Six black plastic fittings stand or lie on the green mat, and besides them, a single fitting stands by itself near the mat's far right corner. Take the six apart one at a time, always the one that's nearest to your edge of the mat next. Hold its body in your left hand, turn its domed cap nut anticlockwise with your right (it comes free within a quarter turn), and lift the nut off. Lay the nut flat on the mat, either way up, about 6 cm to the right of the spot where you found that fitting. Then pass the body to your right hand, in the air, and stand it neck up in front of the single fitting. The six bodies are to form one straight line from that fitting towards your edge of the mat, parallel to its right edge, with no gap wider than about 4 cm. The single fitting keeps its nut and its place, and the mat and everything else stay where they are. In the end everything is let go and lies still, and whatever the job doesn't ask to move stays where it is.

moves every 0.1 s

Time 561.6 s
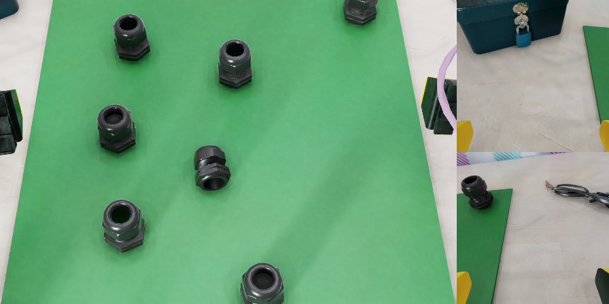C557 R569666379492543590599510504094 L420669376489547588599497514095

R498494496499500500500 L502493497501503500500
R496488492498499500500 L504487493501506500500
R487484483496498499500 L515481485503514499500
R478482477495498499500 L523478480505521499500
R470489472492497499500 L532483476505526499500
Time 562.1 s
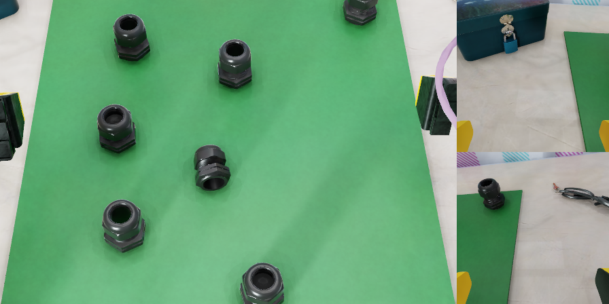C557 R564660375489544589599509507094 L424664371500543590600495502095

R470499469489499499500 L536487475504528500500
R474505467487501498470 L540489474504530500472
R475506467488502498470 L541488474505530499472
R476503468489502498484 L542488473506531499485
R477500471490502498500 L543489472506531499500
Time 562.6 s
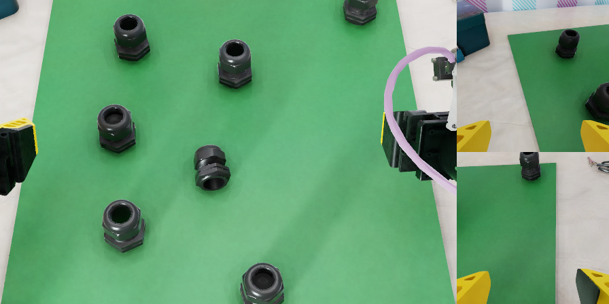C557 R549661362484556582599509514065 L437660362530538587595493470067

R478497472490503498500 L544489471506531499500
R477493475492503498500 L544489471507531499500
R476490476493504498500 L545489470507532499500
R477491475493504498500 L545489468507532499500
R478491475493504498500 L544488468507532499500
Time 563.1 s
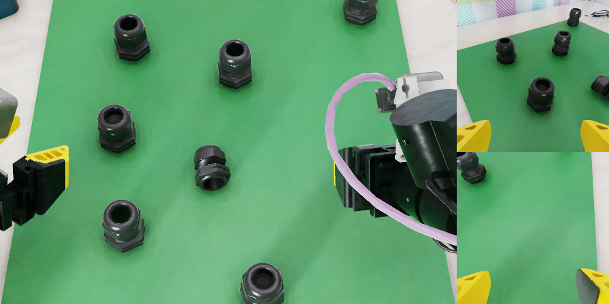C557 R536661350481565573598508518065 L452656354559532574579495439067

R479492475493504498500 L544488467507532499500
R478494475493504497500 L543489466507532499500
R478496475492504497500 L543488467507532498500
R478499475492504496500 L538488470508531498500
R478498475492504496500 L534488474508530498500
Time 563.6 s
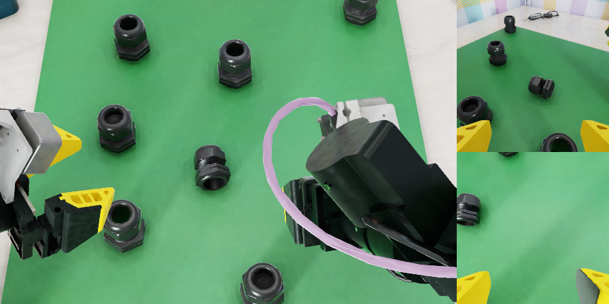C557 R522660339479573565597509521065 L467655343582527550553497415067

R477498475492504496500 L528486481508525498500
R477498475493504496500 L524484486508521498500
R479499476493504497500 L518486489506515498500
R483500478494503496500 L513490492504510498500
R489499484496504496500 L509492494503507499500
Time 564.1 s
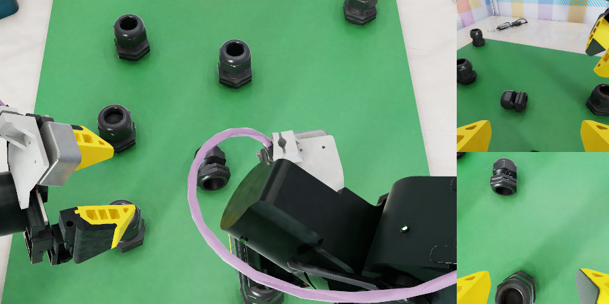C557 R510661328479580557597510523065 L473653338590524536537501407067

R492500487496503496500 L507493496503505499500
R494500490497503496500 L506493498503505499500
R494501491497502497500 L505493498503504499500
R495500492498501497500 L505493499503504499500
R498502495498501497500 L505493499503504499500
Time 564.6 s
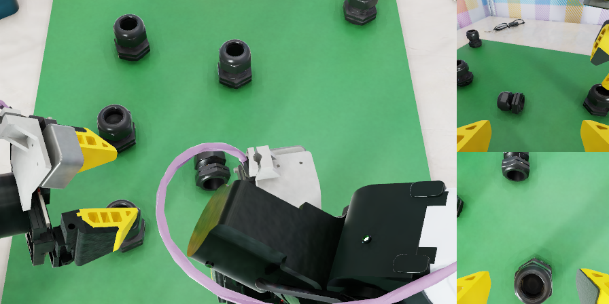C557 R506662325480582554597509521065 L474653338591524534535501406067

R500504497498500497500 L504493500503503499500
R501506497497500497500 L503494500502502499500
R501506497497500498500 L501497500
R501506498498500498500
R501507498
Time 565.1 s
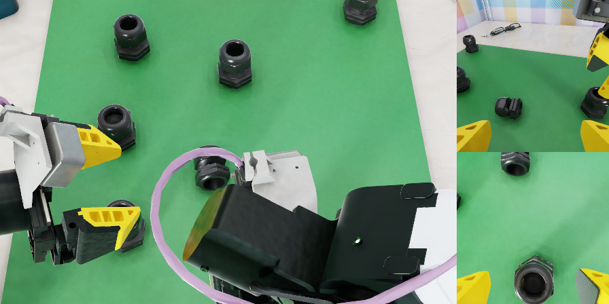C557 R506663324481583552597508522065 L475651337592523532533502406067

R501506499
R502506499
R502505498
R503505498
R503505498
R503505498
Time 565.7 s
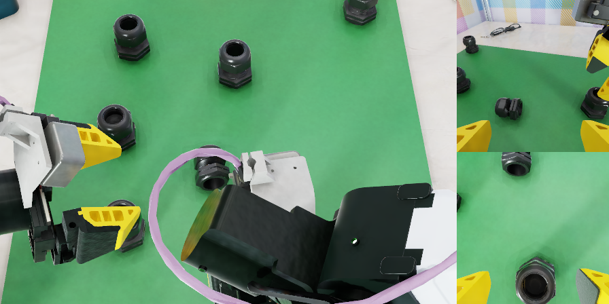C557 R506664324481583552597509521065 L475651338592522532533502405067

R503505498
R503504498
R503503498
R502502499
R502501499
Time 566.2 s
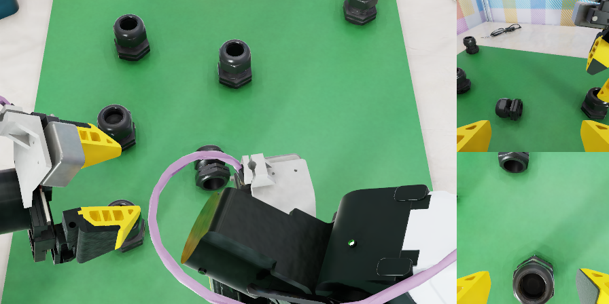C557 R506665324482584552597508521065 L475651338592522532533503405067

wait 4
R500504496499499498500
R498507493499498497500
R498513493498498495500
R499517494497499494500
R500515497498500495500
R500512499498501496500
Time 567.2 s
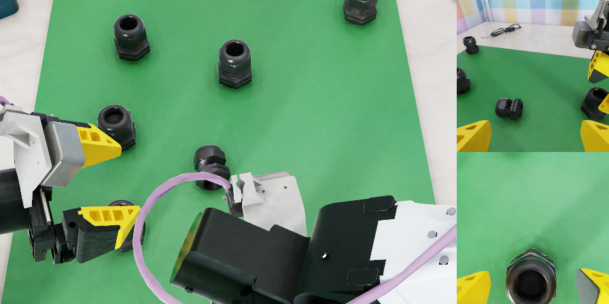C557 R506671322488586549598502522065 L475651338592522532533503405067

R499507499
R498505499499500498500
R497501500
R497499500
R496497500
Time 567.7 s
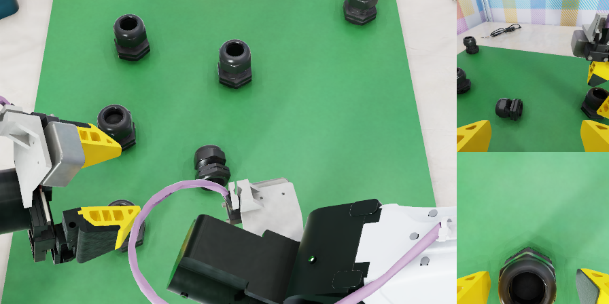C557 R507673322490587548598499522065 L475651338592522532533503405067

R496497501
R496496501
R496496501
R496496501
R496496501
R497497500501500501460
R498499500500500501460
R499499500500500500460
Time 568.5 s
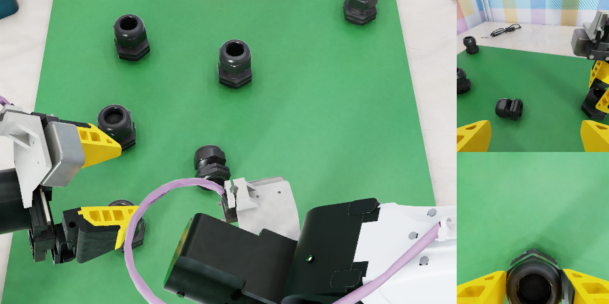C557 R506673322489587548598500522040 L475651338592522532533503405067

R500500501500501500460
R500500501500501500460
R500500501500501500460
R500491501500502503490
R500483501499504505490
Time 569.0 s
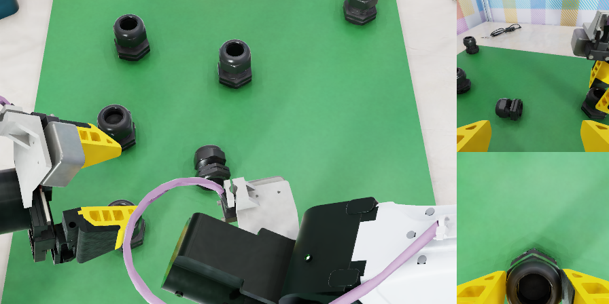C557 R506672322490587548598500521040 L475651338592522532533503405067

R501472505496508511490 L512503504
R502461510494511516490 L523505507
R505458520494514520490 L531506511
R507461527493515521490 L532502515
R509471531492515521490 L532498518504497499500
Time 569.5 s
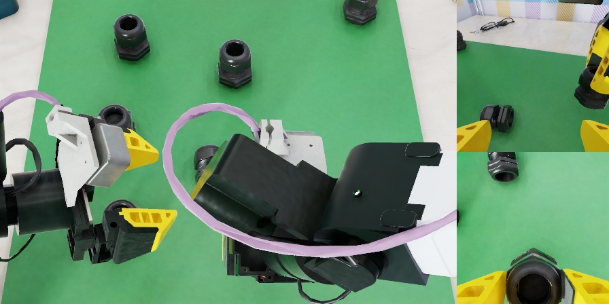C557 R507661329481588544598518505040 L484656339592525529530500405067

R508476532491513521490 L532498518504497498500
R506479532492512522490 L528497516504497498500
R500478530494510522490 L522498513503496498500
R495478525497507521490 L516496510502496498500
R491478523499506521490 L512496508502497498500
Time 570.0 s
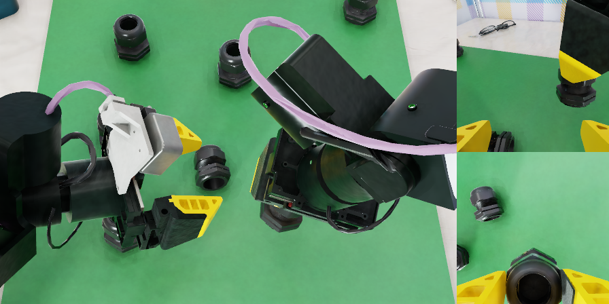C557 R513659340475590537593533484040 L494657344592524530531502405067

R490479521500506520490 L510497507502498498500
R491479521501506519490 L508498505
R491480518502505516490 L507498503
R491481517503504515490 L506497502
R491481517503503514490 L506497502
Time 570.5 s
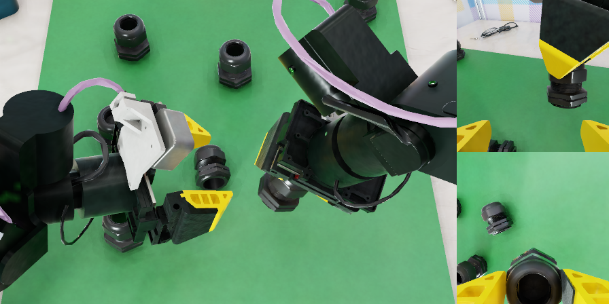C557 R513658344467588535587542475040 L496657345592524532532503405067

R492481518503504514490 L506498502
R493482516504503512490 L505498502
R492483515504502510490 L504498502
R492484515505501509490 L503497501
R493485514505500508490 L502497501
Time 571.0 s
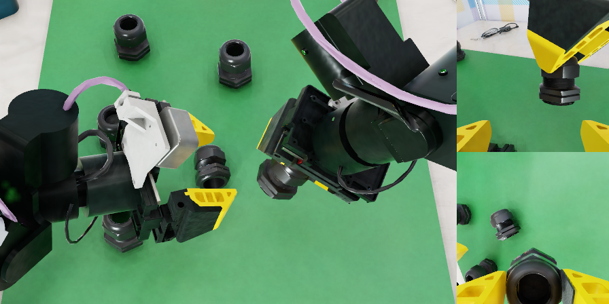C557 R514656346464586535584547471040 L497657346592524532532503405067

R493487513505500507490 L502498500
R493487511504500507490 L502498500
R493488510504500507490 L502498500
R493488510505500506490
R493489510505500506490
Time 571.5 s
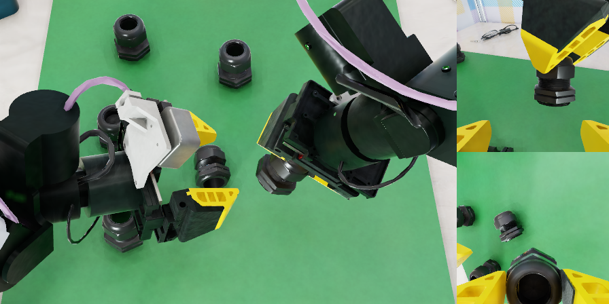C557 R513655347462585536582549471040 L498657346592523532532503405067

R494489509504499505490
R496491507503500504490
R497494504502500503490
R498496501
R499498499
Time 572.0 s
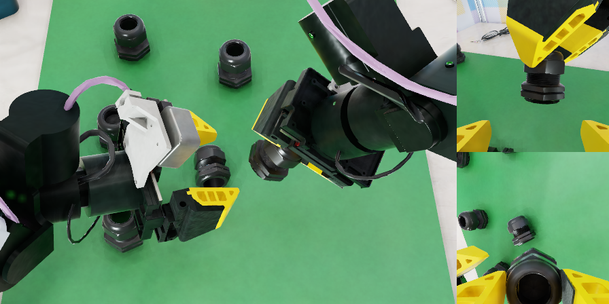C557 R512653350459583538580553472040 L498657346592522532532503405067

hold
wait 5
L505501501499501501500
L511503502499502501500
L519505504499503501500
R501502499 L522510504498504502500
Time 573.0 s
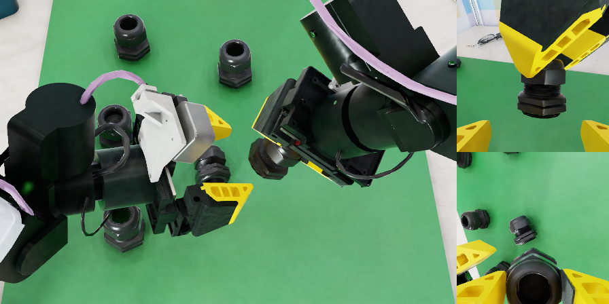C557 R512653350458582539580554473040 L502656347593522529529504404067

R501502499 L521510504498504501500
R501502499 L519508503498504501500
R501502499 L514507502498503501500
R501502499 L511505502
R501502499 L507505501
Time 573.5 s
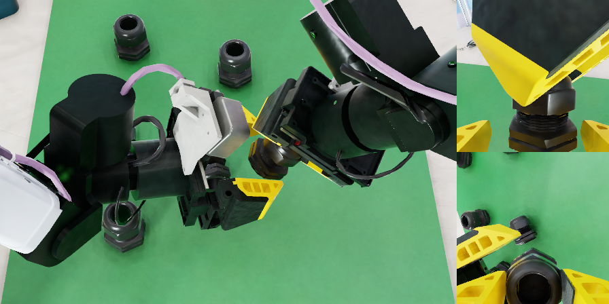C557 R512653350458582539580554473040 L509658349594522525525504403067

R501502499 L505506500
R501502499 L502505500
R501502499 L500504500
L499504500
R501502500 L499504500
R501502500 L499504500
R501502499 L499504500
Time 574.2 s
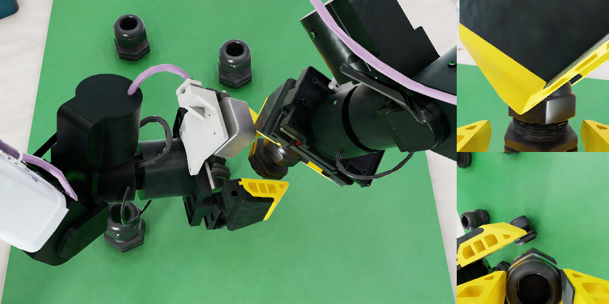C557 R512653350458582539580554473040 L511659349594522525525503403067

R501502499 L499504500499501501460
L499504500499501501460
L499503500499500501460
R501502499 L499503501499500501460
R501502499 L499503501499500501460
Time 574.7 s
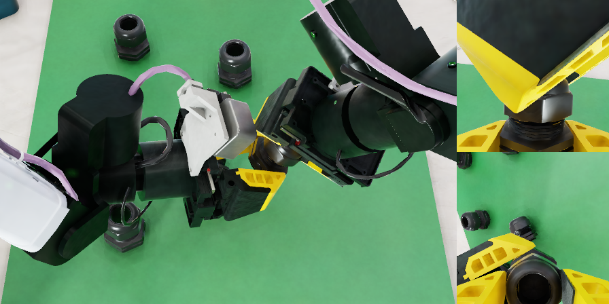C557 R512653350458582539580554472040 L511659348595522524524502403041

L499502501500500501460
R500501499505493500490 L499502500
R500500499509486501490 L499502500
R499499499514480502490
R498497500516476502490
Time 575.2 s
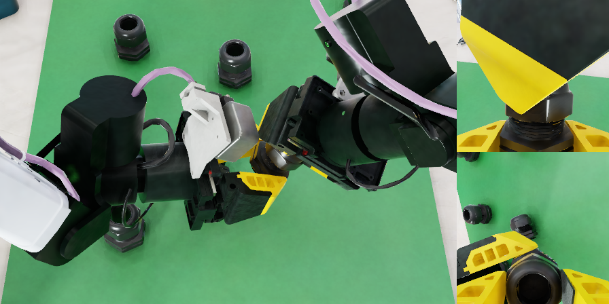C557 R512654349452578540581557485040 L511660348595524522523501403041

R498497501517475501490 L499499501
R497497502518475501490 L499499502
R497496502518474502490 L499499502
R497496502519474502490 L499498502
R497496501519474502490 L499497502
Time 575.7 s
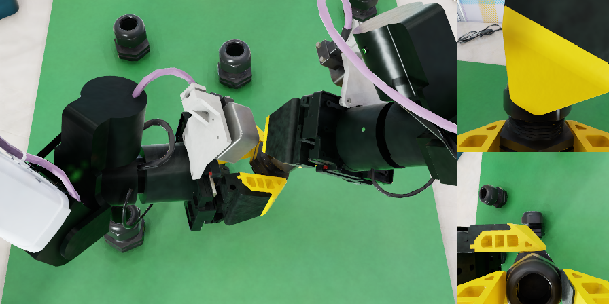C557 R512654349438569538578560518040 L511660347594524522523501403041

R498495501520474502490 L499497502
R498495501520474502490 L499497501
R497495501520474502490 L499497501
R497496501520475503490 L499498501
R498497501519475503490
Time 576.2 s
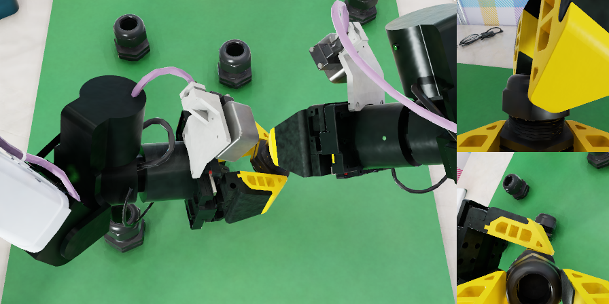C557 R511652349426559533566555552040 L511659348595523523523503403041

R497499500519474503490
R497500500519474503490 L498502500
R497501500519474503490 L498502500
R497501500519474504490 L499502500
R497501500518473504490 L499502500
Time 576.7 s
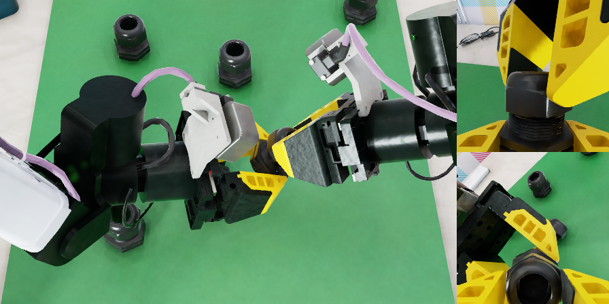C557 R511652349416551521546543578040 L511660348594524523523502403041

R497500500518473504490
R496498500518473504490 L500497501
R497498499518474503490 L500497500
R499497498512480503490 L501497498
R501495498507487502490 L502497497
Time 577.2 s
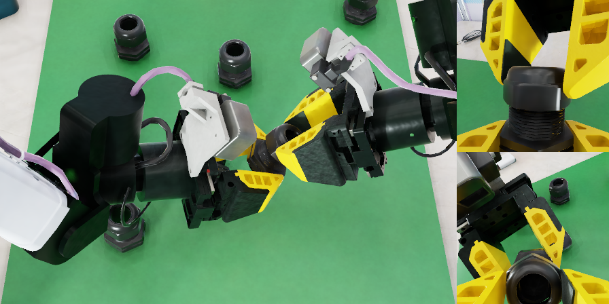C557 R511652349411545508522526594040 L510660349594524524524502403041

R504492498502492502490 L502497497
R505491499500495502490 L502497497
R505490499498496502490 L502497498
R504492499498497501490 L502497498
R504492499497497501490 L502497498
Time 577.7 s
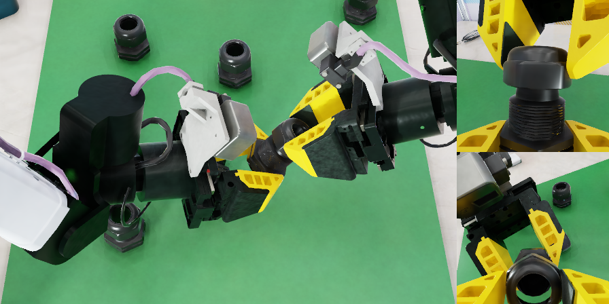C557 R512650350411545506518523596040 L510660349594524524524502403041

R505491499498498501490 L501497498
R506489499498498501490 L501497498
R506489499498498501490 L501498499
R505490499498498501490 L501498499
R502491499499498502490
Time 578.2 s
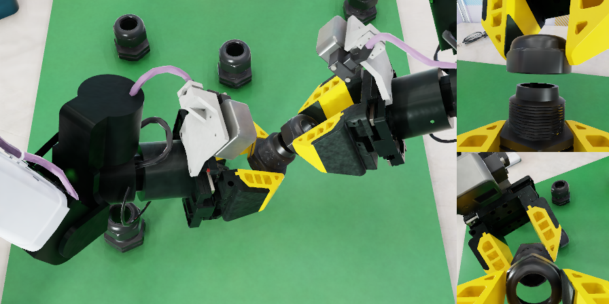C557 R514649350411546505518524595040 L510660349594524524524503403041

R500491499499498502490
R499491499499498502490
R499491499499498502490
R499491500500498503490
R499492500500498503490
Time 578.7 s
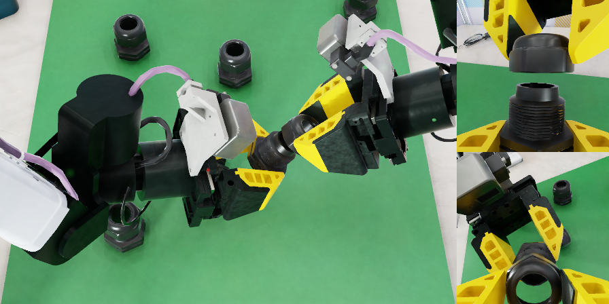C557 R514648349411545504518526595040 L511659349594523524524503403041

R499494500501498502490
R499495501 L499502499
R499497501 L499502499
L500502499
L500502499
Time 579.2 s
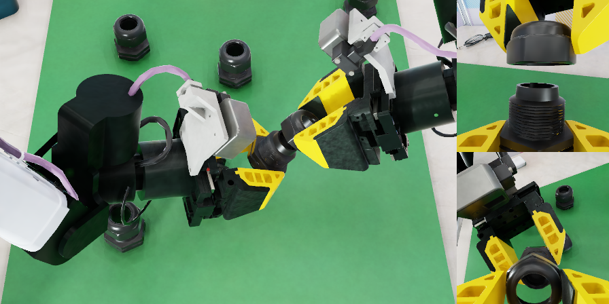C557 R514646349410544503516525596040 L511659349594523524524503403041

L500502499
L499502499
L499502499
L499502499
L500502499
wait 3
R501501493500502498490
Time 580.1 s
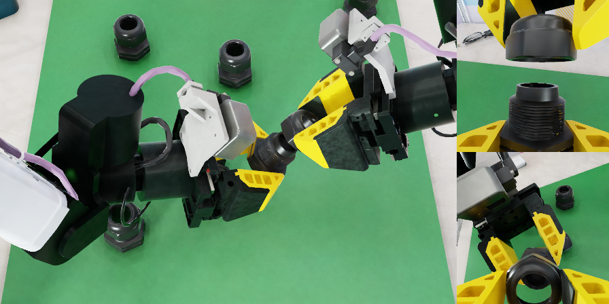C557 R514646349410544503516525596040 L510660349594524524524503403041

R502501486500503496490
R505503474499506492490
R507508464498509487490
R507516459496511483490
R507523459495513481490
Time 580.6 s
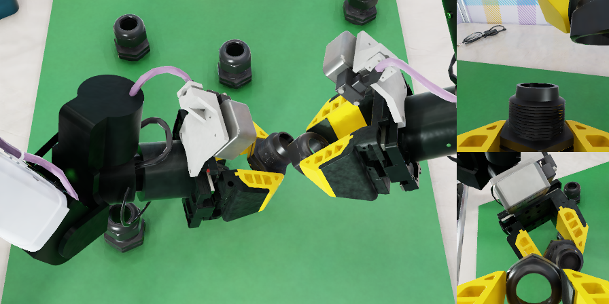C557 R515643339414550509521519596040 L510660349594524524524503403041

R510532464494515480490
R512537467493516479490
R514543473494518478490
R514545477495518478490
R514550484496519479490
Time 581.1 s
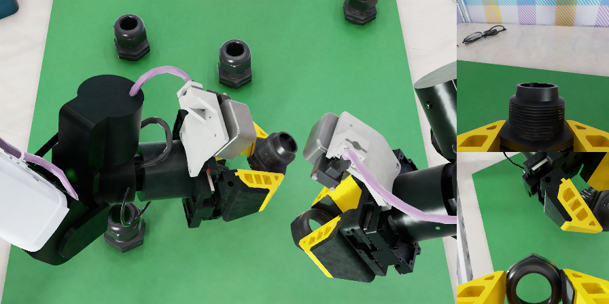C557 R516653324427567515534517593040 L510660349594524524524503403041

R515551491497520479490
R514551498499520480490
R512548504502520481490
R509543510504519482490
R508539513504518483490
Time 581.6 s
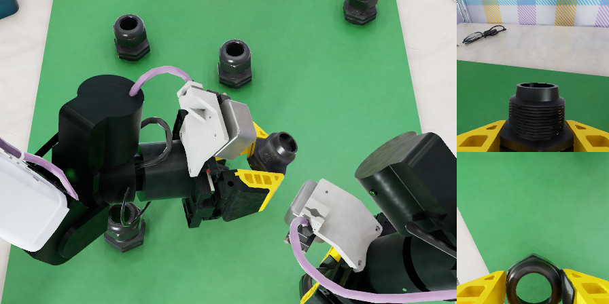C557 R519670318448583519549511586040 L510660349594524524524503403041

R507530514505517486490
R506524514506515489490
R506517512506512493490
R506514511506509496490
R505510509506507497490
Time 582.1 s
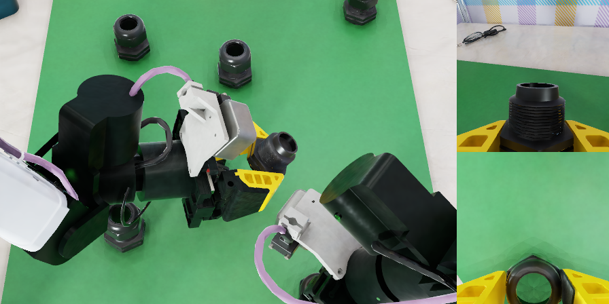C557 R519676320457587524558505582040 L510660349594524524524503403041

R505509506505506497490
R505508505504505497490
R505508505504505497490
R506508505504504497490
R506508505504504497490
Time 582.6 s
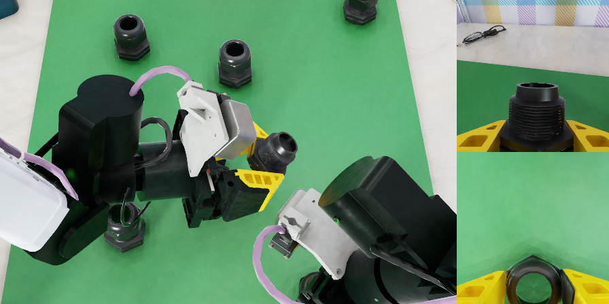C557 R519677321458587526559504581040 L510660349594524524524503403041

R505507504503504497524
R503504503503503498524
R501501503502502499522
R501501502
hold
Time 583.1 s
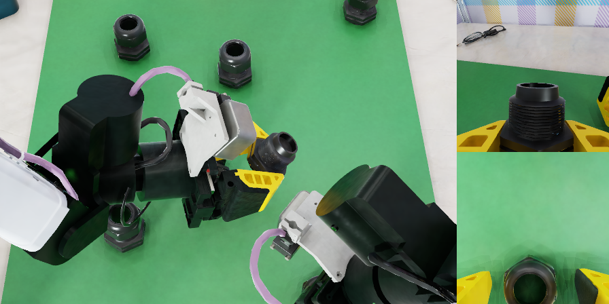C557 R520678322461587530561500579063 L510660349594524524524503403041

hold
R502493499502500503500
R502484498505500507500
R502475498508500511500
R499467500510499514500
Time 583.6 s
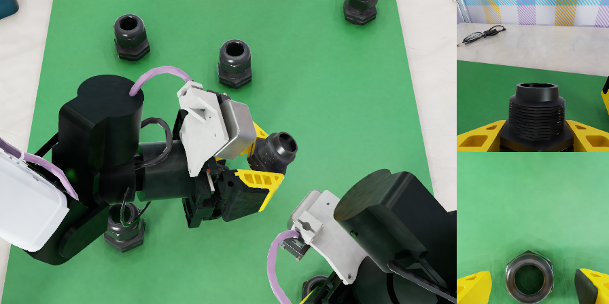C557 R521674321455582535562500579063 L510660349594524524524503403041

R499468509506500512500
R499472517502500510500
R499473524498501512500
R493466526497499517500
R488461526497497521495
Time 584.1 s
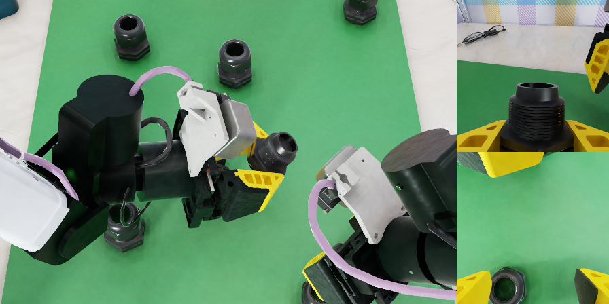C557 R524667330449576540569508572063 L510660349594524524524503403041

R485459525498496524495
R483457526499496526500
R482454527499495527500
R482452528500496527500
R482449529500497528500
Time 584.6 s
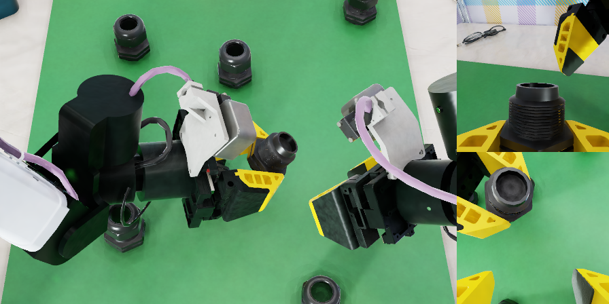C557 R523659341434564539568529567059 L510660349594524524524503403041

R483453524501496526500
R485456521501496523500
R487464513502495517500
R489469508503495513500
R490474504504495509500
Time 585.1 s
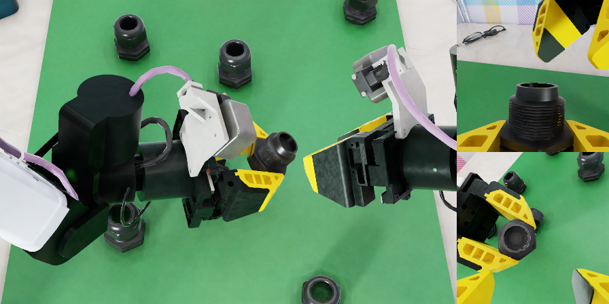C557 R521652346425554539563542565059 L510660349594524524524503403041

R492477504504496508500
R494479504504496507500
R494479503504496506500
R495482503503496505500
R496487502503497503500
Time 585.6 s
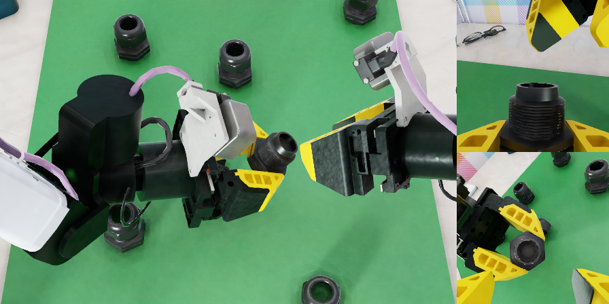C557 R519647347421548538559543568059 L510660349594524524524503403041

R498494500
hold
hold
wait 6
R496506501498499499500
R491510503496498498500
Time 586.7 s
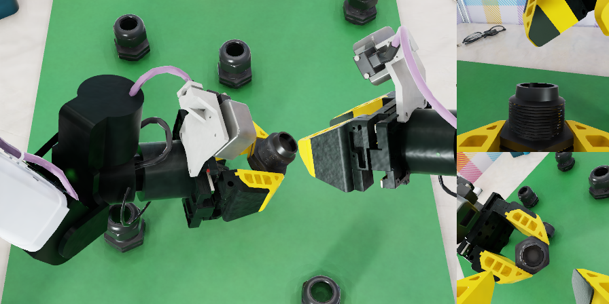C557 R518647347420548537558544568059 L510660349594524524524503403041

R484514506494496497500
R480515507493495497500
R480512505495494497500
R483510503496495498500
R487508501497496498500
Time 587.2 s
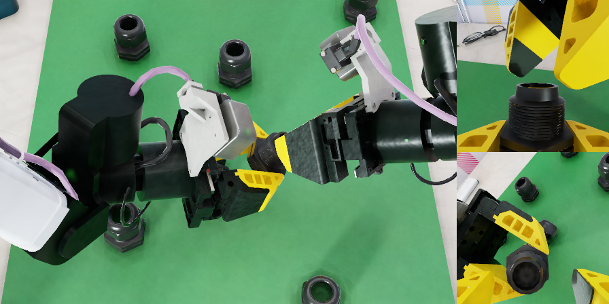C557 R513652350420553530557547568059 L510660349594524524524503403041

R489506499498497499500
R492505498498497499500
R494504498
R495503499
R495503498
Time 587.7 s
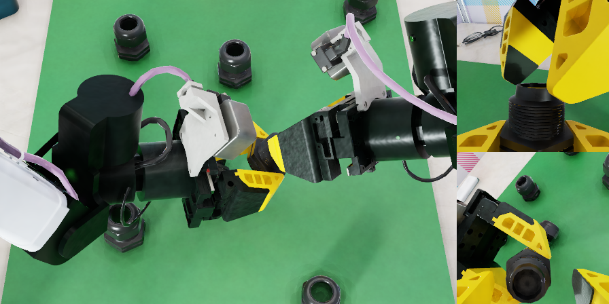C557 R512652351420553529556548568059 L510660349594524524524503403041

R495503497
R496503497
R498502498499499499460
R500502499500500500460
R500501499500500500461
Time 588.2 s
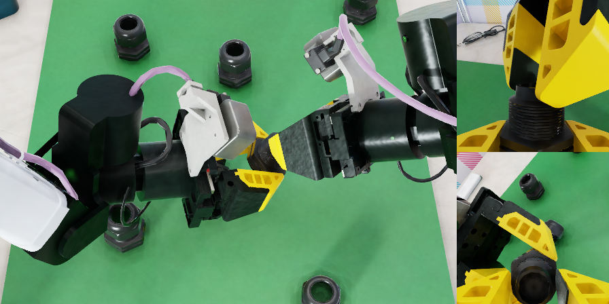C557 R510652350420553526555548569034 L510660349594524524524503403041

R501503500500501499467
R501503500500501499466
R502502500500501499467
R501502500 L500500500500500500526
R501502500 L500500500500500500526
R501502500 L500500500500500500523
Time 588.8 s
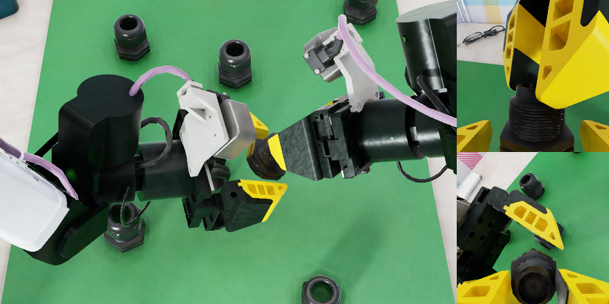C557 R510652350420553527555548569034 L510660349594524524524502403066

R502502500
R502502500
R502502500
R509499500500501498490
R517497500499502497490
R529496503499503494490
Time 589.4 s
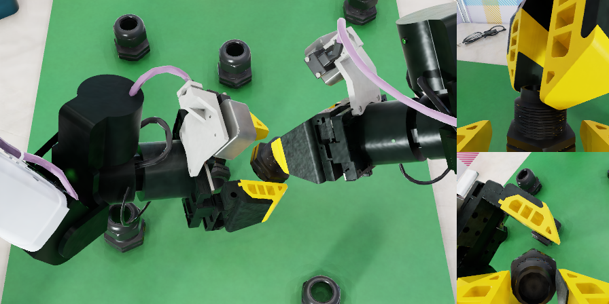C557 R512654350422556526557547567034 L510660349594524524524503403066

R539493508500505492490
R540492518502505491490
R536492525503504491490
R532496530502504490490
R529503533500504489490
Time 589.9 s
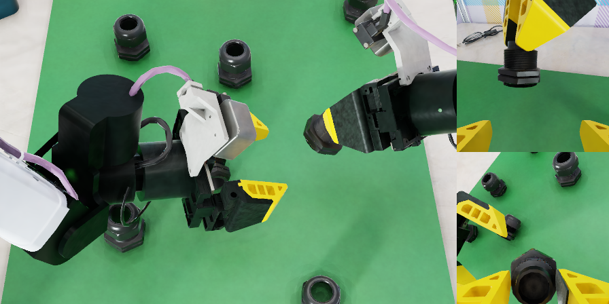C557 R526653359430563534567539563034 L510660349594524524524503403066

R527509534499504488490
R526510535499504488490
R525509537499505488490
R524508539499505488490
R523508540499506488490
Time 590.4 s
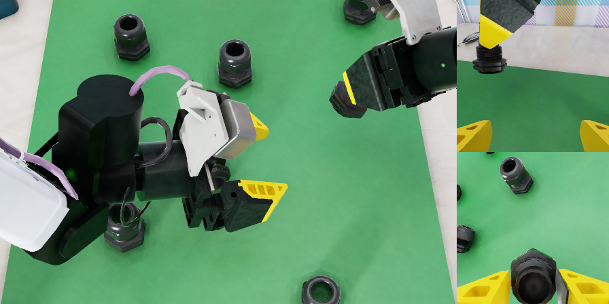C557 R533657374442573537575529559034 L510660349594524524524503403066

R522509540499506488490
R522510540499507488490
R521511540499507488490
R520512540498507488490
R519513541498507488490
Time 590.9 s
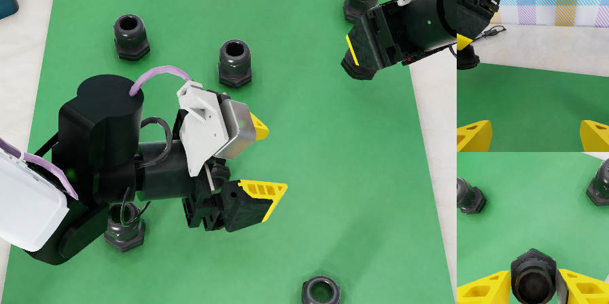C557 R537661391455580541582518555034 L510660349594524524524503403066

R518513540498508488490
R516514536498507489490
R514512526498506491490
R511512521497506491490
R508511516497506492490
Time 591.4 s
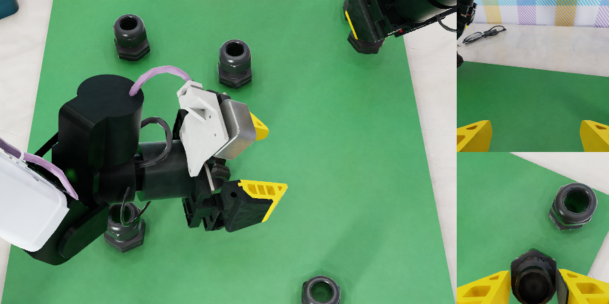C557 R540665404468584544587508549034 L510660349594524524524503403066

R507511516498506492490
R505509509497505494490
R503510505497504495490
R501510503497504496490
R502511503498504496490
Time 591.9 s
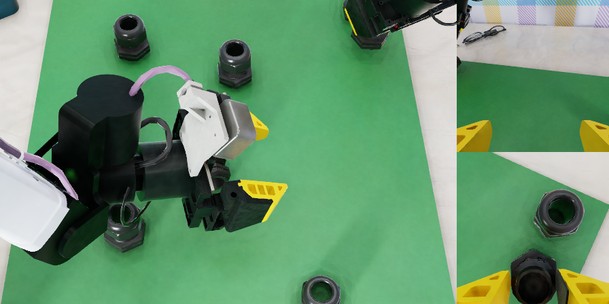C557 R542668407475586544588502547034 L510660349594524524524503403066

R502512503498504496490
R502512503498504497490
R501511503498504498490
R501510503499504499490
R501507504499503500490
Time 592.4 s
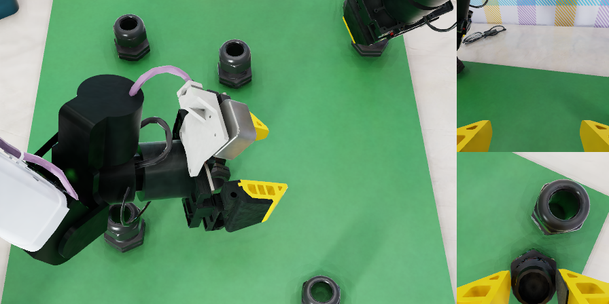C557 R542671407479588543589499546034 L510660349594524524524503403066

R501505504500503500490
R501505504500503501490
R501505504500503501490
R500505503500503501490
R500505503
R501503502
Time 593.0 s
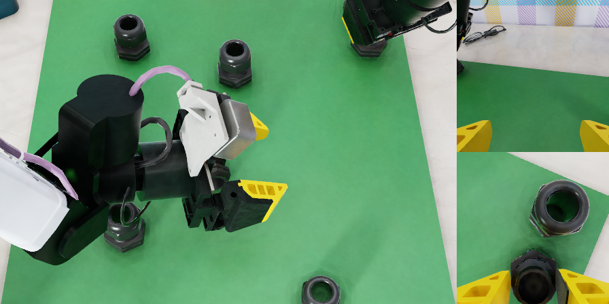C557 R542672407479587544590500544034 L510660349594524524524503403066

hold
hold
hold
R500500500500500500531
R500500500500500500531
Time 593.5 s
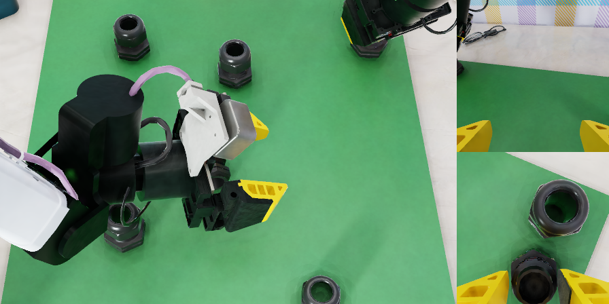C557 R542672408479587544590500543050 L510660349594524524524503403066

R500500500500500500526
hold
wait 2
R501492499501500500500 L492499502
R501484498503500500500 L485498504500499500500
R501475498504500501500 L473497506500498499500
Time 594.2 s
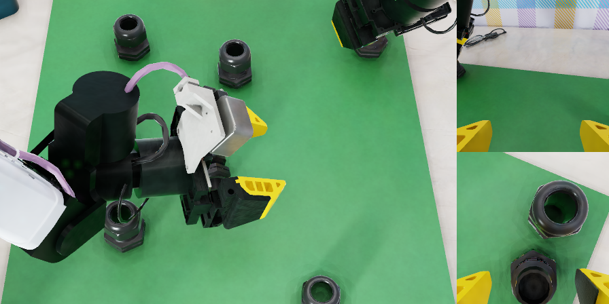C557 R542672408479587544590500543064 L509658349594522524524503403066

R502467497506500501500 L462499508499497500500
R496460491506499501500 L457503507499497500500
R491454484506498501500 L458502506
R481459474504496501500 L459503504499499500500
R473470466501495501500 L460503503499500500500
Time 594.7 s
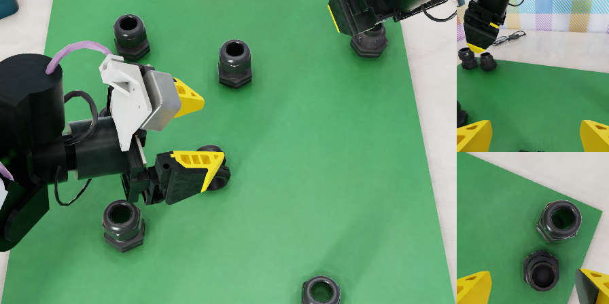C557 R538663406477584549589498545064 L493654355593519531531504405066

R470482461499494500500 L459505501498500501500
R471488460498495500500 L460506501498500501500
R473488461499495500500 L460507500497500501500
R473485463500496501500 L460509499496500501500
R473483465501496501500 L461510499495500501500
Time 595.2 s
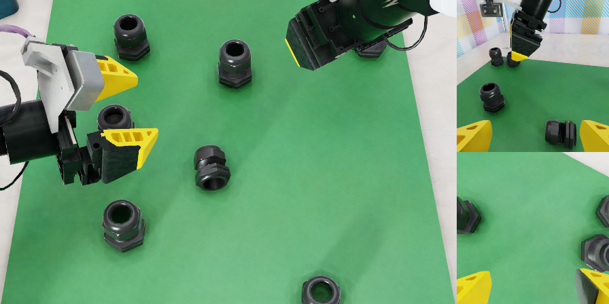C557 R524662392473586544585499553064 L476651360592515537536507407066

R472483466502496501500 L461510498495500501500
R473484467502496501500 L462510498494501501500
R473484468503496502500 L462509499494501500500
R473484469503496502500 L462507500495501500500
R473484470503496502500 L463503503496501499500
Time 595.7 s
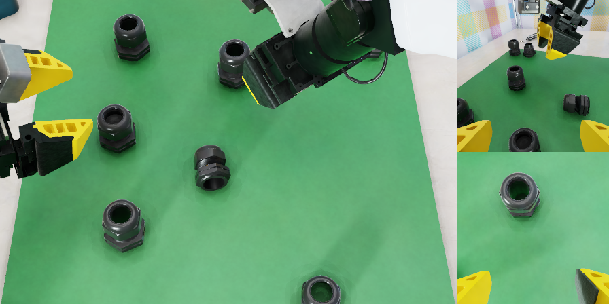C557 R512662379470586541580500560064 L459651363590516541540506409066

R472483471504496503500 L467502503496501499500
R472484471504496503500 L472502501496501498500
R473485471503496503500 L479504498495502498500
R472484472503496503500 L484505497495502498500
R473485472503496503500 L489506497495502498500
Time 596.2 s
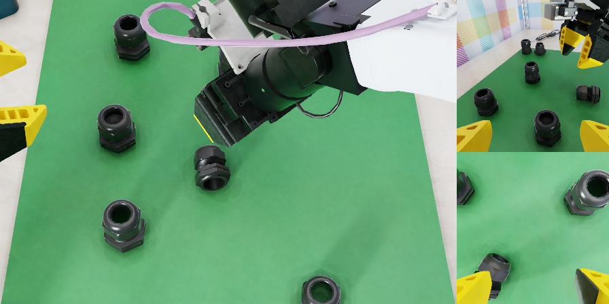C557 R498662368466586538575500567064 L448649365589514543542508410066

R473485472503496503500 L492507496494502498500
R473486471503497503500 L495508496494502498500
R473486472503497503500 L497508496494501498500
R473487472503497503500 L498508496494501498500
R473488473503497503500 L498508497494501498500
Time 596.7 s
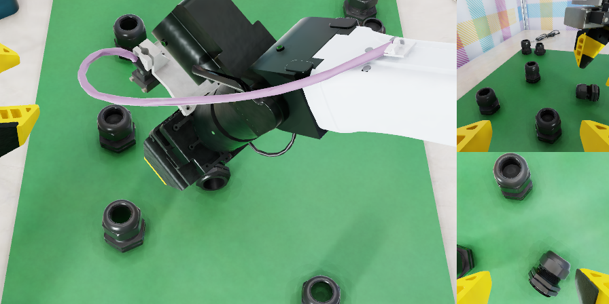C557 R486662355462586535569501572064 L447649365590514542541508409066

R472489474503497503500 L498508497494501498500
R471490475503496503500 L498508497494501499500
R471492477503496503500 L499508498494500499500
R473493482502497502500 L500507498495500499500
R477494488502499502500 L500506498497500499500
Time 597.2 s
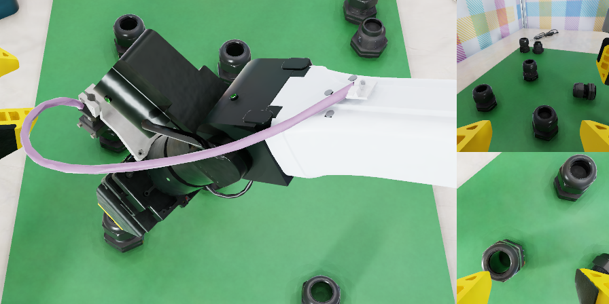C557 R475662343458585533563501578064 L447650365590515541541504409066

R481496491502499502500 L500505499
R485497493 L500503499
R486498494502499502500 L500502499
R487496496
R491497499502499502500
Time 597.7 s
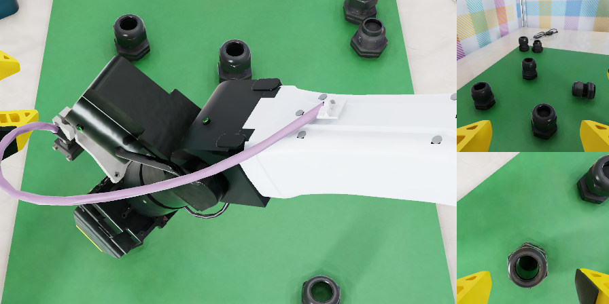C557 R470664339458585532561501579064 L447650365590515541541503409066

R493498502502499502500
R495500503502499502500
R496501502
R497503502
R498505501
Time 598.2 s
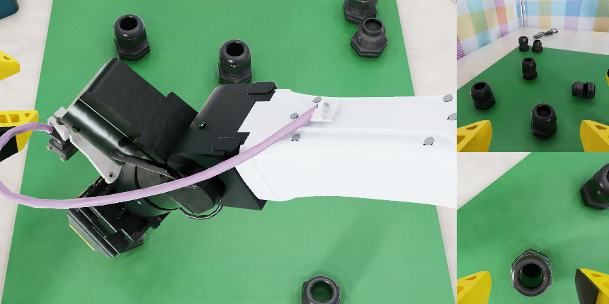C557 R469664340456584533561501579064 L447651364590515541541503409066

R500506500
R501505499
R502504499
R503505499
R503505498
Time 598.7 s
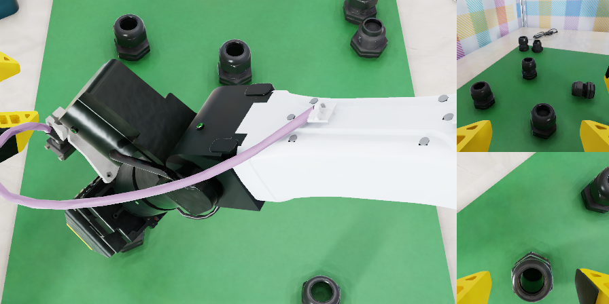C557 R468664340455583533561502579064 L447651364590515541541503409066

R503505498
R503504498
R502502499
hold
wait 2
R499506499500499499500
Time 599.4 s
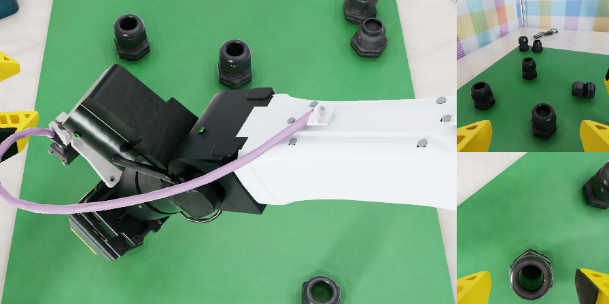C557 R469665340456584533561501579064 L447651364590515541541503409066

R498513498499499497500
R498517498498499496500
R499519498498499496500
R499512499499499497500
R498506500
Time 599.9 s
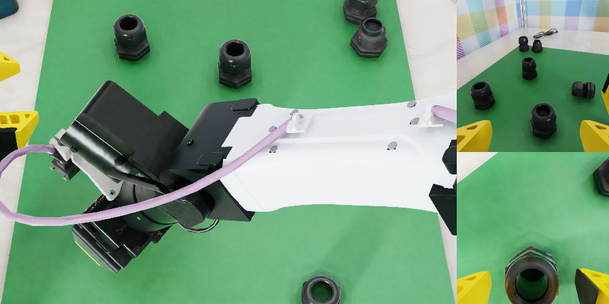C557 R469671339459586531560500580064 L447651364590515541541503409066

R498502500
R498501500
hold
hold
hold
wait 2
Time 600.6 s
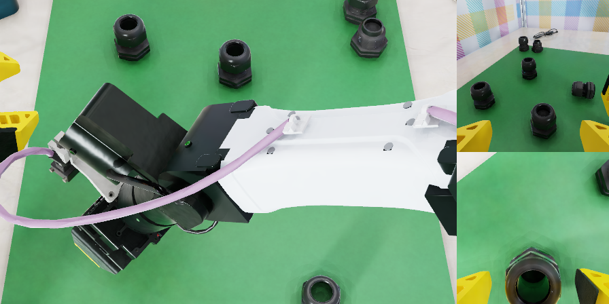C557 R469672339459586530560500580064 L447651364590515541541503409066

hold
hold
hold
R499499501499501500460
R499499501499501500460
R499499501500500500460
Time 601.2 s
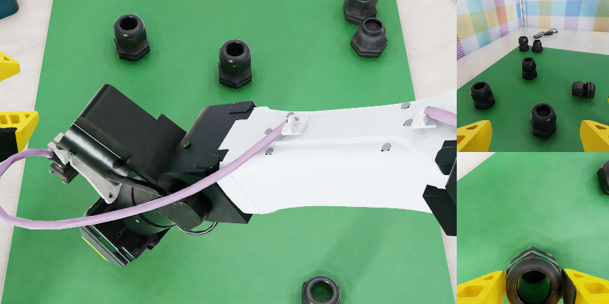C557 R469672339460586530560500580042 L447651364590515541541503409066

R499498501500501500460
R499498501500501500460
R500498501500501500460
R500491501498503501490 L495499497
R501484501497506502490 L490498494
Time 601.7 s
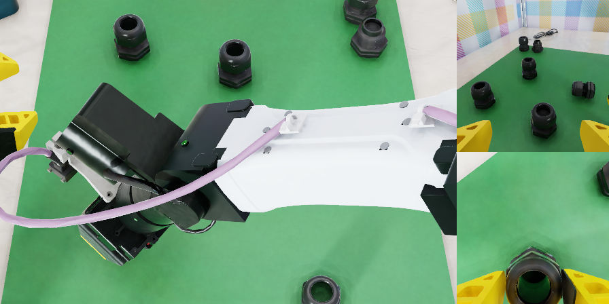C557 R468672339460586530560500580042 L446651364590515541542502409066

R504473505495513505490 L495497493
R509466509492519508490 L504495492
R517464516491523510490 L515492493
R522460522490525512490 L520492493
R526458530490527513490 L527491499503501501500
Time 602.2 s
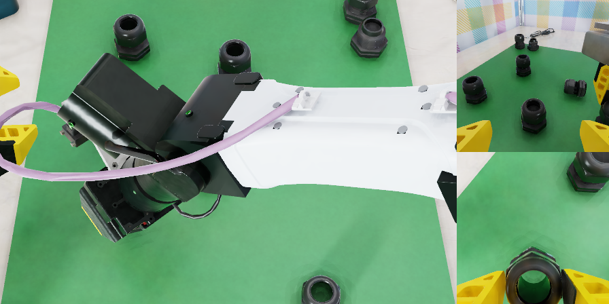C557 R471666344463587531576509565042 L448652361590515540541498409066

R526457532490527515490 L529491505504500502500
R525461529490526516490 L532491510504498502500
R525465525489524516490 L533493513505497502500
R524468525489524516490 L534496516504496502500
R523468526489524516490 L534499518503495501500
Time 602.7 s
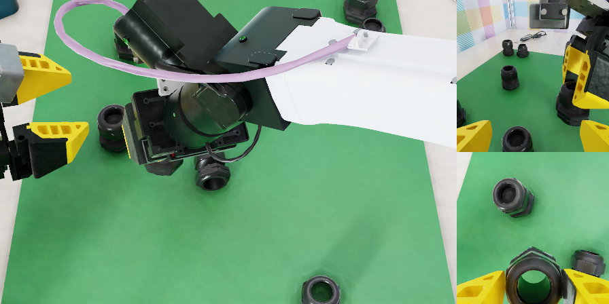C557 R481660358464587535591524535042 L462652361592515536537500407066

R523467526490524517490 L534501521502494501500
R523467526490524517490 L534499523503494501500
R522469524490523517490 L531496525505494501500
R520470522491521516490 L527491528506494500500
R515473516493516514490 L521489526507494500500
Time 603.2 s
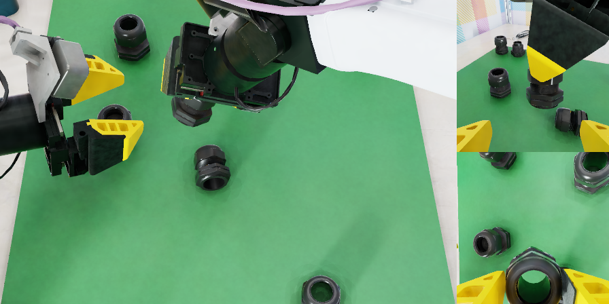C557 R490656370464585538593537503042 L474656365592517536537497407066

R512477511493514513490 L518489523507494500500
R510480508494513512490 L516490520506495500500
R509481507494512511490 L516490519506495500500
R508482506495510510490 L513490518506496499500
R507482506496509509490 L512489517506496499500
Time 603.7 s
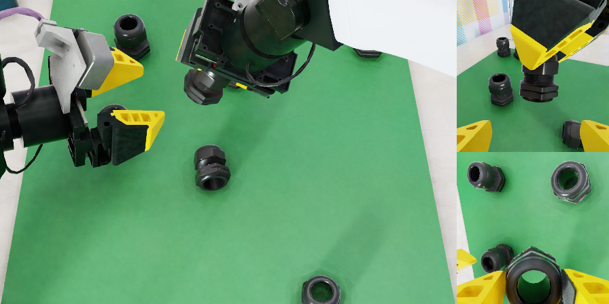C557 R494653375464585538589544487042 L478656368591518538539498408066

R506484505496508509490 L511489516506496499500
R506485505496507508490 L512489515506497500500
R506486504496506507490 L511488514506497500500
R505487503497504506490 L510489514506497500500
R505490502497502506490 L510491514505497500500
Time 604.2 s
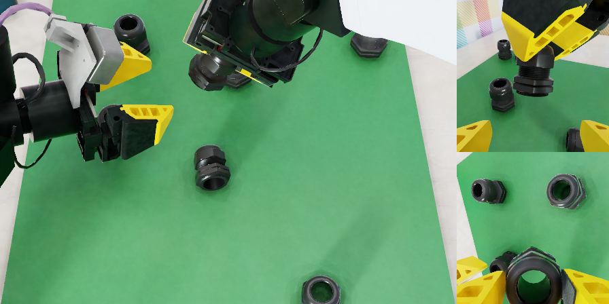C557 R495651377463584540586547480042 L480656370591517538539499408066

R504492500497501505490 L509492513505497500500
R503492500498501505490 L508492512505497499500
R502492499498501504490 L506491511505497499500
R501492499498500504490 L506490511505497499500
R501492499498500504490 L506489510506497499500
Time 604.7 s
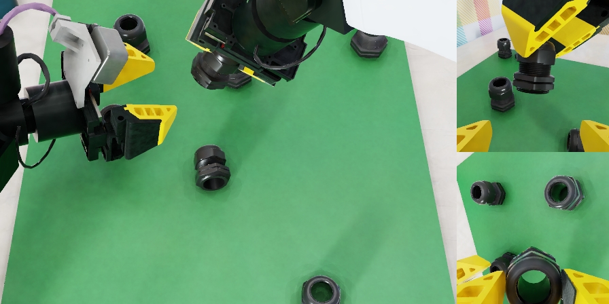C557 R496651378463584539585547479042 L481656370591518539539498408066

R501492499498500504490 L505488510506497499500
R501494499499500504490 L505490509505498499500
R501494499 L502493507503498500500
R500494498 L501497504
R500494498
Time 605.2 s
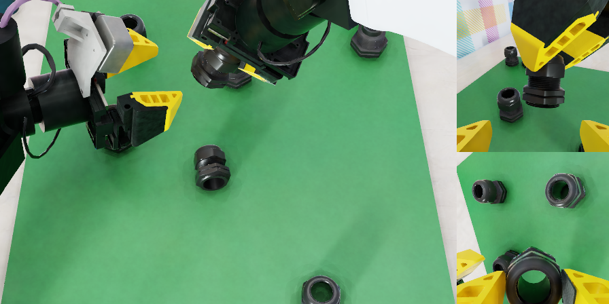C557 R496651378461584537584549477042 L482654373590515542542502409066

R500495499
R501495499
R501495499
R501496499
hold
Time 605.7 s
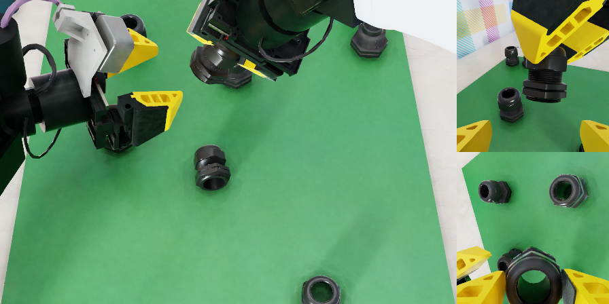C557 R496649377459583538583551478042 L482654373590515542542503409066

R501503500
R501505500
R500504500
R500503501
R500502501
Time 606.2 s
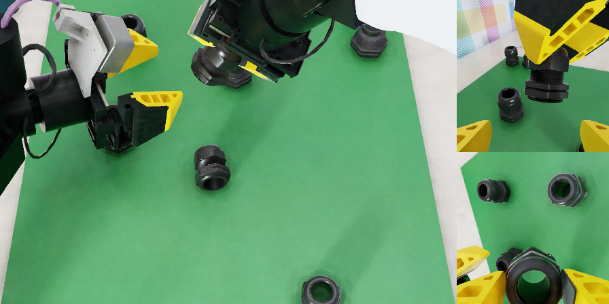C557 R496649377460583538584550478042 L482654373590516542542502409066

R500502501
hold
hold
hold
hold
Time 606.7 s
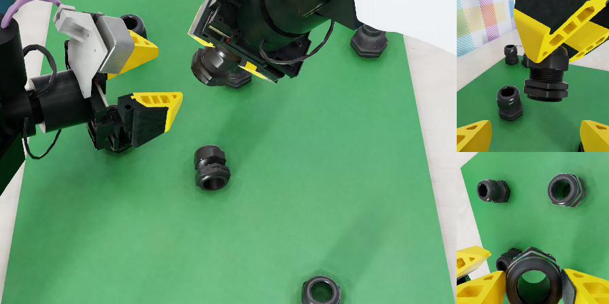C557 R496649377460583538583551478042 L482654373589516542542502409066

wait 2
L505499500501502500500
L511499501501503499500
L519501504501505499500
L525506506501506499500
L524511506499506500500
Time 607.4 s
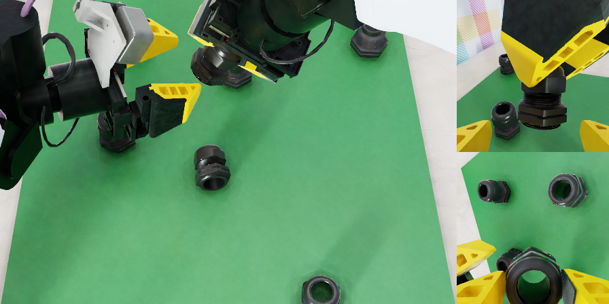C557 R496649377460583538583551478042 L489652374592514538537504407066

L521512505499505500500
L516510504499504500500
L513510504499503500500
L509511502
L506511501
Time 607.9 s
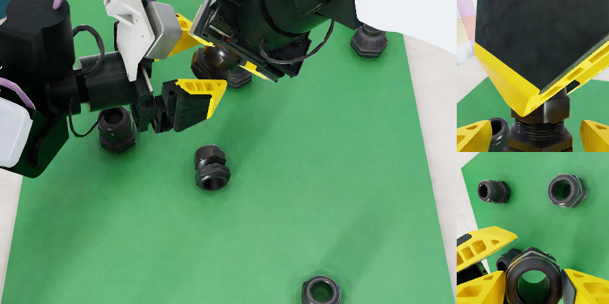C557 R496649377460583538583551478042 L495653376593513533533505406066

L503510501
L501510501
L500510501
L500511501
L500511501
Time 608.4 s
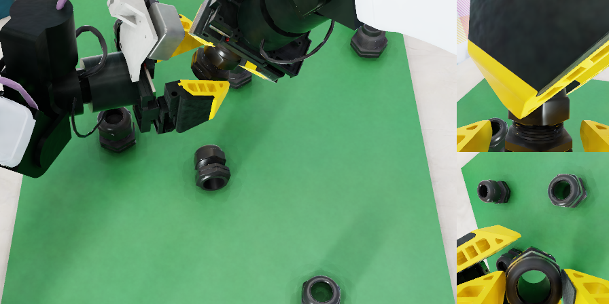C557 R496649377460583538583551478042 L495654376593514533533505406066

L500509501
L500503501499500500460
L500499501500500499460
L500498501501500499460
L500498501501500499460
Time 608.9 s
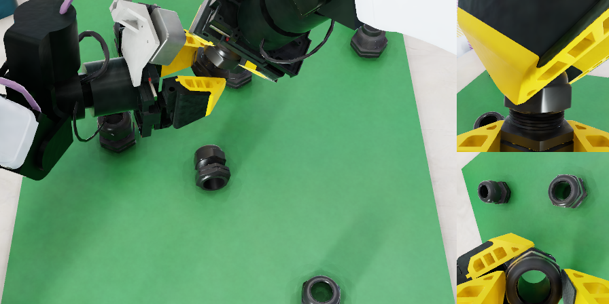C557 R496649377460583538583551478042 L496656376593515533533503405041

L500498501501500499460
L500498501501500499460
R499501499504493500490
R499501500508487501490
R498500499513480502490 L500497500
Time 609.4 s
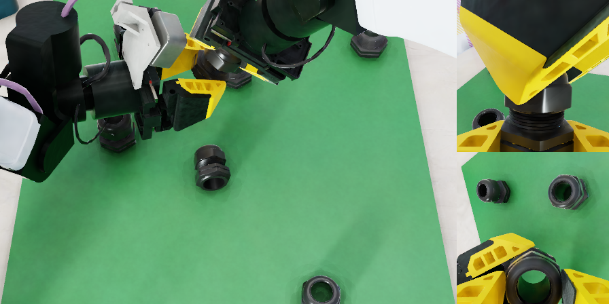C557 R496651378457582539584552483042 L496658376593515533533503406041

R498495499516476503490 L500493500
R498492499518474503490 L500491500
R497492498518473503490 L500491500
R497492498518472503490 L500491500
R497493498519472503490 L499492500
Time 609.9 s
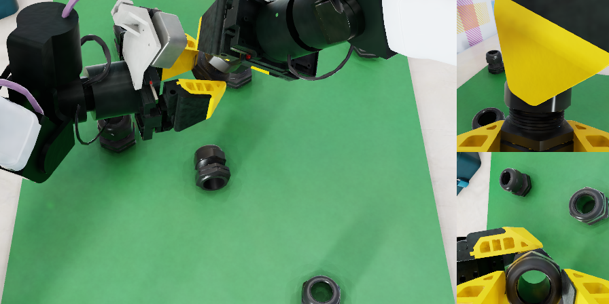C557 R496651378443572538581556515042 L496658377593515533533502406041

R497493497519472503490 L500492499
R497493497519473503490 L500492499
R497493497519473503490 L501493498
R497493496519473503490 L500493499
R497493496519473504490 L500494498
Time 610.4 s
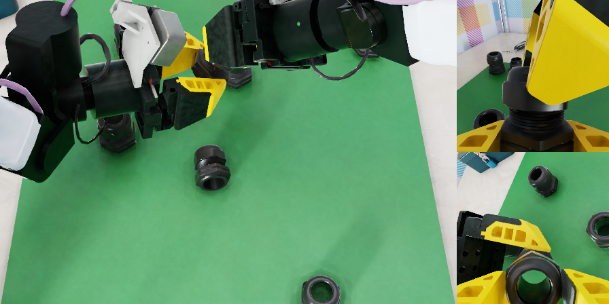C557 R496649378429562532569554548042 L496657377593514533533502406041

R497495496519473504490 L500495499
R497497496519473504490 L500498498
R497500496518473503490
R496503497518473504490 L500504499
R496504497517472504490 L500505500
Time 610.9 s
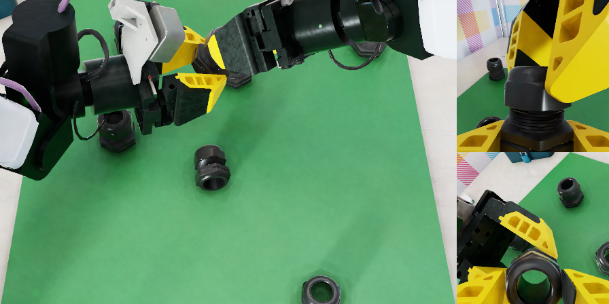C557 R496647377418553522548543577042 L496655376594513533532504405041

R496504498517472504490 L500505500
R496504497516473504490 L500504500
R497503496515473503490 L500504500
R498503495515474503490 L501504499
R500501496510480502490 L501504499
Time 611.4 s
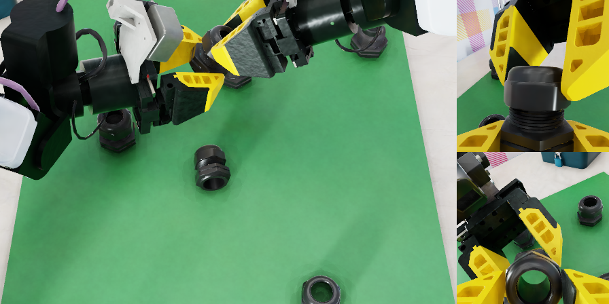C557 R495647377412546506521527594042 L495655377593513534533504406041

R502499496506487502490 L501504498
R504496496502492501490 L501504498
R505494497500495501490 L501504498
R506493499499496501490 L501504499
R505494500499497501490 L500505500
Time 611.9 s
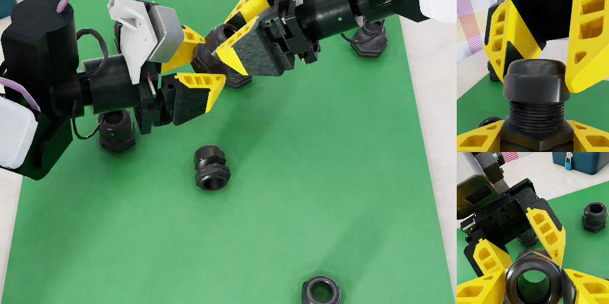C557 R496646377411545502514523596042 L496654376594512533532505405041

R505493500 L500505500
R506492500 L499505501
R507490501 L499504501
R507489501 L499504501
R506491501 L499505501
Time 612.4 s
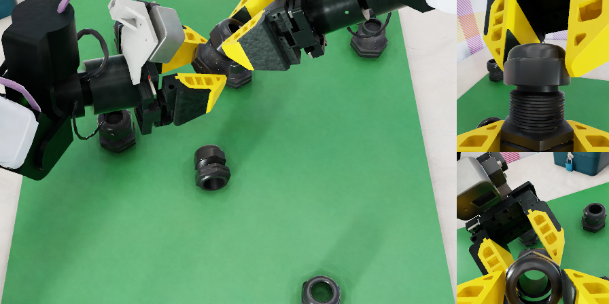C557 R497644377411545500513524596042 L496654376594512532532505405041

R504493501 L499504501
R504494501 L499504501
R503495501 L499504501
R503495501 L499504501
R503495501 L499504501
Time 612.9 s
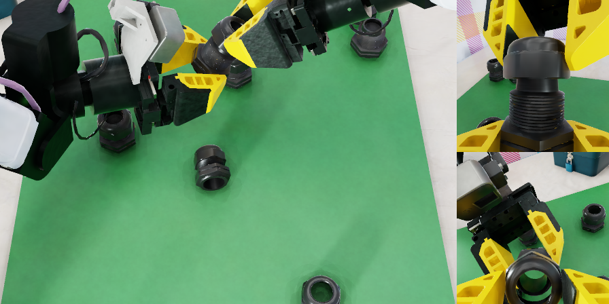C557 R498643377411545501513524596042 L496654376594512532532505405041

R503496500 L499504501
R500498499 L499504501
R497499495 L499504501
R495499495 L499503501
R495499496 L499502501
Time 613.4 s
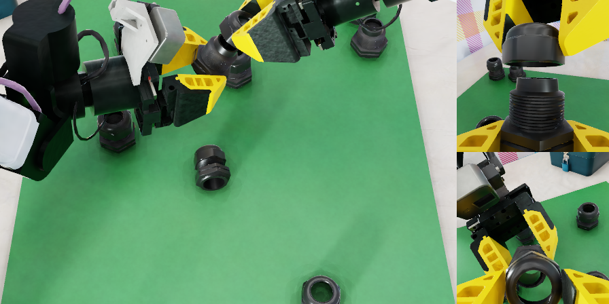C557 R500643378411546501514523596042 L496655376594513532532504405041

R496499497
R497499498
R498500498
R498501499
R498501499
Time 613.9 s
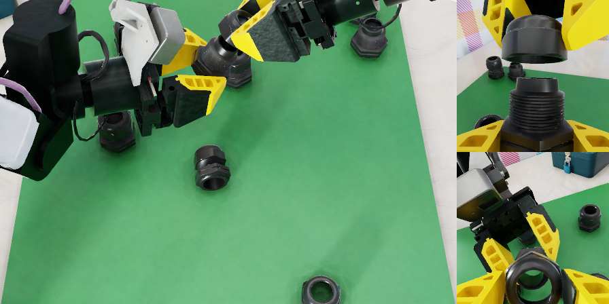C557 R499642378411545500512524596042 L496655376594513532532504405041

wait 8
R502497494500502499490
R504493487499504497490
R503493474499508494490
R503489464500513491490
R499488458501516488490 L500498500
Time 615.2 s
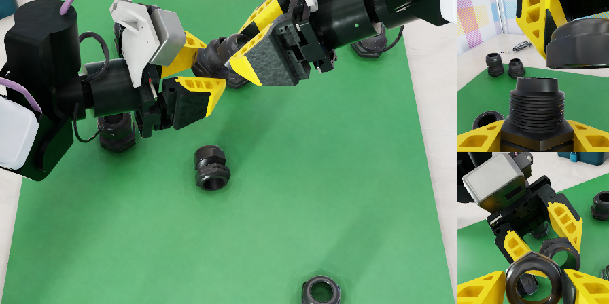C557 R499643368413549501517528595042 L496656376593514533533503405041

R495492462502518487490 L500496500
R495501470502521487490 L501496500
R497508476502523486490 L501497500
R497512480502525487490 L500497500
R496512483503525487490 L500497500
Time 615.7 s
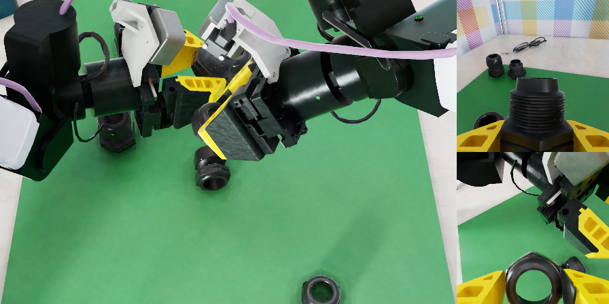C557 R492647349424564510534527590042 L496656376593514533533503405041

R495514487504526488490 L500498500
R495516491505526488490
R496519495506527489490
R496521498506527489490
R497524504506527489490
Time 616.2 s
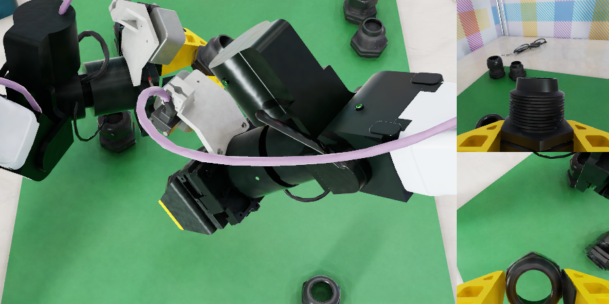C557 R486656337438575522553520582042 L496655376594513533533504406041

R496530508506527489490
R499537513505527488490
R501534516505525489490
R502520519507522493490
R501510522508521495490
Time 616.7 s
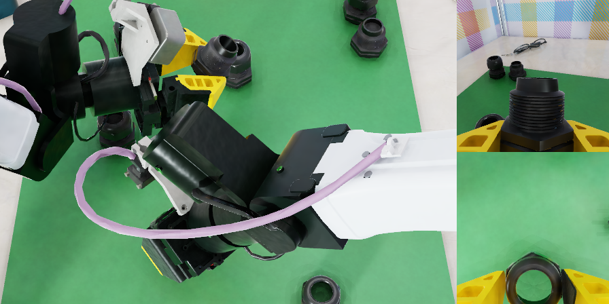C557 R484673334458586530571511570042 L496655376594513533533504406041

R498502522509519496490
R498502521508518496490
R502500518508514496490
R507501515507513495490
R509501514506513494490
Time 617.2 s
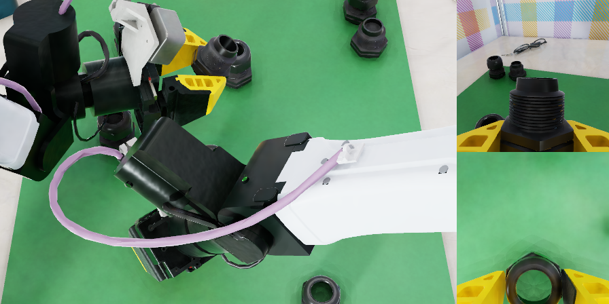C557 R481676336464586536579507561042 L496655376594513533533504406041

R508502514506512494490
R509504513506511494490
R510504512506510494490
R510503511506509495490
R509501511506507496490
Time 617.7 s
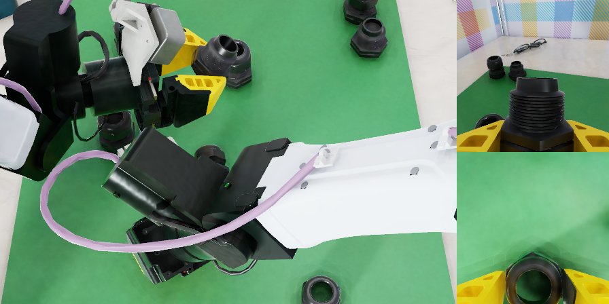C557 R481679337469587538582505556042 L496655376594513533533504406041

R509498512506506496490
R509498511506506496490
R509498511506506496490
R508498512506506496490
R508498511506506496490
R508498511506505496490
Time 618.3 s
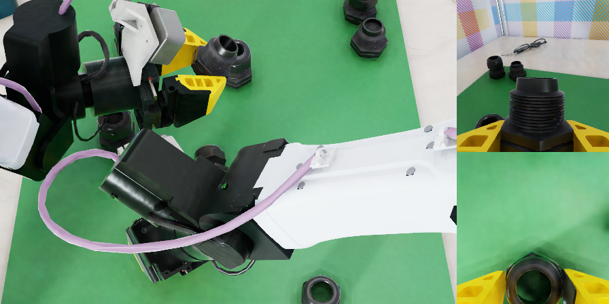C557 R482679338471587540584503554042 L496655376594513533533504406041

R508498509505504497490
R506498507504503498490
R504498504
R502499502
hold
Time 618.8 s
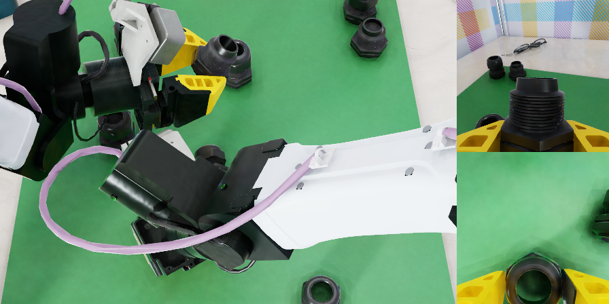C557 R483679340475586544586499552042 L496655376594513533533504406041

hold
hold
R500500499499499500523
R500500499499499500523
R500500499499499500520
hold
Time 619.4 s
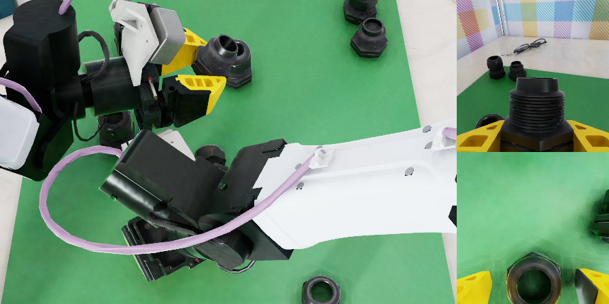C557 R483679340475586545586499552063 L496655376594513533533504406041

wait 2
R500492498500499502500
R500484497501499504500
R500475497502499506500
R501467496503499508500
R508462497502499509500
R516463498501500508500
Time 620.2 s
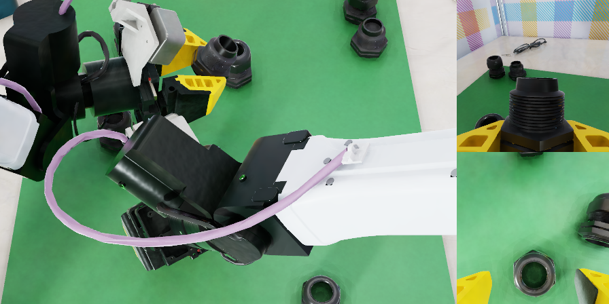C557 R484670339469583547585503552063 L496656376594513533533504406041

R521466502498500509500
R524467508497500510500
R524469513496500511500
R522470514496498512500
R519471515495497513495
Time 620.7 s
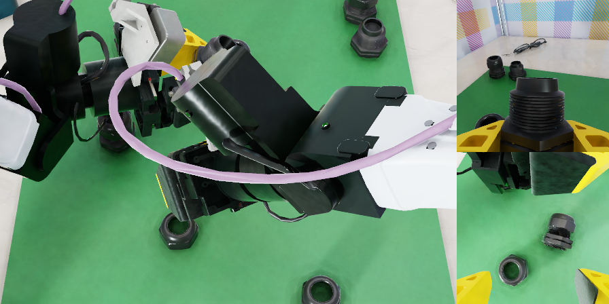C557 R493658346461579547587515547062 L496656376594513533533504406041

R517473515495496514495
R515473517496496514500
R512472517496495515500
R510470519497495515500
R507466523498495516500
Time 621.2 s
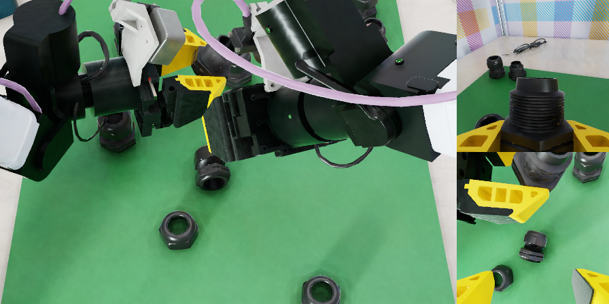C557 R502652356453577542586530542059 L496656376594513533533504406041

R503462527500495518500
R500462528501495518500
R496471519501494514500
R493479517501494512500
R491486516500494511500
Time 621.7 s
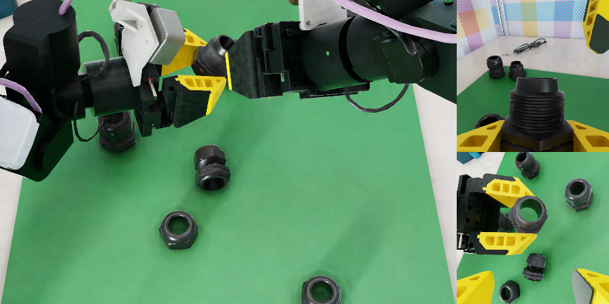C557 R505644365442571541581543540059 L496656376594513533533504406041

R492489518500495510500
R493487518501495510500
R492485516503495509500
R490485514504495509500
R489488514504496508500
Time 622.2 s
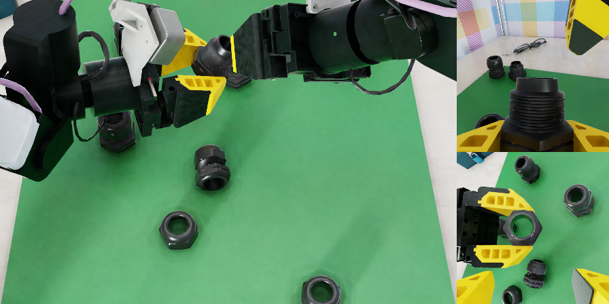C557 R506644369439569538578549538059 L496656376594513533533504406041

R489489515504496508500
R489489516504497509500
R490487516505497509500
R491486514505497508500
R491485512505497508500
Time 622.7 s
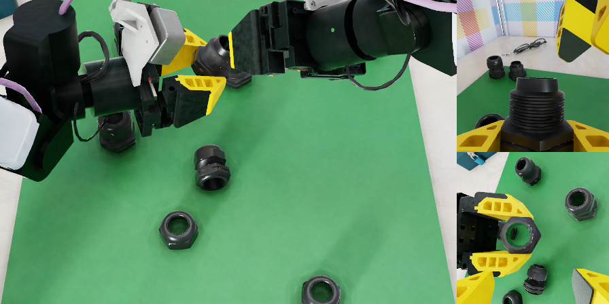C557 R505645372437568536577551539059 L496656376594513533533504406041

R491485510505498507500
R491485509505498507500
R492486509505498506500
R492486509505498506500
R493488508504498505500
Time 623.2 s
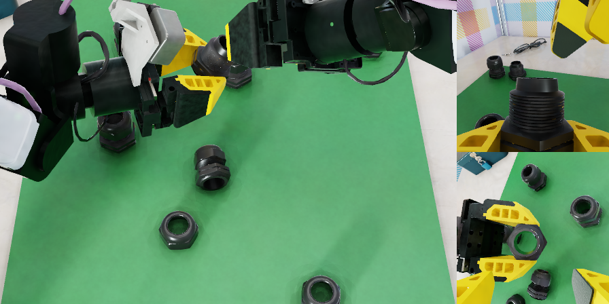C557 R503643373434565537575552541059 L496656376594513533533504406041

R495492506503499504500
R498496503
hold
hold
R501502499
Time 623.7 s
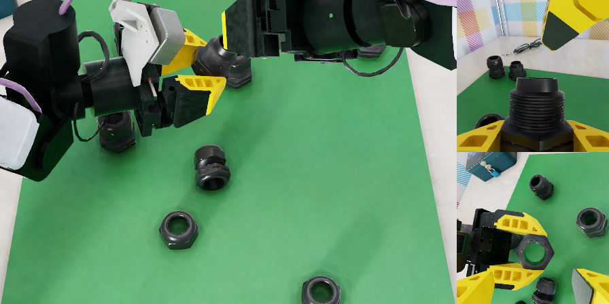C557 R502641374431562538573554543059 L496656376594513533533504406041

R501502499
R501502499
R501502499
R501502499
R501502499
R501502499
R501502499
R501502499
R501502499
R501502499
R501502499
R501502499
R501502499
R496506501498499499500
R492510504497498498500
R486514506497498498500
R482513507497497498500
R483508506499497499500
R483504505500497500500
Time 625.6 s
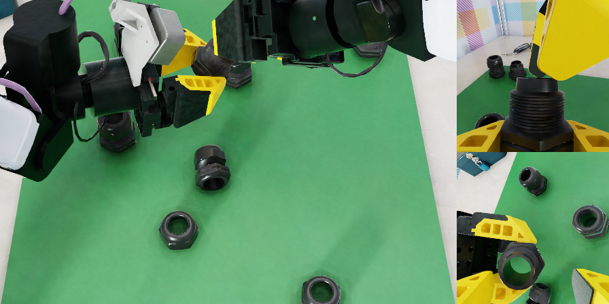C557 R500648378433566535574554540059 L496656376593514533533504406041

R485501502500497500500
R486501501
R489498500
R491496499
R491495499
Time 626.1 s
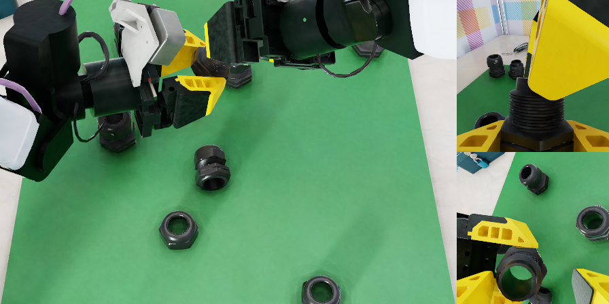C557 R498650378433566533574554541059 L496656376593514533533503406041

R491495499
R491495499
R492495500
R493495500501498500460
R496497500501499500460
R499500500500500499461
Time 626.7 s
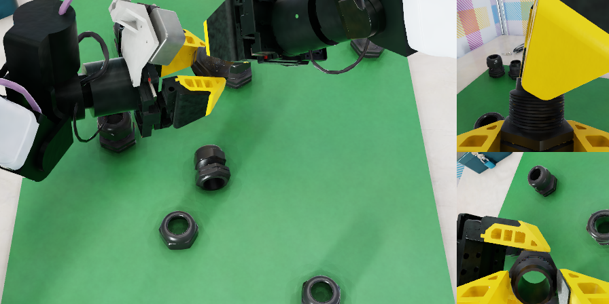C557 R496648378431565532572555542036 L496656376593514533533503406041

R501502501501501499465
R501501501501501499465
R501501501501501499465
R501501501 L500499500500500500526
L500499500500500500526
L500499500500500500523
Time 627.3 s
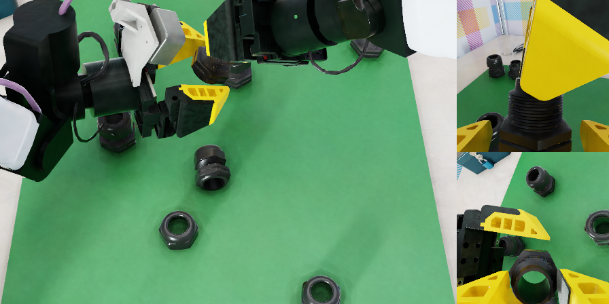C557 R496648378432566533573554542036 L496656376593514533533503406066

hold
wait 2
R508503501500499499490
R516505502500499497490
R527511504501499493490
R537516504502498490490
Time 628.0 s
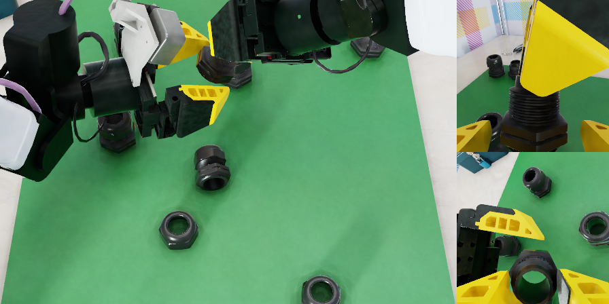C557 R498649379434567534574551544036 L496656376593514533533503406066

R545520506502498487490
R548523505502498485490
R548522504502497484490
R548522504502497483490
R548523504501497483490
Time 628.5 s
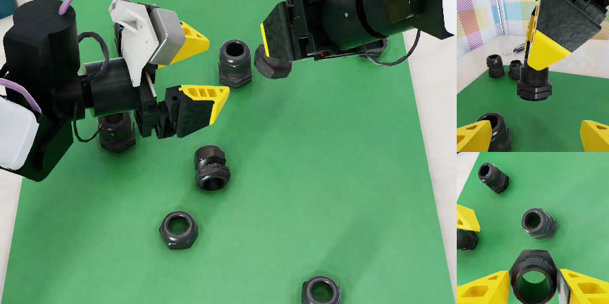C557 R514654385444574538581537547036 L496656376593514533533503406066

R548524505501497483490
R547525506500497483490
R547525507500497483490
R545524508500497484490
R541520508501497485490
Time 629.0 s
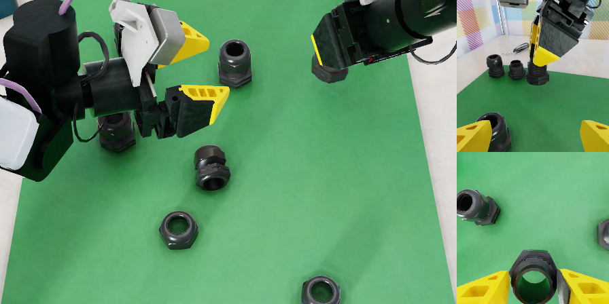C557 R529662389458582540585520549036 L496656376593514533533503406066

R533514507501497488490
R527512505501497489490
R523511505501497489490
R521510505501498490490
R517508503500499492490
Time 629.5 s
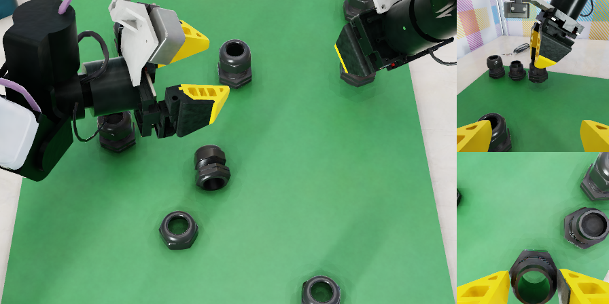C557 R537666391467585541585508552036 L496656376594514533533503406066

R515507503500500493490
R513507502500500493490
R512509502500500493490
R509510502500500494490
R507510501500499495490
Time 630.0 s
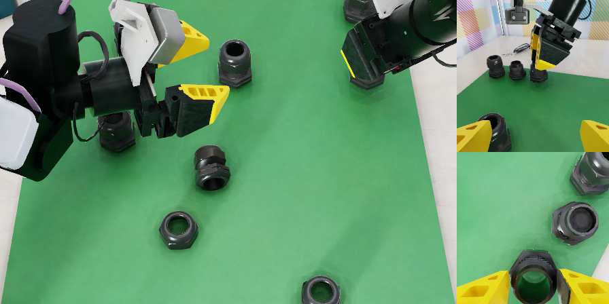C557 R539669392473587542586502551036 L496656376594514533533503406066

R506510501500499497490
R506509501
R505508500
R504507498
R504507497
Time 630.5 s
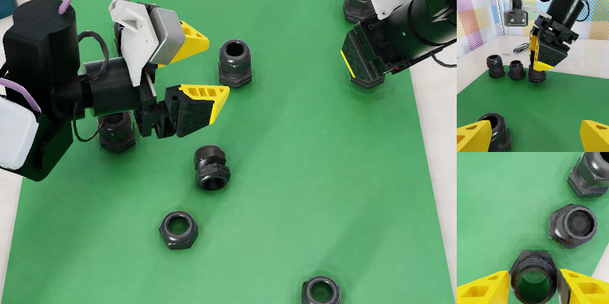C557 R539669393473586543585501552036 L496656376593514533533503406066

R505507497
R505507497
R504507496
R504506497
R503503499
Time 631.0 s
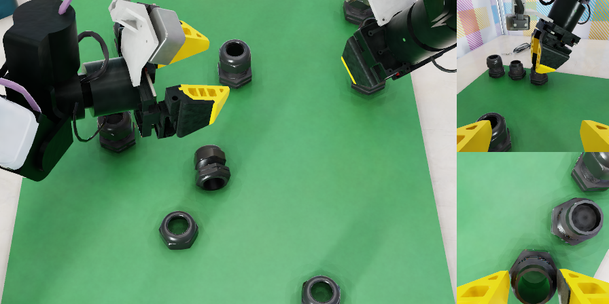C557 R540671392474587541585501553036 L496656376593514533533503406066

R503501501
R502500501
hold
hold
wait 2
R500499500501501500529
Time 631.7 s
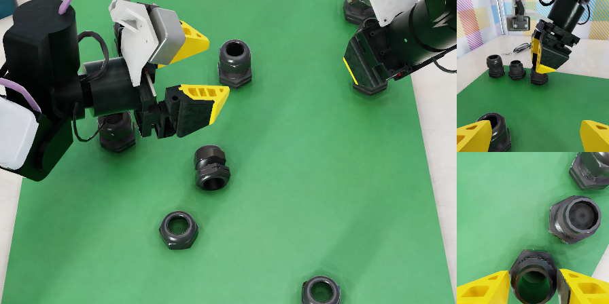C557 R540672392474587541585500553037 L496656376593514533533503406066

R500499500501500500529
R500499500500500500525
hold
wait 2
R500491499502500500500 L500500498497499501500
R501483498504501501500 L500501495495498501500
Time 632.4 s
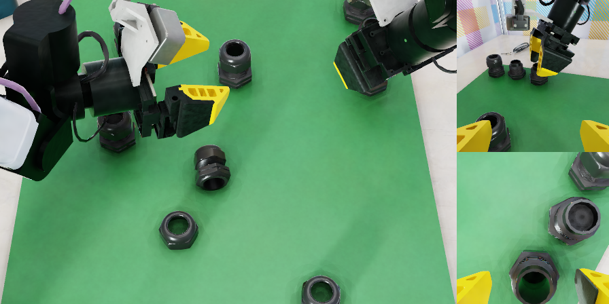C557 R540672392474587542585500553063 L495655376593514533533503405066

R501474497506501501500 L499501490488495502500
R501465497508501502500 L499505486482492503500
R500455493506503503500 L499510484476489504500
R499452487503504504500 L499513485474487505500
R496459474495510506500 L497517486472485506500
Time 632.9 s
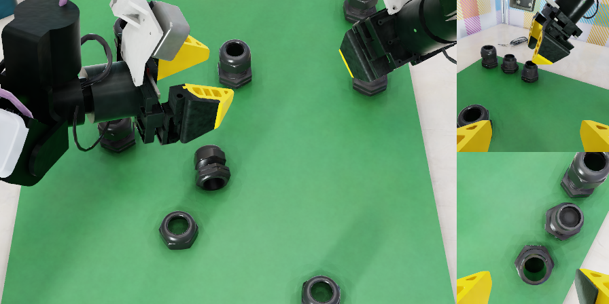C557 R541663390473585546586500551063 L496653371591522536539487409066

R493464464490514508500 L495519486472484507500
R490468459487517509500 L494520485472484508500
R486469455486518510500 L494521485472483509500
R485470453485519511500 L493522485473482510500
R487472452484520511500 L493523484473482511500
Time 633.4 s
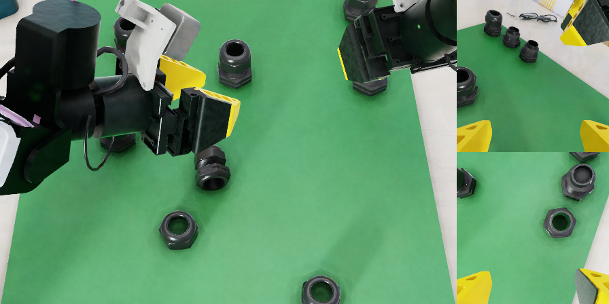C557 R538655377473589538594515532063 L496654365582539541555465424066

R488474451483521511500 L492522485474481511500
R488476450482521511500 L491520486475480512500
R487476449482520511500 L492516488478479512500
R486476448482520511500 L493511490480479512500
R485476447482520512500 L493509491482478513500
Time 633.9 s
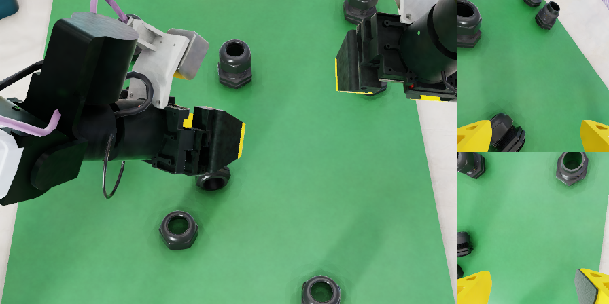C557 R535649363473592528596527505063 L495659357568560542572455448066

R484476445482520513500 L492509491483477513500
R485477445481520513500 L491509490485476515500
R486480446481518513500 L490509491487477515500
R489486455484514510500 L490507495491481512500
R491490459484513510500 L489508496493481512500
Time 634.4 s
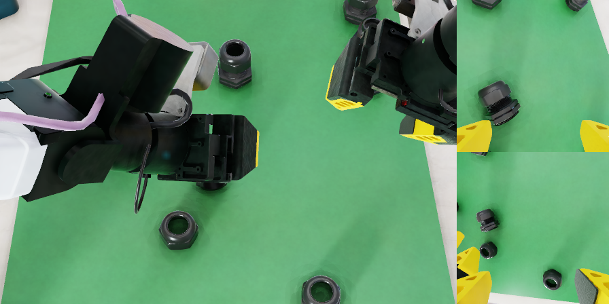C557 R531642349467592521591537480063 L495660352550576542587459472066

R492492461484512509500 L489509496494481513500
R492492464486511508500 L492508496495483512500
R492491466487509508500 L492511498496482513500
R493491469489508507500 L490517500496481515500
R494492471490506506500 L490520500496482516500
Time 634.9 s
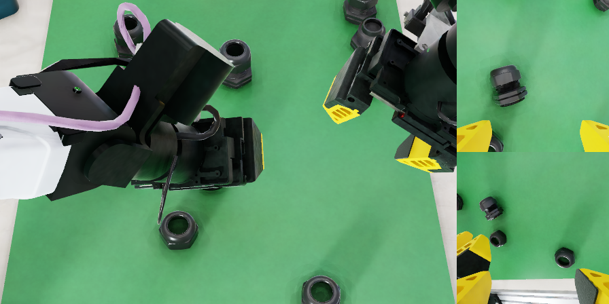C557 R530641343464592516585539464063 L495660349534583545594467490066

R495493474492504505500 L490521501498482517500
R495494475493502504500 L489520503500481517500
R496494478494500503500 L490518504501483515500
R497495479495499503500 L489517504501485514500
R498495481495499503500 L488515505502486514500
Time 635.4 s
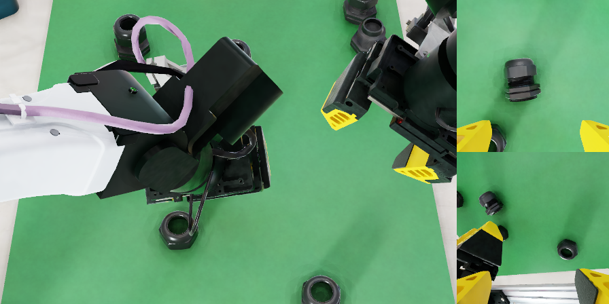C557 R529640341463592514583540461063 L494664349516587547598479506066

R498495482496499503500 L490513504502490512500
R498495483496499503500 L491513504502493510500
R498495483496499503500 L491512503501495509500
R498496486496499502500 L492511503501496508500
R498498490497499501500 L494511503501497507500
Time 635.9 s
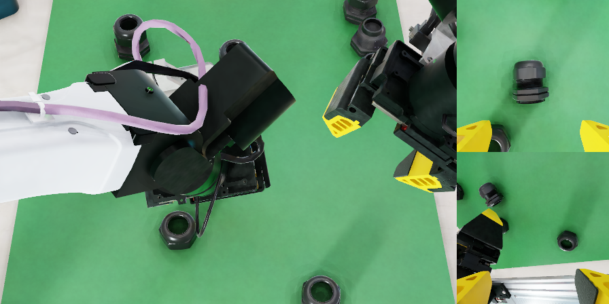C557 R529639337461591512582541460063 L493665349510587549598482511066

R499500495 L494510503501497507500
R500500498 L495510503501497507500
L496508502501498506500
L497504501501499504500
L498500501
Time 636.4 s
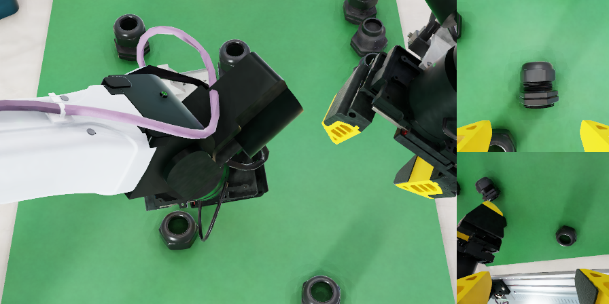C557 R528639336461591510582540460063 L492668350504587549598488513066

hold
hold
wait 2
L505503500
L510505501499501500500
L510514505498500502500
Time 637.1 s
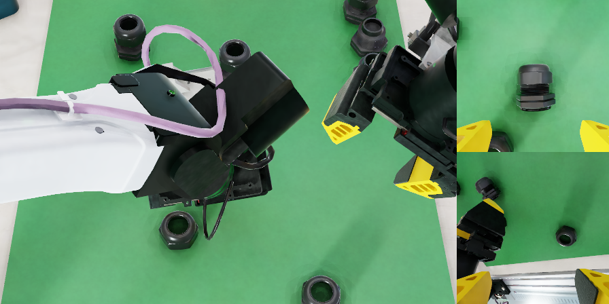C557 R528639336461591510582540460063 L494668351503587550599489513066

L506521508497499504500
L501523510496498504500
L498522510496498504500
L498515509498498502500
L497512509498498502500
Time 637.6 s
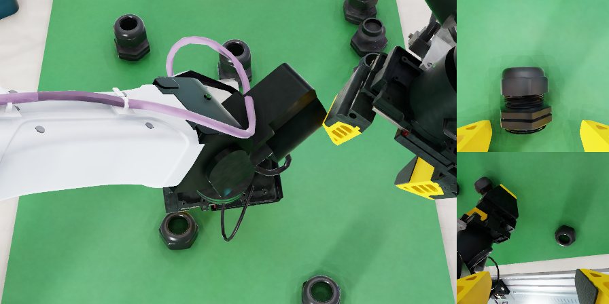C557 R529639336461592510582539459063 L496676353498589546599495513066

R499500502 L496508508
L497506508
L496504506
L496503505
L496502505
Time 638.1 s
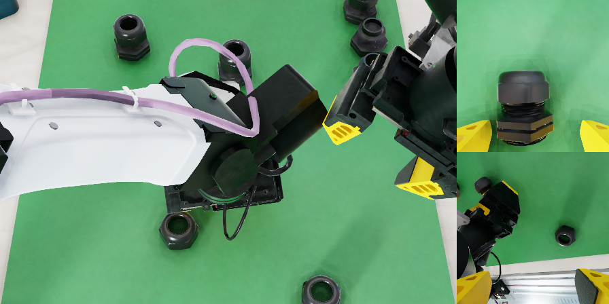C557 R529639336461592510582539460063 L496678353497589545599496514066

L496502505
L496502505
L496502505
L497502504
L499502502
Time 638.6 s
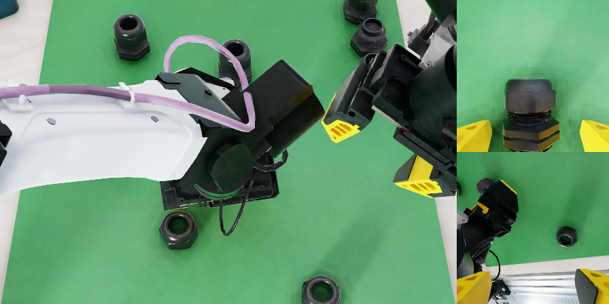C557 R528639336461591510582540460063 L495678354496589545599496516066

hold
hold
L501501500500500500460
L501500500500500500460
L501500500500500500460
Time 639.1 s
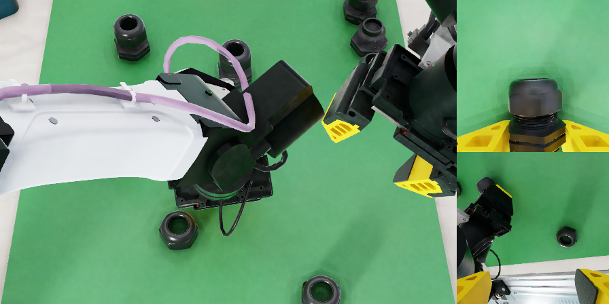C557 R528639336461591510582540460063 L495678355496589545599496516036

L501500500500500499465
L501500500500500499466
L501500500500500499466
R501492501 L501495500502503499490
R502485501 L501490500504505499490
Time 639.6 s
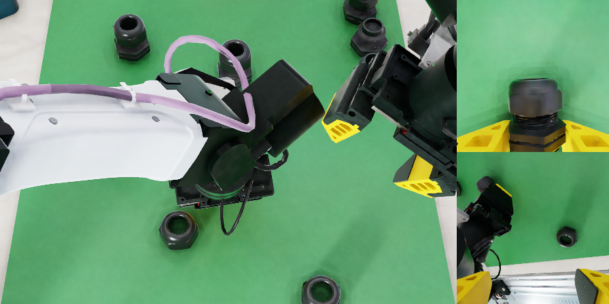C557 R528638336460591511582540460063 L495678355497589546599495515036

R509475508 L501482499509510498490
R515468515 L500474497514514497490
R521473522 L501465494519517496490
R524482523496498499500 L506458496522519495490
R517498521494497499500 L513457494524520493490
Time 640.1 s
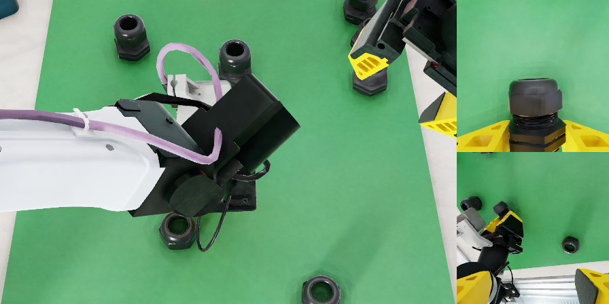C557 R534628346461591516581542459063 L494673353507582556600493498036

R509507521494496499500 L516459492525520493490
R491515508495495500500 L516463489525520493490
R478519499497496501500 L517464487525519493490
R470518489499497502500 L518464486525519492490
R464519484 L519462485526519491490
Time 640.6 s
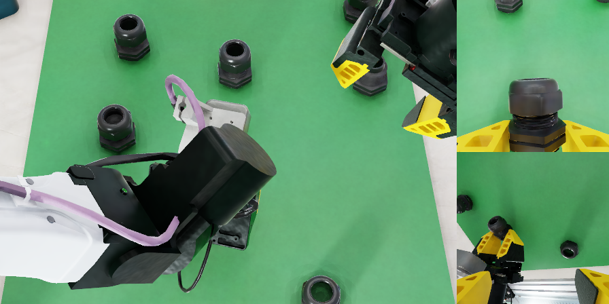C557 R529635347462592508584538461063 L497667346526567569595493471036

R466512483 L519463485526519490490
R470505486503503502500 L518463485525517490490
R480500492503505501500 L516465490520513491490
R485500494503505500500 L516465489520512490490
R488501495502505499500 L515465488519512489490
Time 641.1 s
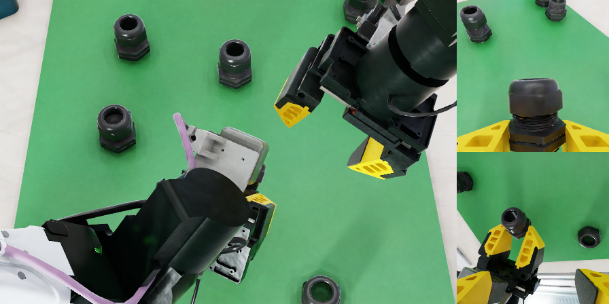C557 R518638340459591507583540462063 L502663341543551574587498451036

R490502494502504499500 L512469486518512490490
R492500495502504499500 L512469487517512490490
R495499497502504499500 L512468488517512489490
R496499497502503499500 L512470487515512489490
R498499498502503499500 L512472488513511490490
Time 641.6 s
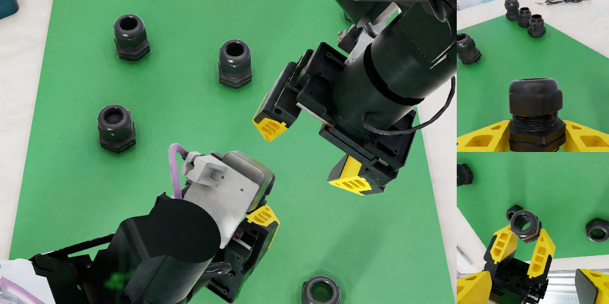C557 R514639336459591507583540460063 L504660338553539575581504441036

R499499499502502499500 L512474488512511491490
R499499499503502499500 L512477486511511491490
R500499500503502499500 L510482487509510493490
R501499500502502499500 L509485487506508494490
R502498502 L508487489504506494490
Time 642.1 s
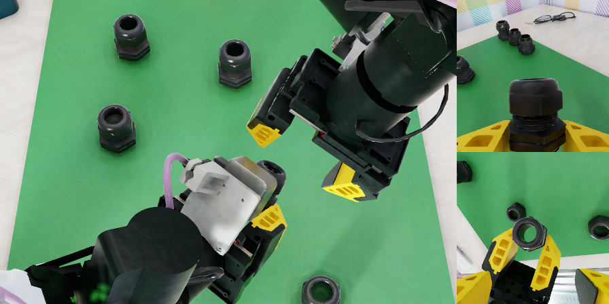C557 R512640335460591508582540460063 L506656336560530575577506436036

R503498502 L506489489503505495490
R503498502 L505491490503505496490
R503498502 L503492491502504496490
R502498502 L503493492502504496490
R501499501 L503493491502504496490
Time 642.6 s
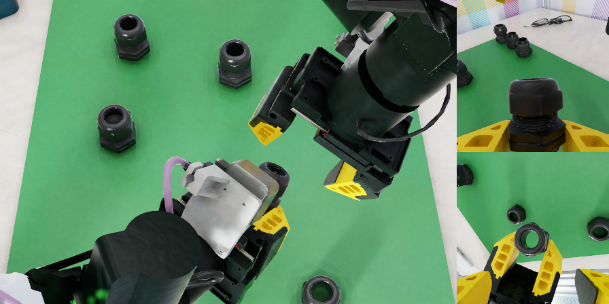C557 R513639336460591509582540459063 L506656335561528574576506435036

L503493493502503496490
L503492496501502497490
L502493499
L501495500
L500495500
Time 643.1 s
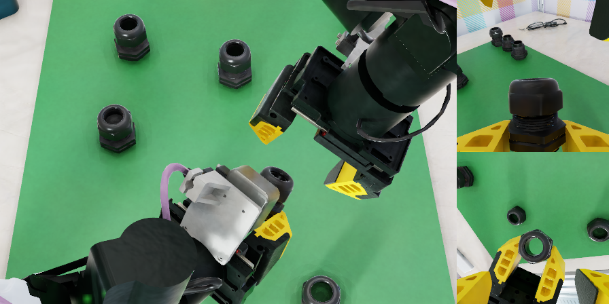C557 R513639336461591510582540459063 L507655334563527573574506433036

L500495500
L500496500
hold
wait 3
R497504502499499499500
R493508505498499498500
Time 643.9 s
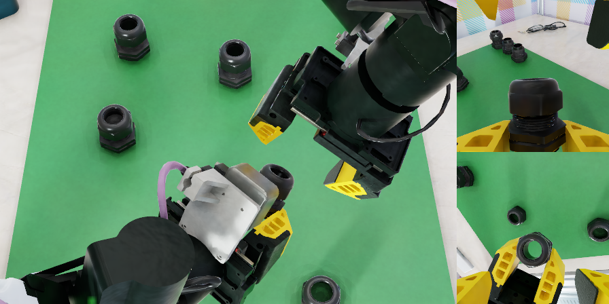C557 R513639336460591510582540459063 L507654334564525573574505433036

R490516505495498496500
R488524506493498494500
R488525506493498494500
R489519506495498495500
R491510506497499498500
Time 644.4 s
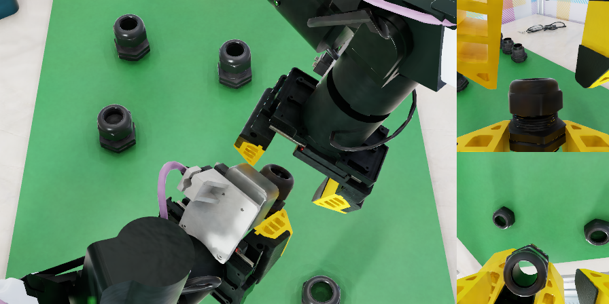C557 R511647336467594502586531459063 L507654334564525573574505433036

R492507506498499498500
R494504506
R494503506
R495502505
R495502505
R495502505
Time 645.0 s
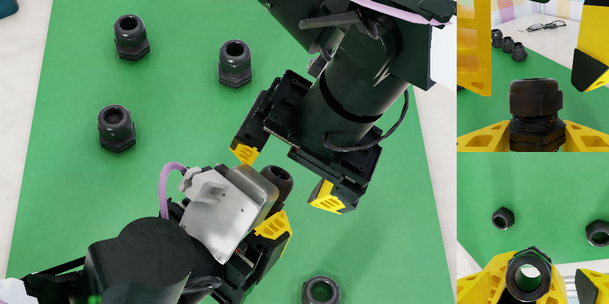C557 R510648336467594501586530459063 L507654333563526573574505433036

R496502505
R497502503499500499460
R499502501499500499460
R500500500500500500460
R500500500500499500464
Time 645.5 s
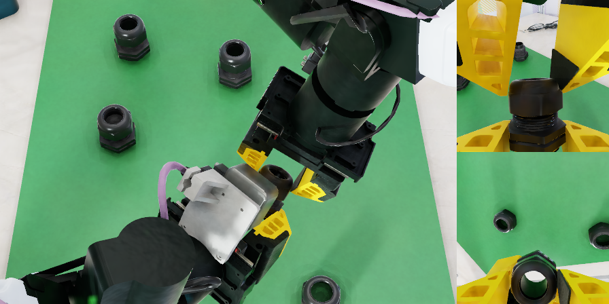C557 R509649337468595501586530459036 L507654334563526573575505434036

R500500500500499500464
R500500500500500500464
R500499499503494504490
R500499498507487507490
R500499498511482511490
R500498498514477514490 L501498500
R499497497517474515490 L502497500
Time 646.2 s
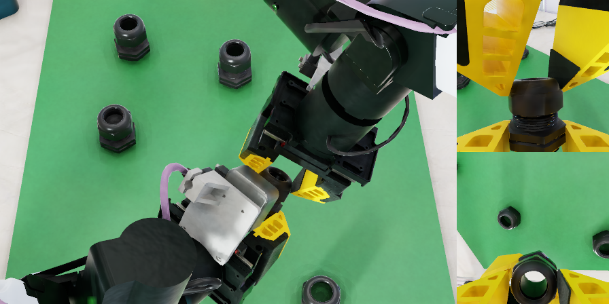C557 R509649337461592503587539470036 L507655334563527573575506434036

R499496497517472515490 L502497500
R498496497518472515490 L501496501
R498496498518472515490 L501496501
R498496498518472516490 L501497501
R498496497517472516490 L501497501
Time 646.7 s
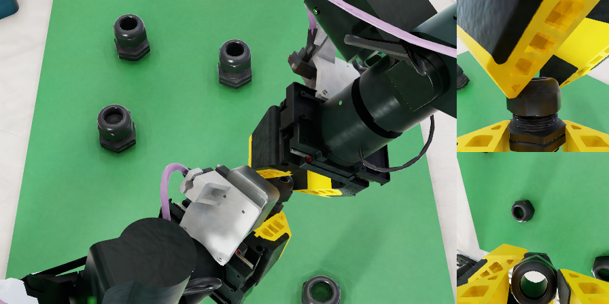C557 R508649337446584505584554502036 L507655333563527573574506433036

R498496497518472516490 L501497501
R498496497518473516490 L501497501
R498496497518474517490 L501497501
R498496497518474517490 L501497501
R498496497518475517490 L501497501
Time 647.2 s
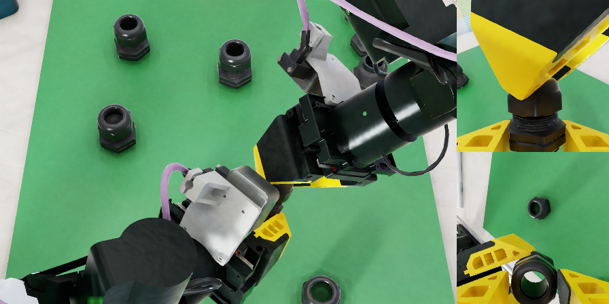C557 R508649337432573500569564534036 L507655333563527573574506433036

R498495497518475517490 L501496501
R498496497518475517490 L501497501
R498497496518475518490 L501498501
R498499496517474518490
R497500496517474518490
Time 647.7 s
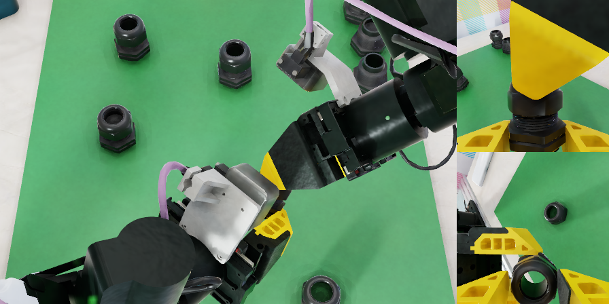C557 R508647337422562491546565560036 L507654334563526573574505433036

R498500496517474518490
R498499496517475517490
R500496497513481514490
R501493498510487510490 L501497500
R504489500507492507490 L501496500
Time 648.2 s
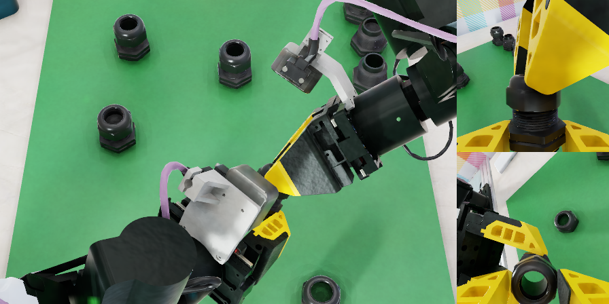C557 R508647337418554482523561576036 L507655334563527573575506434035

R506486502504495505490 L501497500
R509484504502496505490
R510484506501497505490
R509488505501498504490 L498506499
R506493504501499504490 L498507498499501503490
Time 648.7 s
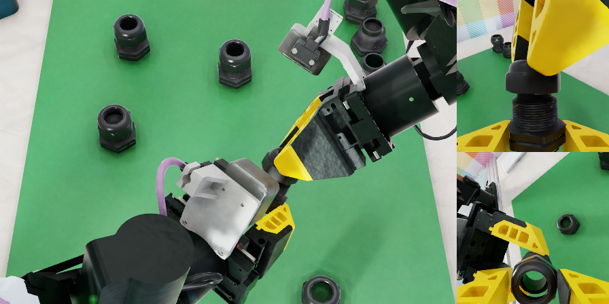C557 R509643338417553479519560578036 L508652334564523573575504434035

R505496502501500503490 L498507498
R504497501500500503490 L498507498
R504498502500500503490 L497507499
R503497502500500503490 L497507499
R502498501500500503490 L497507499
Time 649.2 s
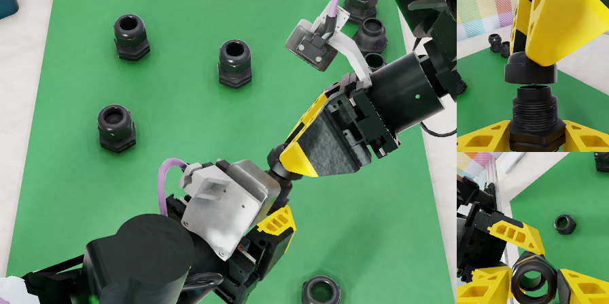C557 R511643339417552481519559579036 L508652334565524572574504433035

R500498499499499503490 L497506499
R498497497499499503490 L496506500
R499497497 L496506501500498502490
R499498497 L496506501
R499499498 L496506501
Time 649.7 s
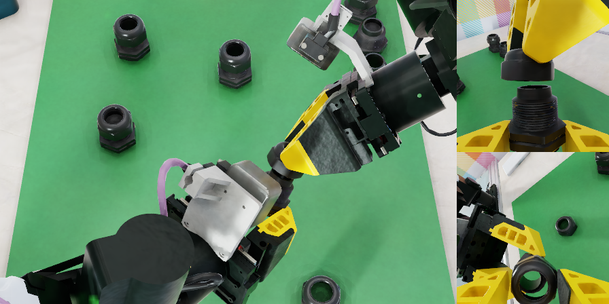C557 R510642339416551480517559579036 L508652333565524572573504432035

R500499498 L496506500
L497505501
L498503501
L498502501
L499502501
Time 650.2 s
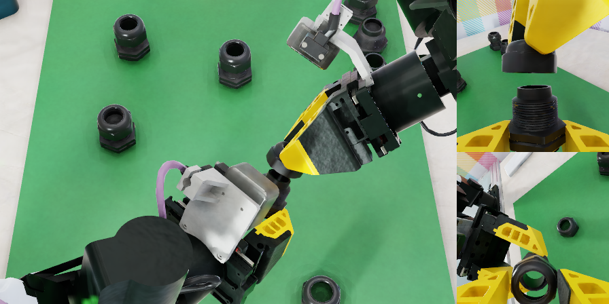C557 R510642339416550480516560579036 L507653333565525572574504433035

L499502501
hold
hold
hold
hold
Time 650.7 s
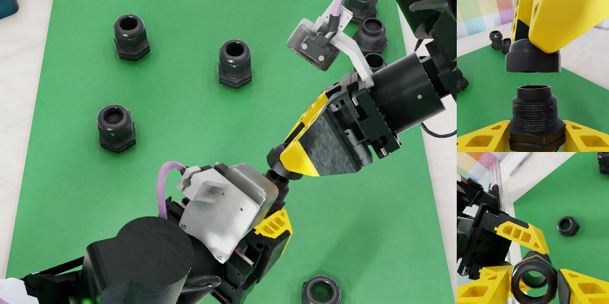C557 R510642339416550479516560578036 L507654334564525573574505433035

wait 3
R499504507502501497490
R498509514504502495490
R496519526508504490490
R495528536512505484490
R494537542515507480490
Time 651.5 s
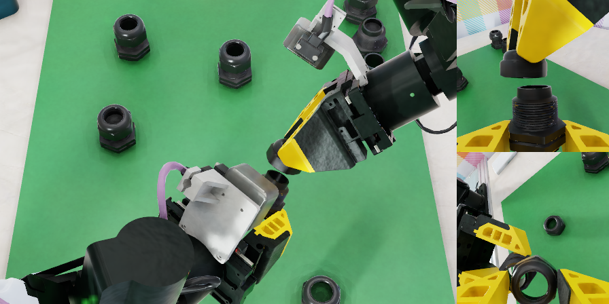C557 R510647344419556485523555580036 L507654334564526573574505433035

R493539544517507478490
R493543540518507477490 L502495500
R494546537518507476490 L503493500
R496547534519508476490 L503493501
R499549531520509476490 L502493501
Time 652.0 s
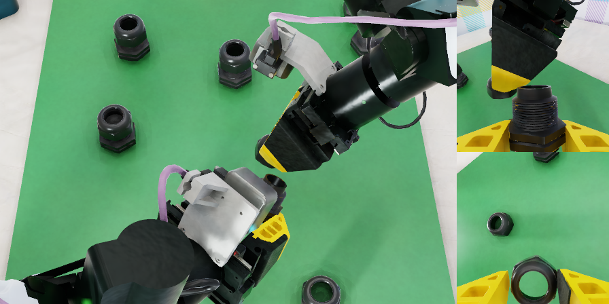C557 R508661353434575501537532587036 L507655333563527573574506433035

R501550524519509477490 L502494500
R503547520518510477490 L502494500
R503537520517509481490 L502495500
R502529520516508484490 L502495500
R502521519513507489490 L502495500
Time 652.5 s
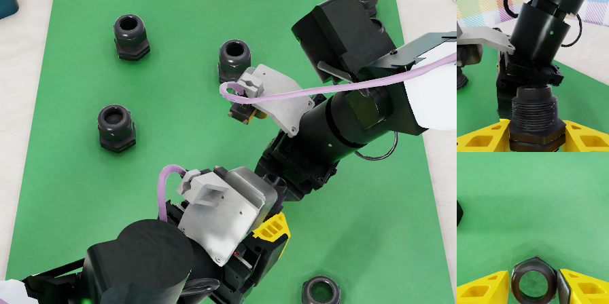C557 R508674355451586516547511588036 L507655333564526573574505433035

R502517517510506492490 L502495500
R501512514507505494490 L501496501
R500509512506504495490 L501497501
R500508510505503495490 L500498501
R499508508504502496490 L500498501
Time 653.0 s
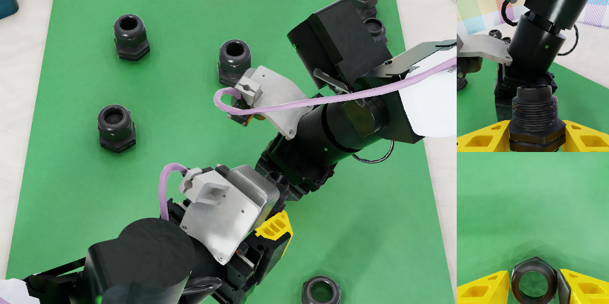C557 R509676357454586521549506587036 L507654333564525573574505433035

R499508507504502496490
R499508507504502496490
R500507506503502496528
R501504505502502497528
R501501504501501499525
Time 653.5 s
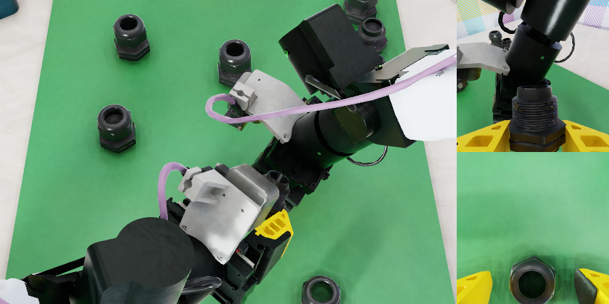C557 R509678358457587523551502586063 L507654333564525573574505433035

R500500503
R499499502
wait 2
R500490501502500501500
R501482500504500503500
R501474500506500504500
R502465499508500505500
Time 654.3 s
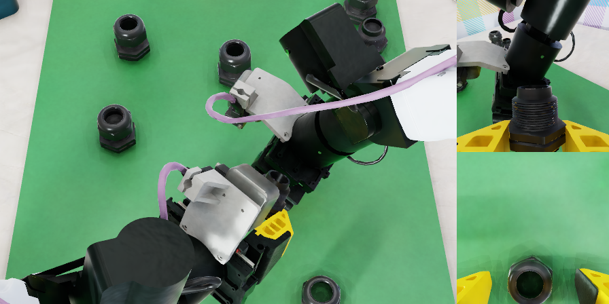C557 R509676359456586525551501586063 L507654333564525573574505433035

R511462502506501507500
R521465504502501507500
R526468497495501510500
R529467488489500514500
R520461477486498517494
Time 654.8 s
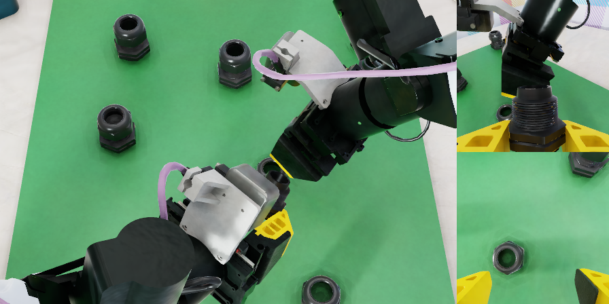C557 R517666362450582528557506582063 L507654333564525573574505433035

R512456469485497520495
R505455463484496521500
R502454461484497522500
R498454459484498522500
R495454458483499522500
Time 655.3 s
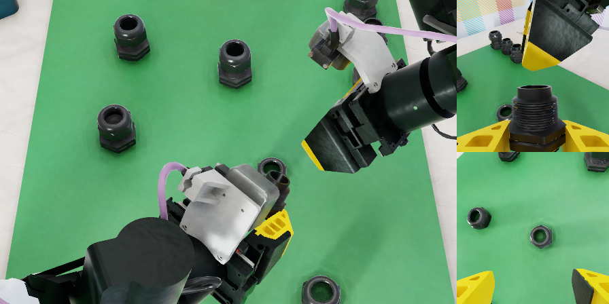C557 R520654353435574517554530579059 L507654333564525573574505433035

R491457455482500522500
R489462454481500522500
R490472461484500519500
R491481467486500515500
R492487473489499511500
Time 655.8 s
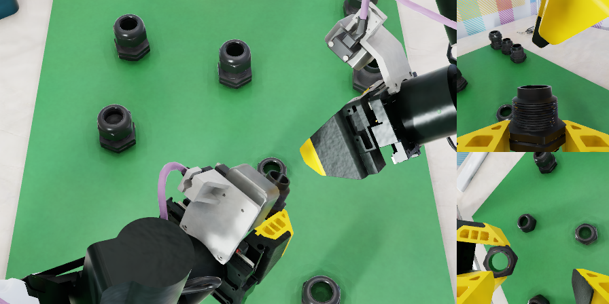C557 R518645343423563509549550571059 L507654333564525573574505433035

R493487478491499510500
R492486480494498510500
R493486483496497509500
R494486486498497508500
R495487488500497507500
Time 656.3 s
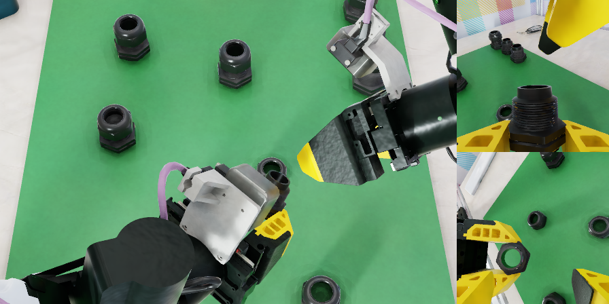C557 R517644341421561506549557566059 L507654333564525573574505433035

R495487489500497506500
R496487489501496506500
R496487489501496506500
R497490491501497505500
R498494493500497503500
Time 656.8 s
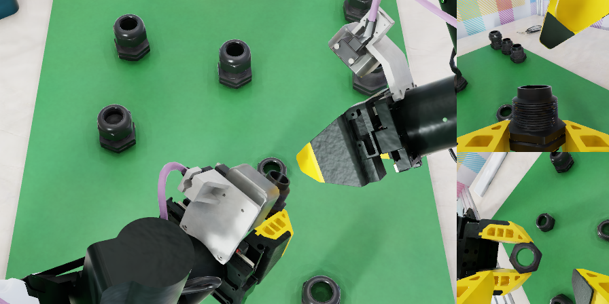C557 R516641339418557505545558568059 L507654333564525573574505433035

R499499496
R499501498
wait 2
R501502500
R501502500
hold
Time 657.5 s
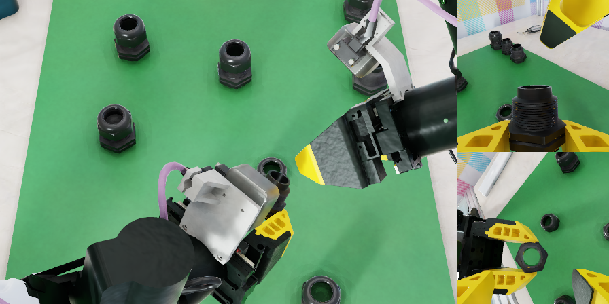C557 R516641338417556504543559568059 L507654333564525573574505433035

hold
hold
hold
hold
hold
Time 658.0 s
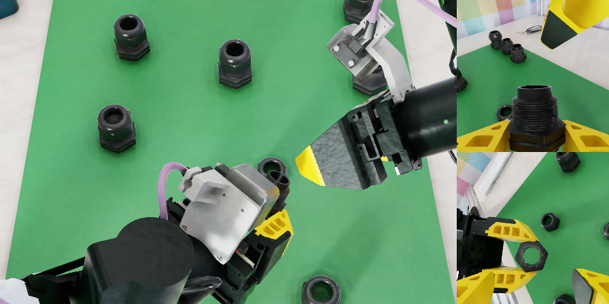C557 R516641338417556504543559568059 L507654333564525573574505433035

hold
hold
R496506500497499499500
R491511499495497498500
R485515498494495498500
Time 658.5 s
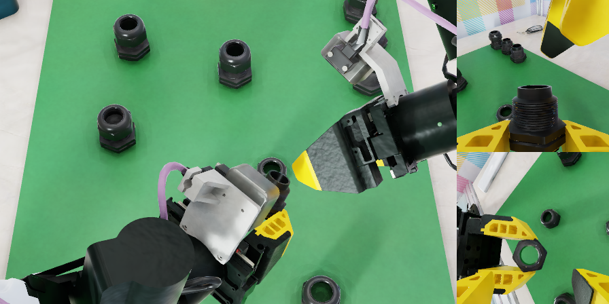C557 R515644337418558500543561567059 L507654333564525573574505433035

R480515497494493498500
R481509500496494498500
R482503503499494499500
R486497505501496500500
R490496505
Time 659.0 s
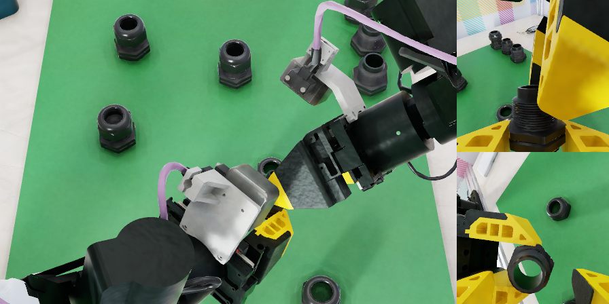C557 R509650335421560489540565565059 L507654333564525573574505433035

R494496505
R495495505
R496495506
R496495506
R496495506
R496495506
R496495505502500501460
R498497504501500501460
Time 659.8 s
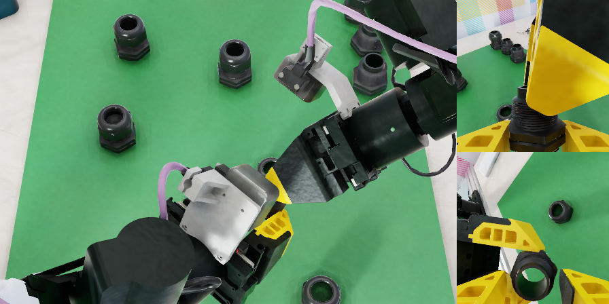C557 R508649335421560488539564566036 L507654333564525573574505433035

R499498503501500501460
R499499503501500500469
R499499503501500500469
R500499503501501500469
R500499502 L500500499500500500532
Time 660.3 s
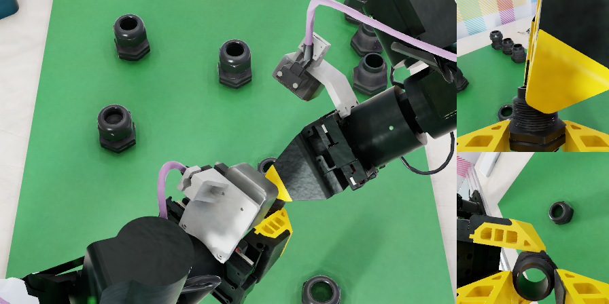C557 R508649335421560488539564566031 L507654334564525573574505433037

L500500499500500500532
L500500499500500500527
hold
hold
hold
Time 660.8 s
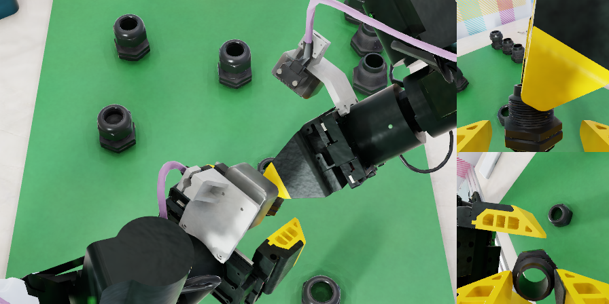C557 R507649336420560489539564567031 L507654334564525573574505433066

R506502505500502498490
R511504511501503496490
R520507520503506492490
R527511527504509489490
R532516529504511485490
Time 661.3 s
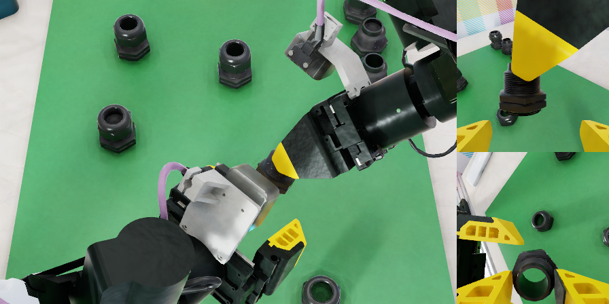C557 R511649343423564498547558567031 L507654333564525573574505433066

R534519528504512484490
R534520529504512483490
R534520530504512483490
R534520531504512483490
R534520531504513483490
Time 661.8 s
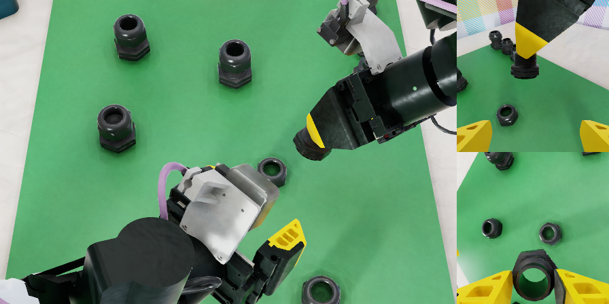C557 R522654355436576515566544561031 L507654333564525573574505433066

R534519532504513483490
R534519534505514483490
R534518536506514483490
R534519538506515483490
R533519537507516484490
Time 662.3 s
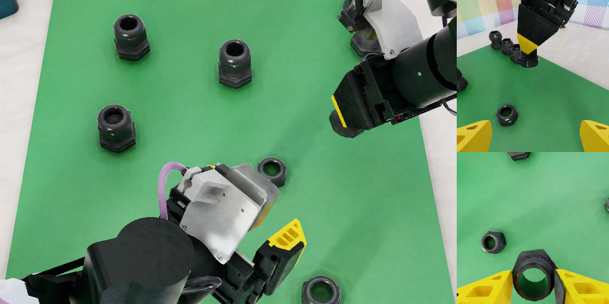C557 R532660367455585528581526552031 L507654333564525573574505433066

R531519535506515486490
R526515528505513488490
R523516524505513489490
R519515520506512489490
R517515517506512490490
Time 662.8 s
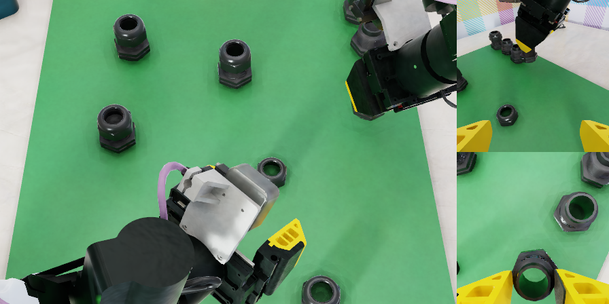C557 R538664376470587539590512542031 L507654333564525573574505433066

R514517511504511490490
R512520505502510491490
R509523499501508491490
R507524496500507492490
R507523496500506493490
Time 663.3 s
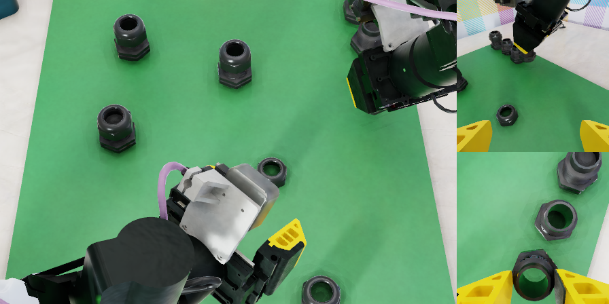C557 R540667378480587546594504534031 L507654333564525573574505433066

R507521497499505495490
R508519497499504496490
R507517497499503496490
R507516496498502496490
R506515495498502497490
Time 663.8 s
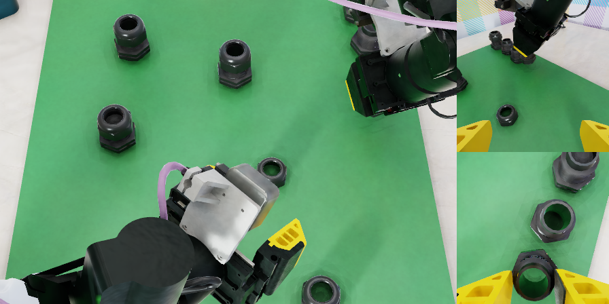C557 R540669379482586547595502532031 L507654333564525573574505433066

R506514495498502497490
R506514495498502497490
R506514494497502497490
R505512494497501497490
R503507496
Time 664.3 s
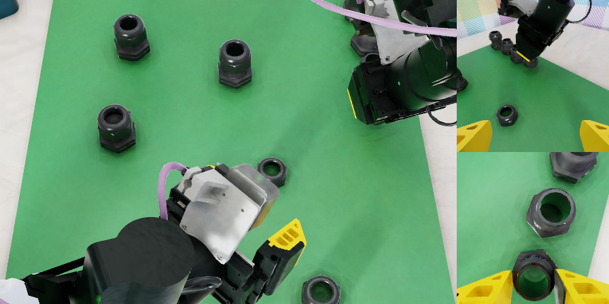C557 R541672378485588546595501531031 L507654333564525573574505433066

R502503498
hold
hold
hold
hold
R500500500500500500533
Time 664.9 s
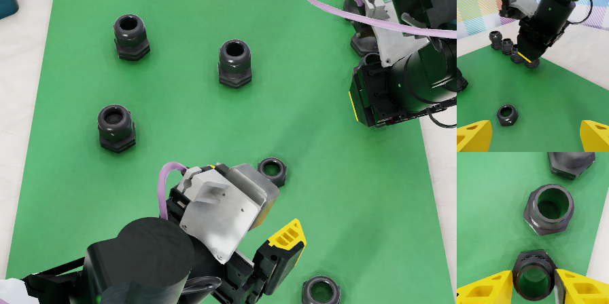C557 R542672378485588546595500530033 L507654333564525573574505433066

R500500500500500500533
R500500500500500500528
hold
hold
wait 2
R500492499502500501500 L492501501500502501500
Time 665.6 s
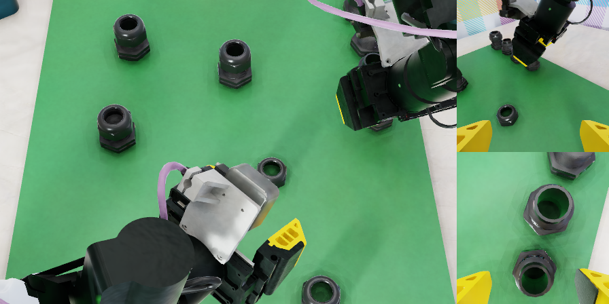C557 R542672378485588545595500530063 L507653333564525573574505433066

R500484498504500501500 L484501501500503502500
R500475498507500502500 L473502501499507503500
R500464499510500503500 L467504503499510505500
R493457500510499503500 L466507502499513506500
R485456500508497503500 L470510498498515507500
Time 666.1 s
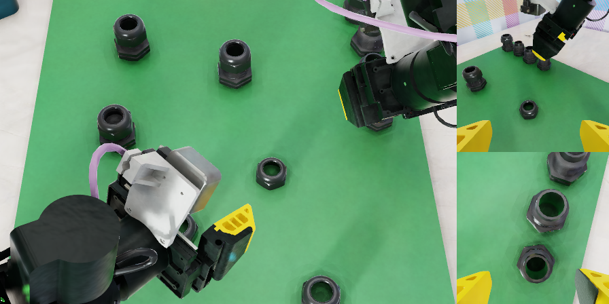C557 R541667376484585550595500532063 L495650336567523571572505431066

R473466498504494502500 L473513494498517508500
R465472498503492501500 L475514492497517508500
R460474500503490501500 L476515490497517508500
R460480500502490501500 L478516489497518508500
R461486500500490500500 L478517489496518507500
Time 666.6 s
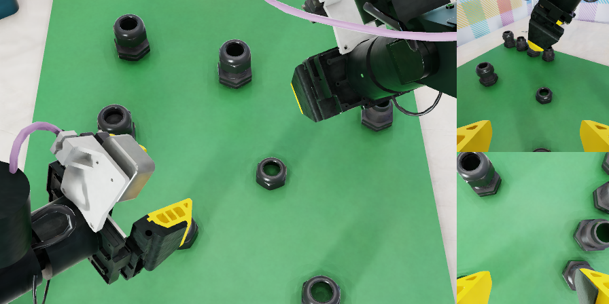C557 R525660375476583550590500544063 L482649338573526563564509423066

R461492500499490500500 L479517488496518507500
R460493499499490499500 L480516487496518506500
R459492499499489499500 L481515486496518506500
R458491500500489500500 L480514486495518506500
R459491500500489500500 L480512486495518505500
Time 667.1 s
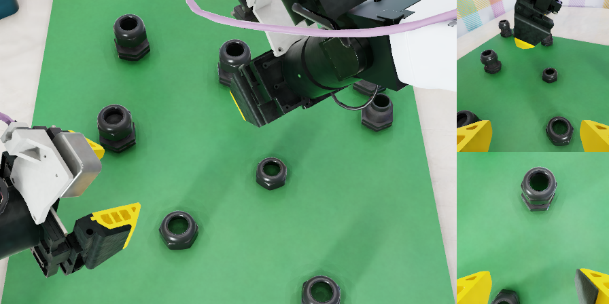C557 R508660374470584546583500556063 L471653338577532555554511417066

R459492499500488500500 L481507487496518504500
R458493498500487499500 L483501488498519502500
R457493498500486499500 L485497489499519501500
R457494498499486499500 L486498488498519501500
R458495498499486500500 L489501488497517500500
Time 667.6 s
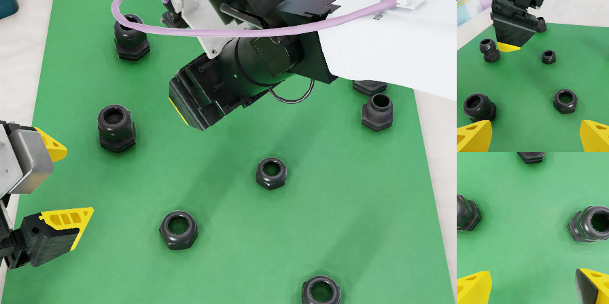C557 R491660374465584542574498567063 L461653338581537545543513411066

R457495496499486500500 L491502487496516499500
R457496494498485500500 L494502486496513498500
R455497493498484500500 L496500488496510497500
R457498493497485500500 L500498489497508496500
R462499493497486500500 L501497492496506496500
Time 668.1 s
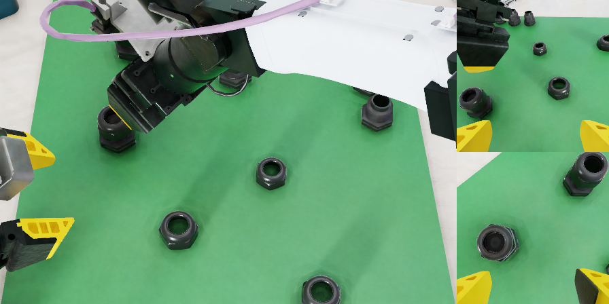C557 R474661373460584537564496577063 L458654336584540538535514407066

R470499493497488500500 L502497493496505496500
R476500493497488500500 L502496495496504496500
R480500493497489500500 L502496496496503495500
R482501494497490501500 L502495496496503495500
R485500494497491501500 L501496497497503496500
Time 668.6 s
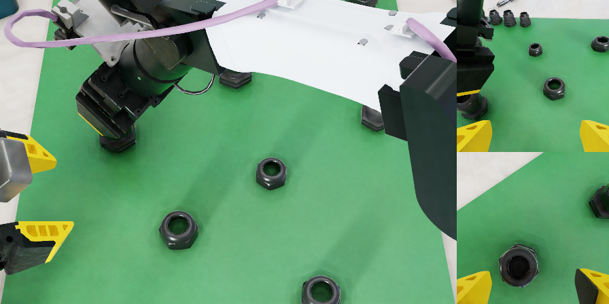C557 R466663373457584533556496582063 L459654336585539535533512406066

R489502494497491501500 L501496498498502497500
R491502495497492501500 L501498498
R493503495497492501500 L501500498
R493502496498493502500
R494502496498493502500
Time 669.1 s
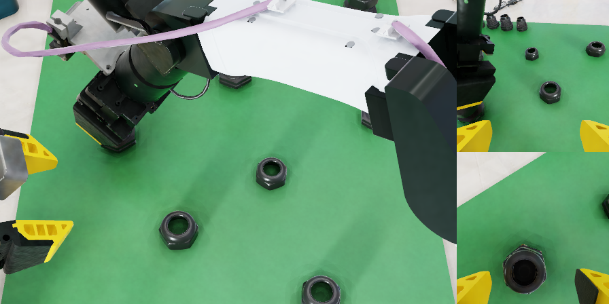C557 R465665372457585530553497585063 L459653335587537533532509406066

R494502497498494502500
R494501497498495502500
R495501498498496502500
R495501498498496502500
R495500498498496502500
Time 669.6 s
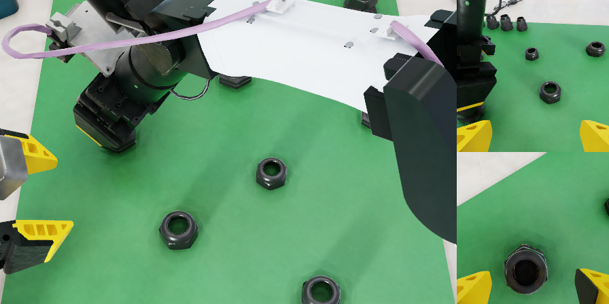C557 R465666372457585529551497586063 L459653335587537533532509406066

R495500498498496503500
R496499499499497502500
R497497500500498502500
R498497501
R498497502
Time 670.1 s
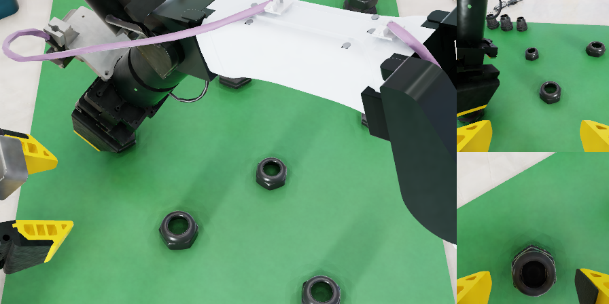C557 R464667370455585526548499587063 L459653335587537533532509406066

R499497502
R499497502
R499498502
R499498502
R500498502
R500498501
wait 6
R499506501499500499500
R499512502
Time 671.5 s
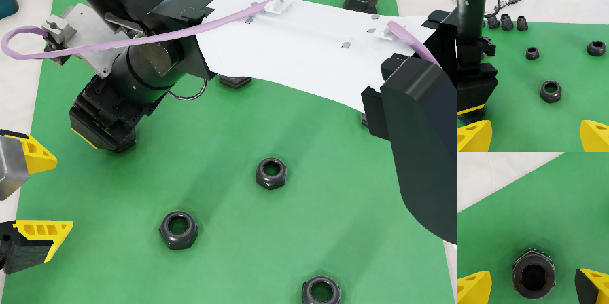C557 R463666371454584527548499588063 L459653335586538533532510406066

R499517502498500498500
R501521499497500497500
R501518498497500497500
R501513498497500498500
R501507499
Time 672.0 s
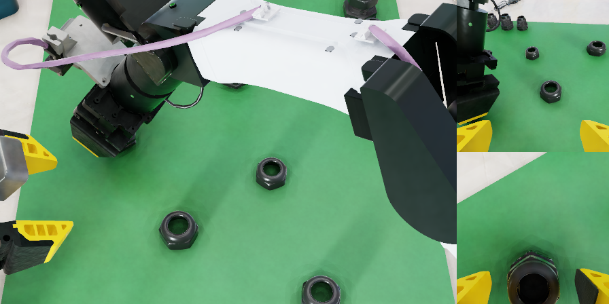C557 R463671371456586525548499588063 L459653335586538533532510406066

R501505499
R501505498
R501506497
R502507497
R502507497
R502506497
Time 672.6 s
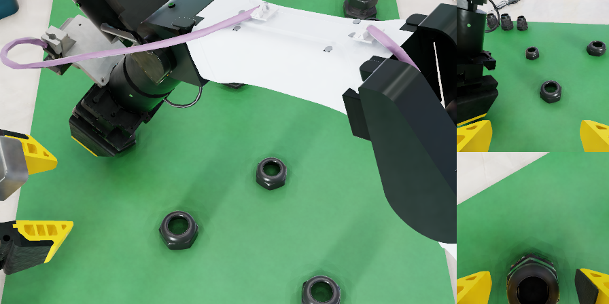C557 R463671371456586525548499588063 L459653335586538533532510406066

R502505497
R502503497
R502502498
R502502498499500499460
R502502498499500499460
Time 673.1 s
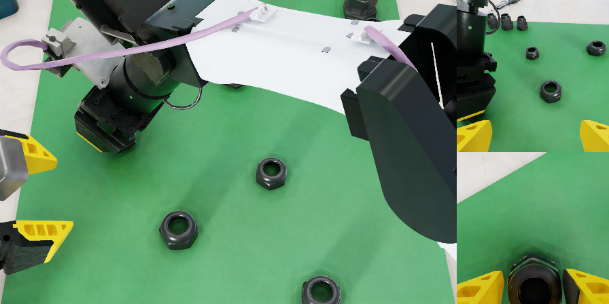C557 R462672371456586524548500588043 L459653335586538533532510406066

R502502498499500499460
R502501499500500499461
R501501499500500499461
R501501499500500499461
R501494499499502501490 L494497498
R501486499498503503490 L488495495
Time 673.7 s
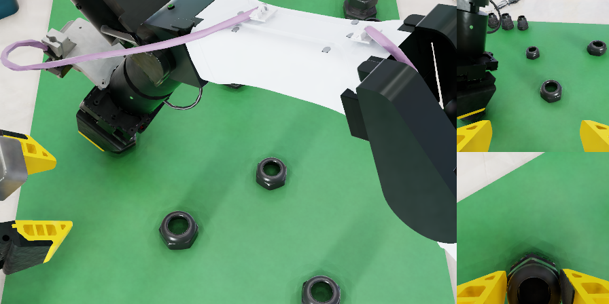C557 R463672371456586524548500588040 L458654335586538534533510406066

R504475495497506507490 L492496496
R507464490495510512490 L502495497
R513459481494512516490 L514496501501504498500
R516454477495514519490 L519498505502503498500
R514452479499515522490 L523502508
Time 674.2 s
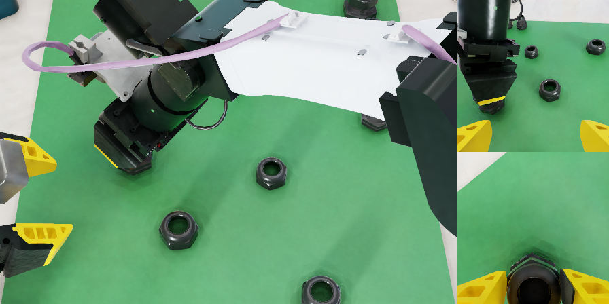C557 R470670362454586520557512581040 L460654335587538533532510406066

R511451482501515525490 L522507511
R510456481502515526490 L522509514
R509459481502515526490 L523508516
R507462481502514526490 L520506516502497500500
R504463485502513525490 L515503515502497500500
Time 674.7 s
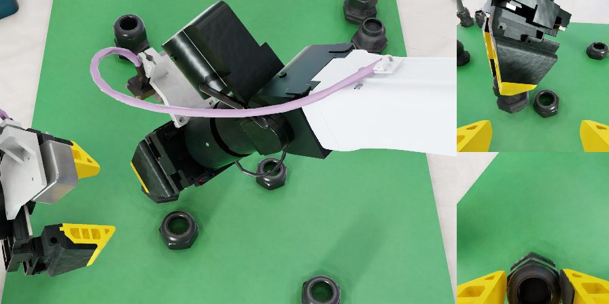C557 R480666351444579524568528568040 L469659337587538531530508405066

R500463489503511523490 L510500514503497500500
R496465492504510521490 L507500511502497500500
R495467492504508520490 L506500508
R496469492504507518490 L505501506
R496470495505506517490 L505501505
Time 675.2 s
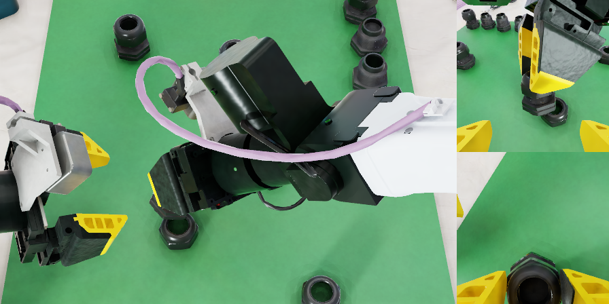C557 R484665346437572529571539559040 L471658339586538533533509406066

R495469497505506516490 L504502504
R495470497506505515490 L503502503
R496471497506505514490 L502501502
R496471498506504512490 L502501502
R496472500507503511490 L502502502
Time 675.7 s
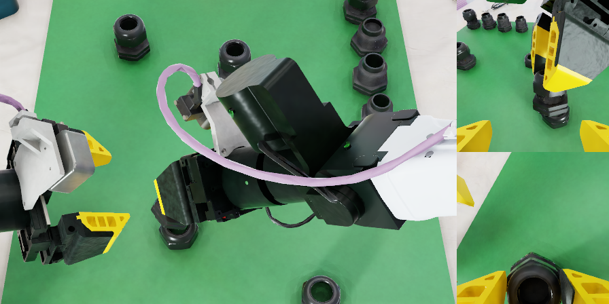C557 R485664343433568530571545554040 L471659340586538534533509406066

R496472501507503510490 L502501502
R496474501507502509490
R496474502507502508490
R495474503508502508490
R496475503508502508490
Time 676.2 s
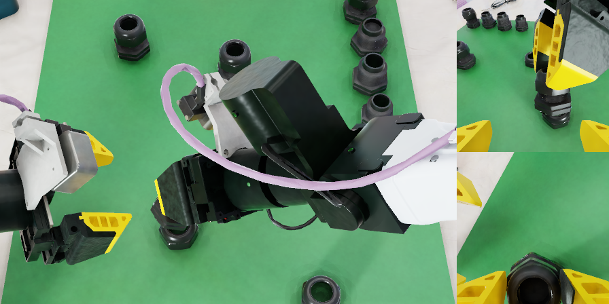C557 R485663343433567530570546554040 L471659340586538534533509406066

R496475503508502508490
R496475503507502508490
R495476504507502507490
R496483505505502505490
R499493504503501502490
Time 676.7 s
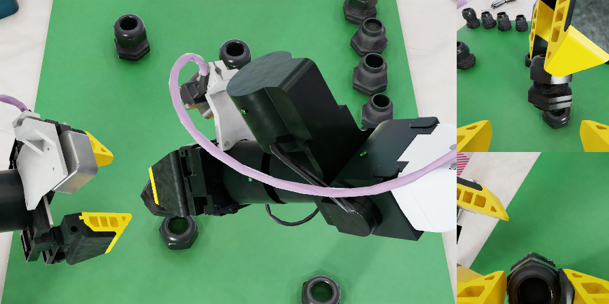C557 R483656343428560535567548556040 L471659340586538534533509406066

R501501502
R502503501
R502503501
R501502501
R501502501
R501502501
R501502501
hold
hold
hold
R500502499
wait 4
L505503499499502500500
L509506498497504500500
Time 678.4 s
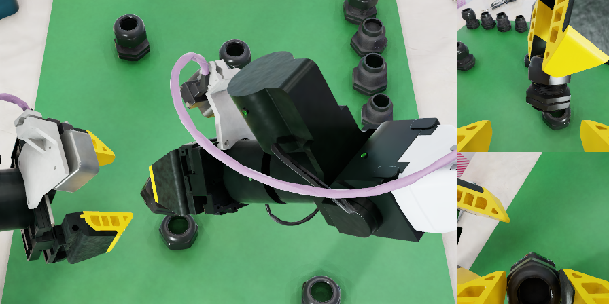C557 R483656343428560535567548556040 L472660340586539533532509406066

L517509500496507501500
L522510502495508501500
L523508503496508501500
L520508502497507501500
L515505501498506500500
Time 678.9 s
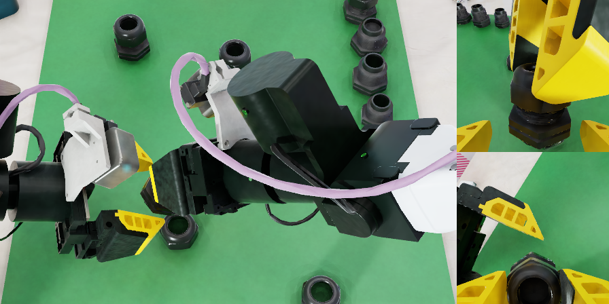C557 R483656343428560535567548556040 L480664341588542521522502402066

L512505501498504500500
L508503500499503500500
L506502499
L503501500
hold
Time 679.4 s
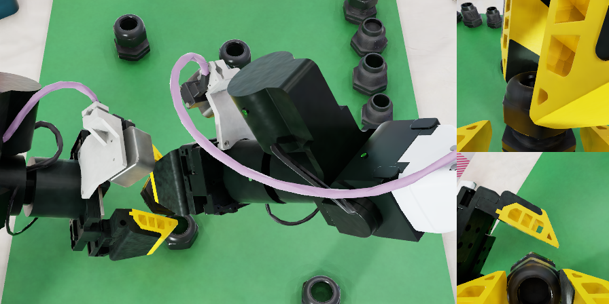C557 R483656343428560535567548556040 L483665341588543517519501402066

hold
hold
hold
hold
L500500500500501500460
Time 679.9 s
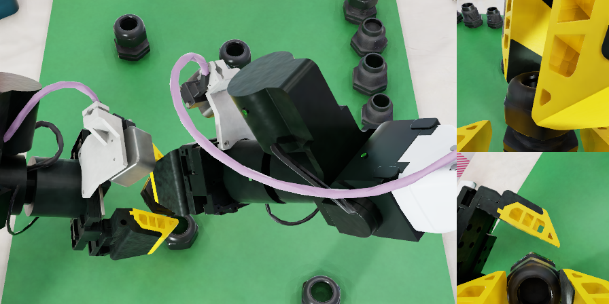C557 R483656343428560535567548556040 L483665342589543518519501402057

L500500499500501500460
L500500499500501500460
L500500500500500500460
L500500500500500500460
L500500500500500500460
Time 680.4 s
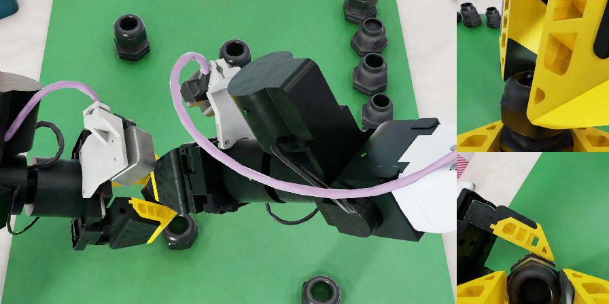C557 R484656344428560536568547556040 L484665341589543517519500402042

R499501499504493500490
R499501498508486501490
R498500497512480502490
R497500496514476502490
R497500496515475502490
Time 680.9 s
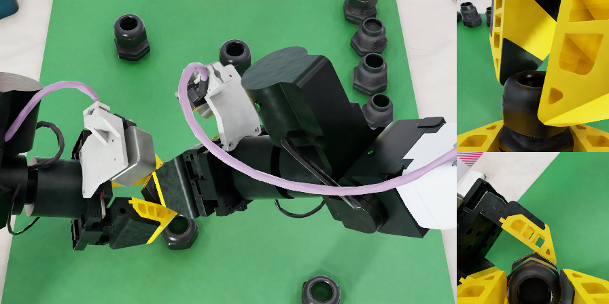C557 R483656343422556530557542571040 L484665341589543517519500402042

R497500496516474502490
R497499496517473503490
R497499495517473503490
R497499495517473503490 L500498499
R498498495517473503490 L500498499
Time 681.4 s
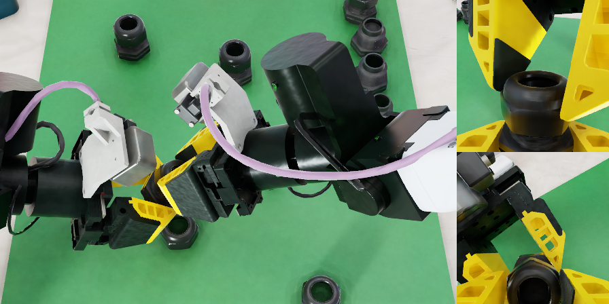C557 R483656343414549515532527591040 L483666342588544518519500402042

R497498495517473503490 L500498499
R498498496516473502490 L500498499
R498498496516474502490 L501497499
R498498495516474502490 L501497499
R498498495516474502490 L501497499
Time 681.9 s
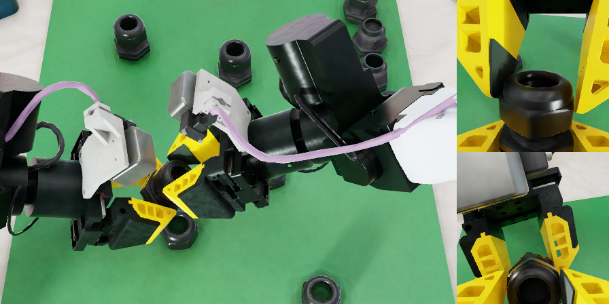C557 R482656342411546497502509600040 L483666342588544518520500402042

R499497495515474502490 L501497499
R499497495515474502490 L501497499
R499498495516474502490 L502497498
R499498494516473503490 L502497498
R500498494516473503490 L502498497
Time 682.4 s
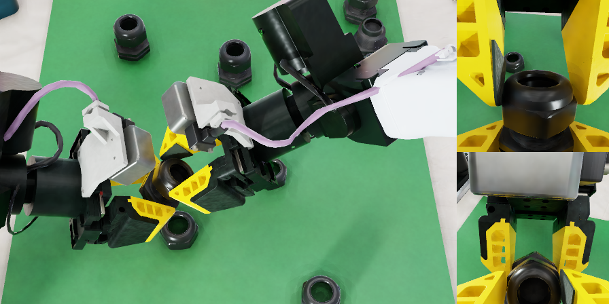C557 R482656342414547480472490596040 L483666342588544519520501402042

R500498494516473503490 L502498497
R500499494516474503490 L502498497
R502496494511481503490 L502498496
R503494495506488502490 L502498496
R506491496502493502490 L503498496
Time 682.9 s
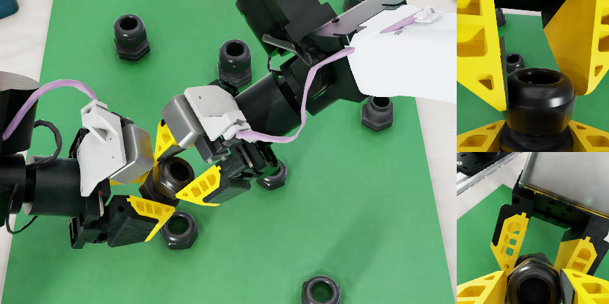C557 R483656341419549468451475584040 L483665342588543518520500402042

R506490497500496501490 L502499497
R507488498498497501490
R505489500
R506487501
R506485502 L498501501
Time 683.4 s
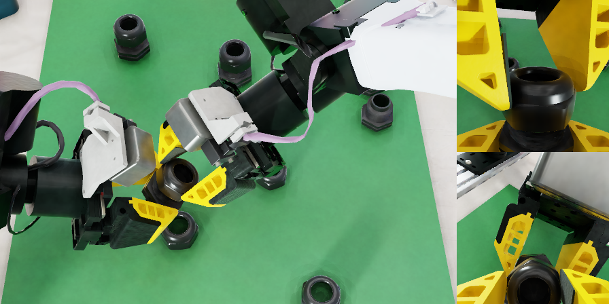C557 R484655340421550465448474581040 L484665341589542516518500402042

R507483503 L498502501
R508482503498501502490 L498502501
R507484503 L498502501
R506485502 L498502501
R505485502 L498502501
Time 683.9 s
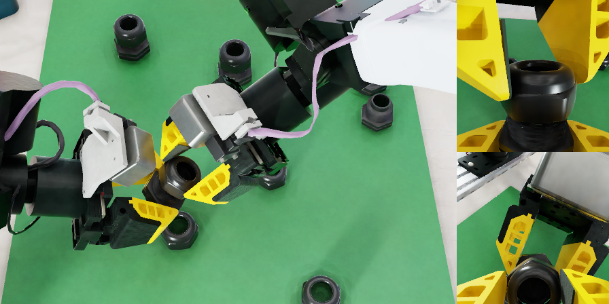C557 R484654340421549464448474581040 L484665341589542516518501402042

R506486503 L498502501
R506486503 L498502501
R506486503 L498502501
R505487502 L499502500
R504490501 L499502500
R501494500 L499502499
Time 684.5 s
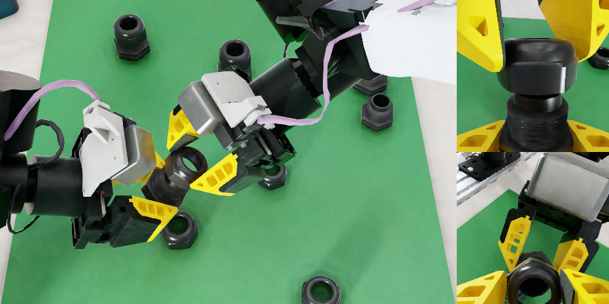C557 R486651341420548465449475583040 L484665342589543518519501402042

R499497499 L499502499
R497497497 L499502499
R496497497 L499502499
R496497497
R497498498
R498498499
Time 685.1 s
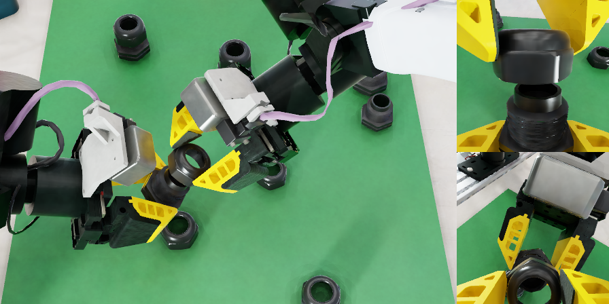C557 R487651342419548466450475583040 L484665341589543517519501402042

R498499499
R498499499
R498500499
hold
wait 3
R498499508499501498490
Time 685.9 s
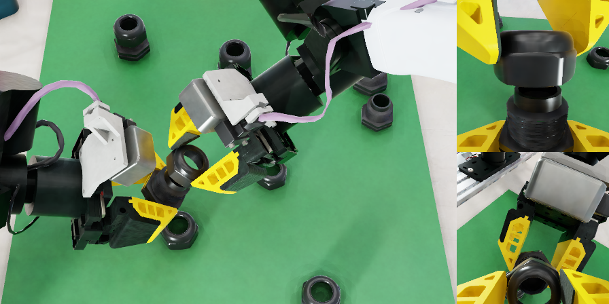C557 R486650341419548465449475582040 L484665341589543517519501402042

R495497515499503496490
R492499526498506492490
R492509532495509486490
R492523536491512481490
R493533537489513479490
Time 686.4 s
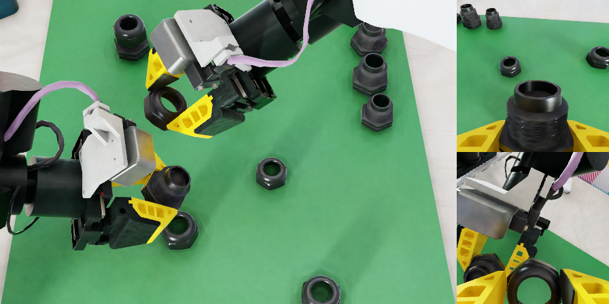C557 R481642353419553474454471584040 L484665341589543517519501402042

R495539535489514478490
R496542534489514478490
R497548531490514478490
R497553529490514478490
R499561522490515477490
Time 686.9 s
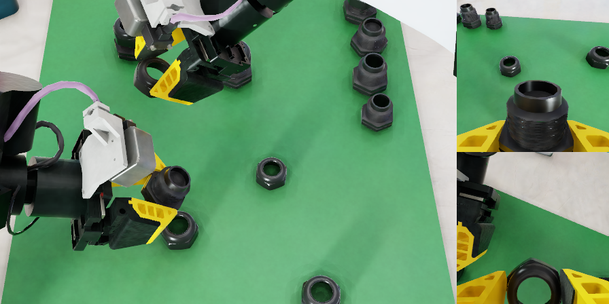C557 R476648367427566484464482591040 L484665341589543517519501402042

R501566518490515478490
R504569511491515478490
R505569509492515479490
R505564508494514480490
R505561507495514481490
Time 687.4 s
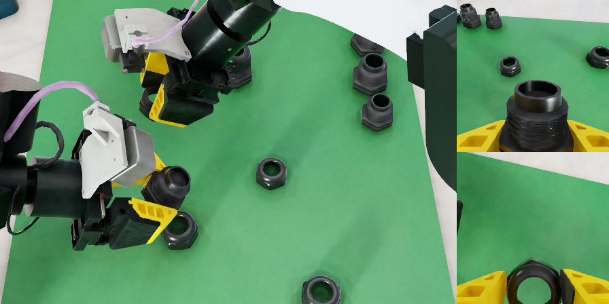C557 R476663369440579489475495597040 L484665341589543517519501402041

R505555506496512483490
R505550506497510485490
R506544506497508489490
R505539506498506492490
R505534506498504494490
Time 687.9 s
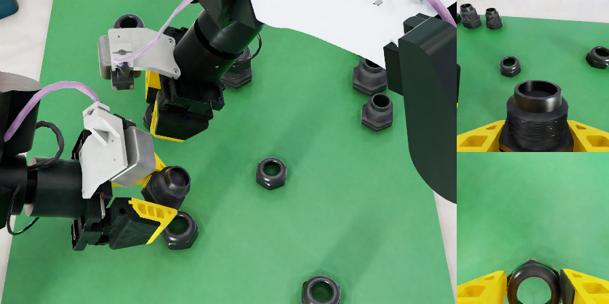C557 R476670370447584493483498599040 L484665341589543517519501402041

R504533504498503495490
R505533502497502495490
R505533502497502494490
R506533501497502494490
R506533501497502494490
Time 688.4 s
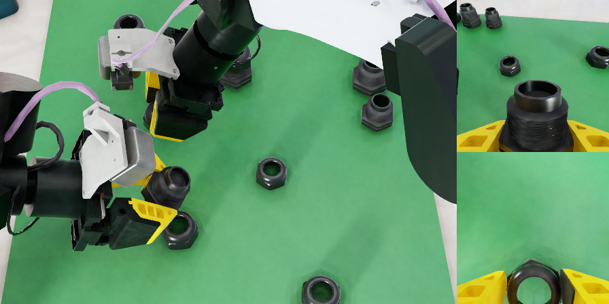C557 R476672371448585493484498599040 L484665341589543517519501402041

R505529501497501495525
R504520500498501497525
R503510499499501498522
R502502500
R501498501
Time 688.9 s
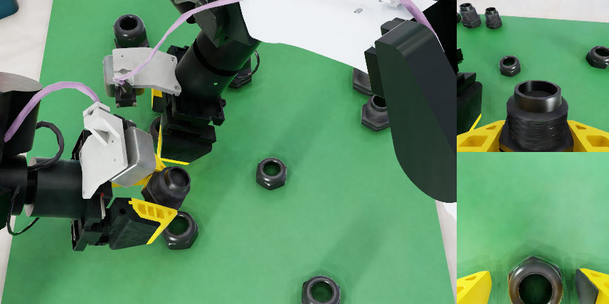C557 R477679371451587492485501599064 L484665341589543517518501402041

R500498500
R501490500501500501500
R502482500502500502500
R503473500504500503500
R503464501505500504500
R512458504505501507500
R521454507505502509500
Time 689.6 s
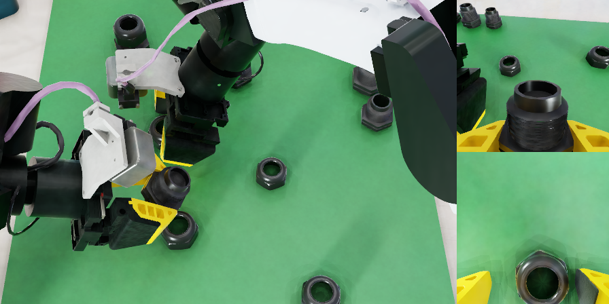C557 R479677369451587492486501599064 L484665341589543517518501402041

R525456501503504513500
R525458497502506516500
R519458489501506520494
R510455484501505522494
R504452482502505524500
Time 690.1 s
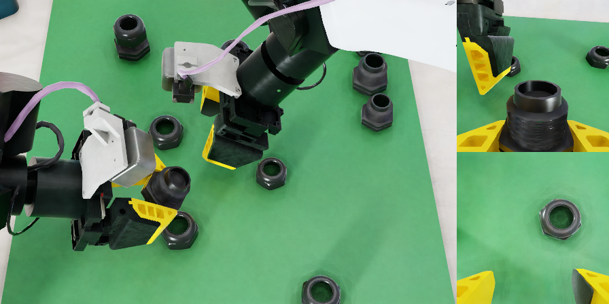C557 R491671364442581495496503600059 L484665341589543517518501402041

R502451482502506525500
R501453479501507525500
R500453478501508525500
R497454477501508525500
R495455478501507525500
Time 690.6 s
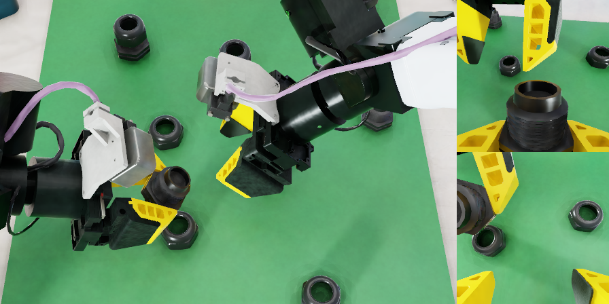C557 R496664352427568500507507600059 L484665341589543517518501402041

R492459487502505521500
R489462489503503519500
R488464490503503518500
R490467486503502516500
R489467486503501515500
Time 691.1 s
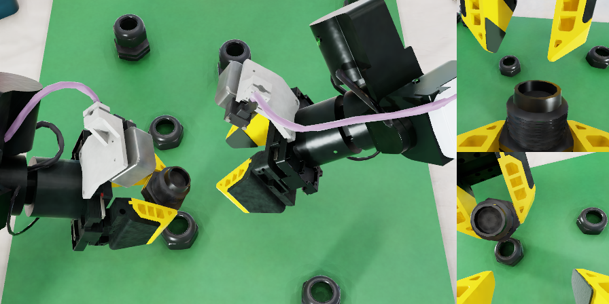C557 R496660347419558506515511598059 L484665341589543517518501402041

R489468492504499513500
R490471494504499512500
R490473493504499511500
R490474489504498511500
R489473488504498512500
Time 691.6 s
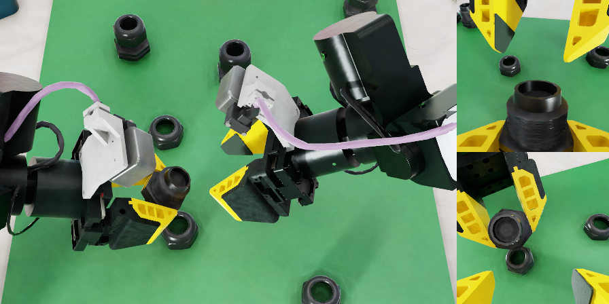C557 R495659345416553508518514597059 L484665341589543517518501402041

R489473491505499512500
R491473494505499510500
R492474497505498509500
R493474499506498508500
R494475499506498507500
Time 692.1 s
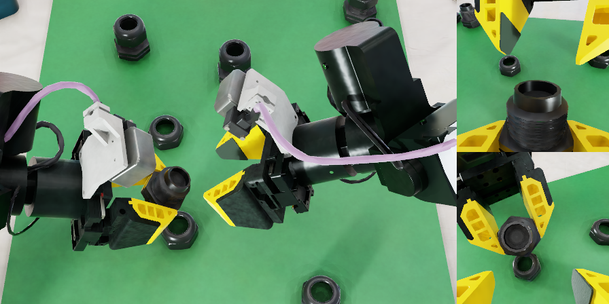C557 R493658343414550509519515597059 L484665341589543517518501402041

R495477498506497507500
R495478498506497506500
R496480498505497506500
R497488497503497504500
R498494498
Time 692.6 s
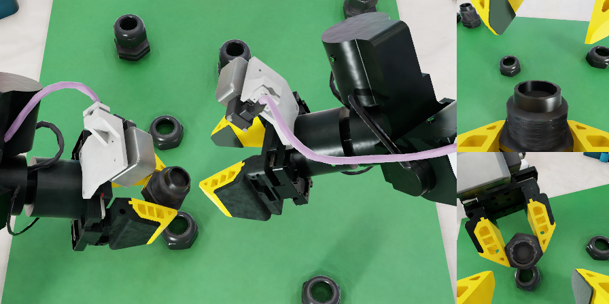C557 R492652343411544510516511598059 L484665341589543517518501402041

R499499498
hold
hold
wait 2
R495505500499499499500
R489508499498498498500
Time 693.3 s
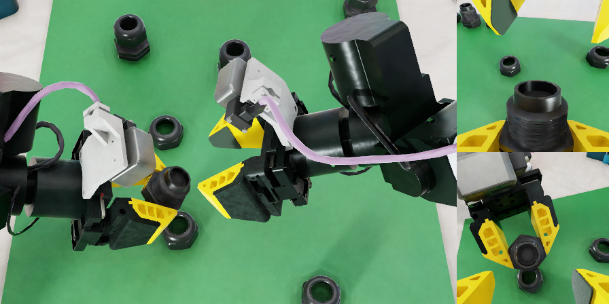C557 R492652342410544508514511598059 L484665341589543517518501402041

R482512500497496498500
R477515503497496497500
R478513507498497497500
R481509507499497498500
R486506508
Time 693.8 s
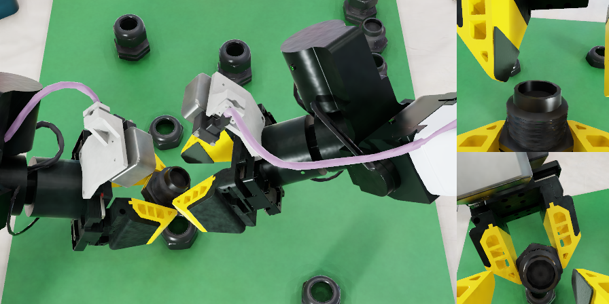C557 R485655340411546501509514599059 L484665341589543517518501402041

R489506508
R493506507
R494505507
R495504508
R495504508
R495504508
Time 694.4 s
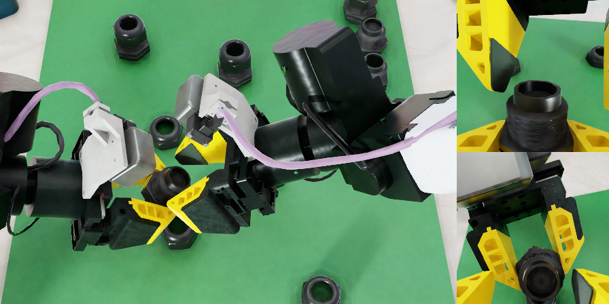C557 R484656340411546500508515599059 L484665341589543517518501402041

R495504508
R497503507500501499460
R498501505500501499460
R500500503500501499461
R500500502500501500466
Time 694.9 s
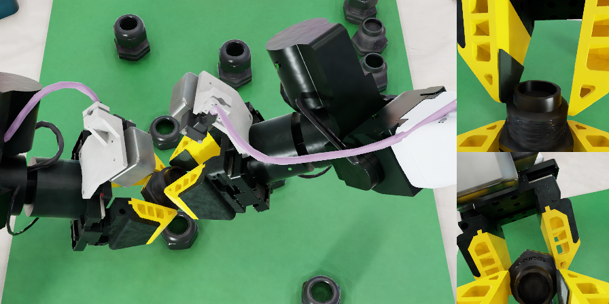C557 R483657341412547500508515599035 L484665341589543517519500402041

R500500502500501500466
R500500502500501500466
R500500502 L500500501500500500526
R500500502 L500500501500500500526
L501500500500500500523
L501499500
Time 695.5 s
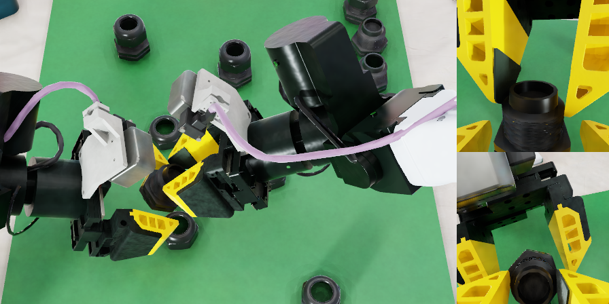C557 R483657342412547501508514599035 L484665341589543517519500402066

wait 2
R509499501499502498490
R516498502499504497490
R529497505497509494490
R540496507496513491490
R549497509496516489490
R551503508494517488490
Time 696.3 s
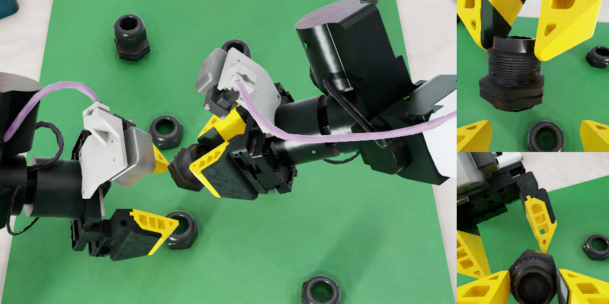C557 R491654347415551512521513597035 L484665341589543517519500402066

R552511505492517486490
R552516504491517485490
R552516504491517486490
R552515503491517486490
R552515503492518486490
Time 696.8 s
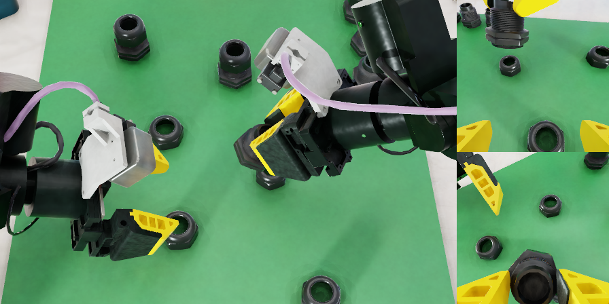C557 R507656354427563526543513589035 L484665341589543517519500402066

R552515502492518486490
R551515502492518487490
R551516503492518487490
R551516503491518487490
R551516503492518487490
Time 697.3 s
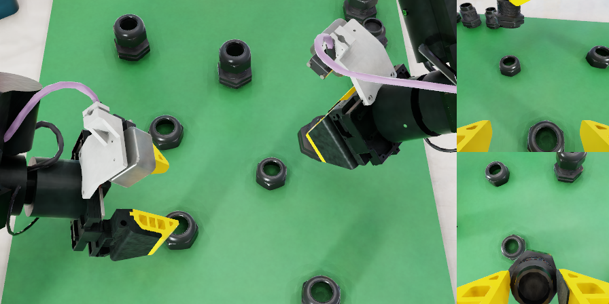C557 R524660360444574536564511576035 L484665341589543517519500402066

R548515503493517488490
R543513503494516489490
R534511500494513491490
R529513498494512491490
R524514497494512491490
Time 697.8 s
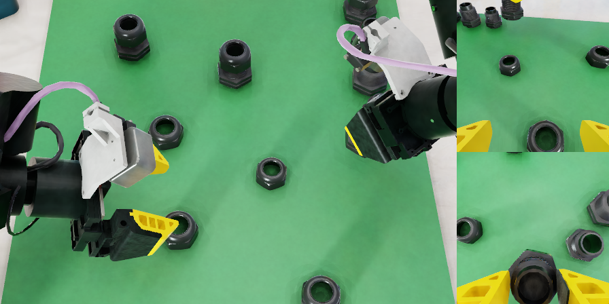C557 R536663363459581542576505565035 L484665341589543517519500402066

R522515497494512491490
R519518496493512492490
R515518494493511492490
R511517493493510493490
R509516493495508494490
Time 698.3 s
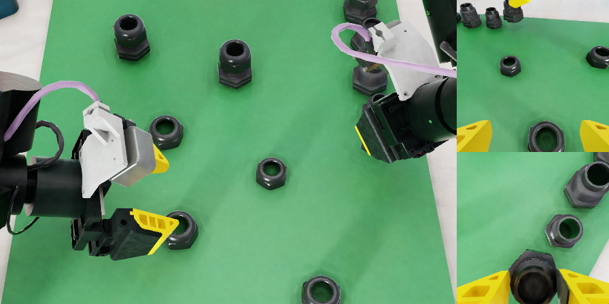C557 R540667365470584544584501554035 L484665341589543517519500402066

R506516492495506495490
R506515492496504496490
R506514492496503497490
R505512492497502498490
R504511491497501498490
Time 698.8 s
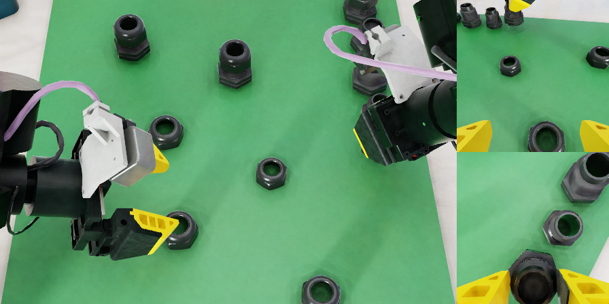C557 R540669365473586544586501551035 L484665341589543517519500402066

R504511491497501498490
R505510491497501498490
R505511490497501497490
R504511490496501497490
R504509491497501498490
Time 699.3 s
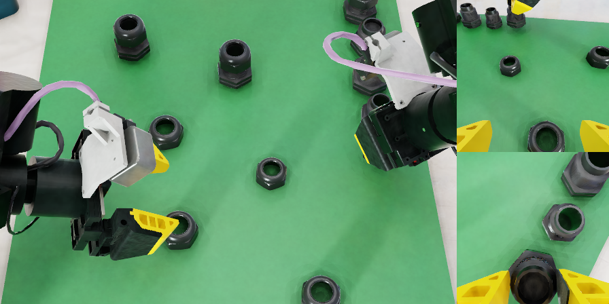C557 R541671364474586544586500551035 L484665341589543517519500402066

R502505495
R502503496
R501501498
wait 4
R500500498499500500530
R500500499499500500530
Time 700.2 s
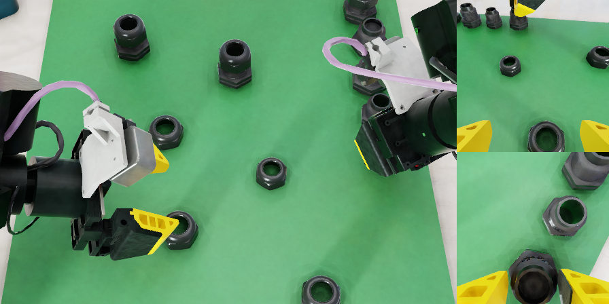C557 R541672363475587543587500550051 L484665341589543517519500402066

R500500499499500500525
hold
hold
hold
R500491500503500501500
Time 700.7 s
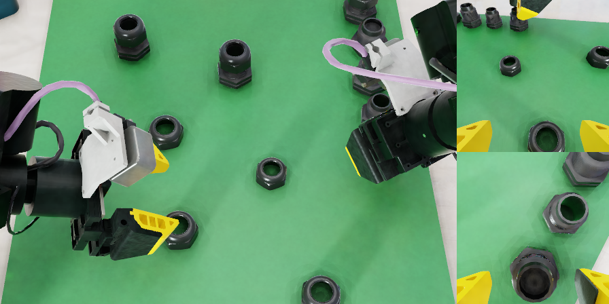C557 R541672363475587542587500550063 L484665341589543517519500402066

R500482500506499502500
R501474499509500503500
R501467499511500504500
R496466502509501503500
R491468506505502502500
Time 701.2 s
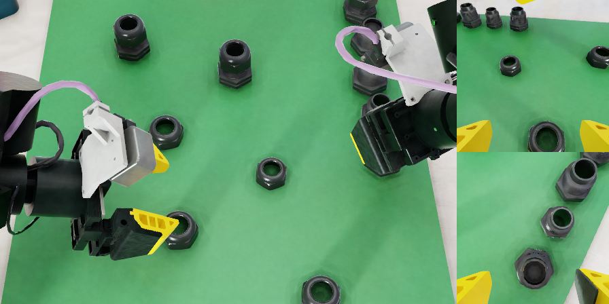C557 R541664362473583549587499550063 L484665341589543517519500402066

R481476514502505501500
R474476525502508501500
R470483531501511501500
R472491531500513501500
R473494530500515500500
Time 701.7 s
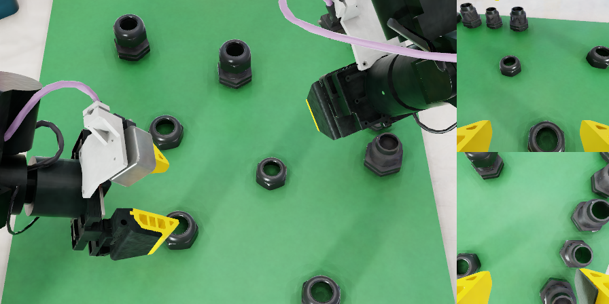C557 R529659369476583550590500544063 L484665341589543517519500402066

R473493531500515501500
R472492533501515501500
R473493533501515501500
R473494532501515500500
R473496531500514500500
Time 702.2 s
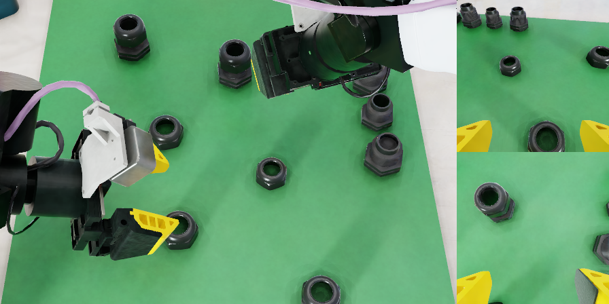C557 R516658380482584552595501530063 L484665341589543517519500402066

R473498530500514500500
R474499529500514500500
R476501527500514500500
R479502524500513499500
R485503520499511499500
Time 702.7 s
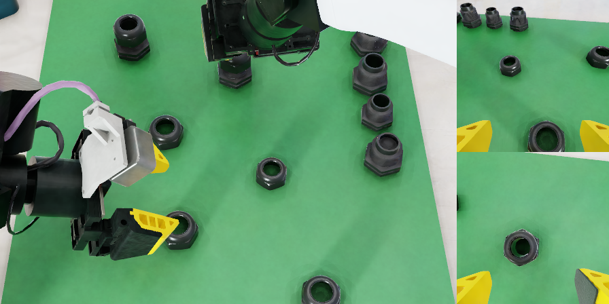C557 R503659391488584553598503517063 L484665341589543517519500402066

R489505516499510498500
R492506513499509498500
R493507512500508498500
R495506509500507498500
R499507507500506498500
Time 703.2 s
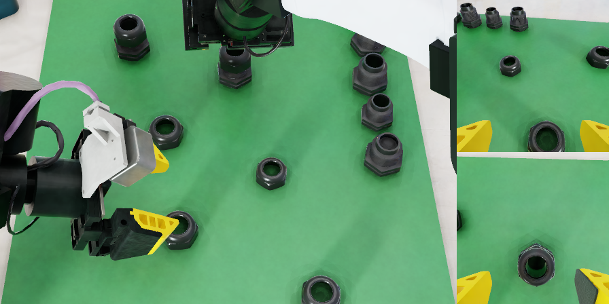C557 R499661394493585552600503509063 L484665341589543517519500402066

R501508506501505498500
R502509506501505499500
R501509506501504499500
R500510505501503498500
R500511505501502498500
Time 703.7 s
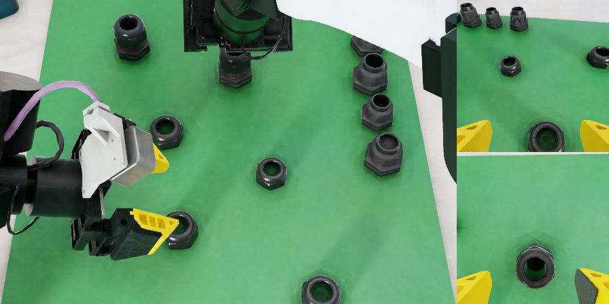C557 R499662394494586551600503505063 L484665341589543517519500402066

R500509505502502498500
R500507505
R500506506
R500507506
R500507506
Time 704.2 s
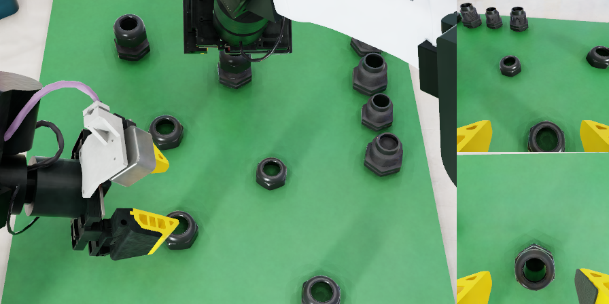C557 R499663394496585552600503504063 L484665341589543517519500402066

R500506505
R500503504
R499500502
hold
hold
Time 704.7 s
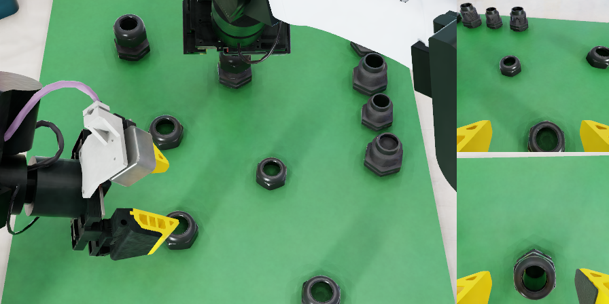C557 R499664396497584553600502503063 L484665341589543517519500402066

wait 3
R501508499498500499500
R501515498497500498500
R501519498496500498500
R501519498496500498500
R501513499497500498500
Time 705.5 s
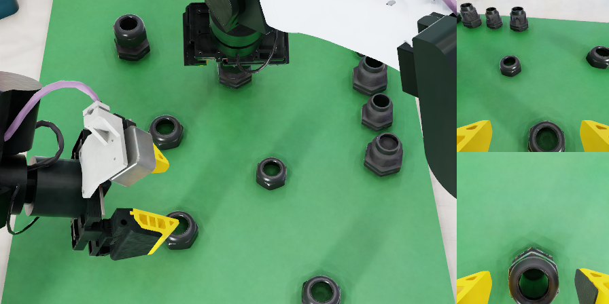C557 R499670395499586551600499503063 L484665341589543517519500402066

R500509499
R500504500
hold
hold
hold
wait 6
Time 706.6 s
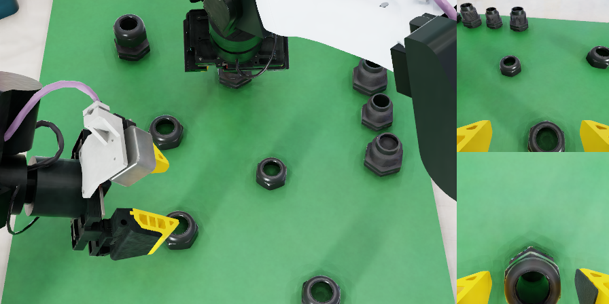C557 R500672395500587550600498503063 L484665341589543517519500402066

R500498500500500501460
R500498500500500500460
R499498500500500500460
R500498500500500500460
R500498500500500500460
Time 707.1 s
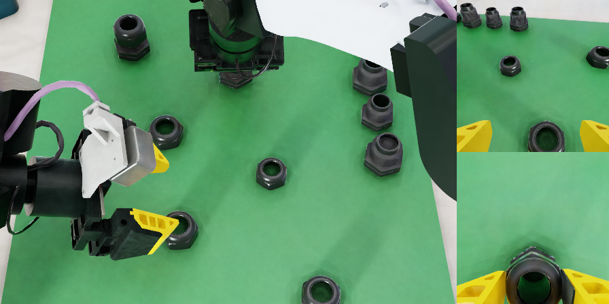C557 R499672395500587550600499503041 L484665341589543517519500402066

R500498500500500500460
R500491500499501503490 L504499507500499499500
R500484500497501505490 L508498514501497497500
R501474496495503510490 L514496525501492494500
R502466491492505515490 L519497534501488491500
R507466481490506518490 L522495539502485489500
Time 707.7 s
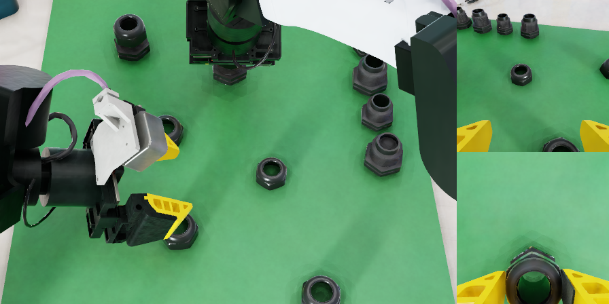C557 R498669394496589545600505501041 L487665347589539522525499403066

R513460475489507521490 L523490544503483487500
R515457468491508523490 L521486543505483487500
R516461462491507523490 L518485541505482486500
R514472461491507523490 L513486533505485488500
R510480466492506522490 L509489526504488490500
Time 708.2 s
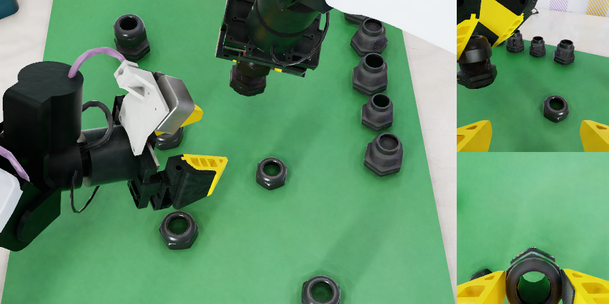C557 R505661382482592535597523488041 L494663359588528538540497409066

R506484475494505519490 L505491521504490493500
R503483481496504519490 L504493516503493495500
R501482485497504518490 L503497512502495497500
R501481486498503517490 L502500509502497498500
R501481490499503515490 L502502507501498498500
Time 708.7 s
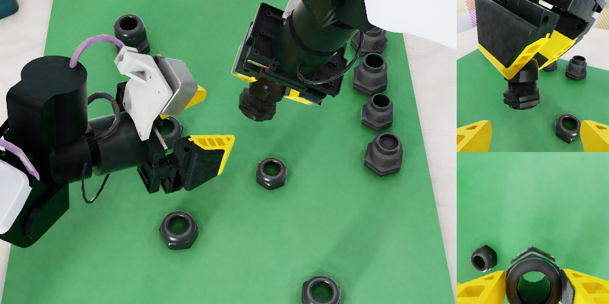C557 R509661375472592527592534479041 L496660363587523543545497411066

R500482491500502514490 L501504506
R500483491500502513490 L501503505
R501483490500501513490 L501503505
R500483493501501512490 L501503505
R501482494502500510490 L500502504
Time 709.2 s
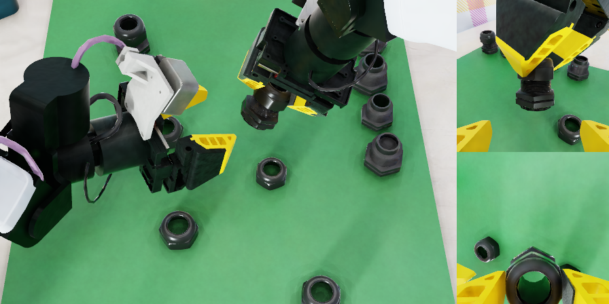C557 R510661372466591525588540475041 L496661364587523544546497411066

R500483494503500509490 L500500502
R500484495503500508490 L500499502
R500484496503499507490
R499483498503499507490
R499484498503499507490
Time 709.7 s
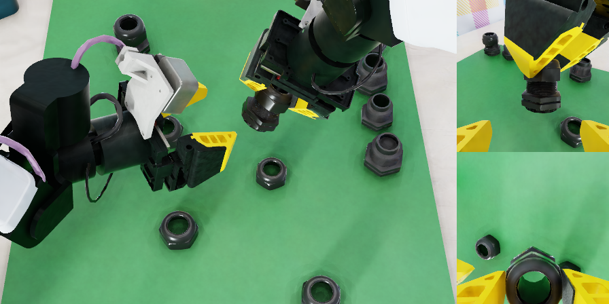C557 R510661371465590525588541474041 L496661364587521545546498411066

R499484498503499507490
R499484498503499507490
R499485499503499506490
R499490500502499504490
R499497500
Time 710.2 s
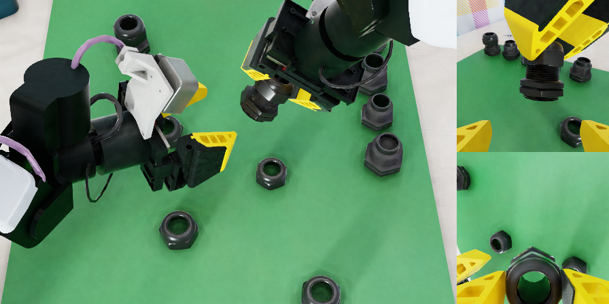C557 R509656371460587528585547476041 L496661364587521545546498411066

R500502499
R500503499
R501503500
R501502500
R501502500
R501502500
R500502500
R500502500
R501502500
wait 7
L505501501
L510501502500502500500
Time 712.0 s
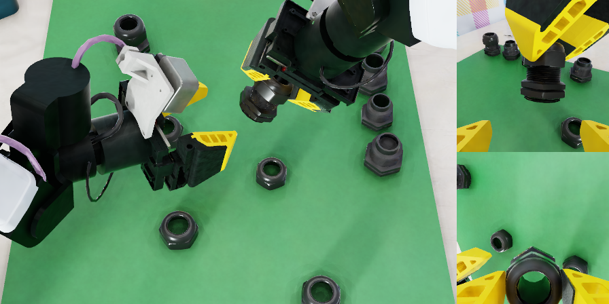C557 R509656370459587527585547476041 L497661365587521545546498411066

L519503505501503500500
L525505506501504500500
L525506506500504500500
L522505505500504500500
L516504504
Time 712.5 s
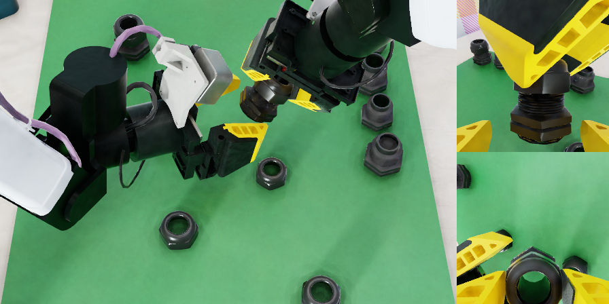C557 R509656370459587527585547476041 L505662368589520541542499409066

L512504503500502500500
L509505500
L507504500
L505503499
L503501499
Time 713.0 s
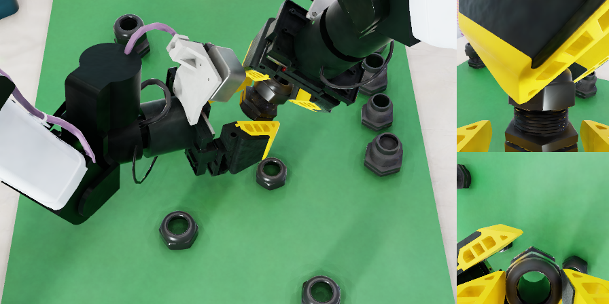C557 R509656370459587527585547476041 L508663369590519540540499409066

L502502499
L501502498
L501502499
L501502499
L501502498500501500460
L501502499500501500460
L501501499500500500460
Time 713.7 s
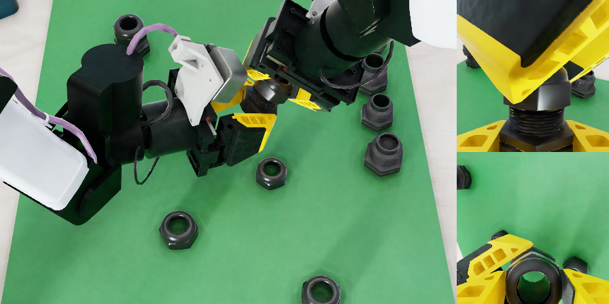C557 R509656371459587528585547476041 L509663369590519539540499408041

L499501500500500500460
L499500500500500500460
L500501500500500500460
R499501499504494501490
R499500499508487503490
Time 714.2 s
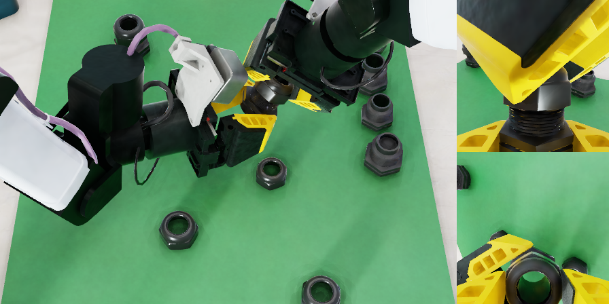C557 R510657371459587528585548477041 L509664369590520539540498408041

R498499500513481505490
R498495499516476506490 L499495501
R497490499519473506490 L500491501
R497488499520472506490 L500489501503500498490
R497488500521473506490 L500489501503500498490
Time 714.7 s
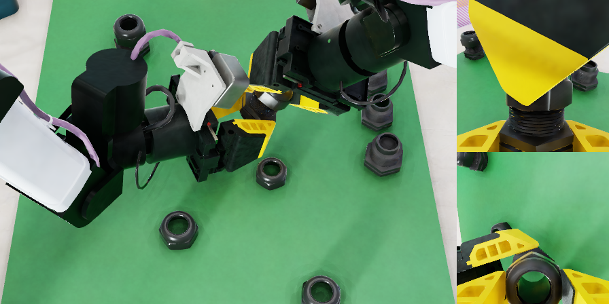C557 R509659371445579527583556504041 L509666369589522539541497409041

R497488499521473506490 L500489501503500498490
R497488499521473507490 L501489500503501498490
R497488499521473507490 L501490500503501498490
R497488499521473507490 L501490499502501498490
R497488499521474508490 L501491500502501498490
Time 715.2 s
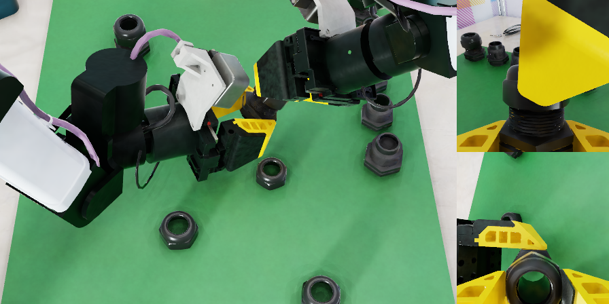C557 R509658371432570523572557539041 L509665369589522539541498409041

R497489499520474508490 L501492500
R496491499520474509490 L501494500
R496494499519474509490 L500497500
R496496500518474509490 L500499500
R495496500518474508490
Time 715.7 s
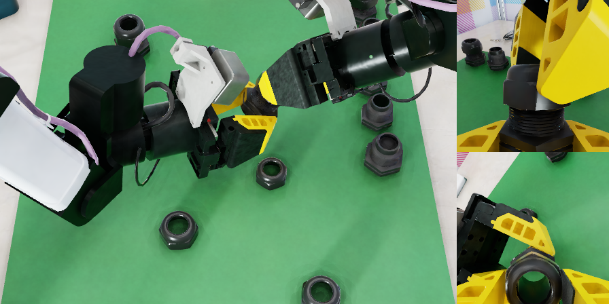C557 R509656370420559514551552569041 L509664369590520539540498408041

R495496500518474508490
R495495499517474508490
R496495498517475508490
R497495497517475508490 L501498499
R497495497517475508490 L501498499
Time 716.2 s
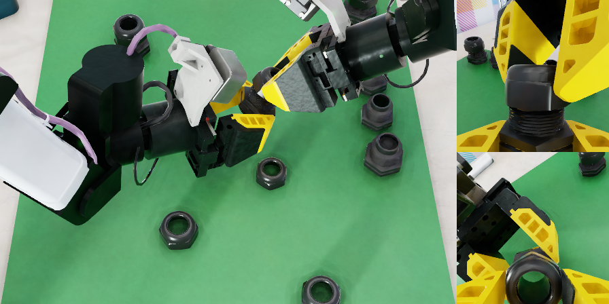C557 R508656371414551500523539589041 L508664369589521540541498409041

R499493497512481506490 L501498499
R501491498508488505490 L501499499
R503488499504493503490 L501499498
R504486500502496503490
R505485502500497503490
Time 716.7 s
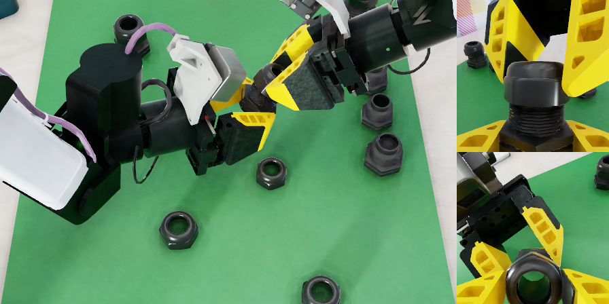C557 R508654370413549493511531594041 L508663369590519539540499408041

R505488502499499503490 L500503500
R506488503499499503490 L500505500
R506489503 L500505500
R506487504 L499505500
R506487504 L499505501
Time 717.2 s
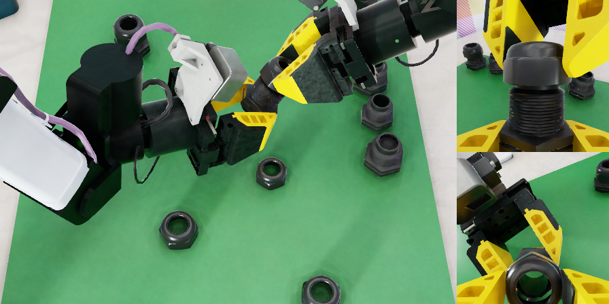C557 R510652371413549492509532594041 L509662369590519539540499408041

R504489503 L499505501
R503492503 L499505501
R502493503 L499504501
R501493503 L499504501
R501494503 L499504501
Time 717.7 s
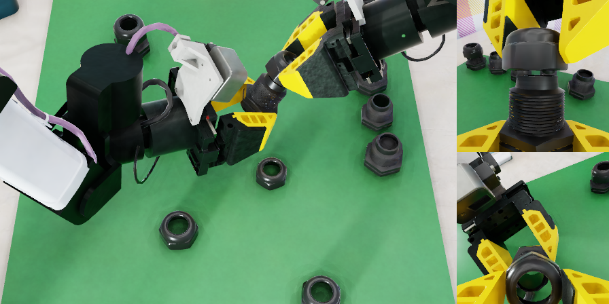C557 R512651372413548493510531595041 L509662369590519539540499408041

R499494501 L499504501
R498494500 L499504501
R497494499 L499504501
R497494499 L499504501
R498495499 L499504501
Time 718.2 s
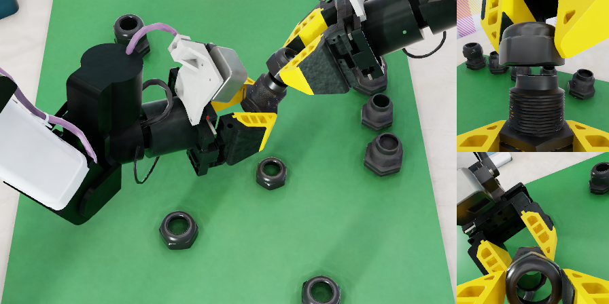C557 R512650372412548493510532594041 L509662369590519539540499408041

R498496499 L499504501
R499498499 L499503501
L499502501
L499502501
hold
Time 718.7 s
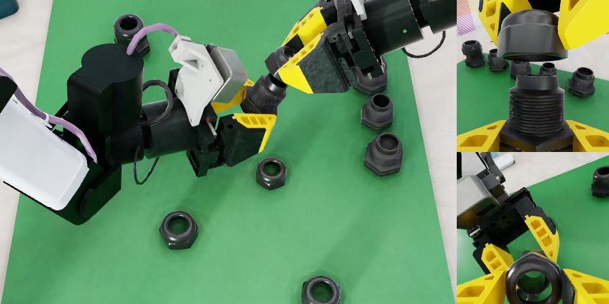C557 R511649372412546492509532594041 L509663369590520539540498408041

hold
R500502508501501497490
R500504516502501495490
R501510528504502489490
R503518535505503483490
R505527537506503479490
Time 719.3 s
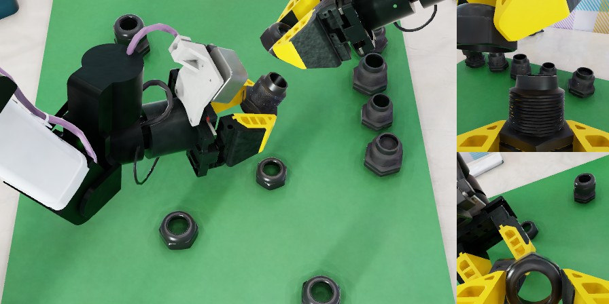C557 R510649382414551496511527596041 L509663369590520539540498408041

R506533535506504476490
R507540530505504475490
R506544526505504474490
R505548520506503474490
R504551515507503473490
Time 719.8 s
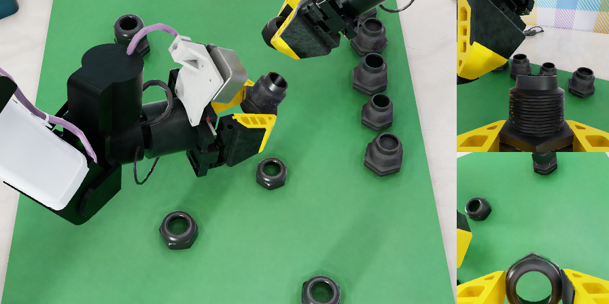C557 R511662393429570502520518596041 L509663369590520539540498408041

R505548510508504474490
R505543509509504475490
R505536509509504479490
R506535507508504481490
R507530506506504486490
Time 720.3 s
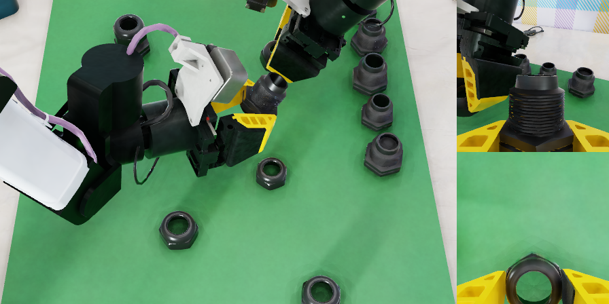C557 R511673394445583508523506597041 L509663369590520539540498408041

R507526505504504489490
R505520505503503492490
R504516504503503494490
R503514502502503494490
R503514502502503494490
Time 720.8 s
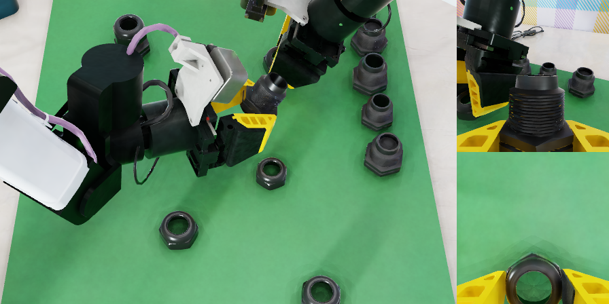C557 R512675395448585510524503597041 L509663369590520539540498408041

R503513502502503495490
R502512501502502495490
R502510501501502495524
R501506502501502497524
R500503502501501498522
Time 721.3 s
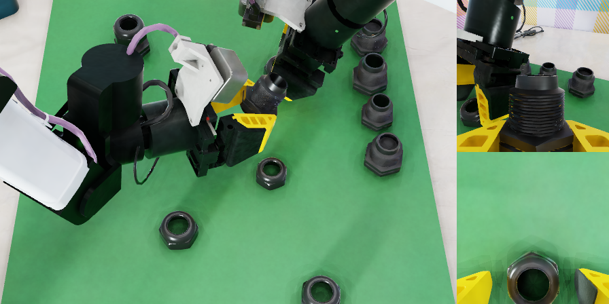C557 R513678395452587512525500597063 L509663369590520539540498408041

R501502501
R501502500
R500502499
R501493498500500501500
R502484498502500502500
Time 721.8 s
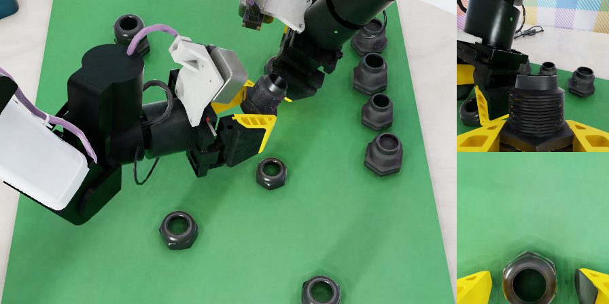C557 R513679395453587513526500597063 L509663369590520539540498408041

R502475498504501502500
R502465500506501503500
R501449503506502506500
R500436504505503508500
R501429500501506513500
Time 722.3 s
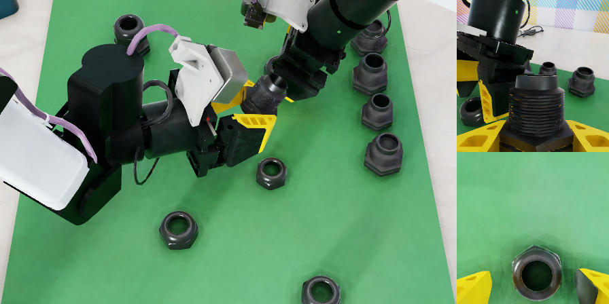C557 R513676394452587513528501596063 L509663369590520539540498408041

R499424495498508518500
R500424486495511522495
R502427479493512525495
R504439470491512525500
R502449467492511525500
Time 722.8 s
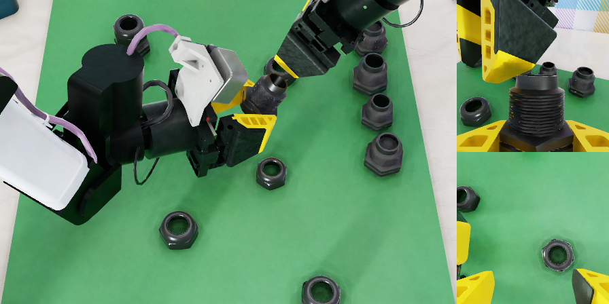C557 R515660387439578513541517590059 L509663369590520539540498408041

R501458469493510525500
R499460472496509524500
R497461483499506520500
R495462484500504519500
R495465486501503518500
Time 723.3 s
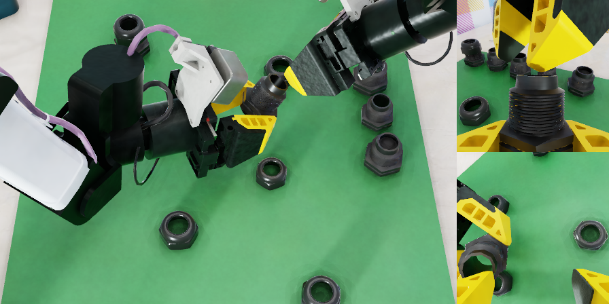C557 R517657377428568514548534581059 L509663369590520538540498408041

R497468484501503516500
R497467488503503515500
R498468490503502513500 L500498500
R499469493504502513500 L500498500
R499469494504502512500 L500498500
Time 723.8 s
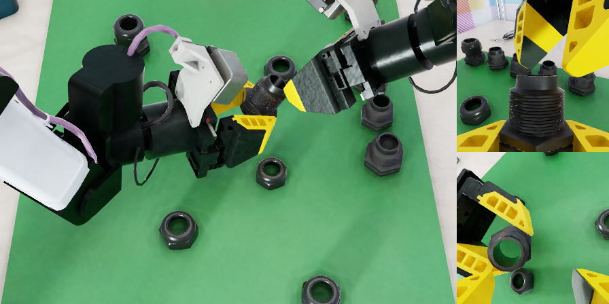C557 R516657371423563514549543576059 L509664369590520539540498408041

R500470494504502512500 L500498500
R501470494505502512500 L501498500
R501470497506501510500 L501498500
R500470500506500509500 L500498500
R499469503507499508500
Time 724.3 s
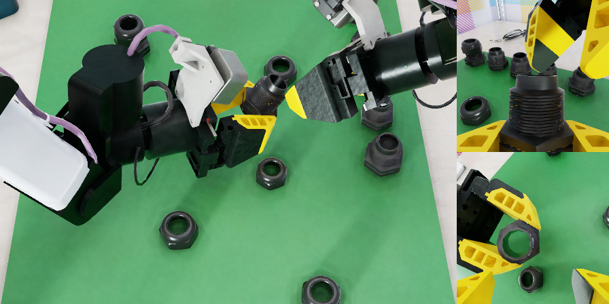C557 R516657369421559515549547573059 L509664369590520539540498408041

R500470503507499507500
R500471502507499507500
R501471502507498506500
R501475501507498505500
R500483501505499504500
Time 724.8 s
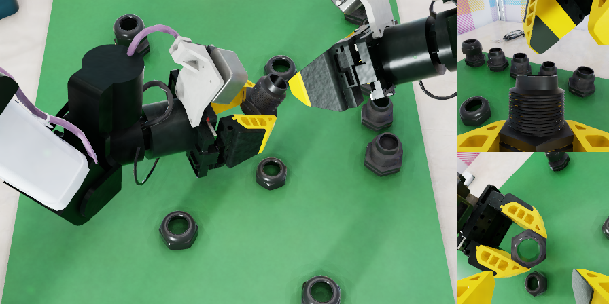C557 R517651369418554518547546575059 L509663369590520539540498408041

R499492501503499502500
R499498501
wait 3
R496506502499499499500
R492511504498498499500
R485515505497496498500
R479520506496494498500
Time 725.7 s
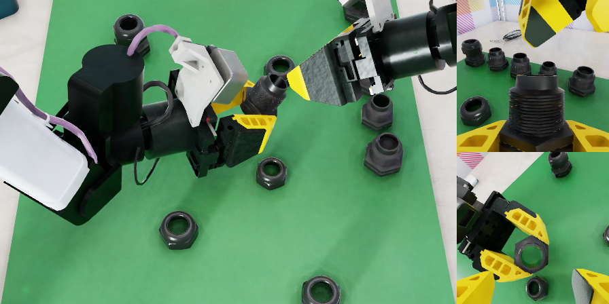C557 R516650370417553517545546576059 L509663369590520539540498408041

R478520505496494498500
R479519501496494498500
R484515500497495498500
R487512501498496499500
R490511501498497499500
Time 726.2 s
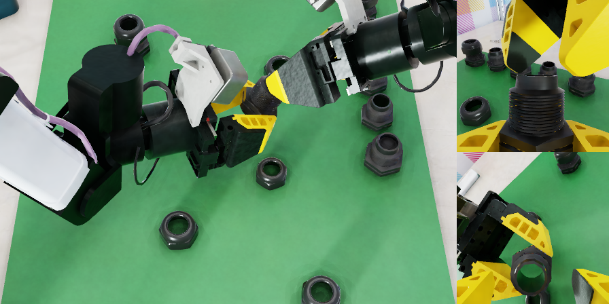C557 R511653371417554512542548577059 L509663369590520539540498408041

R492510500498497499500
R492509500499497499500
R492509500499497499500
R492509499499497499500
R492509499498498499500
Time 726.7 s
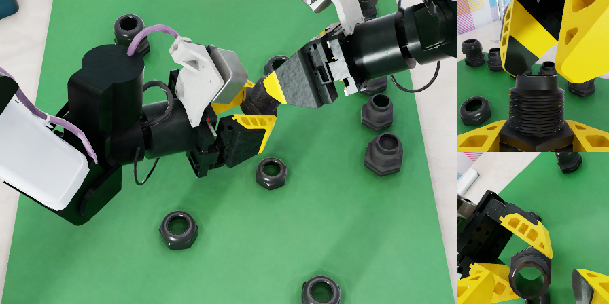C557 R510654371417554511542548577059 L509663369590520539540498408041

R494508499498498499460
R497505500499499499460
R499501501500500500461
R501502501500501499465
R501502501500501499465
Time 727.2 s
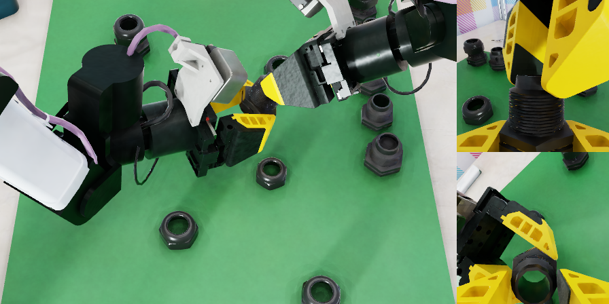C557 R508655371416554509540549578036 L508664369590520540541499409041

R501502501500501499465
R501502501 L501499499500500500526
R501502501 L501499499500500500526
R501502501 L500499499500500500524
R501501501
hold
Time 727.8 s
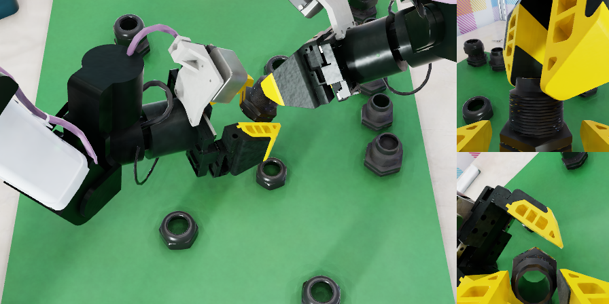C557 R509656371417555509540549577036 L508663369590520540541499409066

hold
hold
R505494500500501498490
R509487501500503497490
R518480494500506493490 L500502499
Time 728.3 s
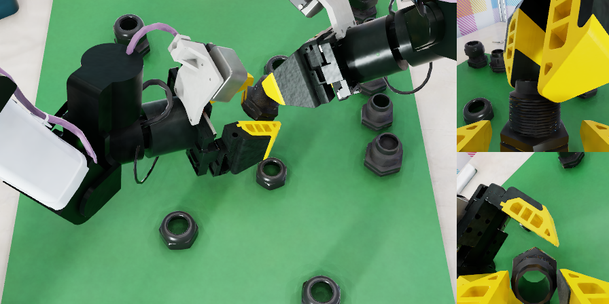C557 R509656371418557510543548577036 L509663369590519540541499409066

R526472488501509490490 L500502499
R532469478502511488490 L500502499
R536471473502512487490 L500502499
R540487467499513486490 L500502499
R543501465496514485490 L500502499
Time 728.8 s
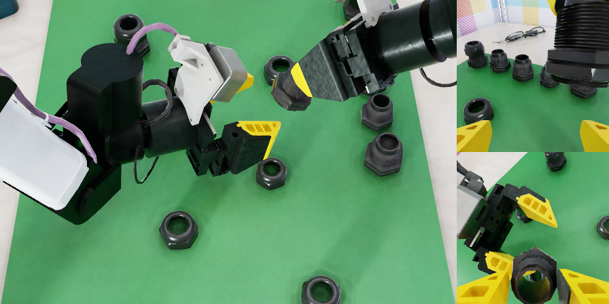C557 R518645365427565523555536575036 L509663369590519540541499409066

R544511464495515484490 L500502499
R544513465496516485490 L500502499
R543515466497516485490 L500502499
R542518468497516485490 L500502499
R540524472498516485490 L500502500
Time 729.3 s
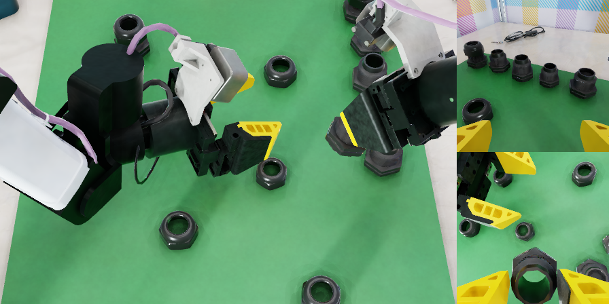C557 R530649354444576532571525566036 L509663369590519539540499409066

R538529474498516485490 L499502500
R533535480498516485490 L499502500
R526533487500515486490 L499502500
R519525494502512489490
R512519500504511491490
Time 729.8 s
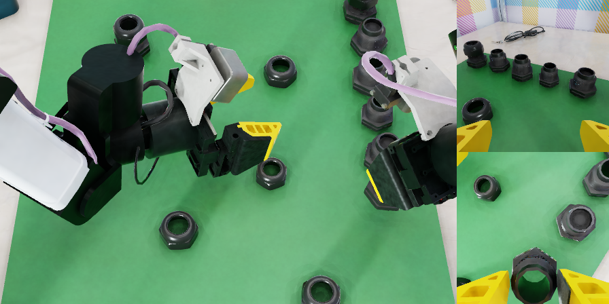C557 R540662347463586536583514554036 L509663369590520539540499409066

R509513505505511492490
R507512506505511492490
R507509505504509494490
R508511504503509494490
R509512502502509494490
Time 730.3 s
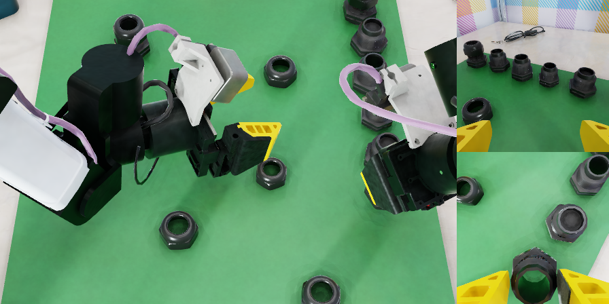C557 R540665348471586542587505549036 L509663369590520539540499409066

R507513501501509494490
R507514500501508494490
R508513500501507495490
R508512499501506496490
R508510499501505497490
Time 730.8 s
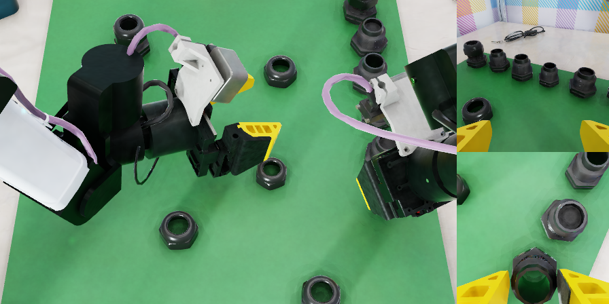C557 R540669349477587544589501545036 L509663369590520539540499409066

R507508499501504498490
R507506499500503498490
R506505498500503498490
R506505498500503498490
R506504498500503498490
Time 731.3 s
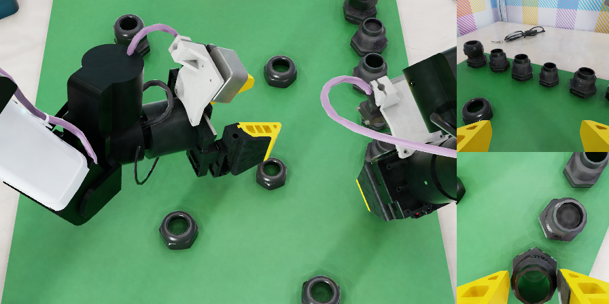C557 R541670349478587544590500543036 L509663369590520539540499409066

R505504498
R504502499
R502501499
hold
hold
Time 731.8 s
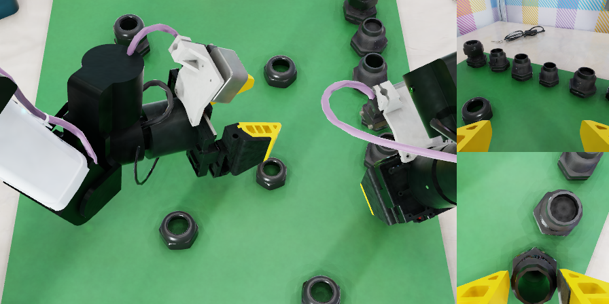C557 R542671348481588544591499542036 L509663369590520539540499409066

hold
hold
R500498500501500501529
R500498500501500501529
R499498500501500501525
R499498501
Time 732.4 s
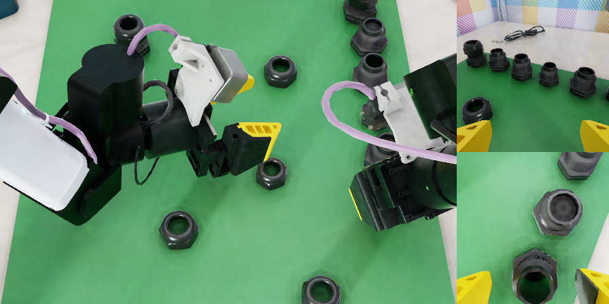C557 R542671348481587544591499542063 L509663369590520539540499409066

hold
hold
R500491499503500502500 L493499499
R501483498506500503500 L485498498
R501476498509500505500 L474496496
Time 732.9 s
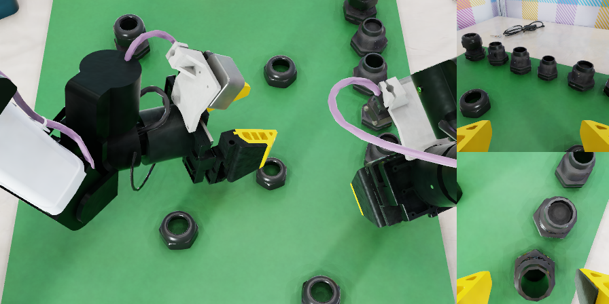C557 R542667348478584549591499541063 L506666368589522539541497409066

R501474498510500505500 L465488498
R505475501506500503500 L461482499503501498500
R509475505 L463481497503502498500
R510478517 L464483494503504498500
R508475529500499500500 L464487492502505499500
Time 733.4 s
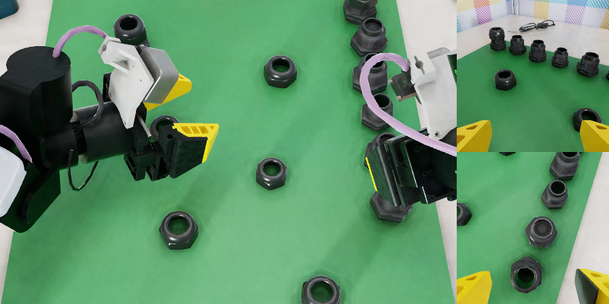C557 R544656352477578558592499538063 L490662368588522543545495411066

R498477536500497501500 L463488491502505499500
R491484536499495501500 L464489490502505500500
R484486536499495501500 L464489489502505500500
R481486537500496501500 L465490489501505500500
R478486538501497502500 L464491489501505500500
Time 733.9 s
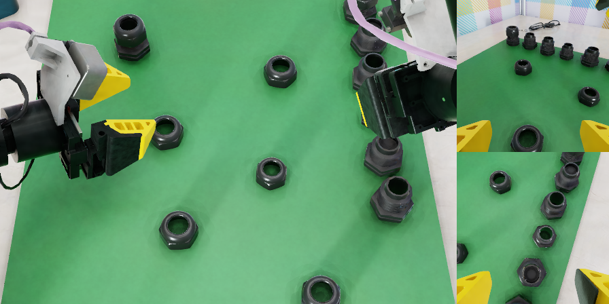C557 R541650366477577559592499538063 L473659367587522544546495412066

R475486538501497502500 L464493488500506500500
R472487538502498502500 L464494487500506500500
R468487537502498502500 L465494486499506500500
R467489536503499502500 L470495486499506500500
R467490537503500502500 L474496486499507499500
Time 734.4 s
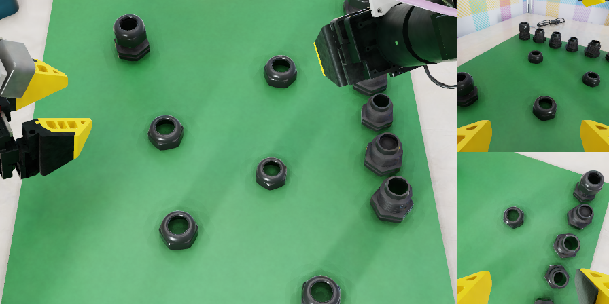C557 R530646378473576559591500541063 L457657365586523545548495412066

R468492537503501502500 L481496488499507499500
R467493537503502502500 L485493491500506499500
R467494536503502501500 L491489494502506499500
R465494535503502501500 L494487496504506498500
R465496534503502501500 L497488498504505498500
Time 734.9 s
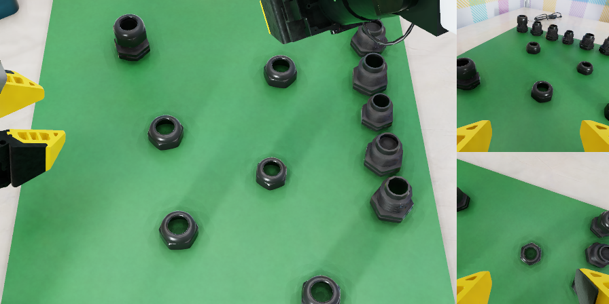C557 R517643390471573562591501542063 L452658362587525543546492411066

R465499532502502501500 L499489499503504498500
R465502529502503500500 L500489500503504498500
R464505528 L500488501503504498500
R463508525501503499500 L500488501504504498500
R464510524 L499488501504503498500
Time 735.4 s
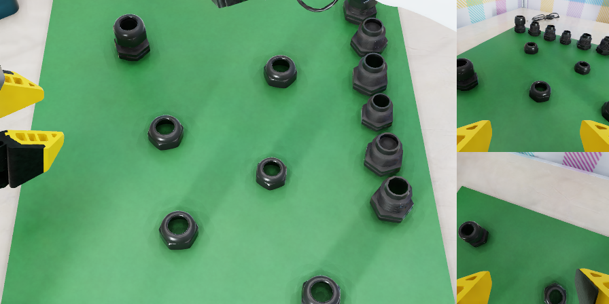C557 R501640400469569566591502541063 L452658362588524541544492411066

R465513521499503499500 L499490501503503498500
R465515520499502499500 L500493500502502499500
R465519518499502498500 L500496500
R464521516499503498500
R463525513499503498500
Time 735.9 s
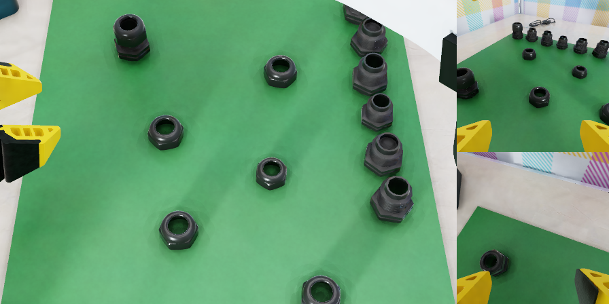C557 R485641407468566568591503541063 L452655362589522540542494409066

R463528511499503497500
R465532508499503497500
R466536506499503497500
R472541502499503497500
R478542501499503497500
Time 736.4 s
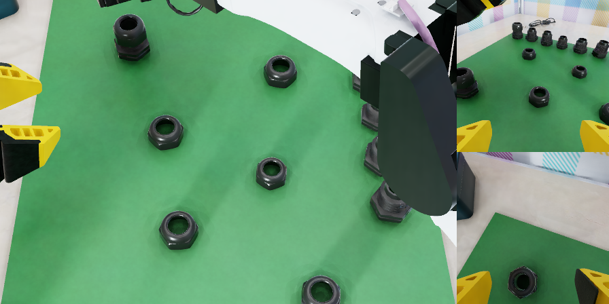C557 R470649407468565569591502540063 L452655362589522540542494409066

R484537502500503498500
R488531505501503499500
R492527507502503500500
R494528507502502500500
R495530505
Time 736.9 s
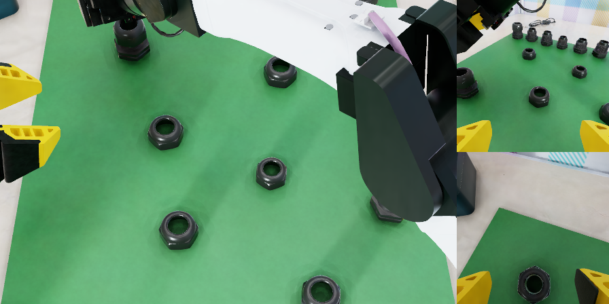C557 R466655406468564570592502539063 L452655362589522540542494409066

R497533504
R497532503500502498500
R497533503
R498534503
R498533503
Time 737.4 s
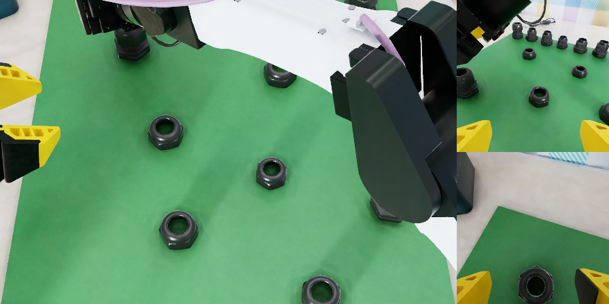C557 R466657407468563571592503539063 L452655362589522540542494409066

R499533503
R500531503
R500530502
R500528502
R500528502
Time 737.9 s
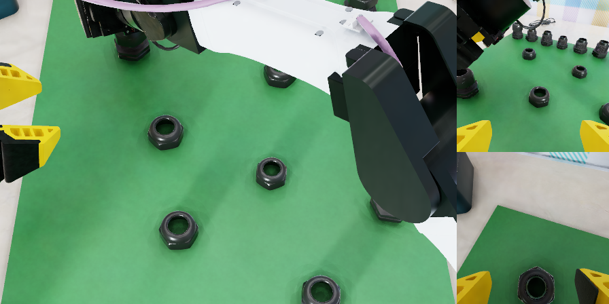C557 R465658407468563571592503539063 L452655362589522540542494409066

R500527502499501497500
R500527502499501497500
R500525501499500497500
R500517500
R500505500
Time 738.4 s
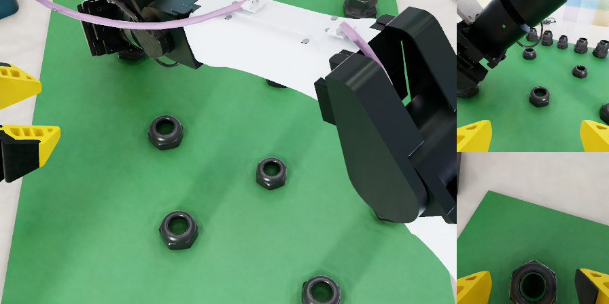C557 R466667407471565570593501538063 L452655362589522540542494410066

R499495501
R499493502
R499494501
R500495500
R500496500
R500496500
R500496500
R500496500
R500496500
R500496500
R500496500
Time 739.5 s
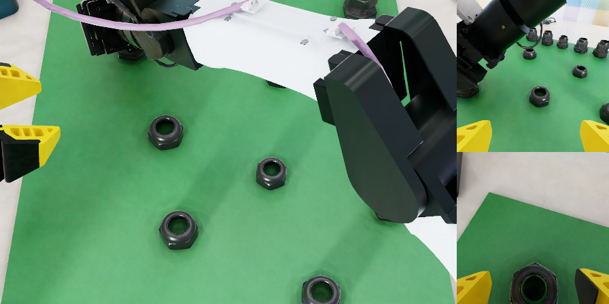C557 R465667407470564571592501538063 L452655362589522540542494410066

R500496500
R500497500
R500497500
R500497500
R500497500
R500503500499500500500
R500509499498500499500
R500512499
R500516499497500498500
R500517499497500498500
R500518499497500498500
R500518499497500498500
R500518499497500498500
R500518499497500498500
R500518499497500498500
R500517499497500498500
R500513499
R500506499
hold
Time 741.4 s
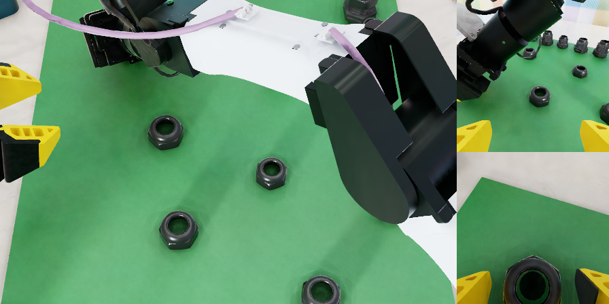C557 R466672407472567569592499538063 L452655362589522540542494410066

R499496501
R499497500
R499498500500500501460
R500499500500500500460
R500499500500500500460
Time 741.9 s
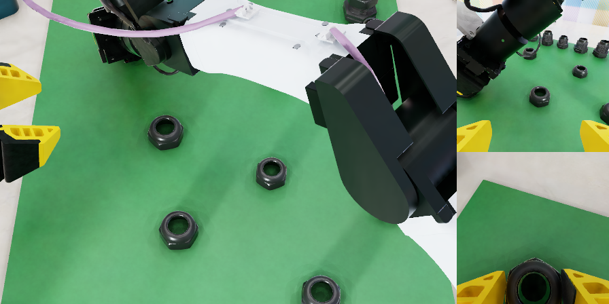C557 R466671407472567569592499538042 L452655362589522540542494410066

R500499500500500500460
R500499500500500500460
R500499500500500500460
R500492500499502502490 L507502503
R500485500498504504490 L514503506
R503474496495508508490 L526506510
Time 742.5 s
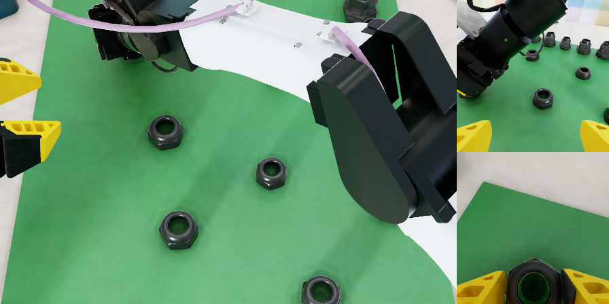C557 R466669407472567569593501536042 L453655364589522541543496410066

R506467491492511512490 L535511512
R514468482490513515490 L539515515
R519463475490514517490 L537515517
R523457469491515519490 L532510519
R523455468492516521490 L529506520502497500500
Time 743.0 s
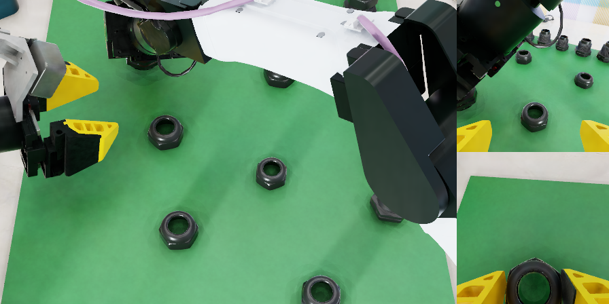C557 R472666399476573563597515519042 L467660367589523538541492409066

R522462468493516522490 L523501520503497499500
R522472468492516521490 L520501517503497499500
R519478470493515521490 L515502513
R515479473494514521490 L512502510
R511478479496511519490 L509501509
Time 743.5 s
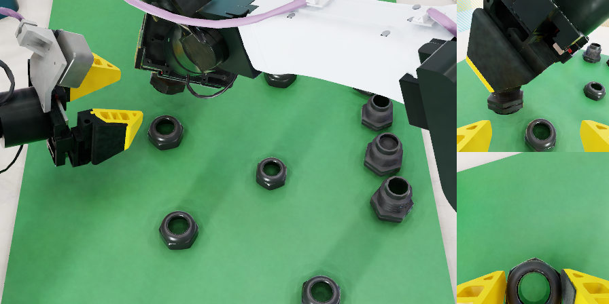C557 R483663387476578558595532497042 L472660371589522541543493410066

R507476483498510518490 L507501507
R505476487499509517490 L506502506
R506478488499508515490 L506503504
R504479490499507513490 L507503504
R503480491500506512490 L507503504
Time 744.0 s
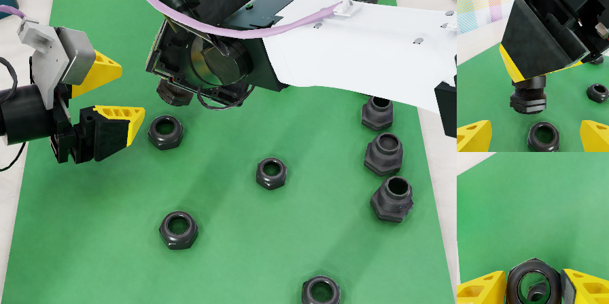C557 R486662382473578557590542485042 L472661372588522541543494410066

R504481492500505512490 L505502503
R505482490500504511490 L502500502
R503481493501503510490 L501499502
R502480494502502509490
R502480495503501508490
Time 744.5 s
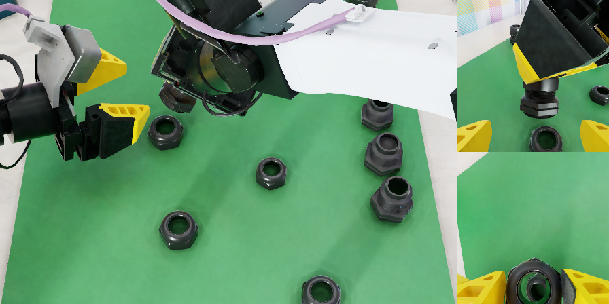C557 R487662380472578556587546480042 L473661373588522541543495410066

R502481496503501506490
R501481497503500506490
R501482498503500506490
R501482498503500506490
R501482498503500506490
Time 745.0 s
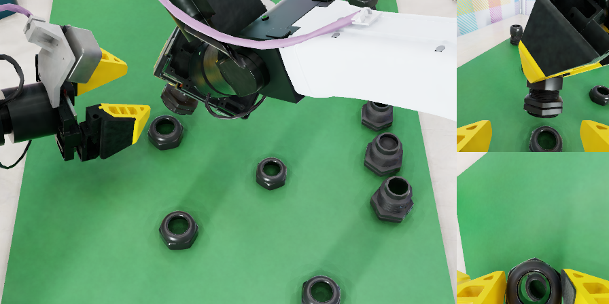C557 R488661379471578556586547479042 L473661373588522541543495410066

R500482499503500505490
R499487501502500504490
R500496501
R501503500
R501505499
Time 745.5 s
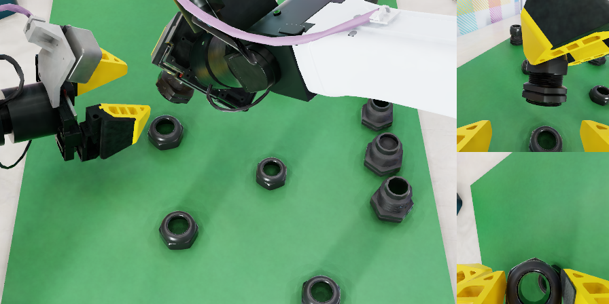C557 R487657379467574558583552481042 L473661373588522541543495410066

R501504500
R501503500
R501503500
R500503499
R500503500
R501503500
R501503500
R500503500
R500503499
R501503500
R501502500
R501503500
R500502499
R500502499
R500502500
R501502500 L505502500499502500500
R501502500 L510503500499503500500
R500502500 L518505503499505500500
L523505505500506500500
L523505506500506500500
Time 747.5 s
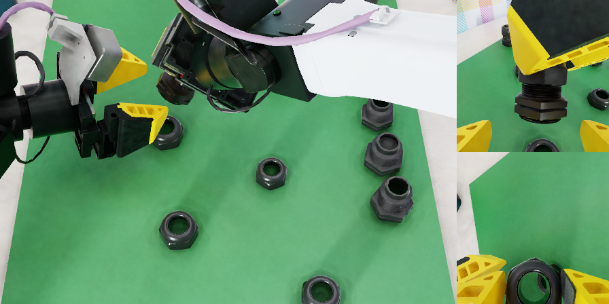C557 R487657378467575558583552481042 L479662374591522536538495408066

L520504506500505500500
L515503504500504500500
L512503504499503500500
L508503502
L505503502
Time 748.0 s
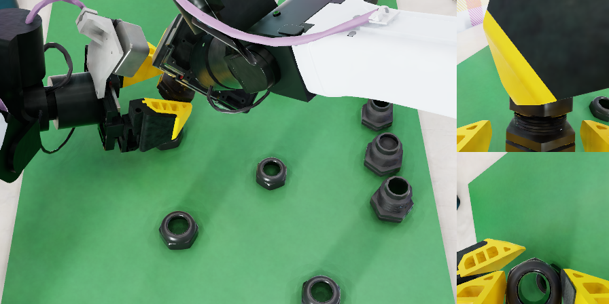C557 R487657378467575557584551481042 L485663376592521532534495406066

L502502501
L501502501
hold
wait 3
L500501501499501500460
L500501500500501500460
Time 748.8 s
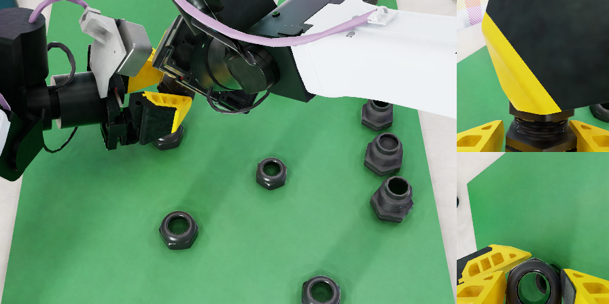C557 R487657378467575557584551480042 L486664376593521531533494406044

L500500500500501500460
L499501501500499500460
L499501501500499500460
L499501501500499500460
R499498500505494502490
R499498500510487503490
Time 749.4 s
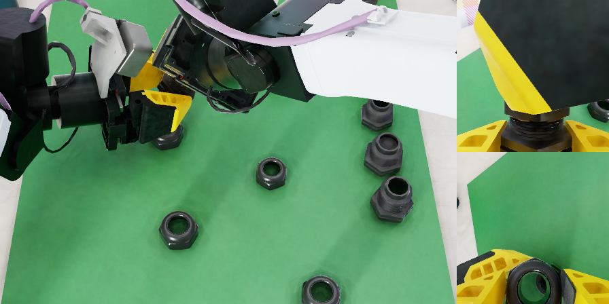C557 R487658379467575558584552481042 L486664376593522531533494406042

R497498500514481505490
R498494499517476506490 L500497500
R497490498519474506490 L500493499
R497488498520473506490 L500492499
R497488498521473506490 L500492499
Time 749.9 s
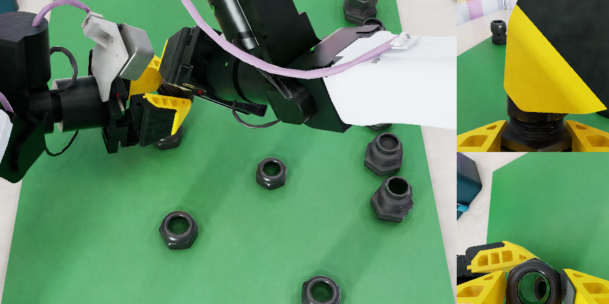C557 R486660379448563558580559510042 L486666376592523532534493406042

R497488497521473506490 L500492499
R497488496522474507490 L501492498502502499490
R497487496522474507490 L501492497503503499490
R497487496522474507490 L501492498503502499490
R497488496522474508490 L501493499503502500490
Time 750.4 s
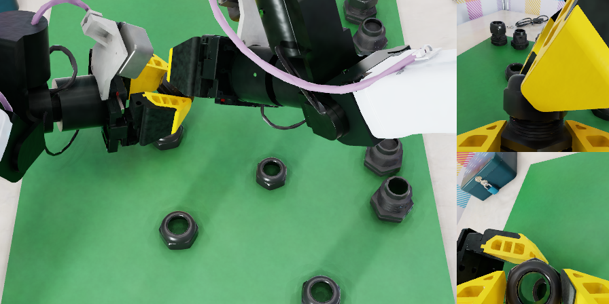C557 R486658379428548550568560542042 L486665376592522532534492406042

R496490497523474508490 L501495499503501500490
R497493496523474508490 L501498499
R497494496523474508490
R498494495523474508490 L502500498
R499494494523474508490 L502500497
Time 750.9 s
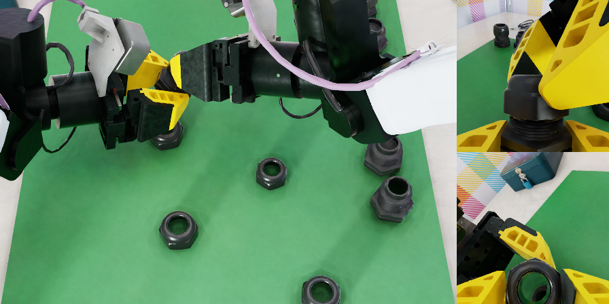C557 R485657379411531534546554570042 L485664377592522533535493407041

R499493494523475508490 L502499497
R499493494522475508490 L502499497
R498493494522475508490 L502499498
R498493494522475508490 L502499498
R499492494522475508490 L502499497
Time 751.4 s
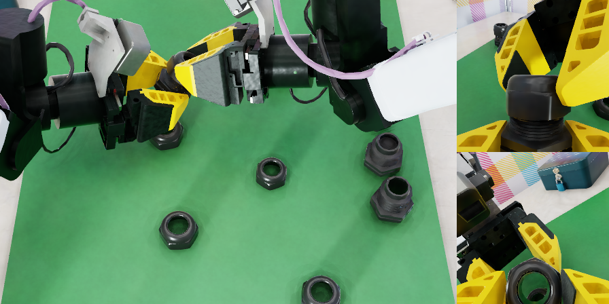C557 R484657379402518512519542589042 L485664377592522533535493407041

R500490495518481507490 L502499497
R502489495513488505490 L502499497
R505486497509494503490 L502499497
R506486498507496503490 L502501497
R507484500506497502490 L502501498
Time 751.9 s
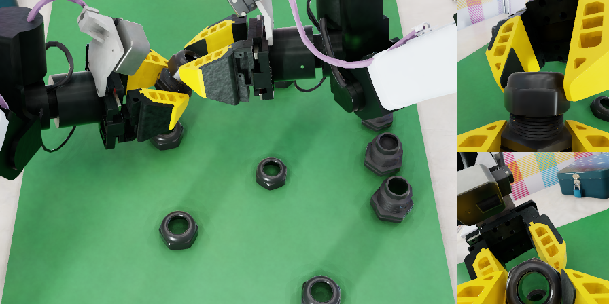C557 R485655378401514501506534594042 L485664376592522532534494406041

R506485501505498502490 L501501499
R507483502504499502490
R508482502504500502490
R509481503504500501490 L500502500
R509479503504501501490
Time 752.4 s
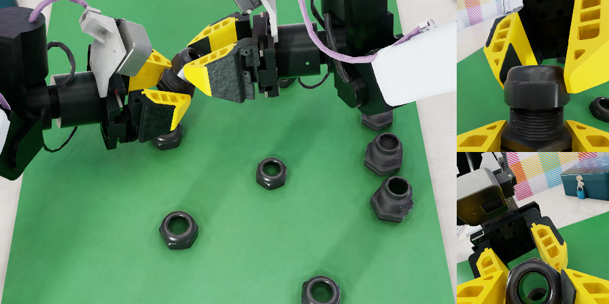C557 R486654378401513499503534594042 L486664376592521531533495406041

R508480504504501501490 L499502500
R508481504504502501490 L499502500
R507481503505502501490 L499502501
R506482504505502501490 L499503501
R506482504505502501490 L498502501
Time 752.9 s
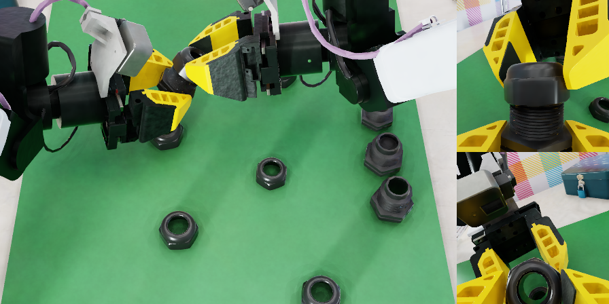C557 R486654378401514498503535594042 L486663376593521531533495406041

R506482504506502501490 L498502501
R506483504506502502490 L498503501
R505485504505502502490 L498504501
R505488504504502502490 L497507501497499501490
R501493501 L498507500497499501490
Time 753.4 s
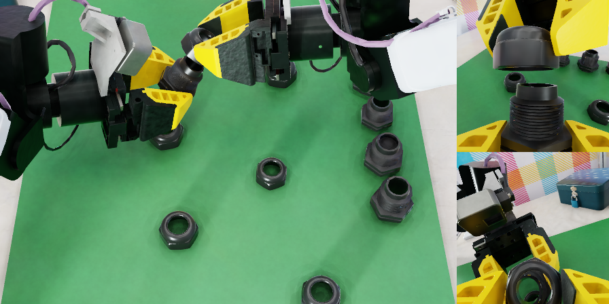C557 R489648380401512502506529595042 L486662375593520530531496405041

R496502496 L497507502497498501490
R494508494498498499490 L497507503498497502490
R496509495497498499490 L497506503498497501490
R497509496497499499490 L497505504498497501490
R497509496497499499490 L497504504
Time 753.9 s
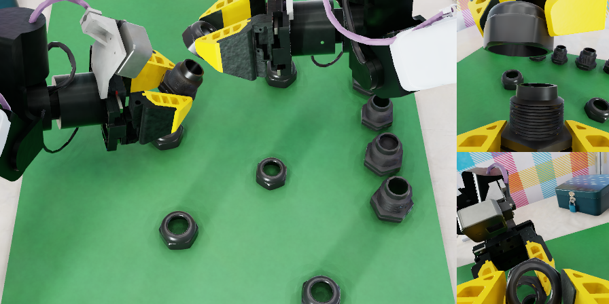C557 R489647381401511503506528596042 L486663375593521530531495405041

R497509496497499499490 L498503504
R498509496497499499490 L498503504
R499509497497499499490 L498502503
R500508498 L499502502
R500508499
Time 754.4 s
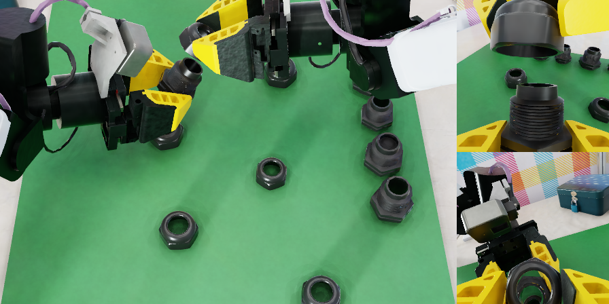C557 R488647380401511502505528596042 L486663376593521531533495406041

R500508498
R500508499
R500507499
R500505499
R500502499
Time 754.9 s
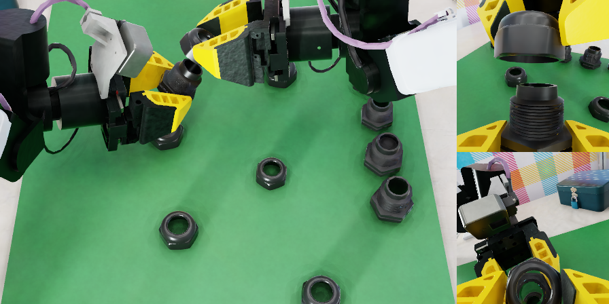C557 R489649380401512502505529595042 L486664376593522531533494406041

hold
hold
R497499507500500498490
R494497515501501496490
R491496523503503493490
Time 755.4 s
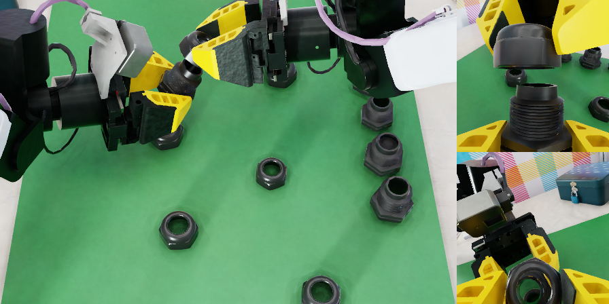C557 R488650381401515501506533594042 L486664376593522531533494406041

R490493529506504491490
R490496532507505489490
R490501533506505488490
R490509534505506486490
R490513534505507484490
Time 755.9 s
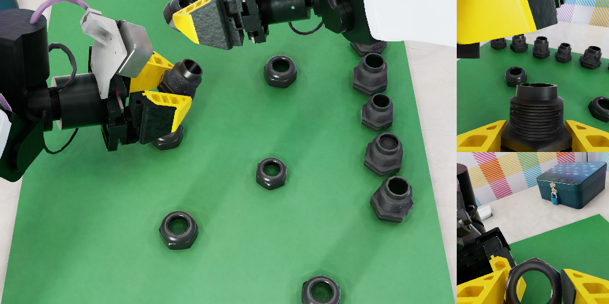C557 R483650393404526507514527595042 L486664376593522531533494406041

R490519535506507482490
R491523536506507481490
R494531531507508480490
R497538526506508480490
R500543518507508479490
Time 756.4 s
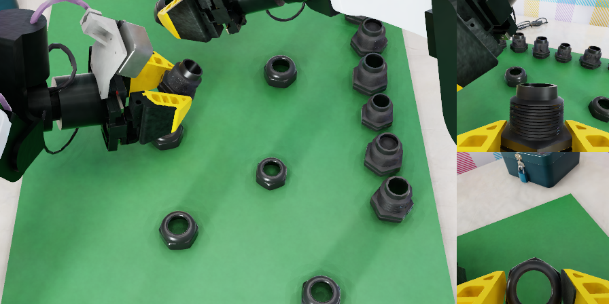C557 R479662403413546515527519594042 L486664376593522531533494406041

R500542516508507480490
R502536513509507481490
R502528513510507482490
R503517514510506485490
R503511514510505488490
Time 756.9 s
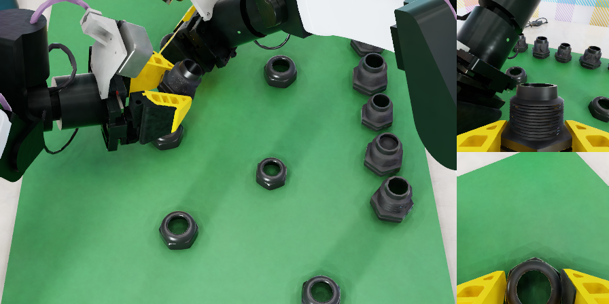C557 R479677403426564523536509593042 L486664376593522531533494406041

R503506513509503492490
R502503513507502495490
R502502512506501496490
R502502512506502497490
R503502511506501497490
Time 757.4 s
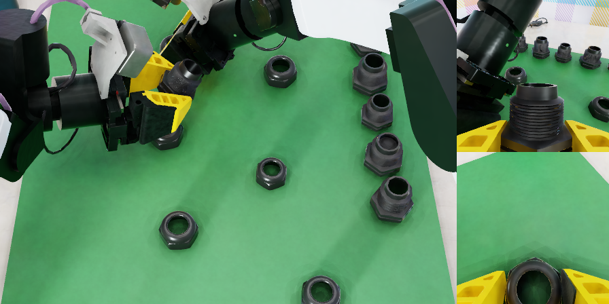C557 R478678403428565525537506593042 L486664376593522531533494406041

R503502511505501497490
R503502511505501497490
R502502511505501497490
R503501510504502498523
R503501507503501498523
R502501504502501499521
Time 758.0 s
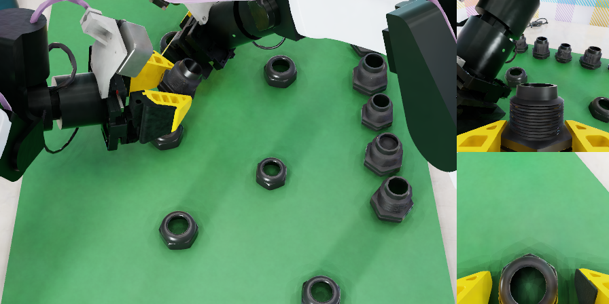C557 R479680406431567528539500592063 L486664376593521531533494406041

R500496502
R499495501
R499495501
R500487500501500502500
R501479499502500503500
R501471498503500503500
R502463497504500504500
R506453498502502505500
R509443500500504506500
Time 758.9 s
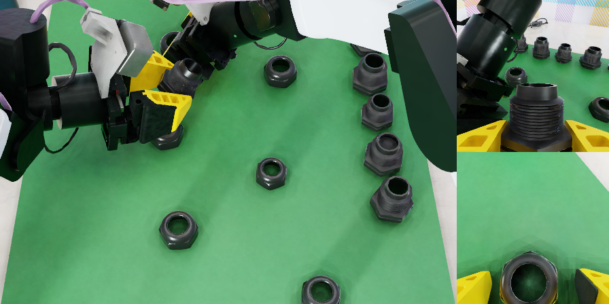C557 R480679406432567529539500592063 L486664376593521531533494406041

R518438499495508508500
R527438495489513510500
R531441487484516511495
R531449476481516512495
R524456466479516512500
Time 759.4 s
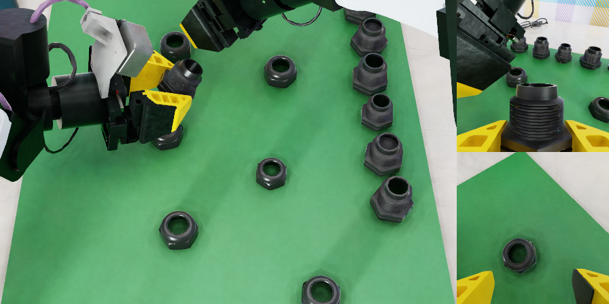C557 R490665405433567533554513583059 L486664376593521531533494406041

R519461460479515513500
R514462457479516514500
R511462457479516514500
R506461457480517515500
R502463458482516514500
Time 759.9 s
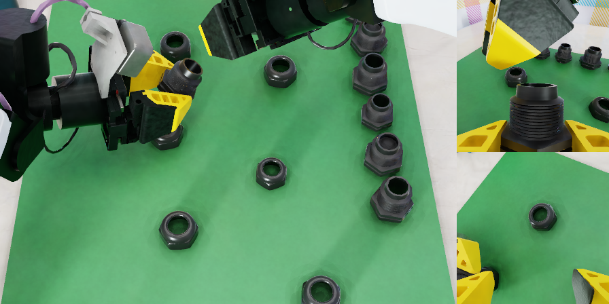C557 R497659392434569531568537563059 L486664376593521531533494406041

R500468467486512512500
R494471471489510511500
R491474473490509510500
R492477472491508509500
R493475476494507509500
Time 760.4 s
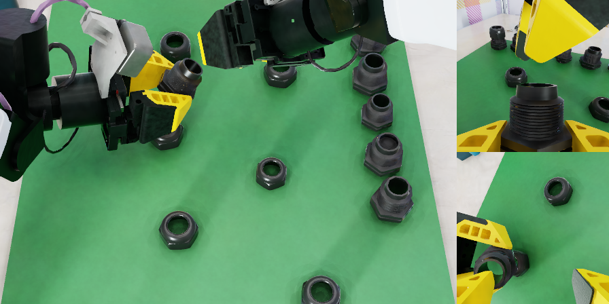C557 R496657382433569528572551547059 L486664376593521531533494406041

R495474482496506508500
R495474486498506507500
R494475488498506507500
R493477486498505506500
R493478486498505506500
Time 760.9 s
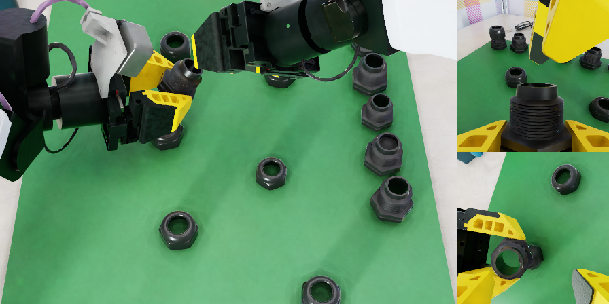C557 R494656378433569527573556538059 L486664376593521531533494406041

R494477487499505506500
R496478490500504505500
R498477493502503505500
R498478495503502505500
R499477495504501505500
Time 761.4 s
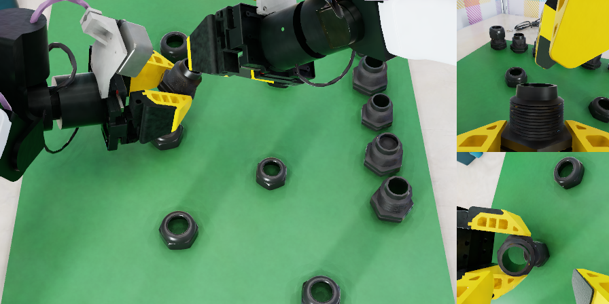C557 R493656377433569527574558534059 L486664376593521531533494406041

R499478495504501504500
R499478494504501504500
R498479496504501504500
R498484498503500503500
R499493499
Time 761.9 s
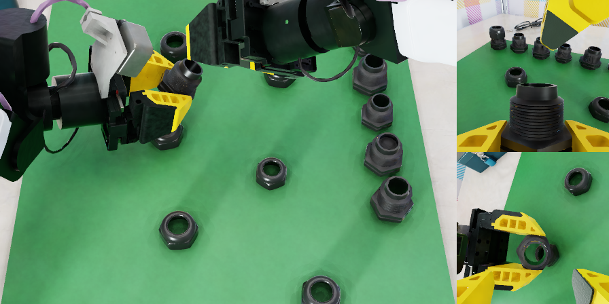C557 R493649376430565530572560536059 L486664376593521531533494406041

hold
R500503499
R500503499
R500502499
R500502499
R500502499
R500502499
R500502500
R500502499
R500502499
R500502500
R500502500
R500502500
R500502499
R500502500
hold
R495507500498499499500
R491512501498498499500
R485517504497498498500
R481521507496497498500
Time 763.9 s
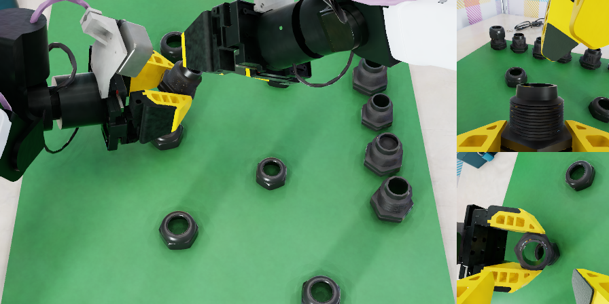C557 R491653375431567528572560535059 L486664376593521531533494406041

R481516509498497499500
R484509509
R488504508
R489501508500499501500
R491499508
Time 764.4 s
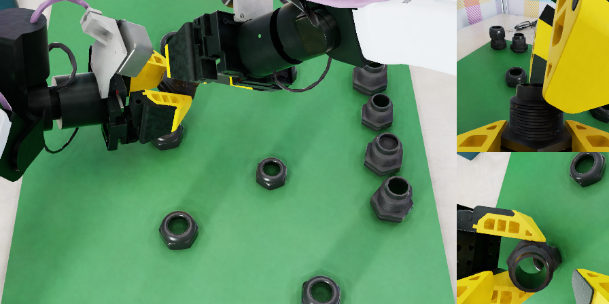C557 R487658376432569525572559536059 L486664376593521531533494406041

R493499507
R494499505
R494499504
R494499504
R495500503
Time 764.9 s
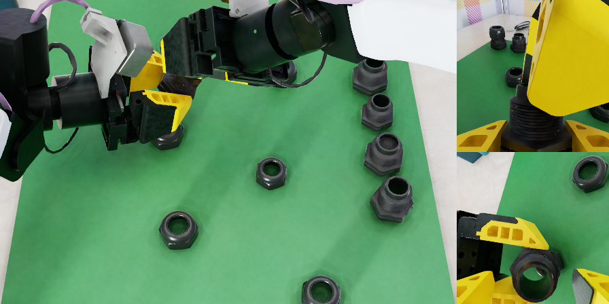C557 R486657378431568525572560536059 L486664376593521531533494406041

R498501502500499500460
R499501500500500500460
R500500500500500500460
R499499499500499500465
R499499499500499500464
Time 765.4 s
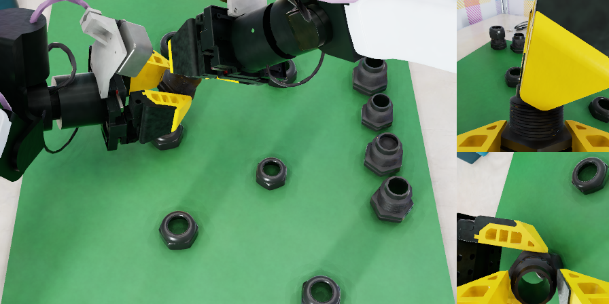C557 R486658378431568525572559536036 L486664376593521531533494406041

R499499499500499500464
L500500500500500500526
L500500500500500500526
L500500500500500500523
hold
hold
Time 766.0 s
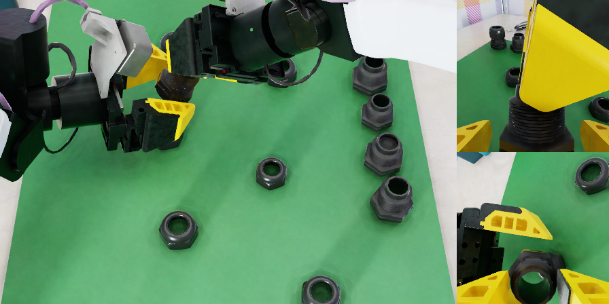C557 R485657378431568525572560536036 L486664376593521531533494406066

hold
R509503502
R516504505501500498490
R530507505502501495490
R541511503503502492490
R549512495503503490490
R551508484504502489490
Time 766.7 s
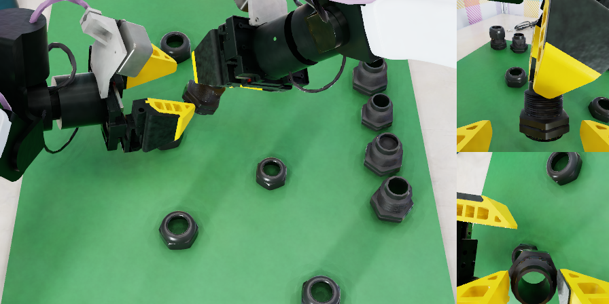C557 R494663377435573523575556536036 L486664376593521531533494406066

R547496476506502489490
R543487474509502489490
R541487473510503489490
R542492471508504487490
R541497469507505486490
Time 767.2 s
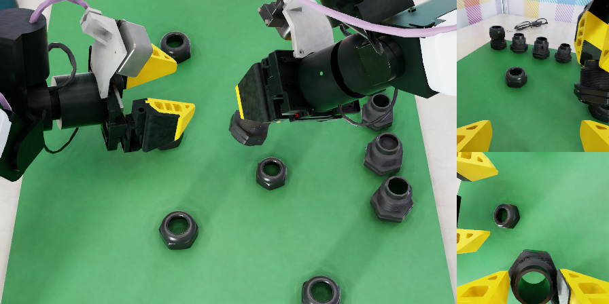C557 R507661366442577527580546539036 L486664376593521531533494406066

R540498467507505486490
R540499466507505486490
R537499464507504486490
R537499465506503486490
R538501465506504486490
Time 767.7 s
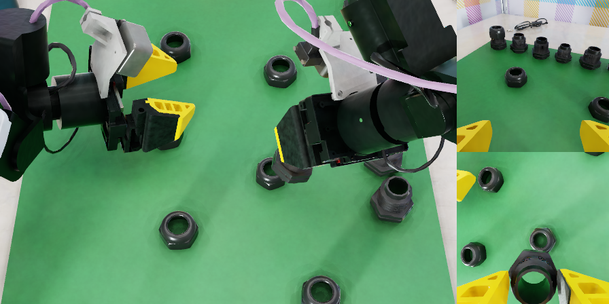C557 R517659352452581532585534540036 L486664376593521531533494406066

R540503465506504485490
R541505464506504485490
R543507465505504485490
R545510466505505484490
R546514470505505484490
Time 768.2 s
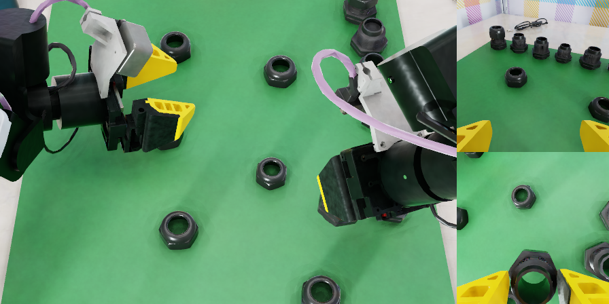C557 R528658339462584538589522540036 L486664376593521531533494406066

R545518475505505485490
R539517483504505487490
R534519490504504487490
R529519496504504487490
R527520498505504488490
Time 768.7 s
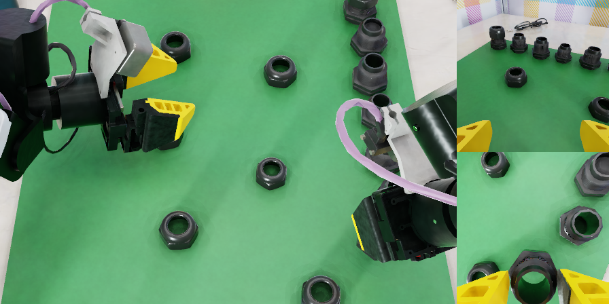C557 R537664333471587539591512539036 L486664376593521531533494406066

R523517501505504489490
R519514503506504491490
R514511505507504492490
R512511505507503493490
R511512505506503494490
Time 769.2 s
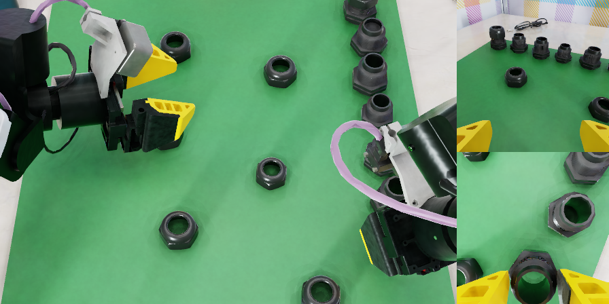C557 R539668332477589541592506539036 L486664376593521531533494406066

R511512505506504495490
R511511505505503495490
R510509504505503495490
R510506505505503496490
R510505504505503496490
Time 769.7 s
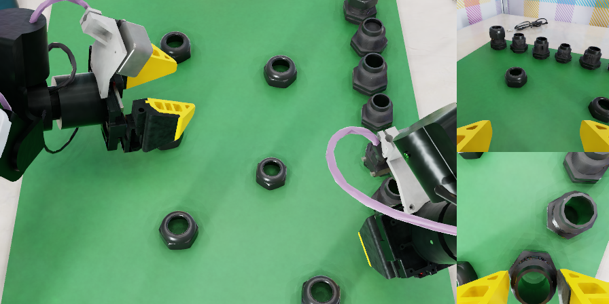C557 R539670333478588541592505539036 L486664376593521531533494406066

R511505503504503496490
R511505503504503496490
R511505503504503496490
R510504503504503496490
R506500504504502498490
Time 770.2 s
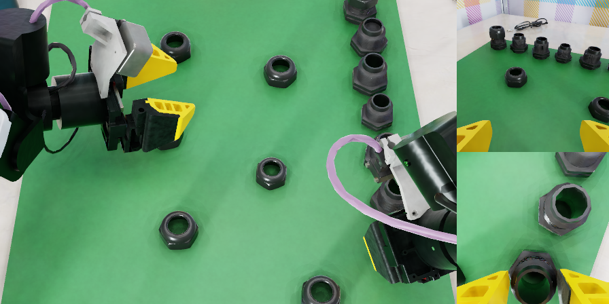C557 R541672333482588543593501538036 L486664376593521531533494406066

R503497504503502499490
R502498502
hold
hold
hold
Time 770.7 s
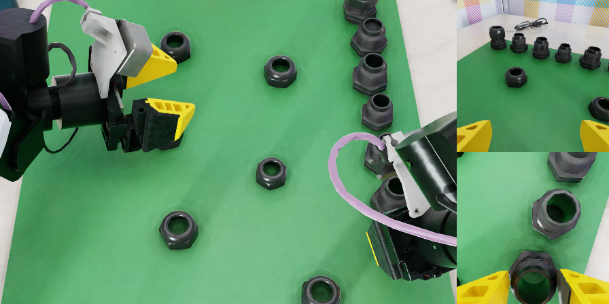C557 R542671334483587546593499536036 L486664376593521531533494406066

hold
hold
R499500499500500501528
R499500499500500501528
R499500499500500501526
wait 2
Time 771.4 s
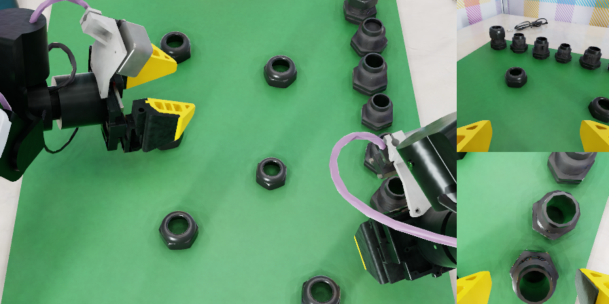C557 R542671334483587546593499536064 L486664376593521531533494406066

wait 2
R500492499503500503500 L493497499
R500484499508499506500 L486494498
R499476498512499509500 L477490495
R499473498513499510500 L467486493
R504471497507499506500 L462482489
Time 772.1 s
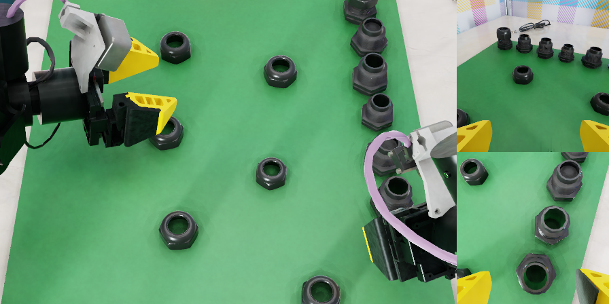C557 R542663334474578557593504537064 L479661377592520533534495406066

R509470496501499501500 L462482485
R520472496493499496500 L464486483499503501500
R528469498491499494500 L465489481497503501500
R533472497489498493500 L466491480496503501500
R534480492486495492500 L467491479496503501500
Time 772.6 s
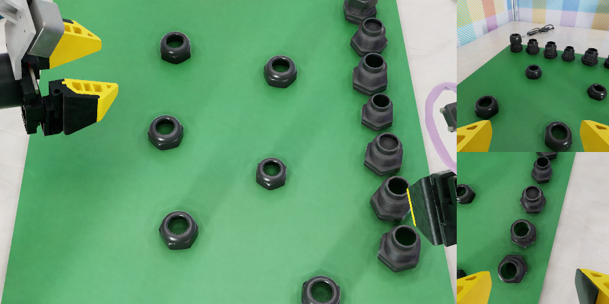C557 R553650336480579558595502530064 L465654375592520534535497406066

R528487490485493492500 L470491480496503500500
R521490490486491494500 L472491481496504500500
R508496489489491497500 L476489484497504500500
R501497490492492499500 L478486485498503499500
R496498491495493500500 L480486485498503499500
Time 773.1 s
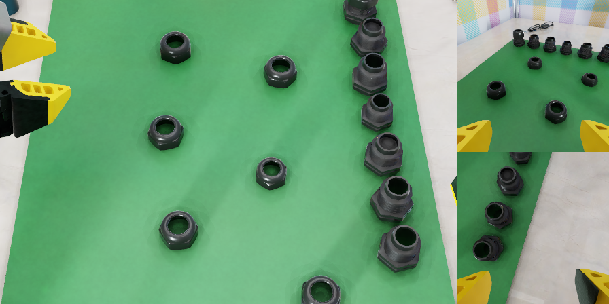C557 R561649335485586548594498533064 L453652373592522533535496406066

R496495494497495501500 L482487484498503499500
R496494496498496502500 L488489486498503498500
R496494497498497502500 L491489485498503498500
R497495498498497502500 L492489485497503498500
R499498499 L491487488498502498500
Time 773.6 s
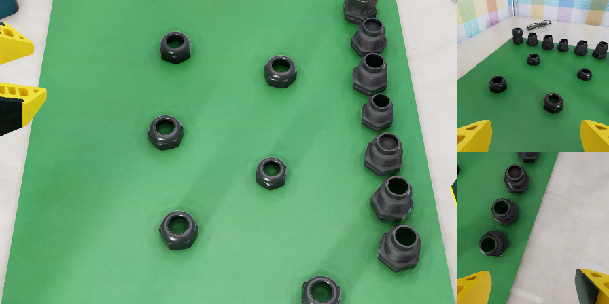C557 R560647334483587546593499537064 L448650371592523532534497406066

L493488489498502498500
L494490488498502497500
L494490488497502497500
L492490489497501497500
L492491489497501497500
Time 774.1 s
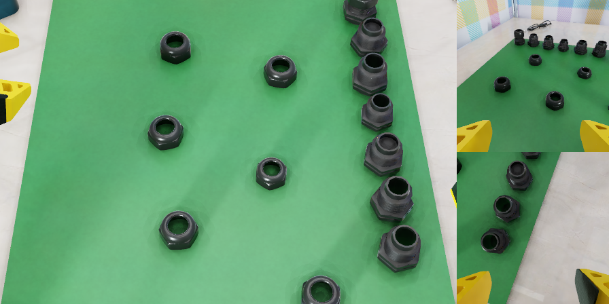C557 R560648334482588545593500538064 L445648371592523532533499406066

L496494489496501496500
L499495489496501496500
L500496490495501496500
L500496491496501496500
L500496491496501496500
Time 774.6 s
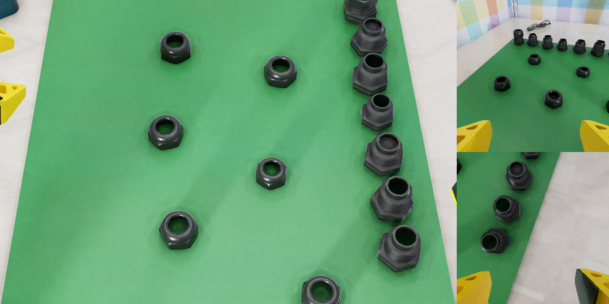C557 R560648334482588545593500537064 L444647370592523532533499406066

L500495492496501496500
L500496493496500497500
L500496495497500498500
L500497497
L500497498
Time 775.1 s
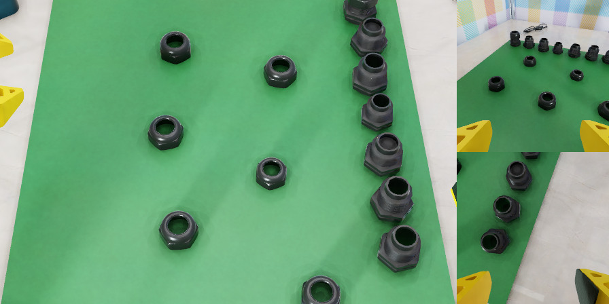C557 R560648334482588545593500537064 L444647368593521530532494406066

L500497499
L500497500
L500497500
L500498500
hold
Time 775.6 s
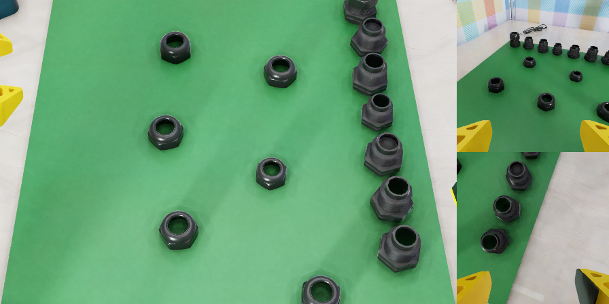C557 R560648334482588545593500537064 L444646368593521530532494406066

hold
hold
hold
hold
hold
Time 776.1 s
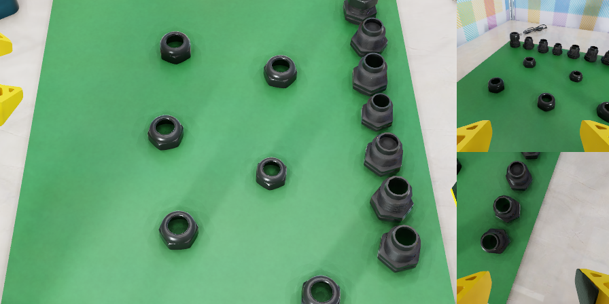C557 R560648334482588545593500537064 L444646368593521530532494406066

hold
hold
hold
hold
hold
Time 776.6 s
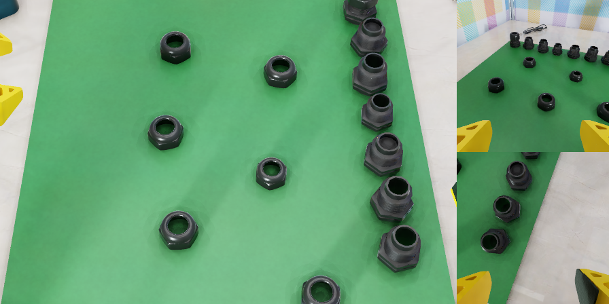C557 R560648334482588545593500537064 L444646368593521530532494406066

hold
hold
hold
hold
hold
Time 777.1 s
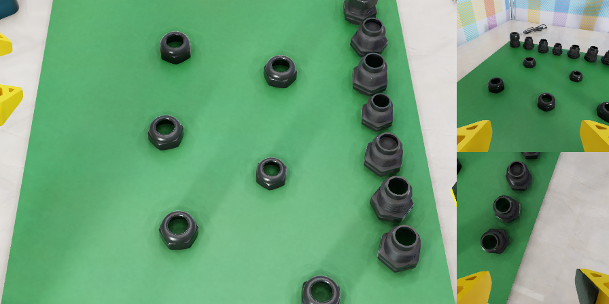C557 R560648334482588545593500537064 L444646368593521530532494406066

done
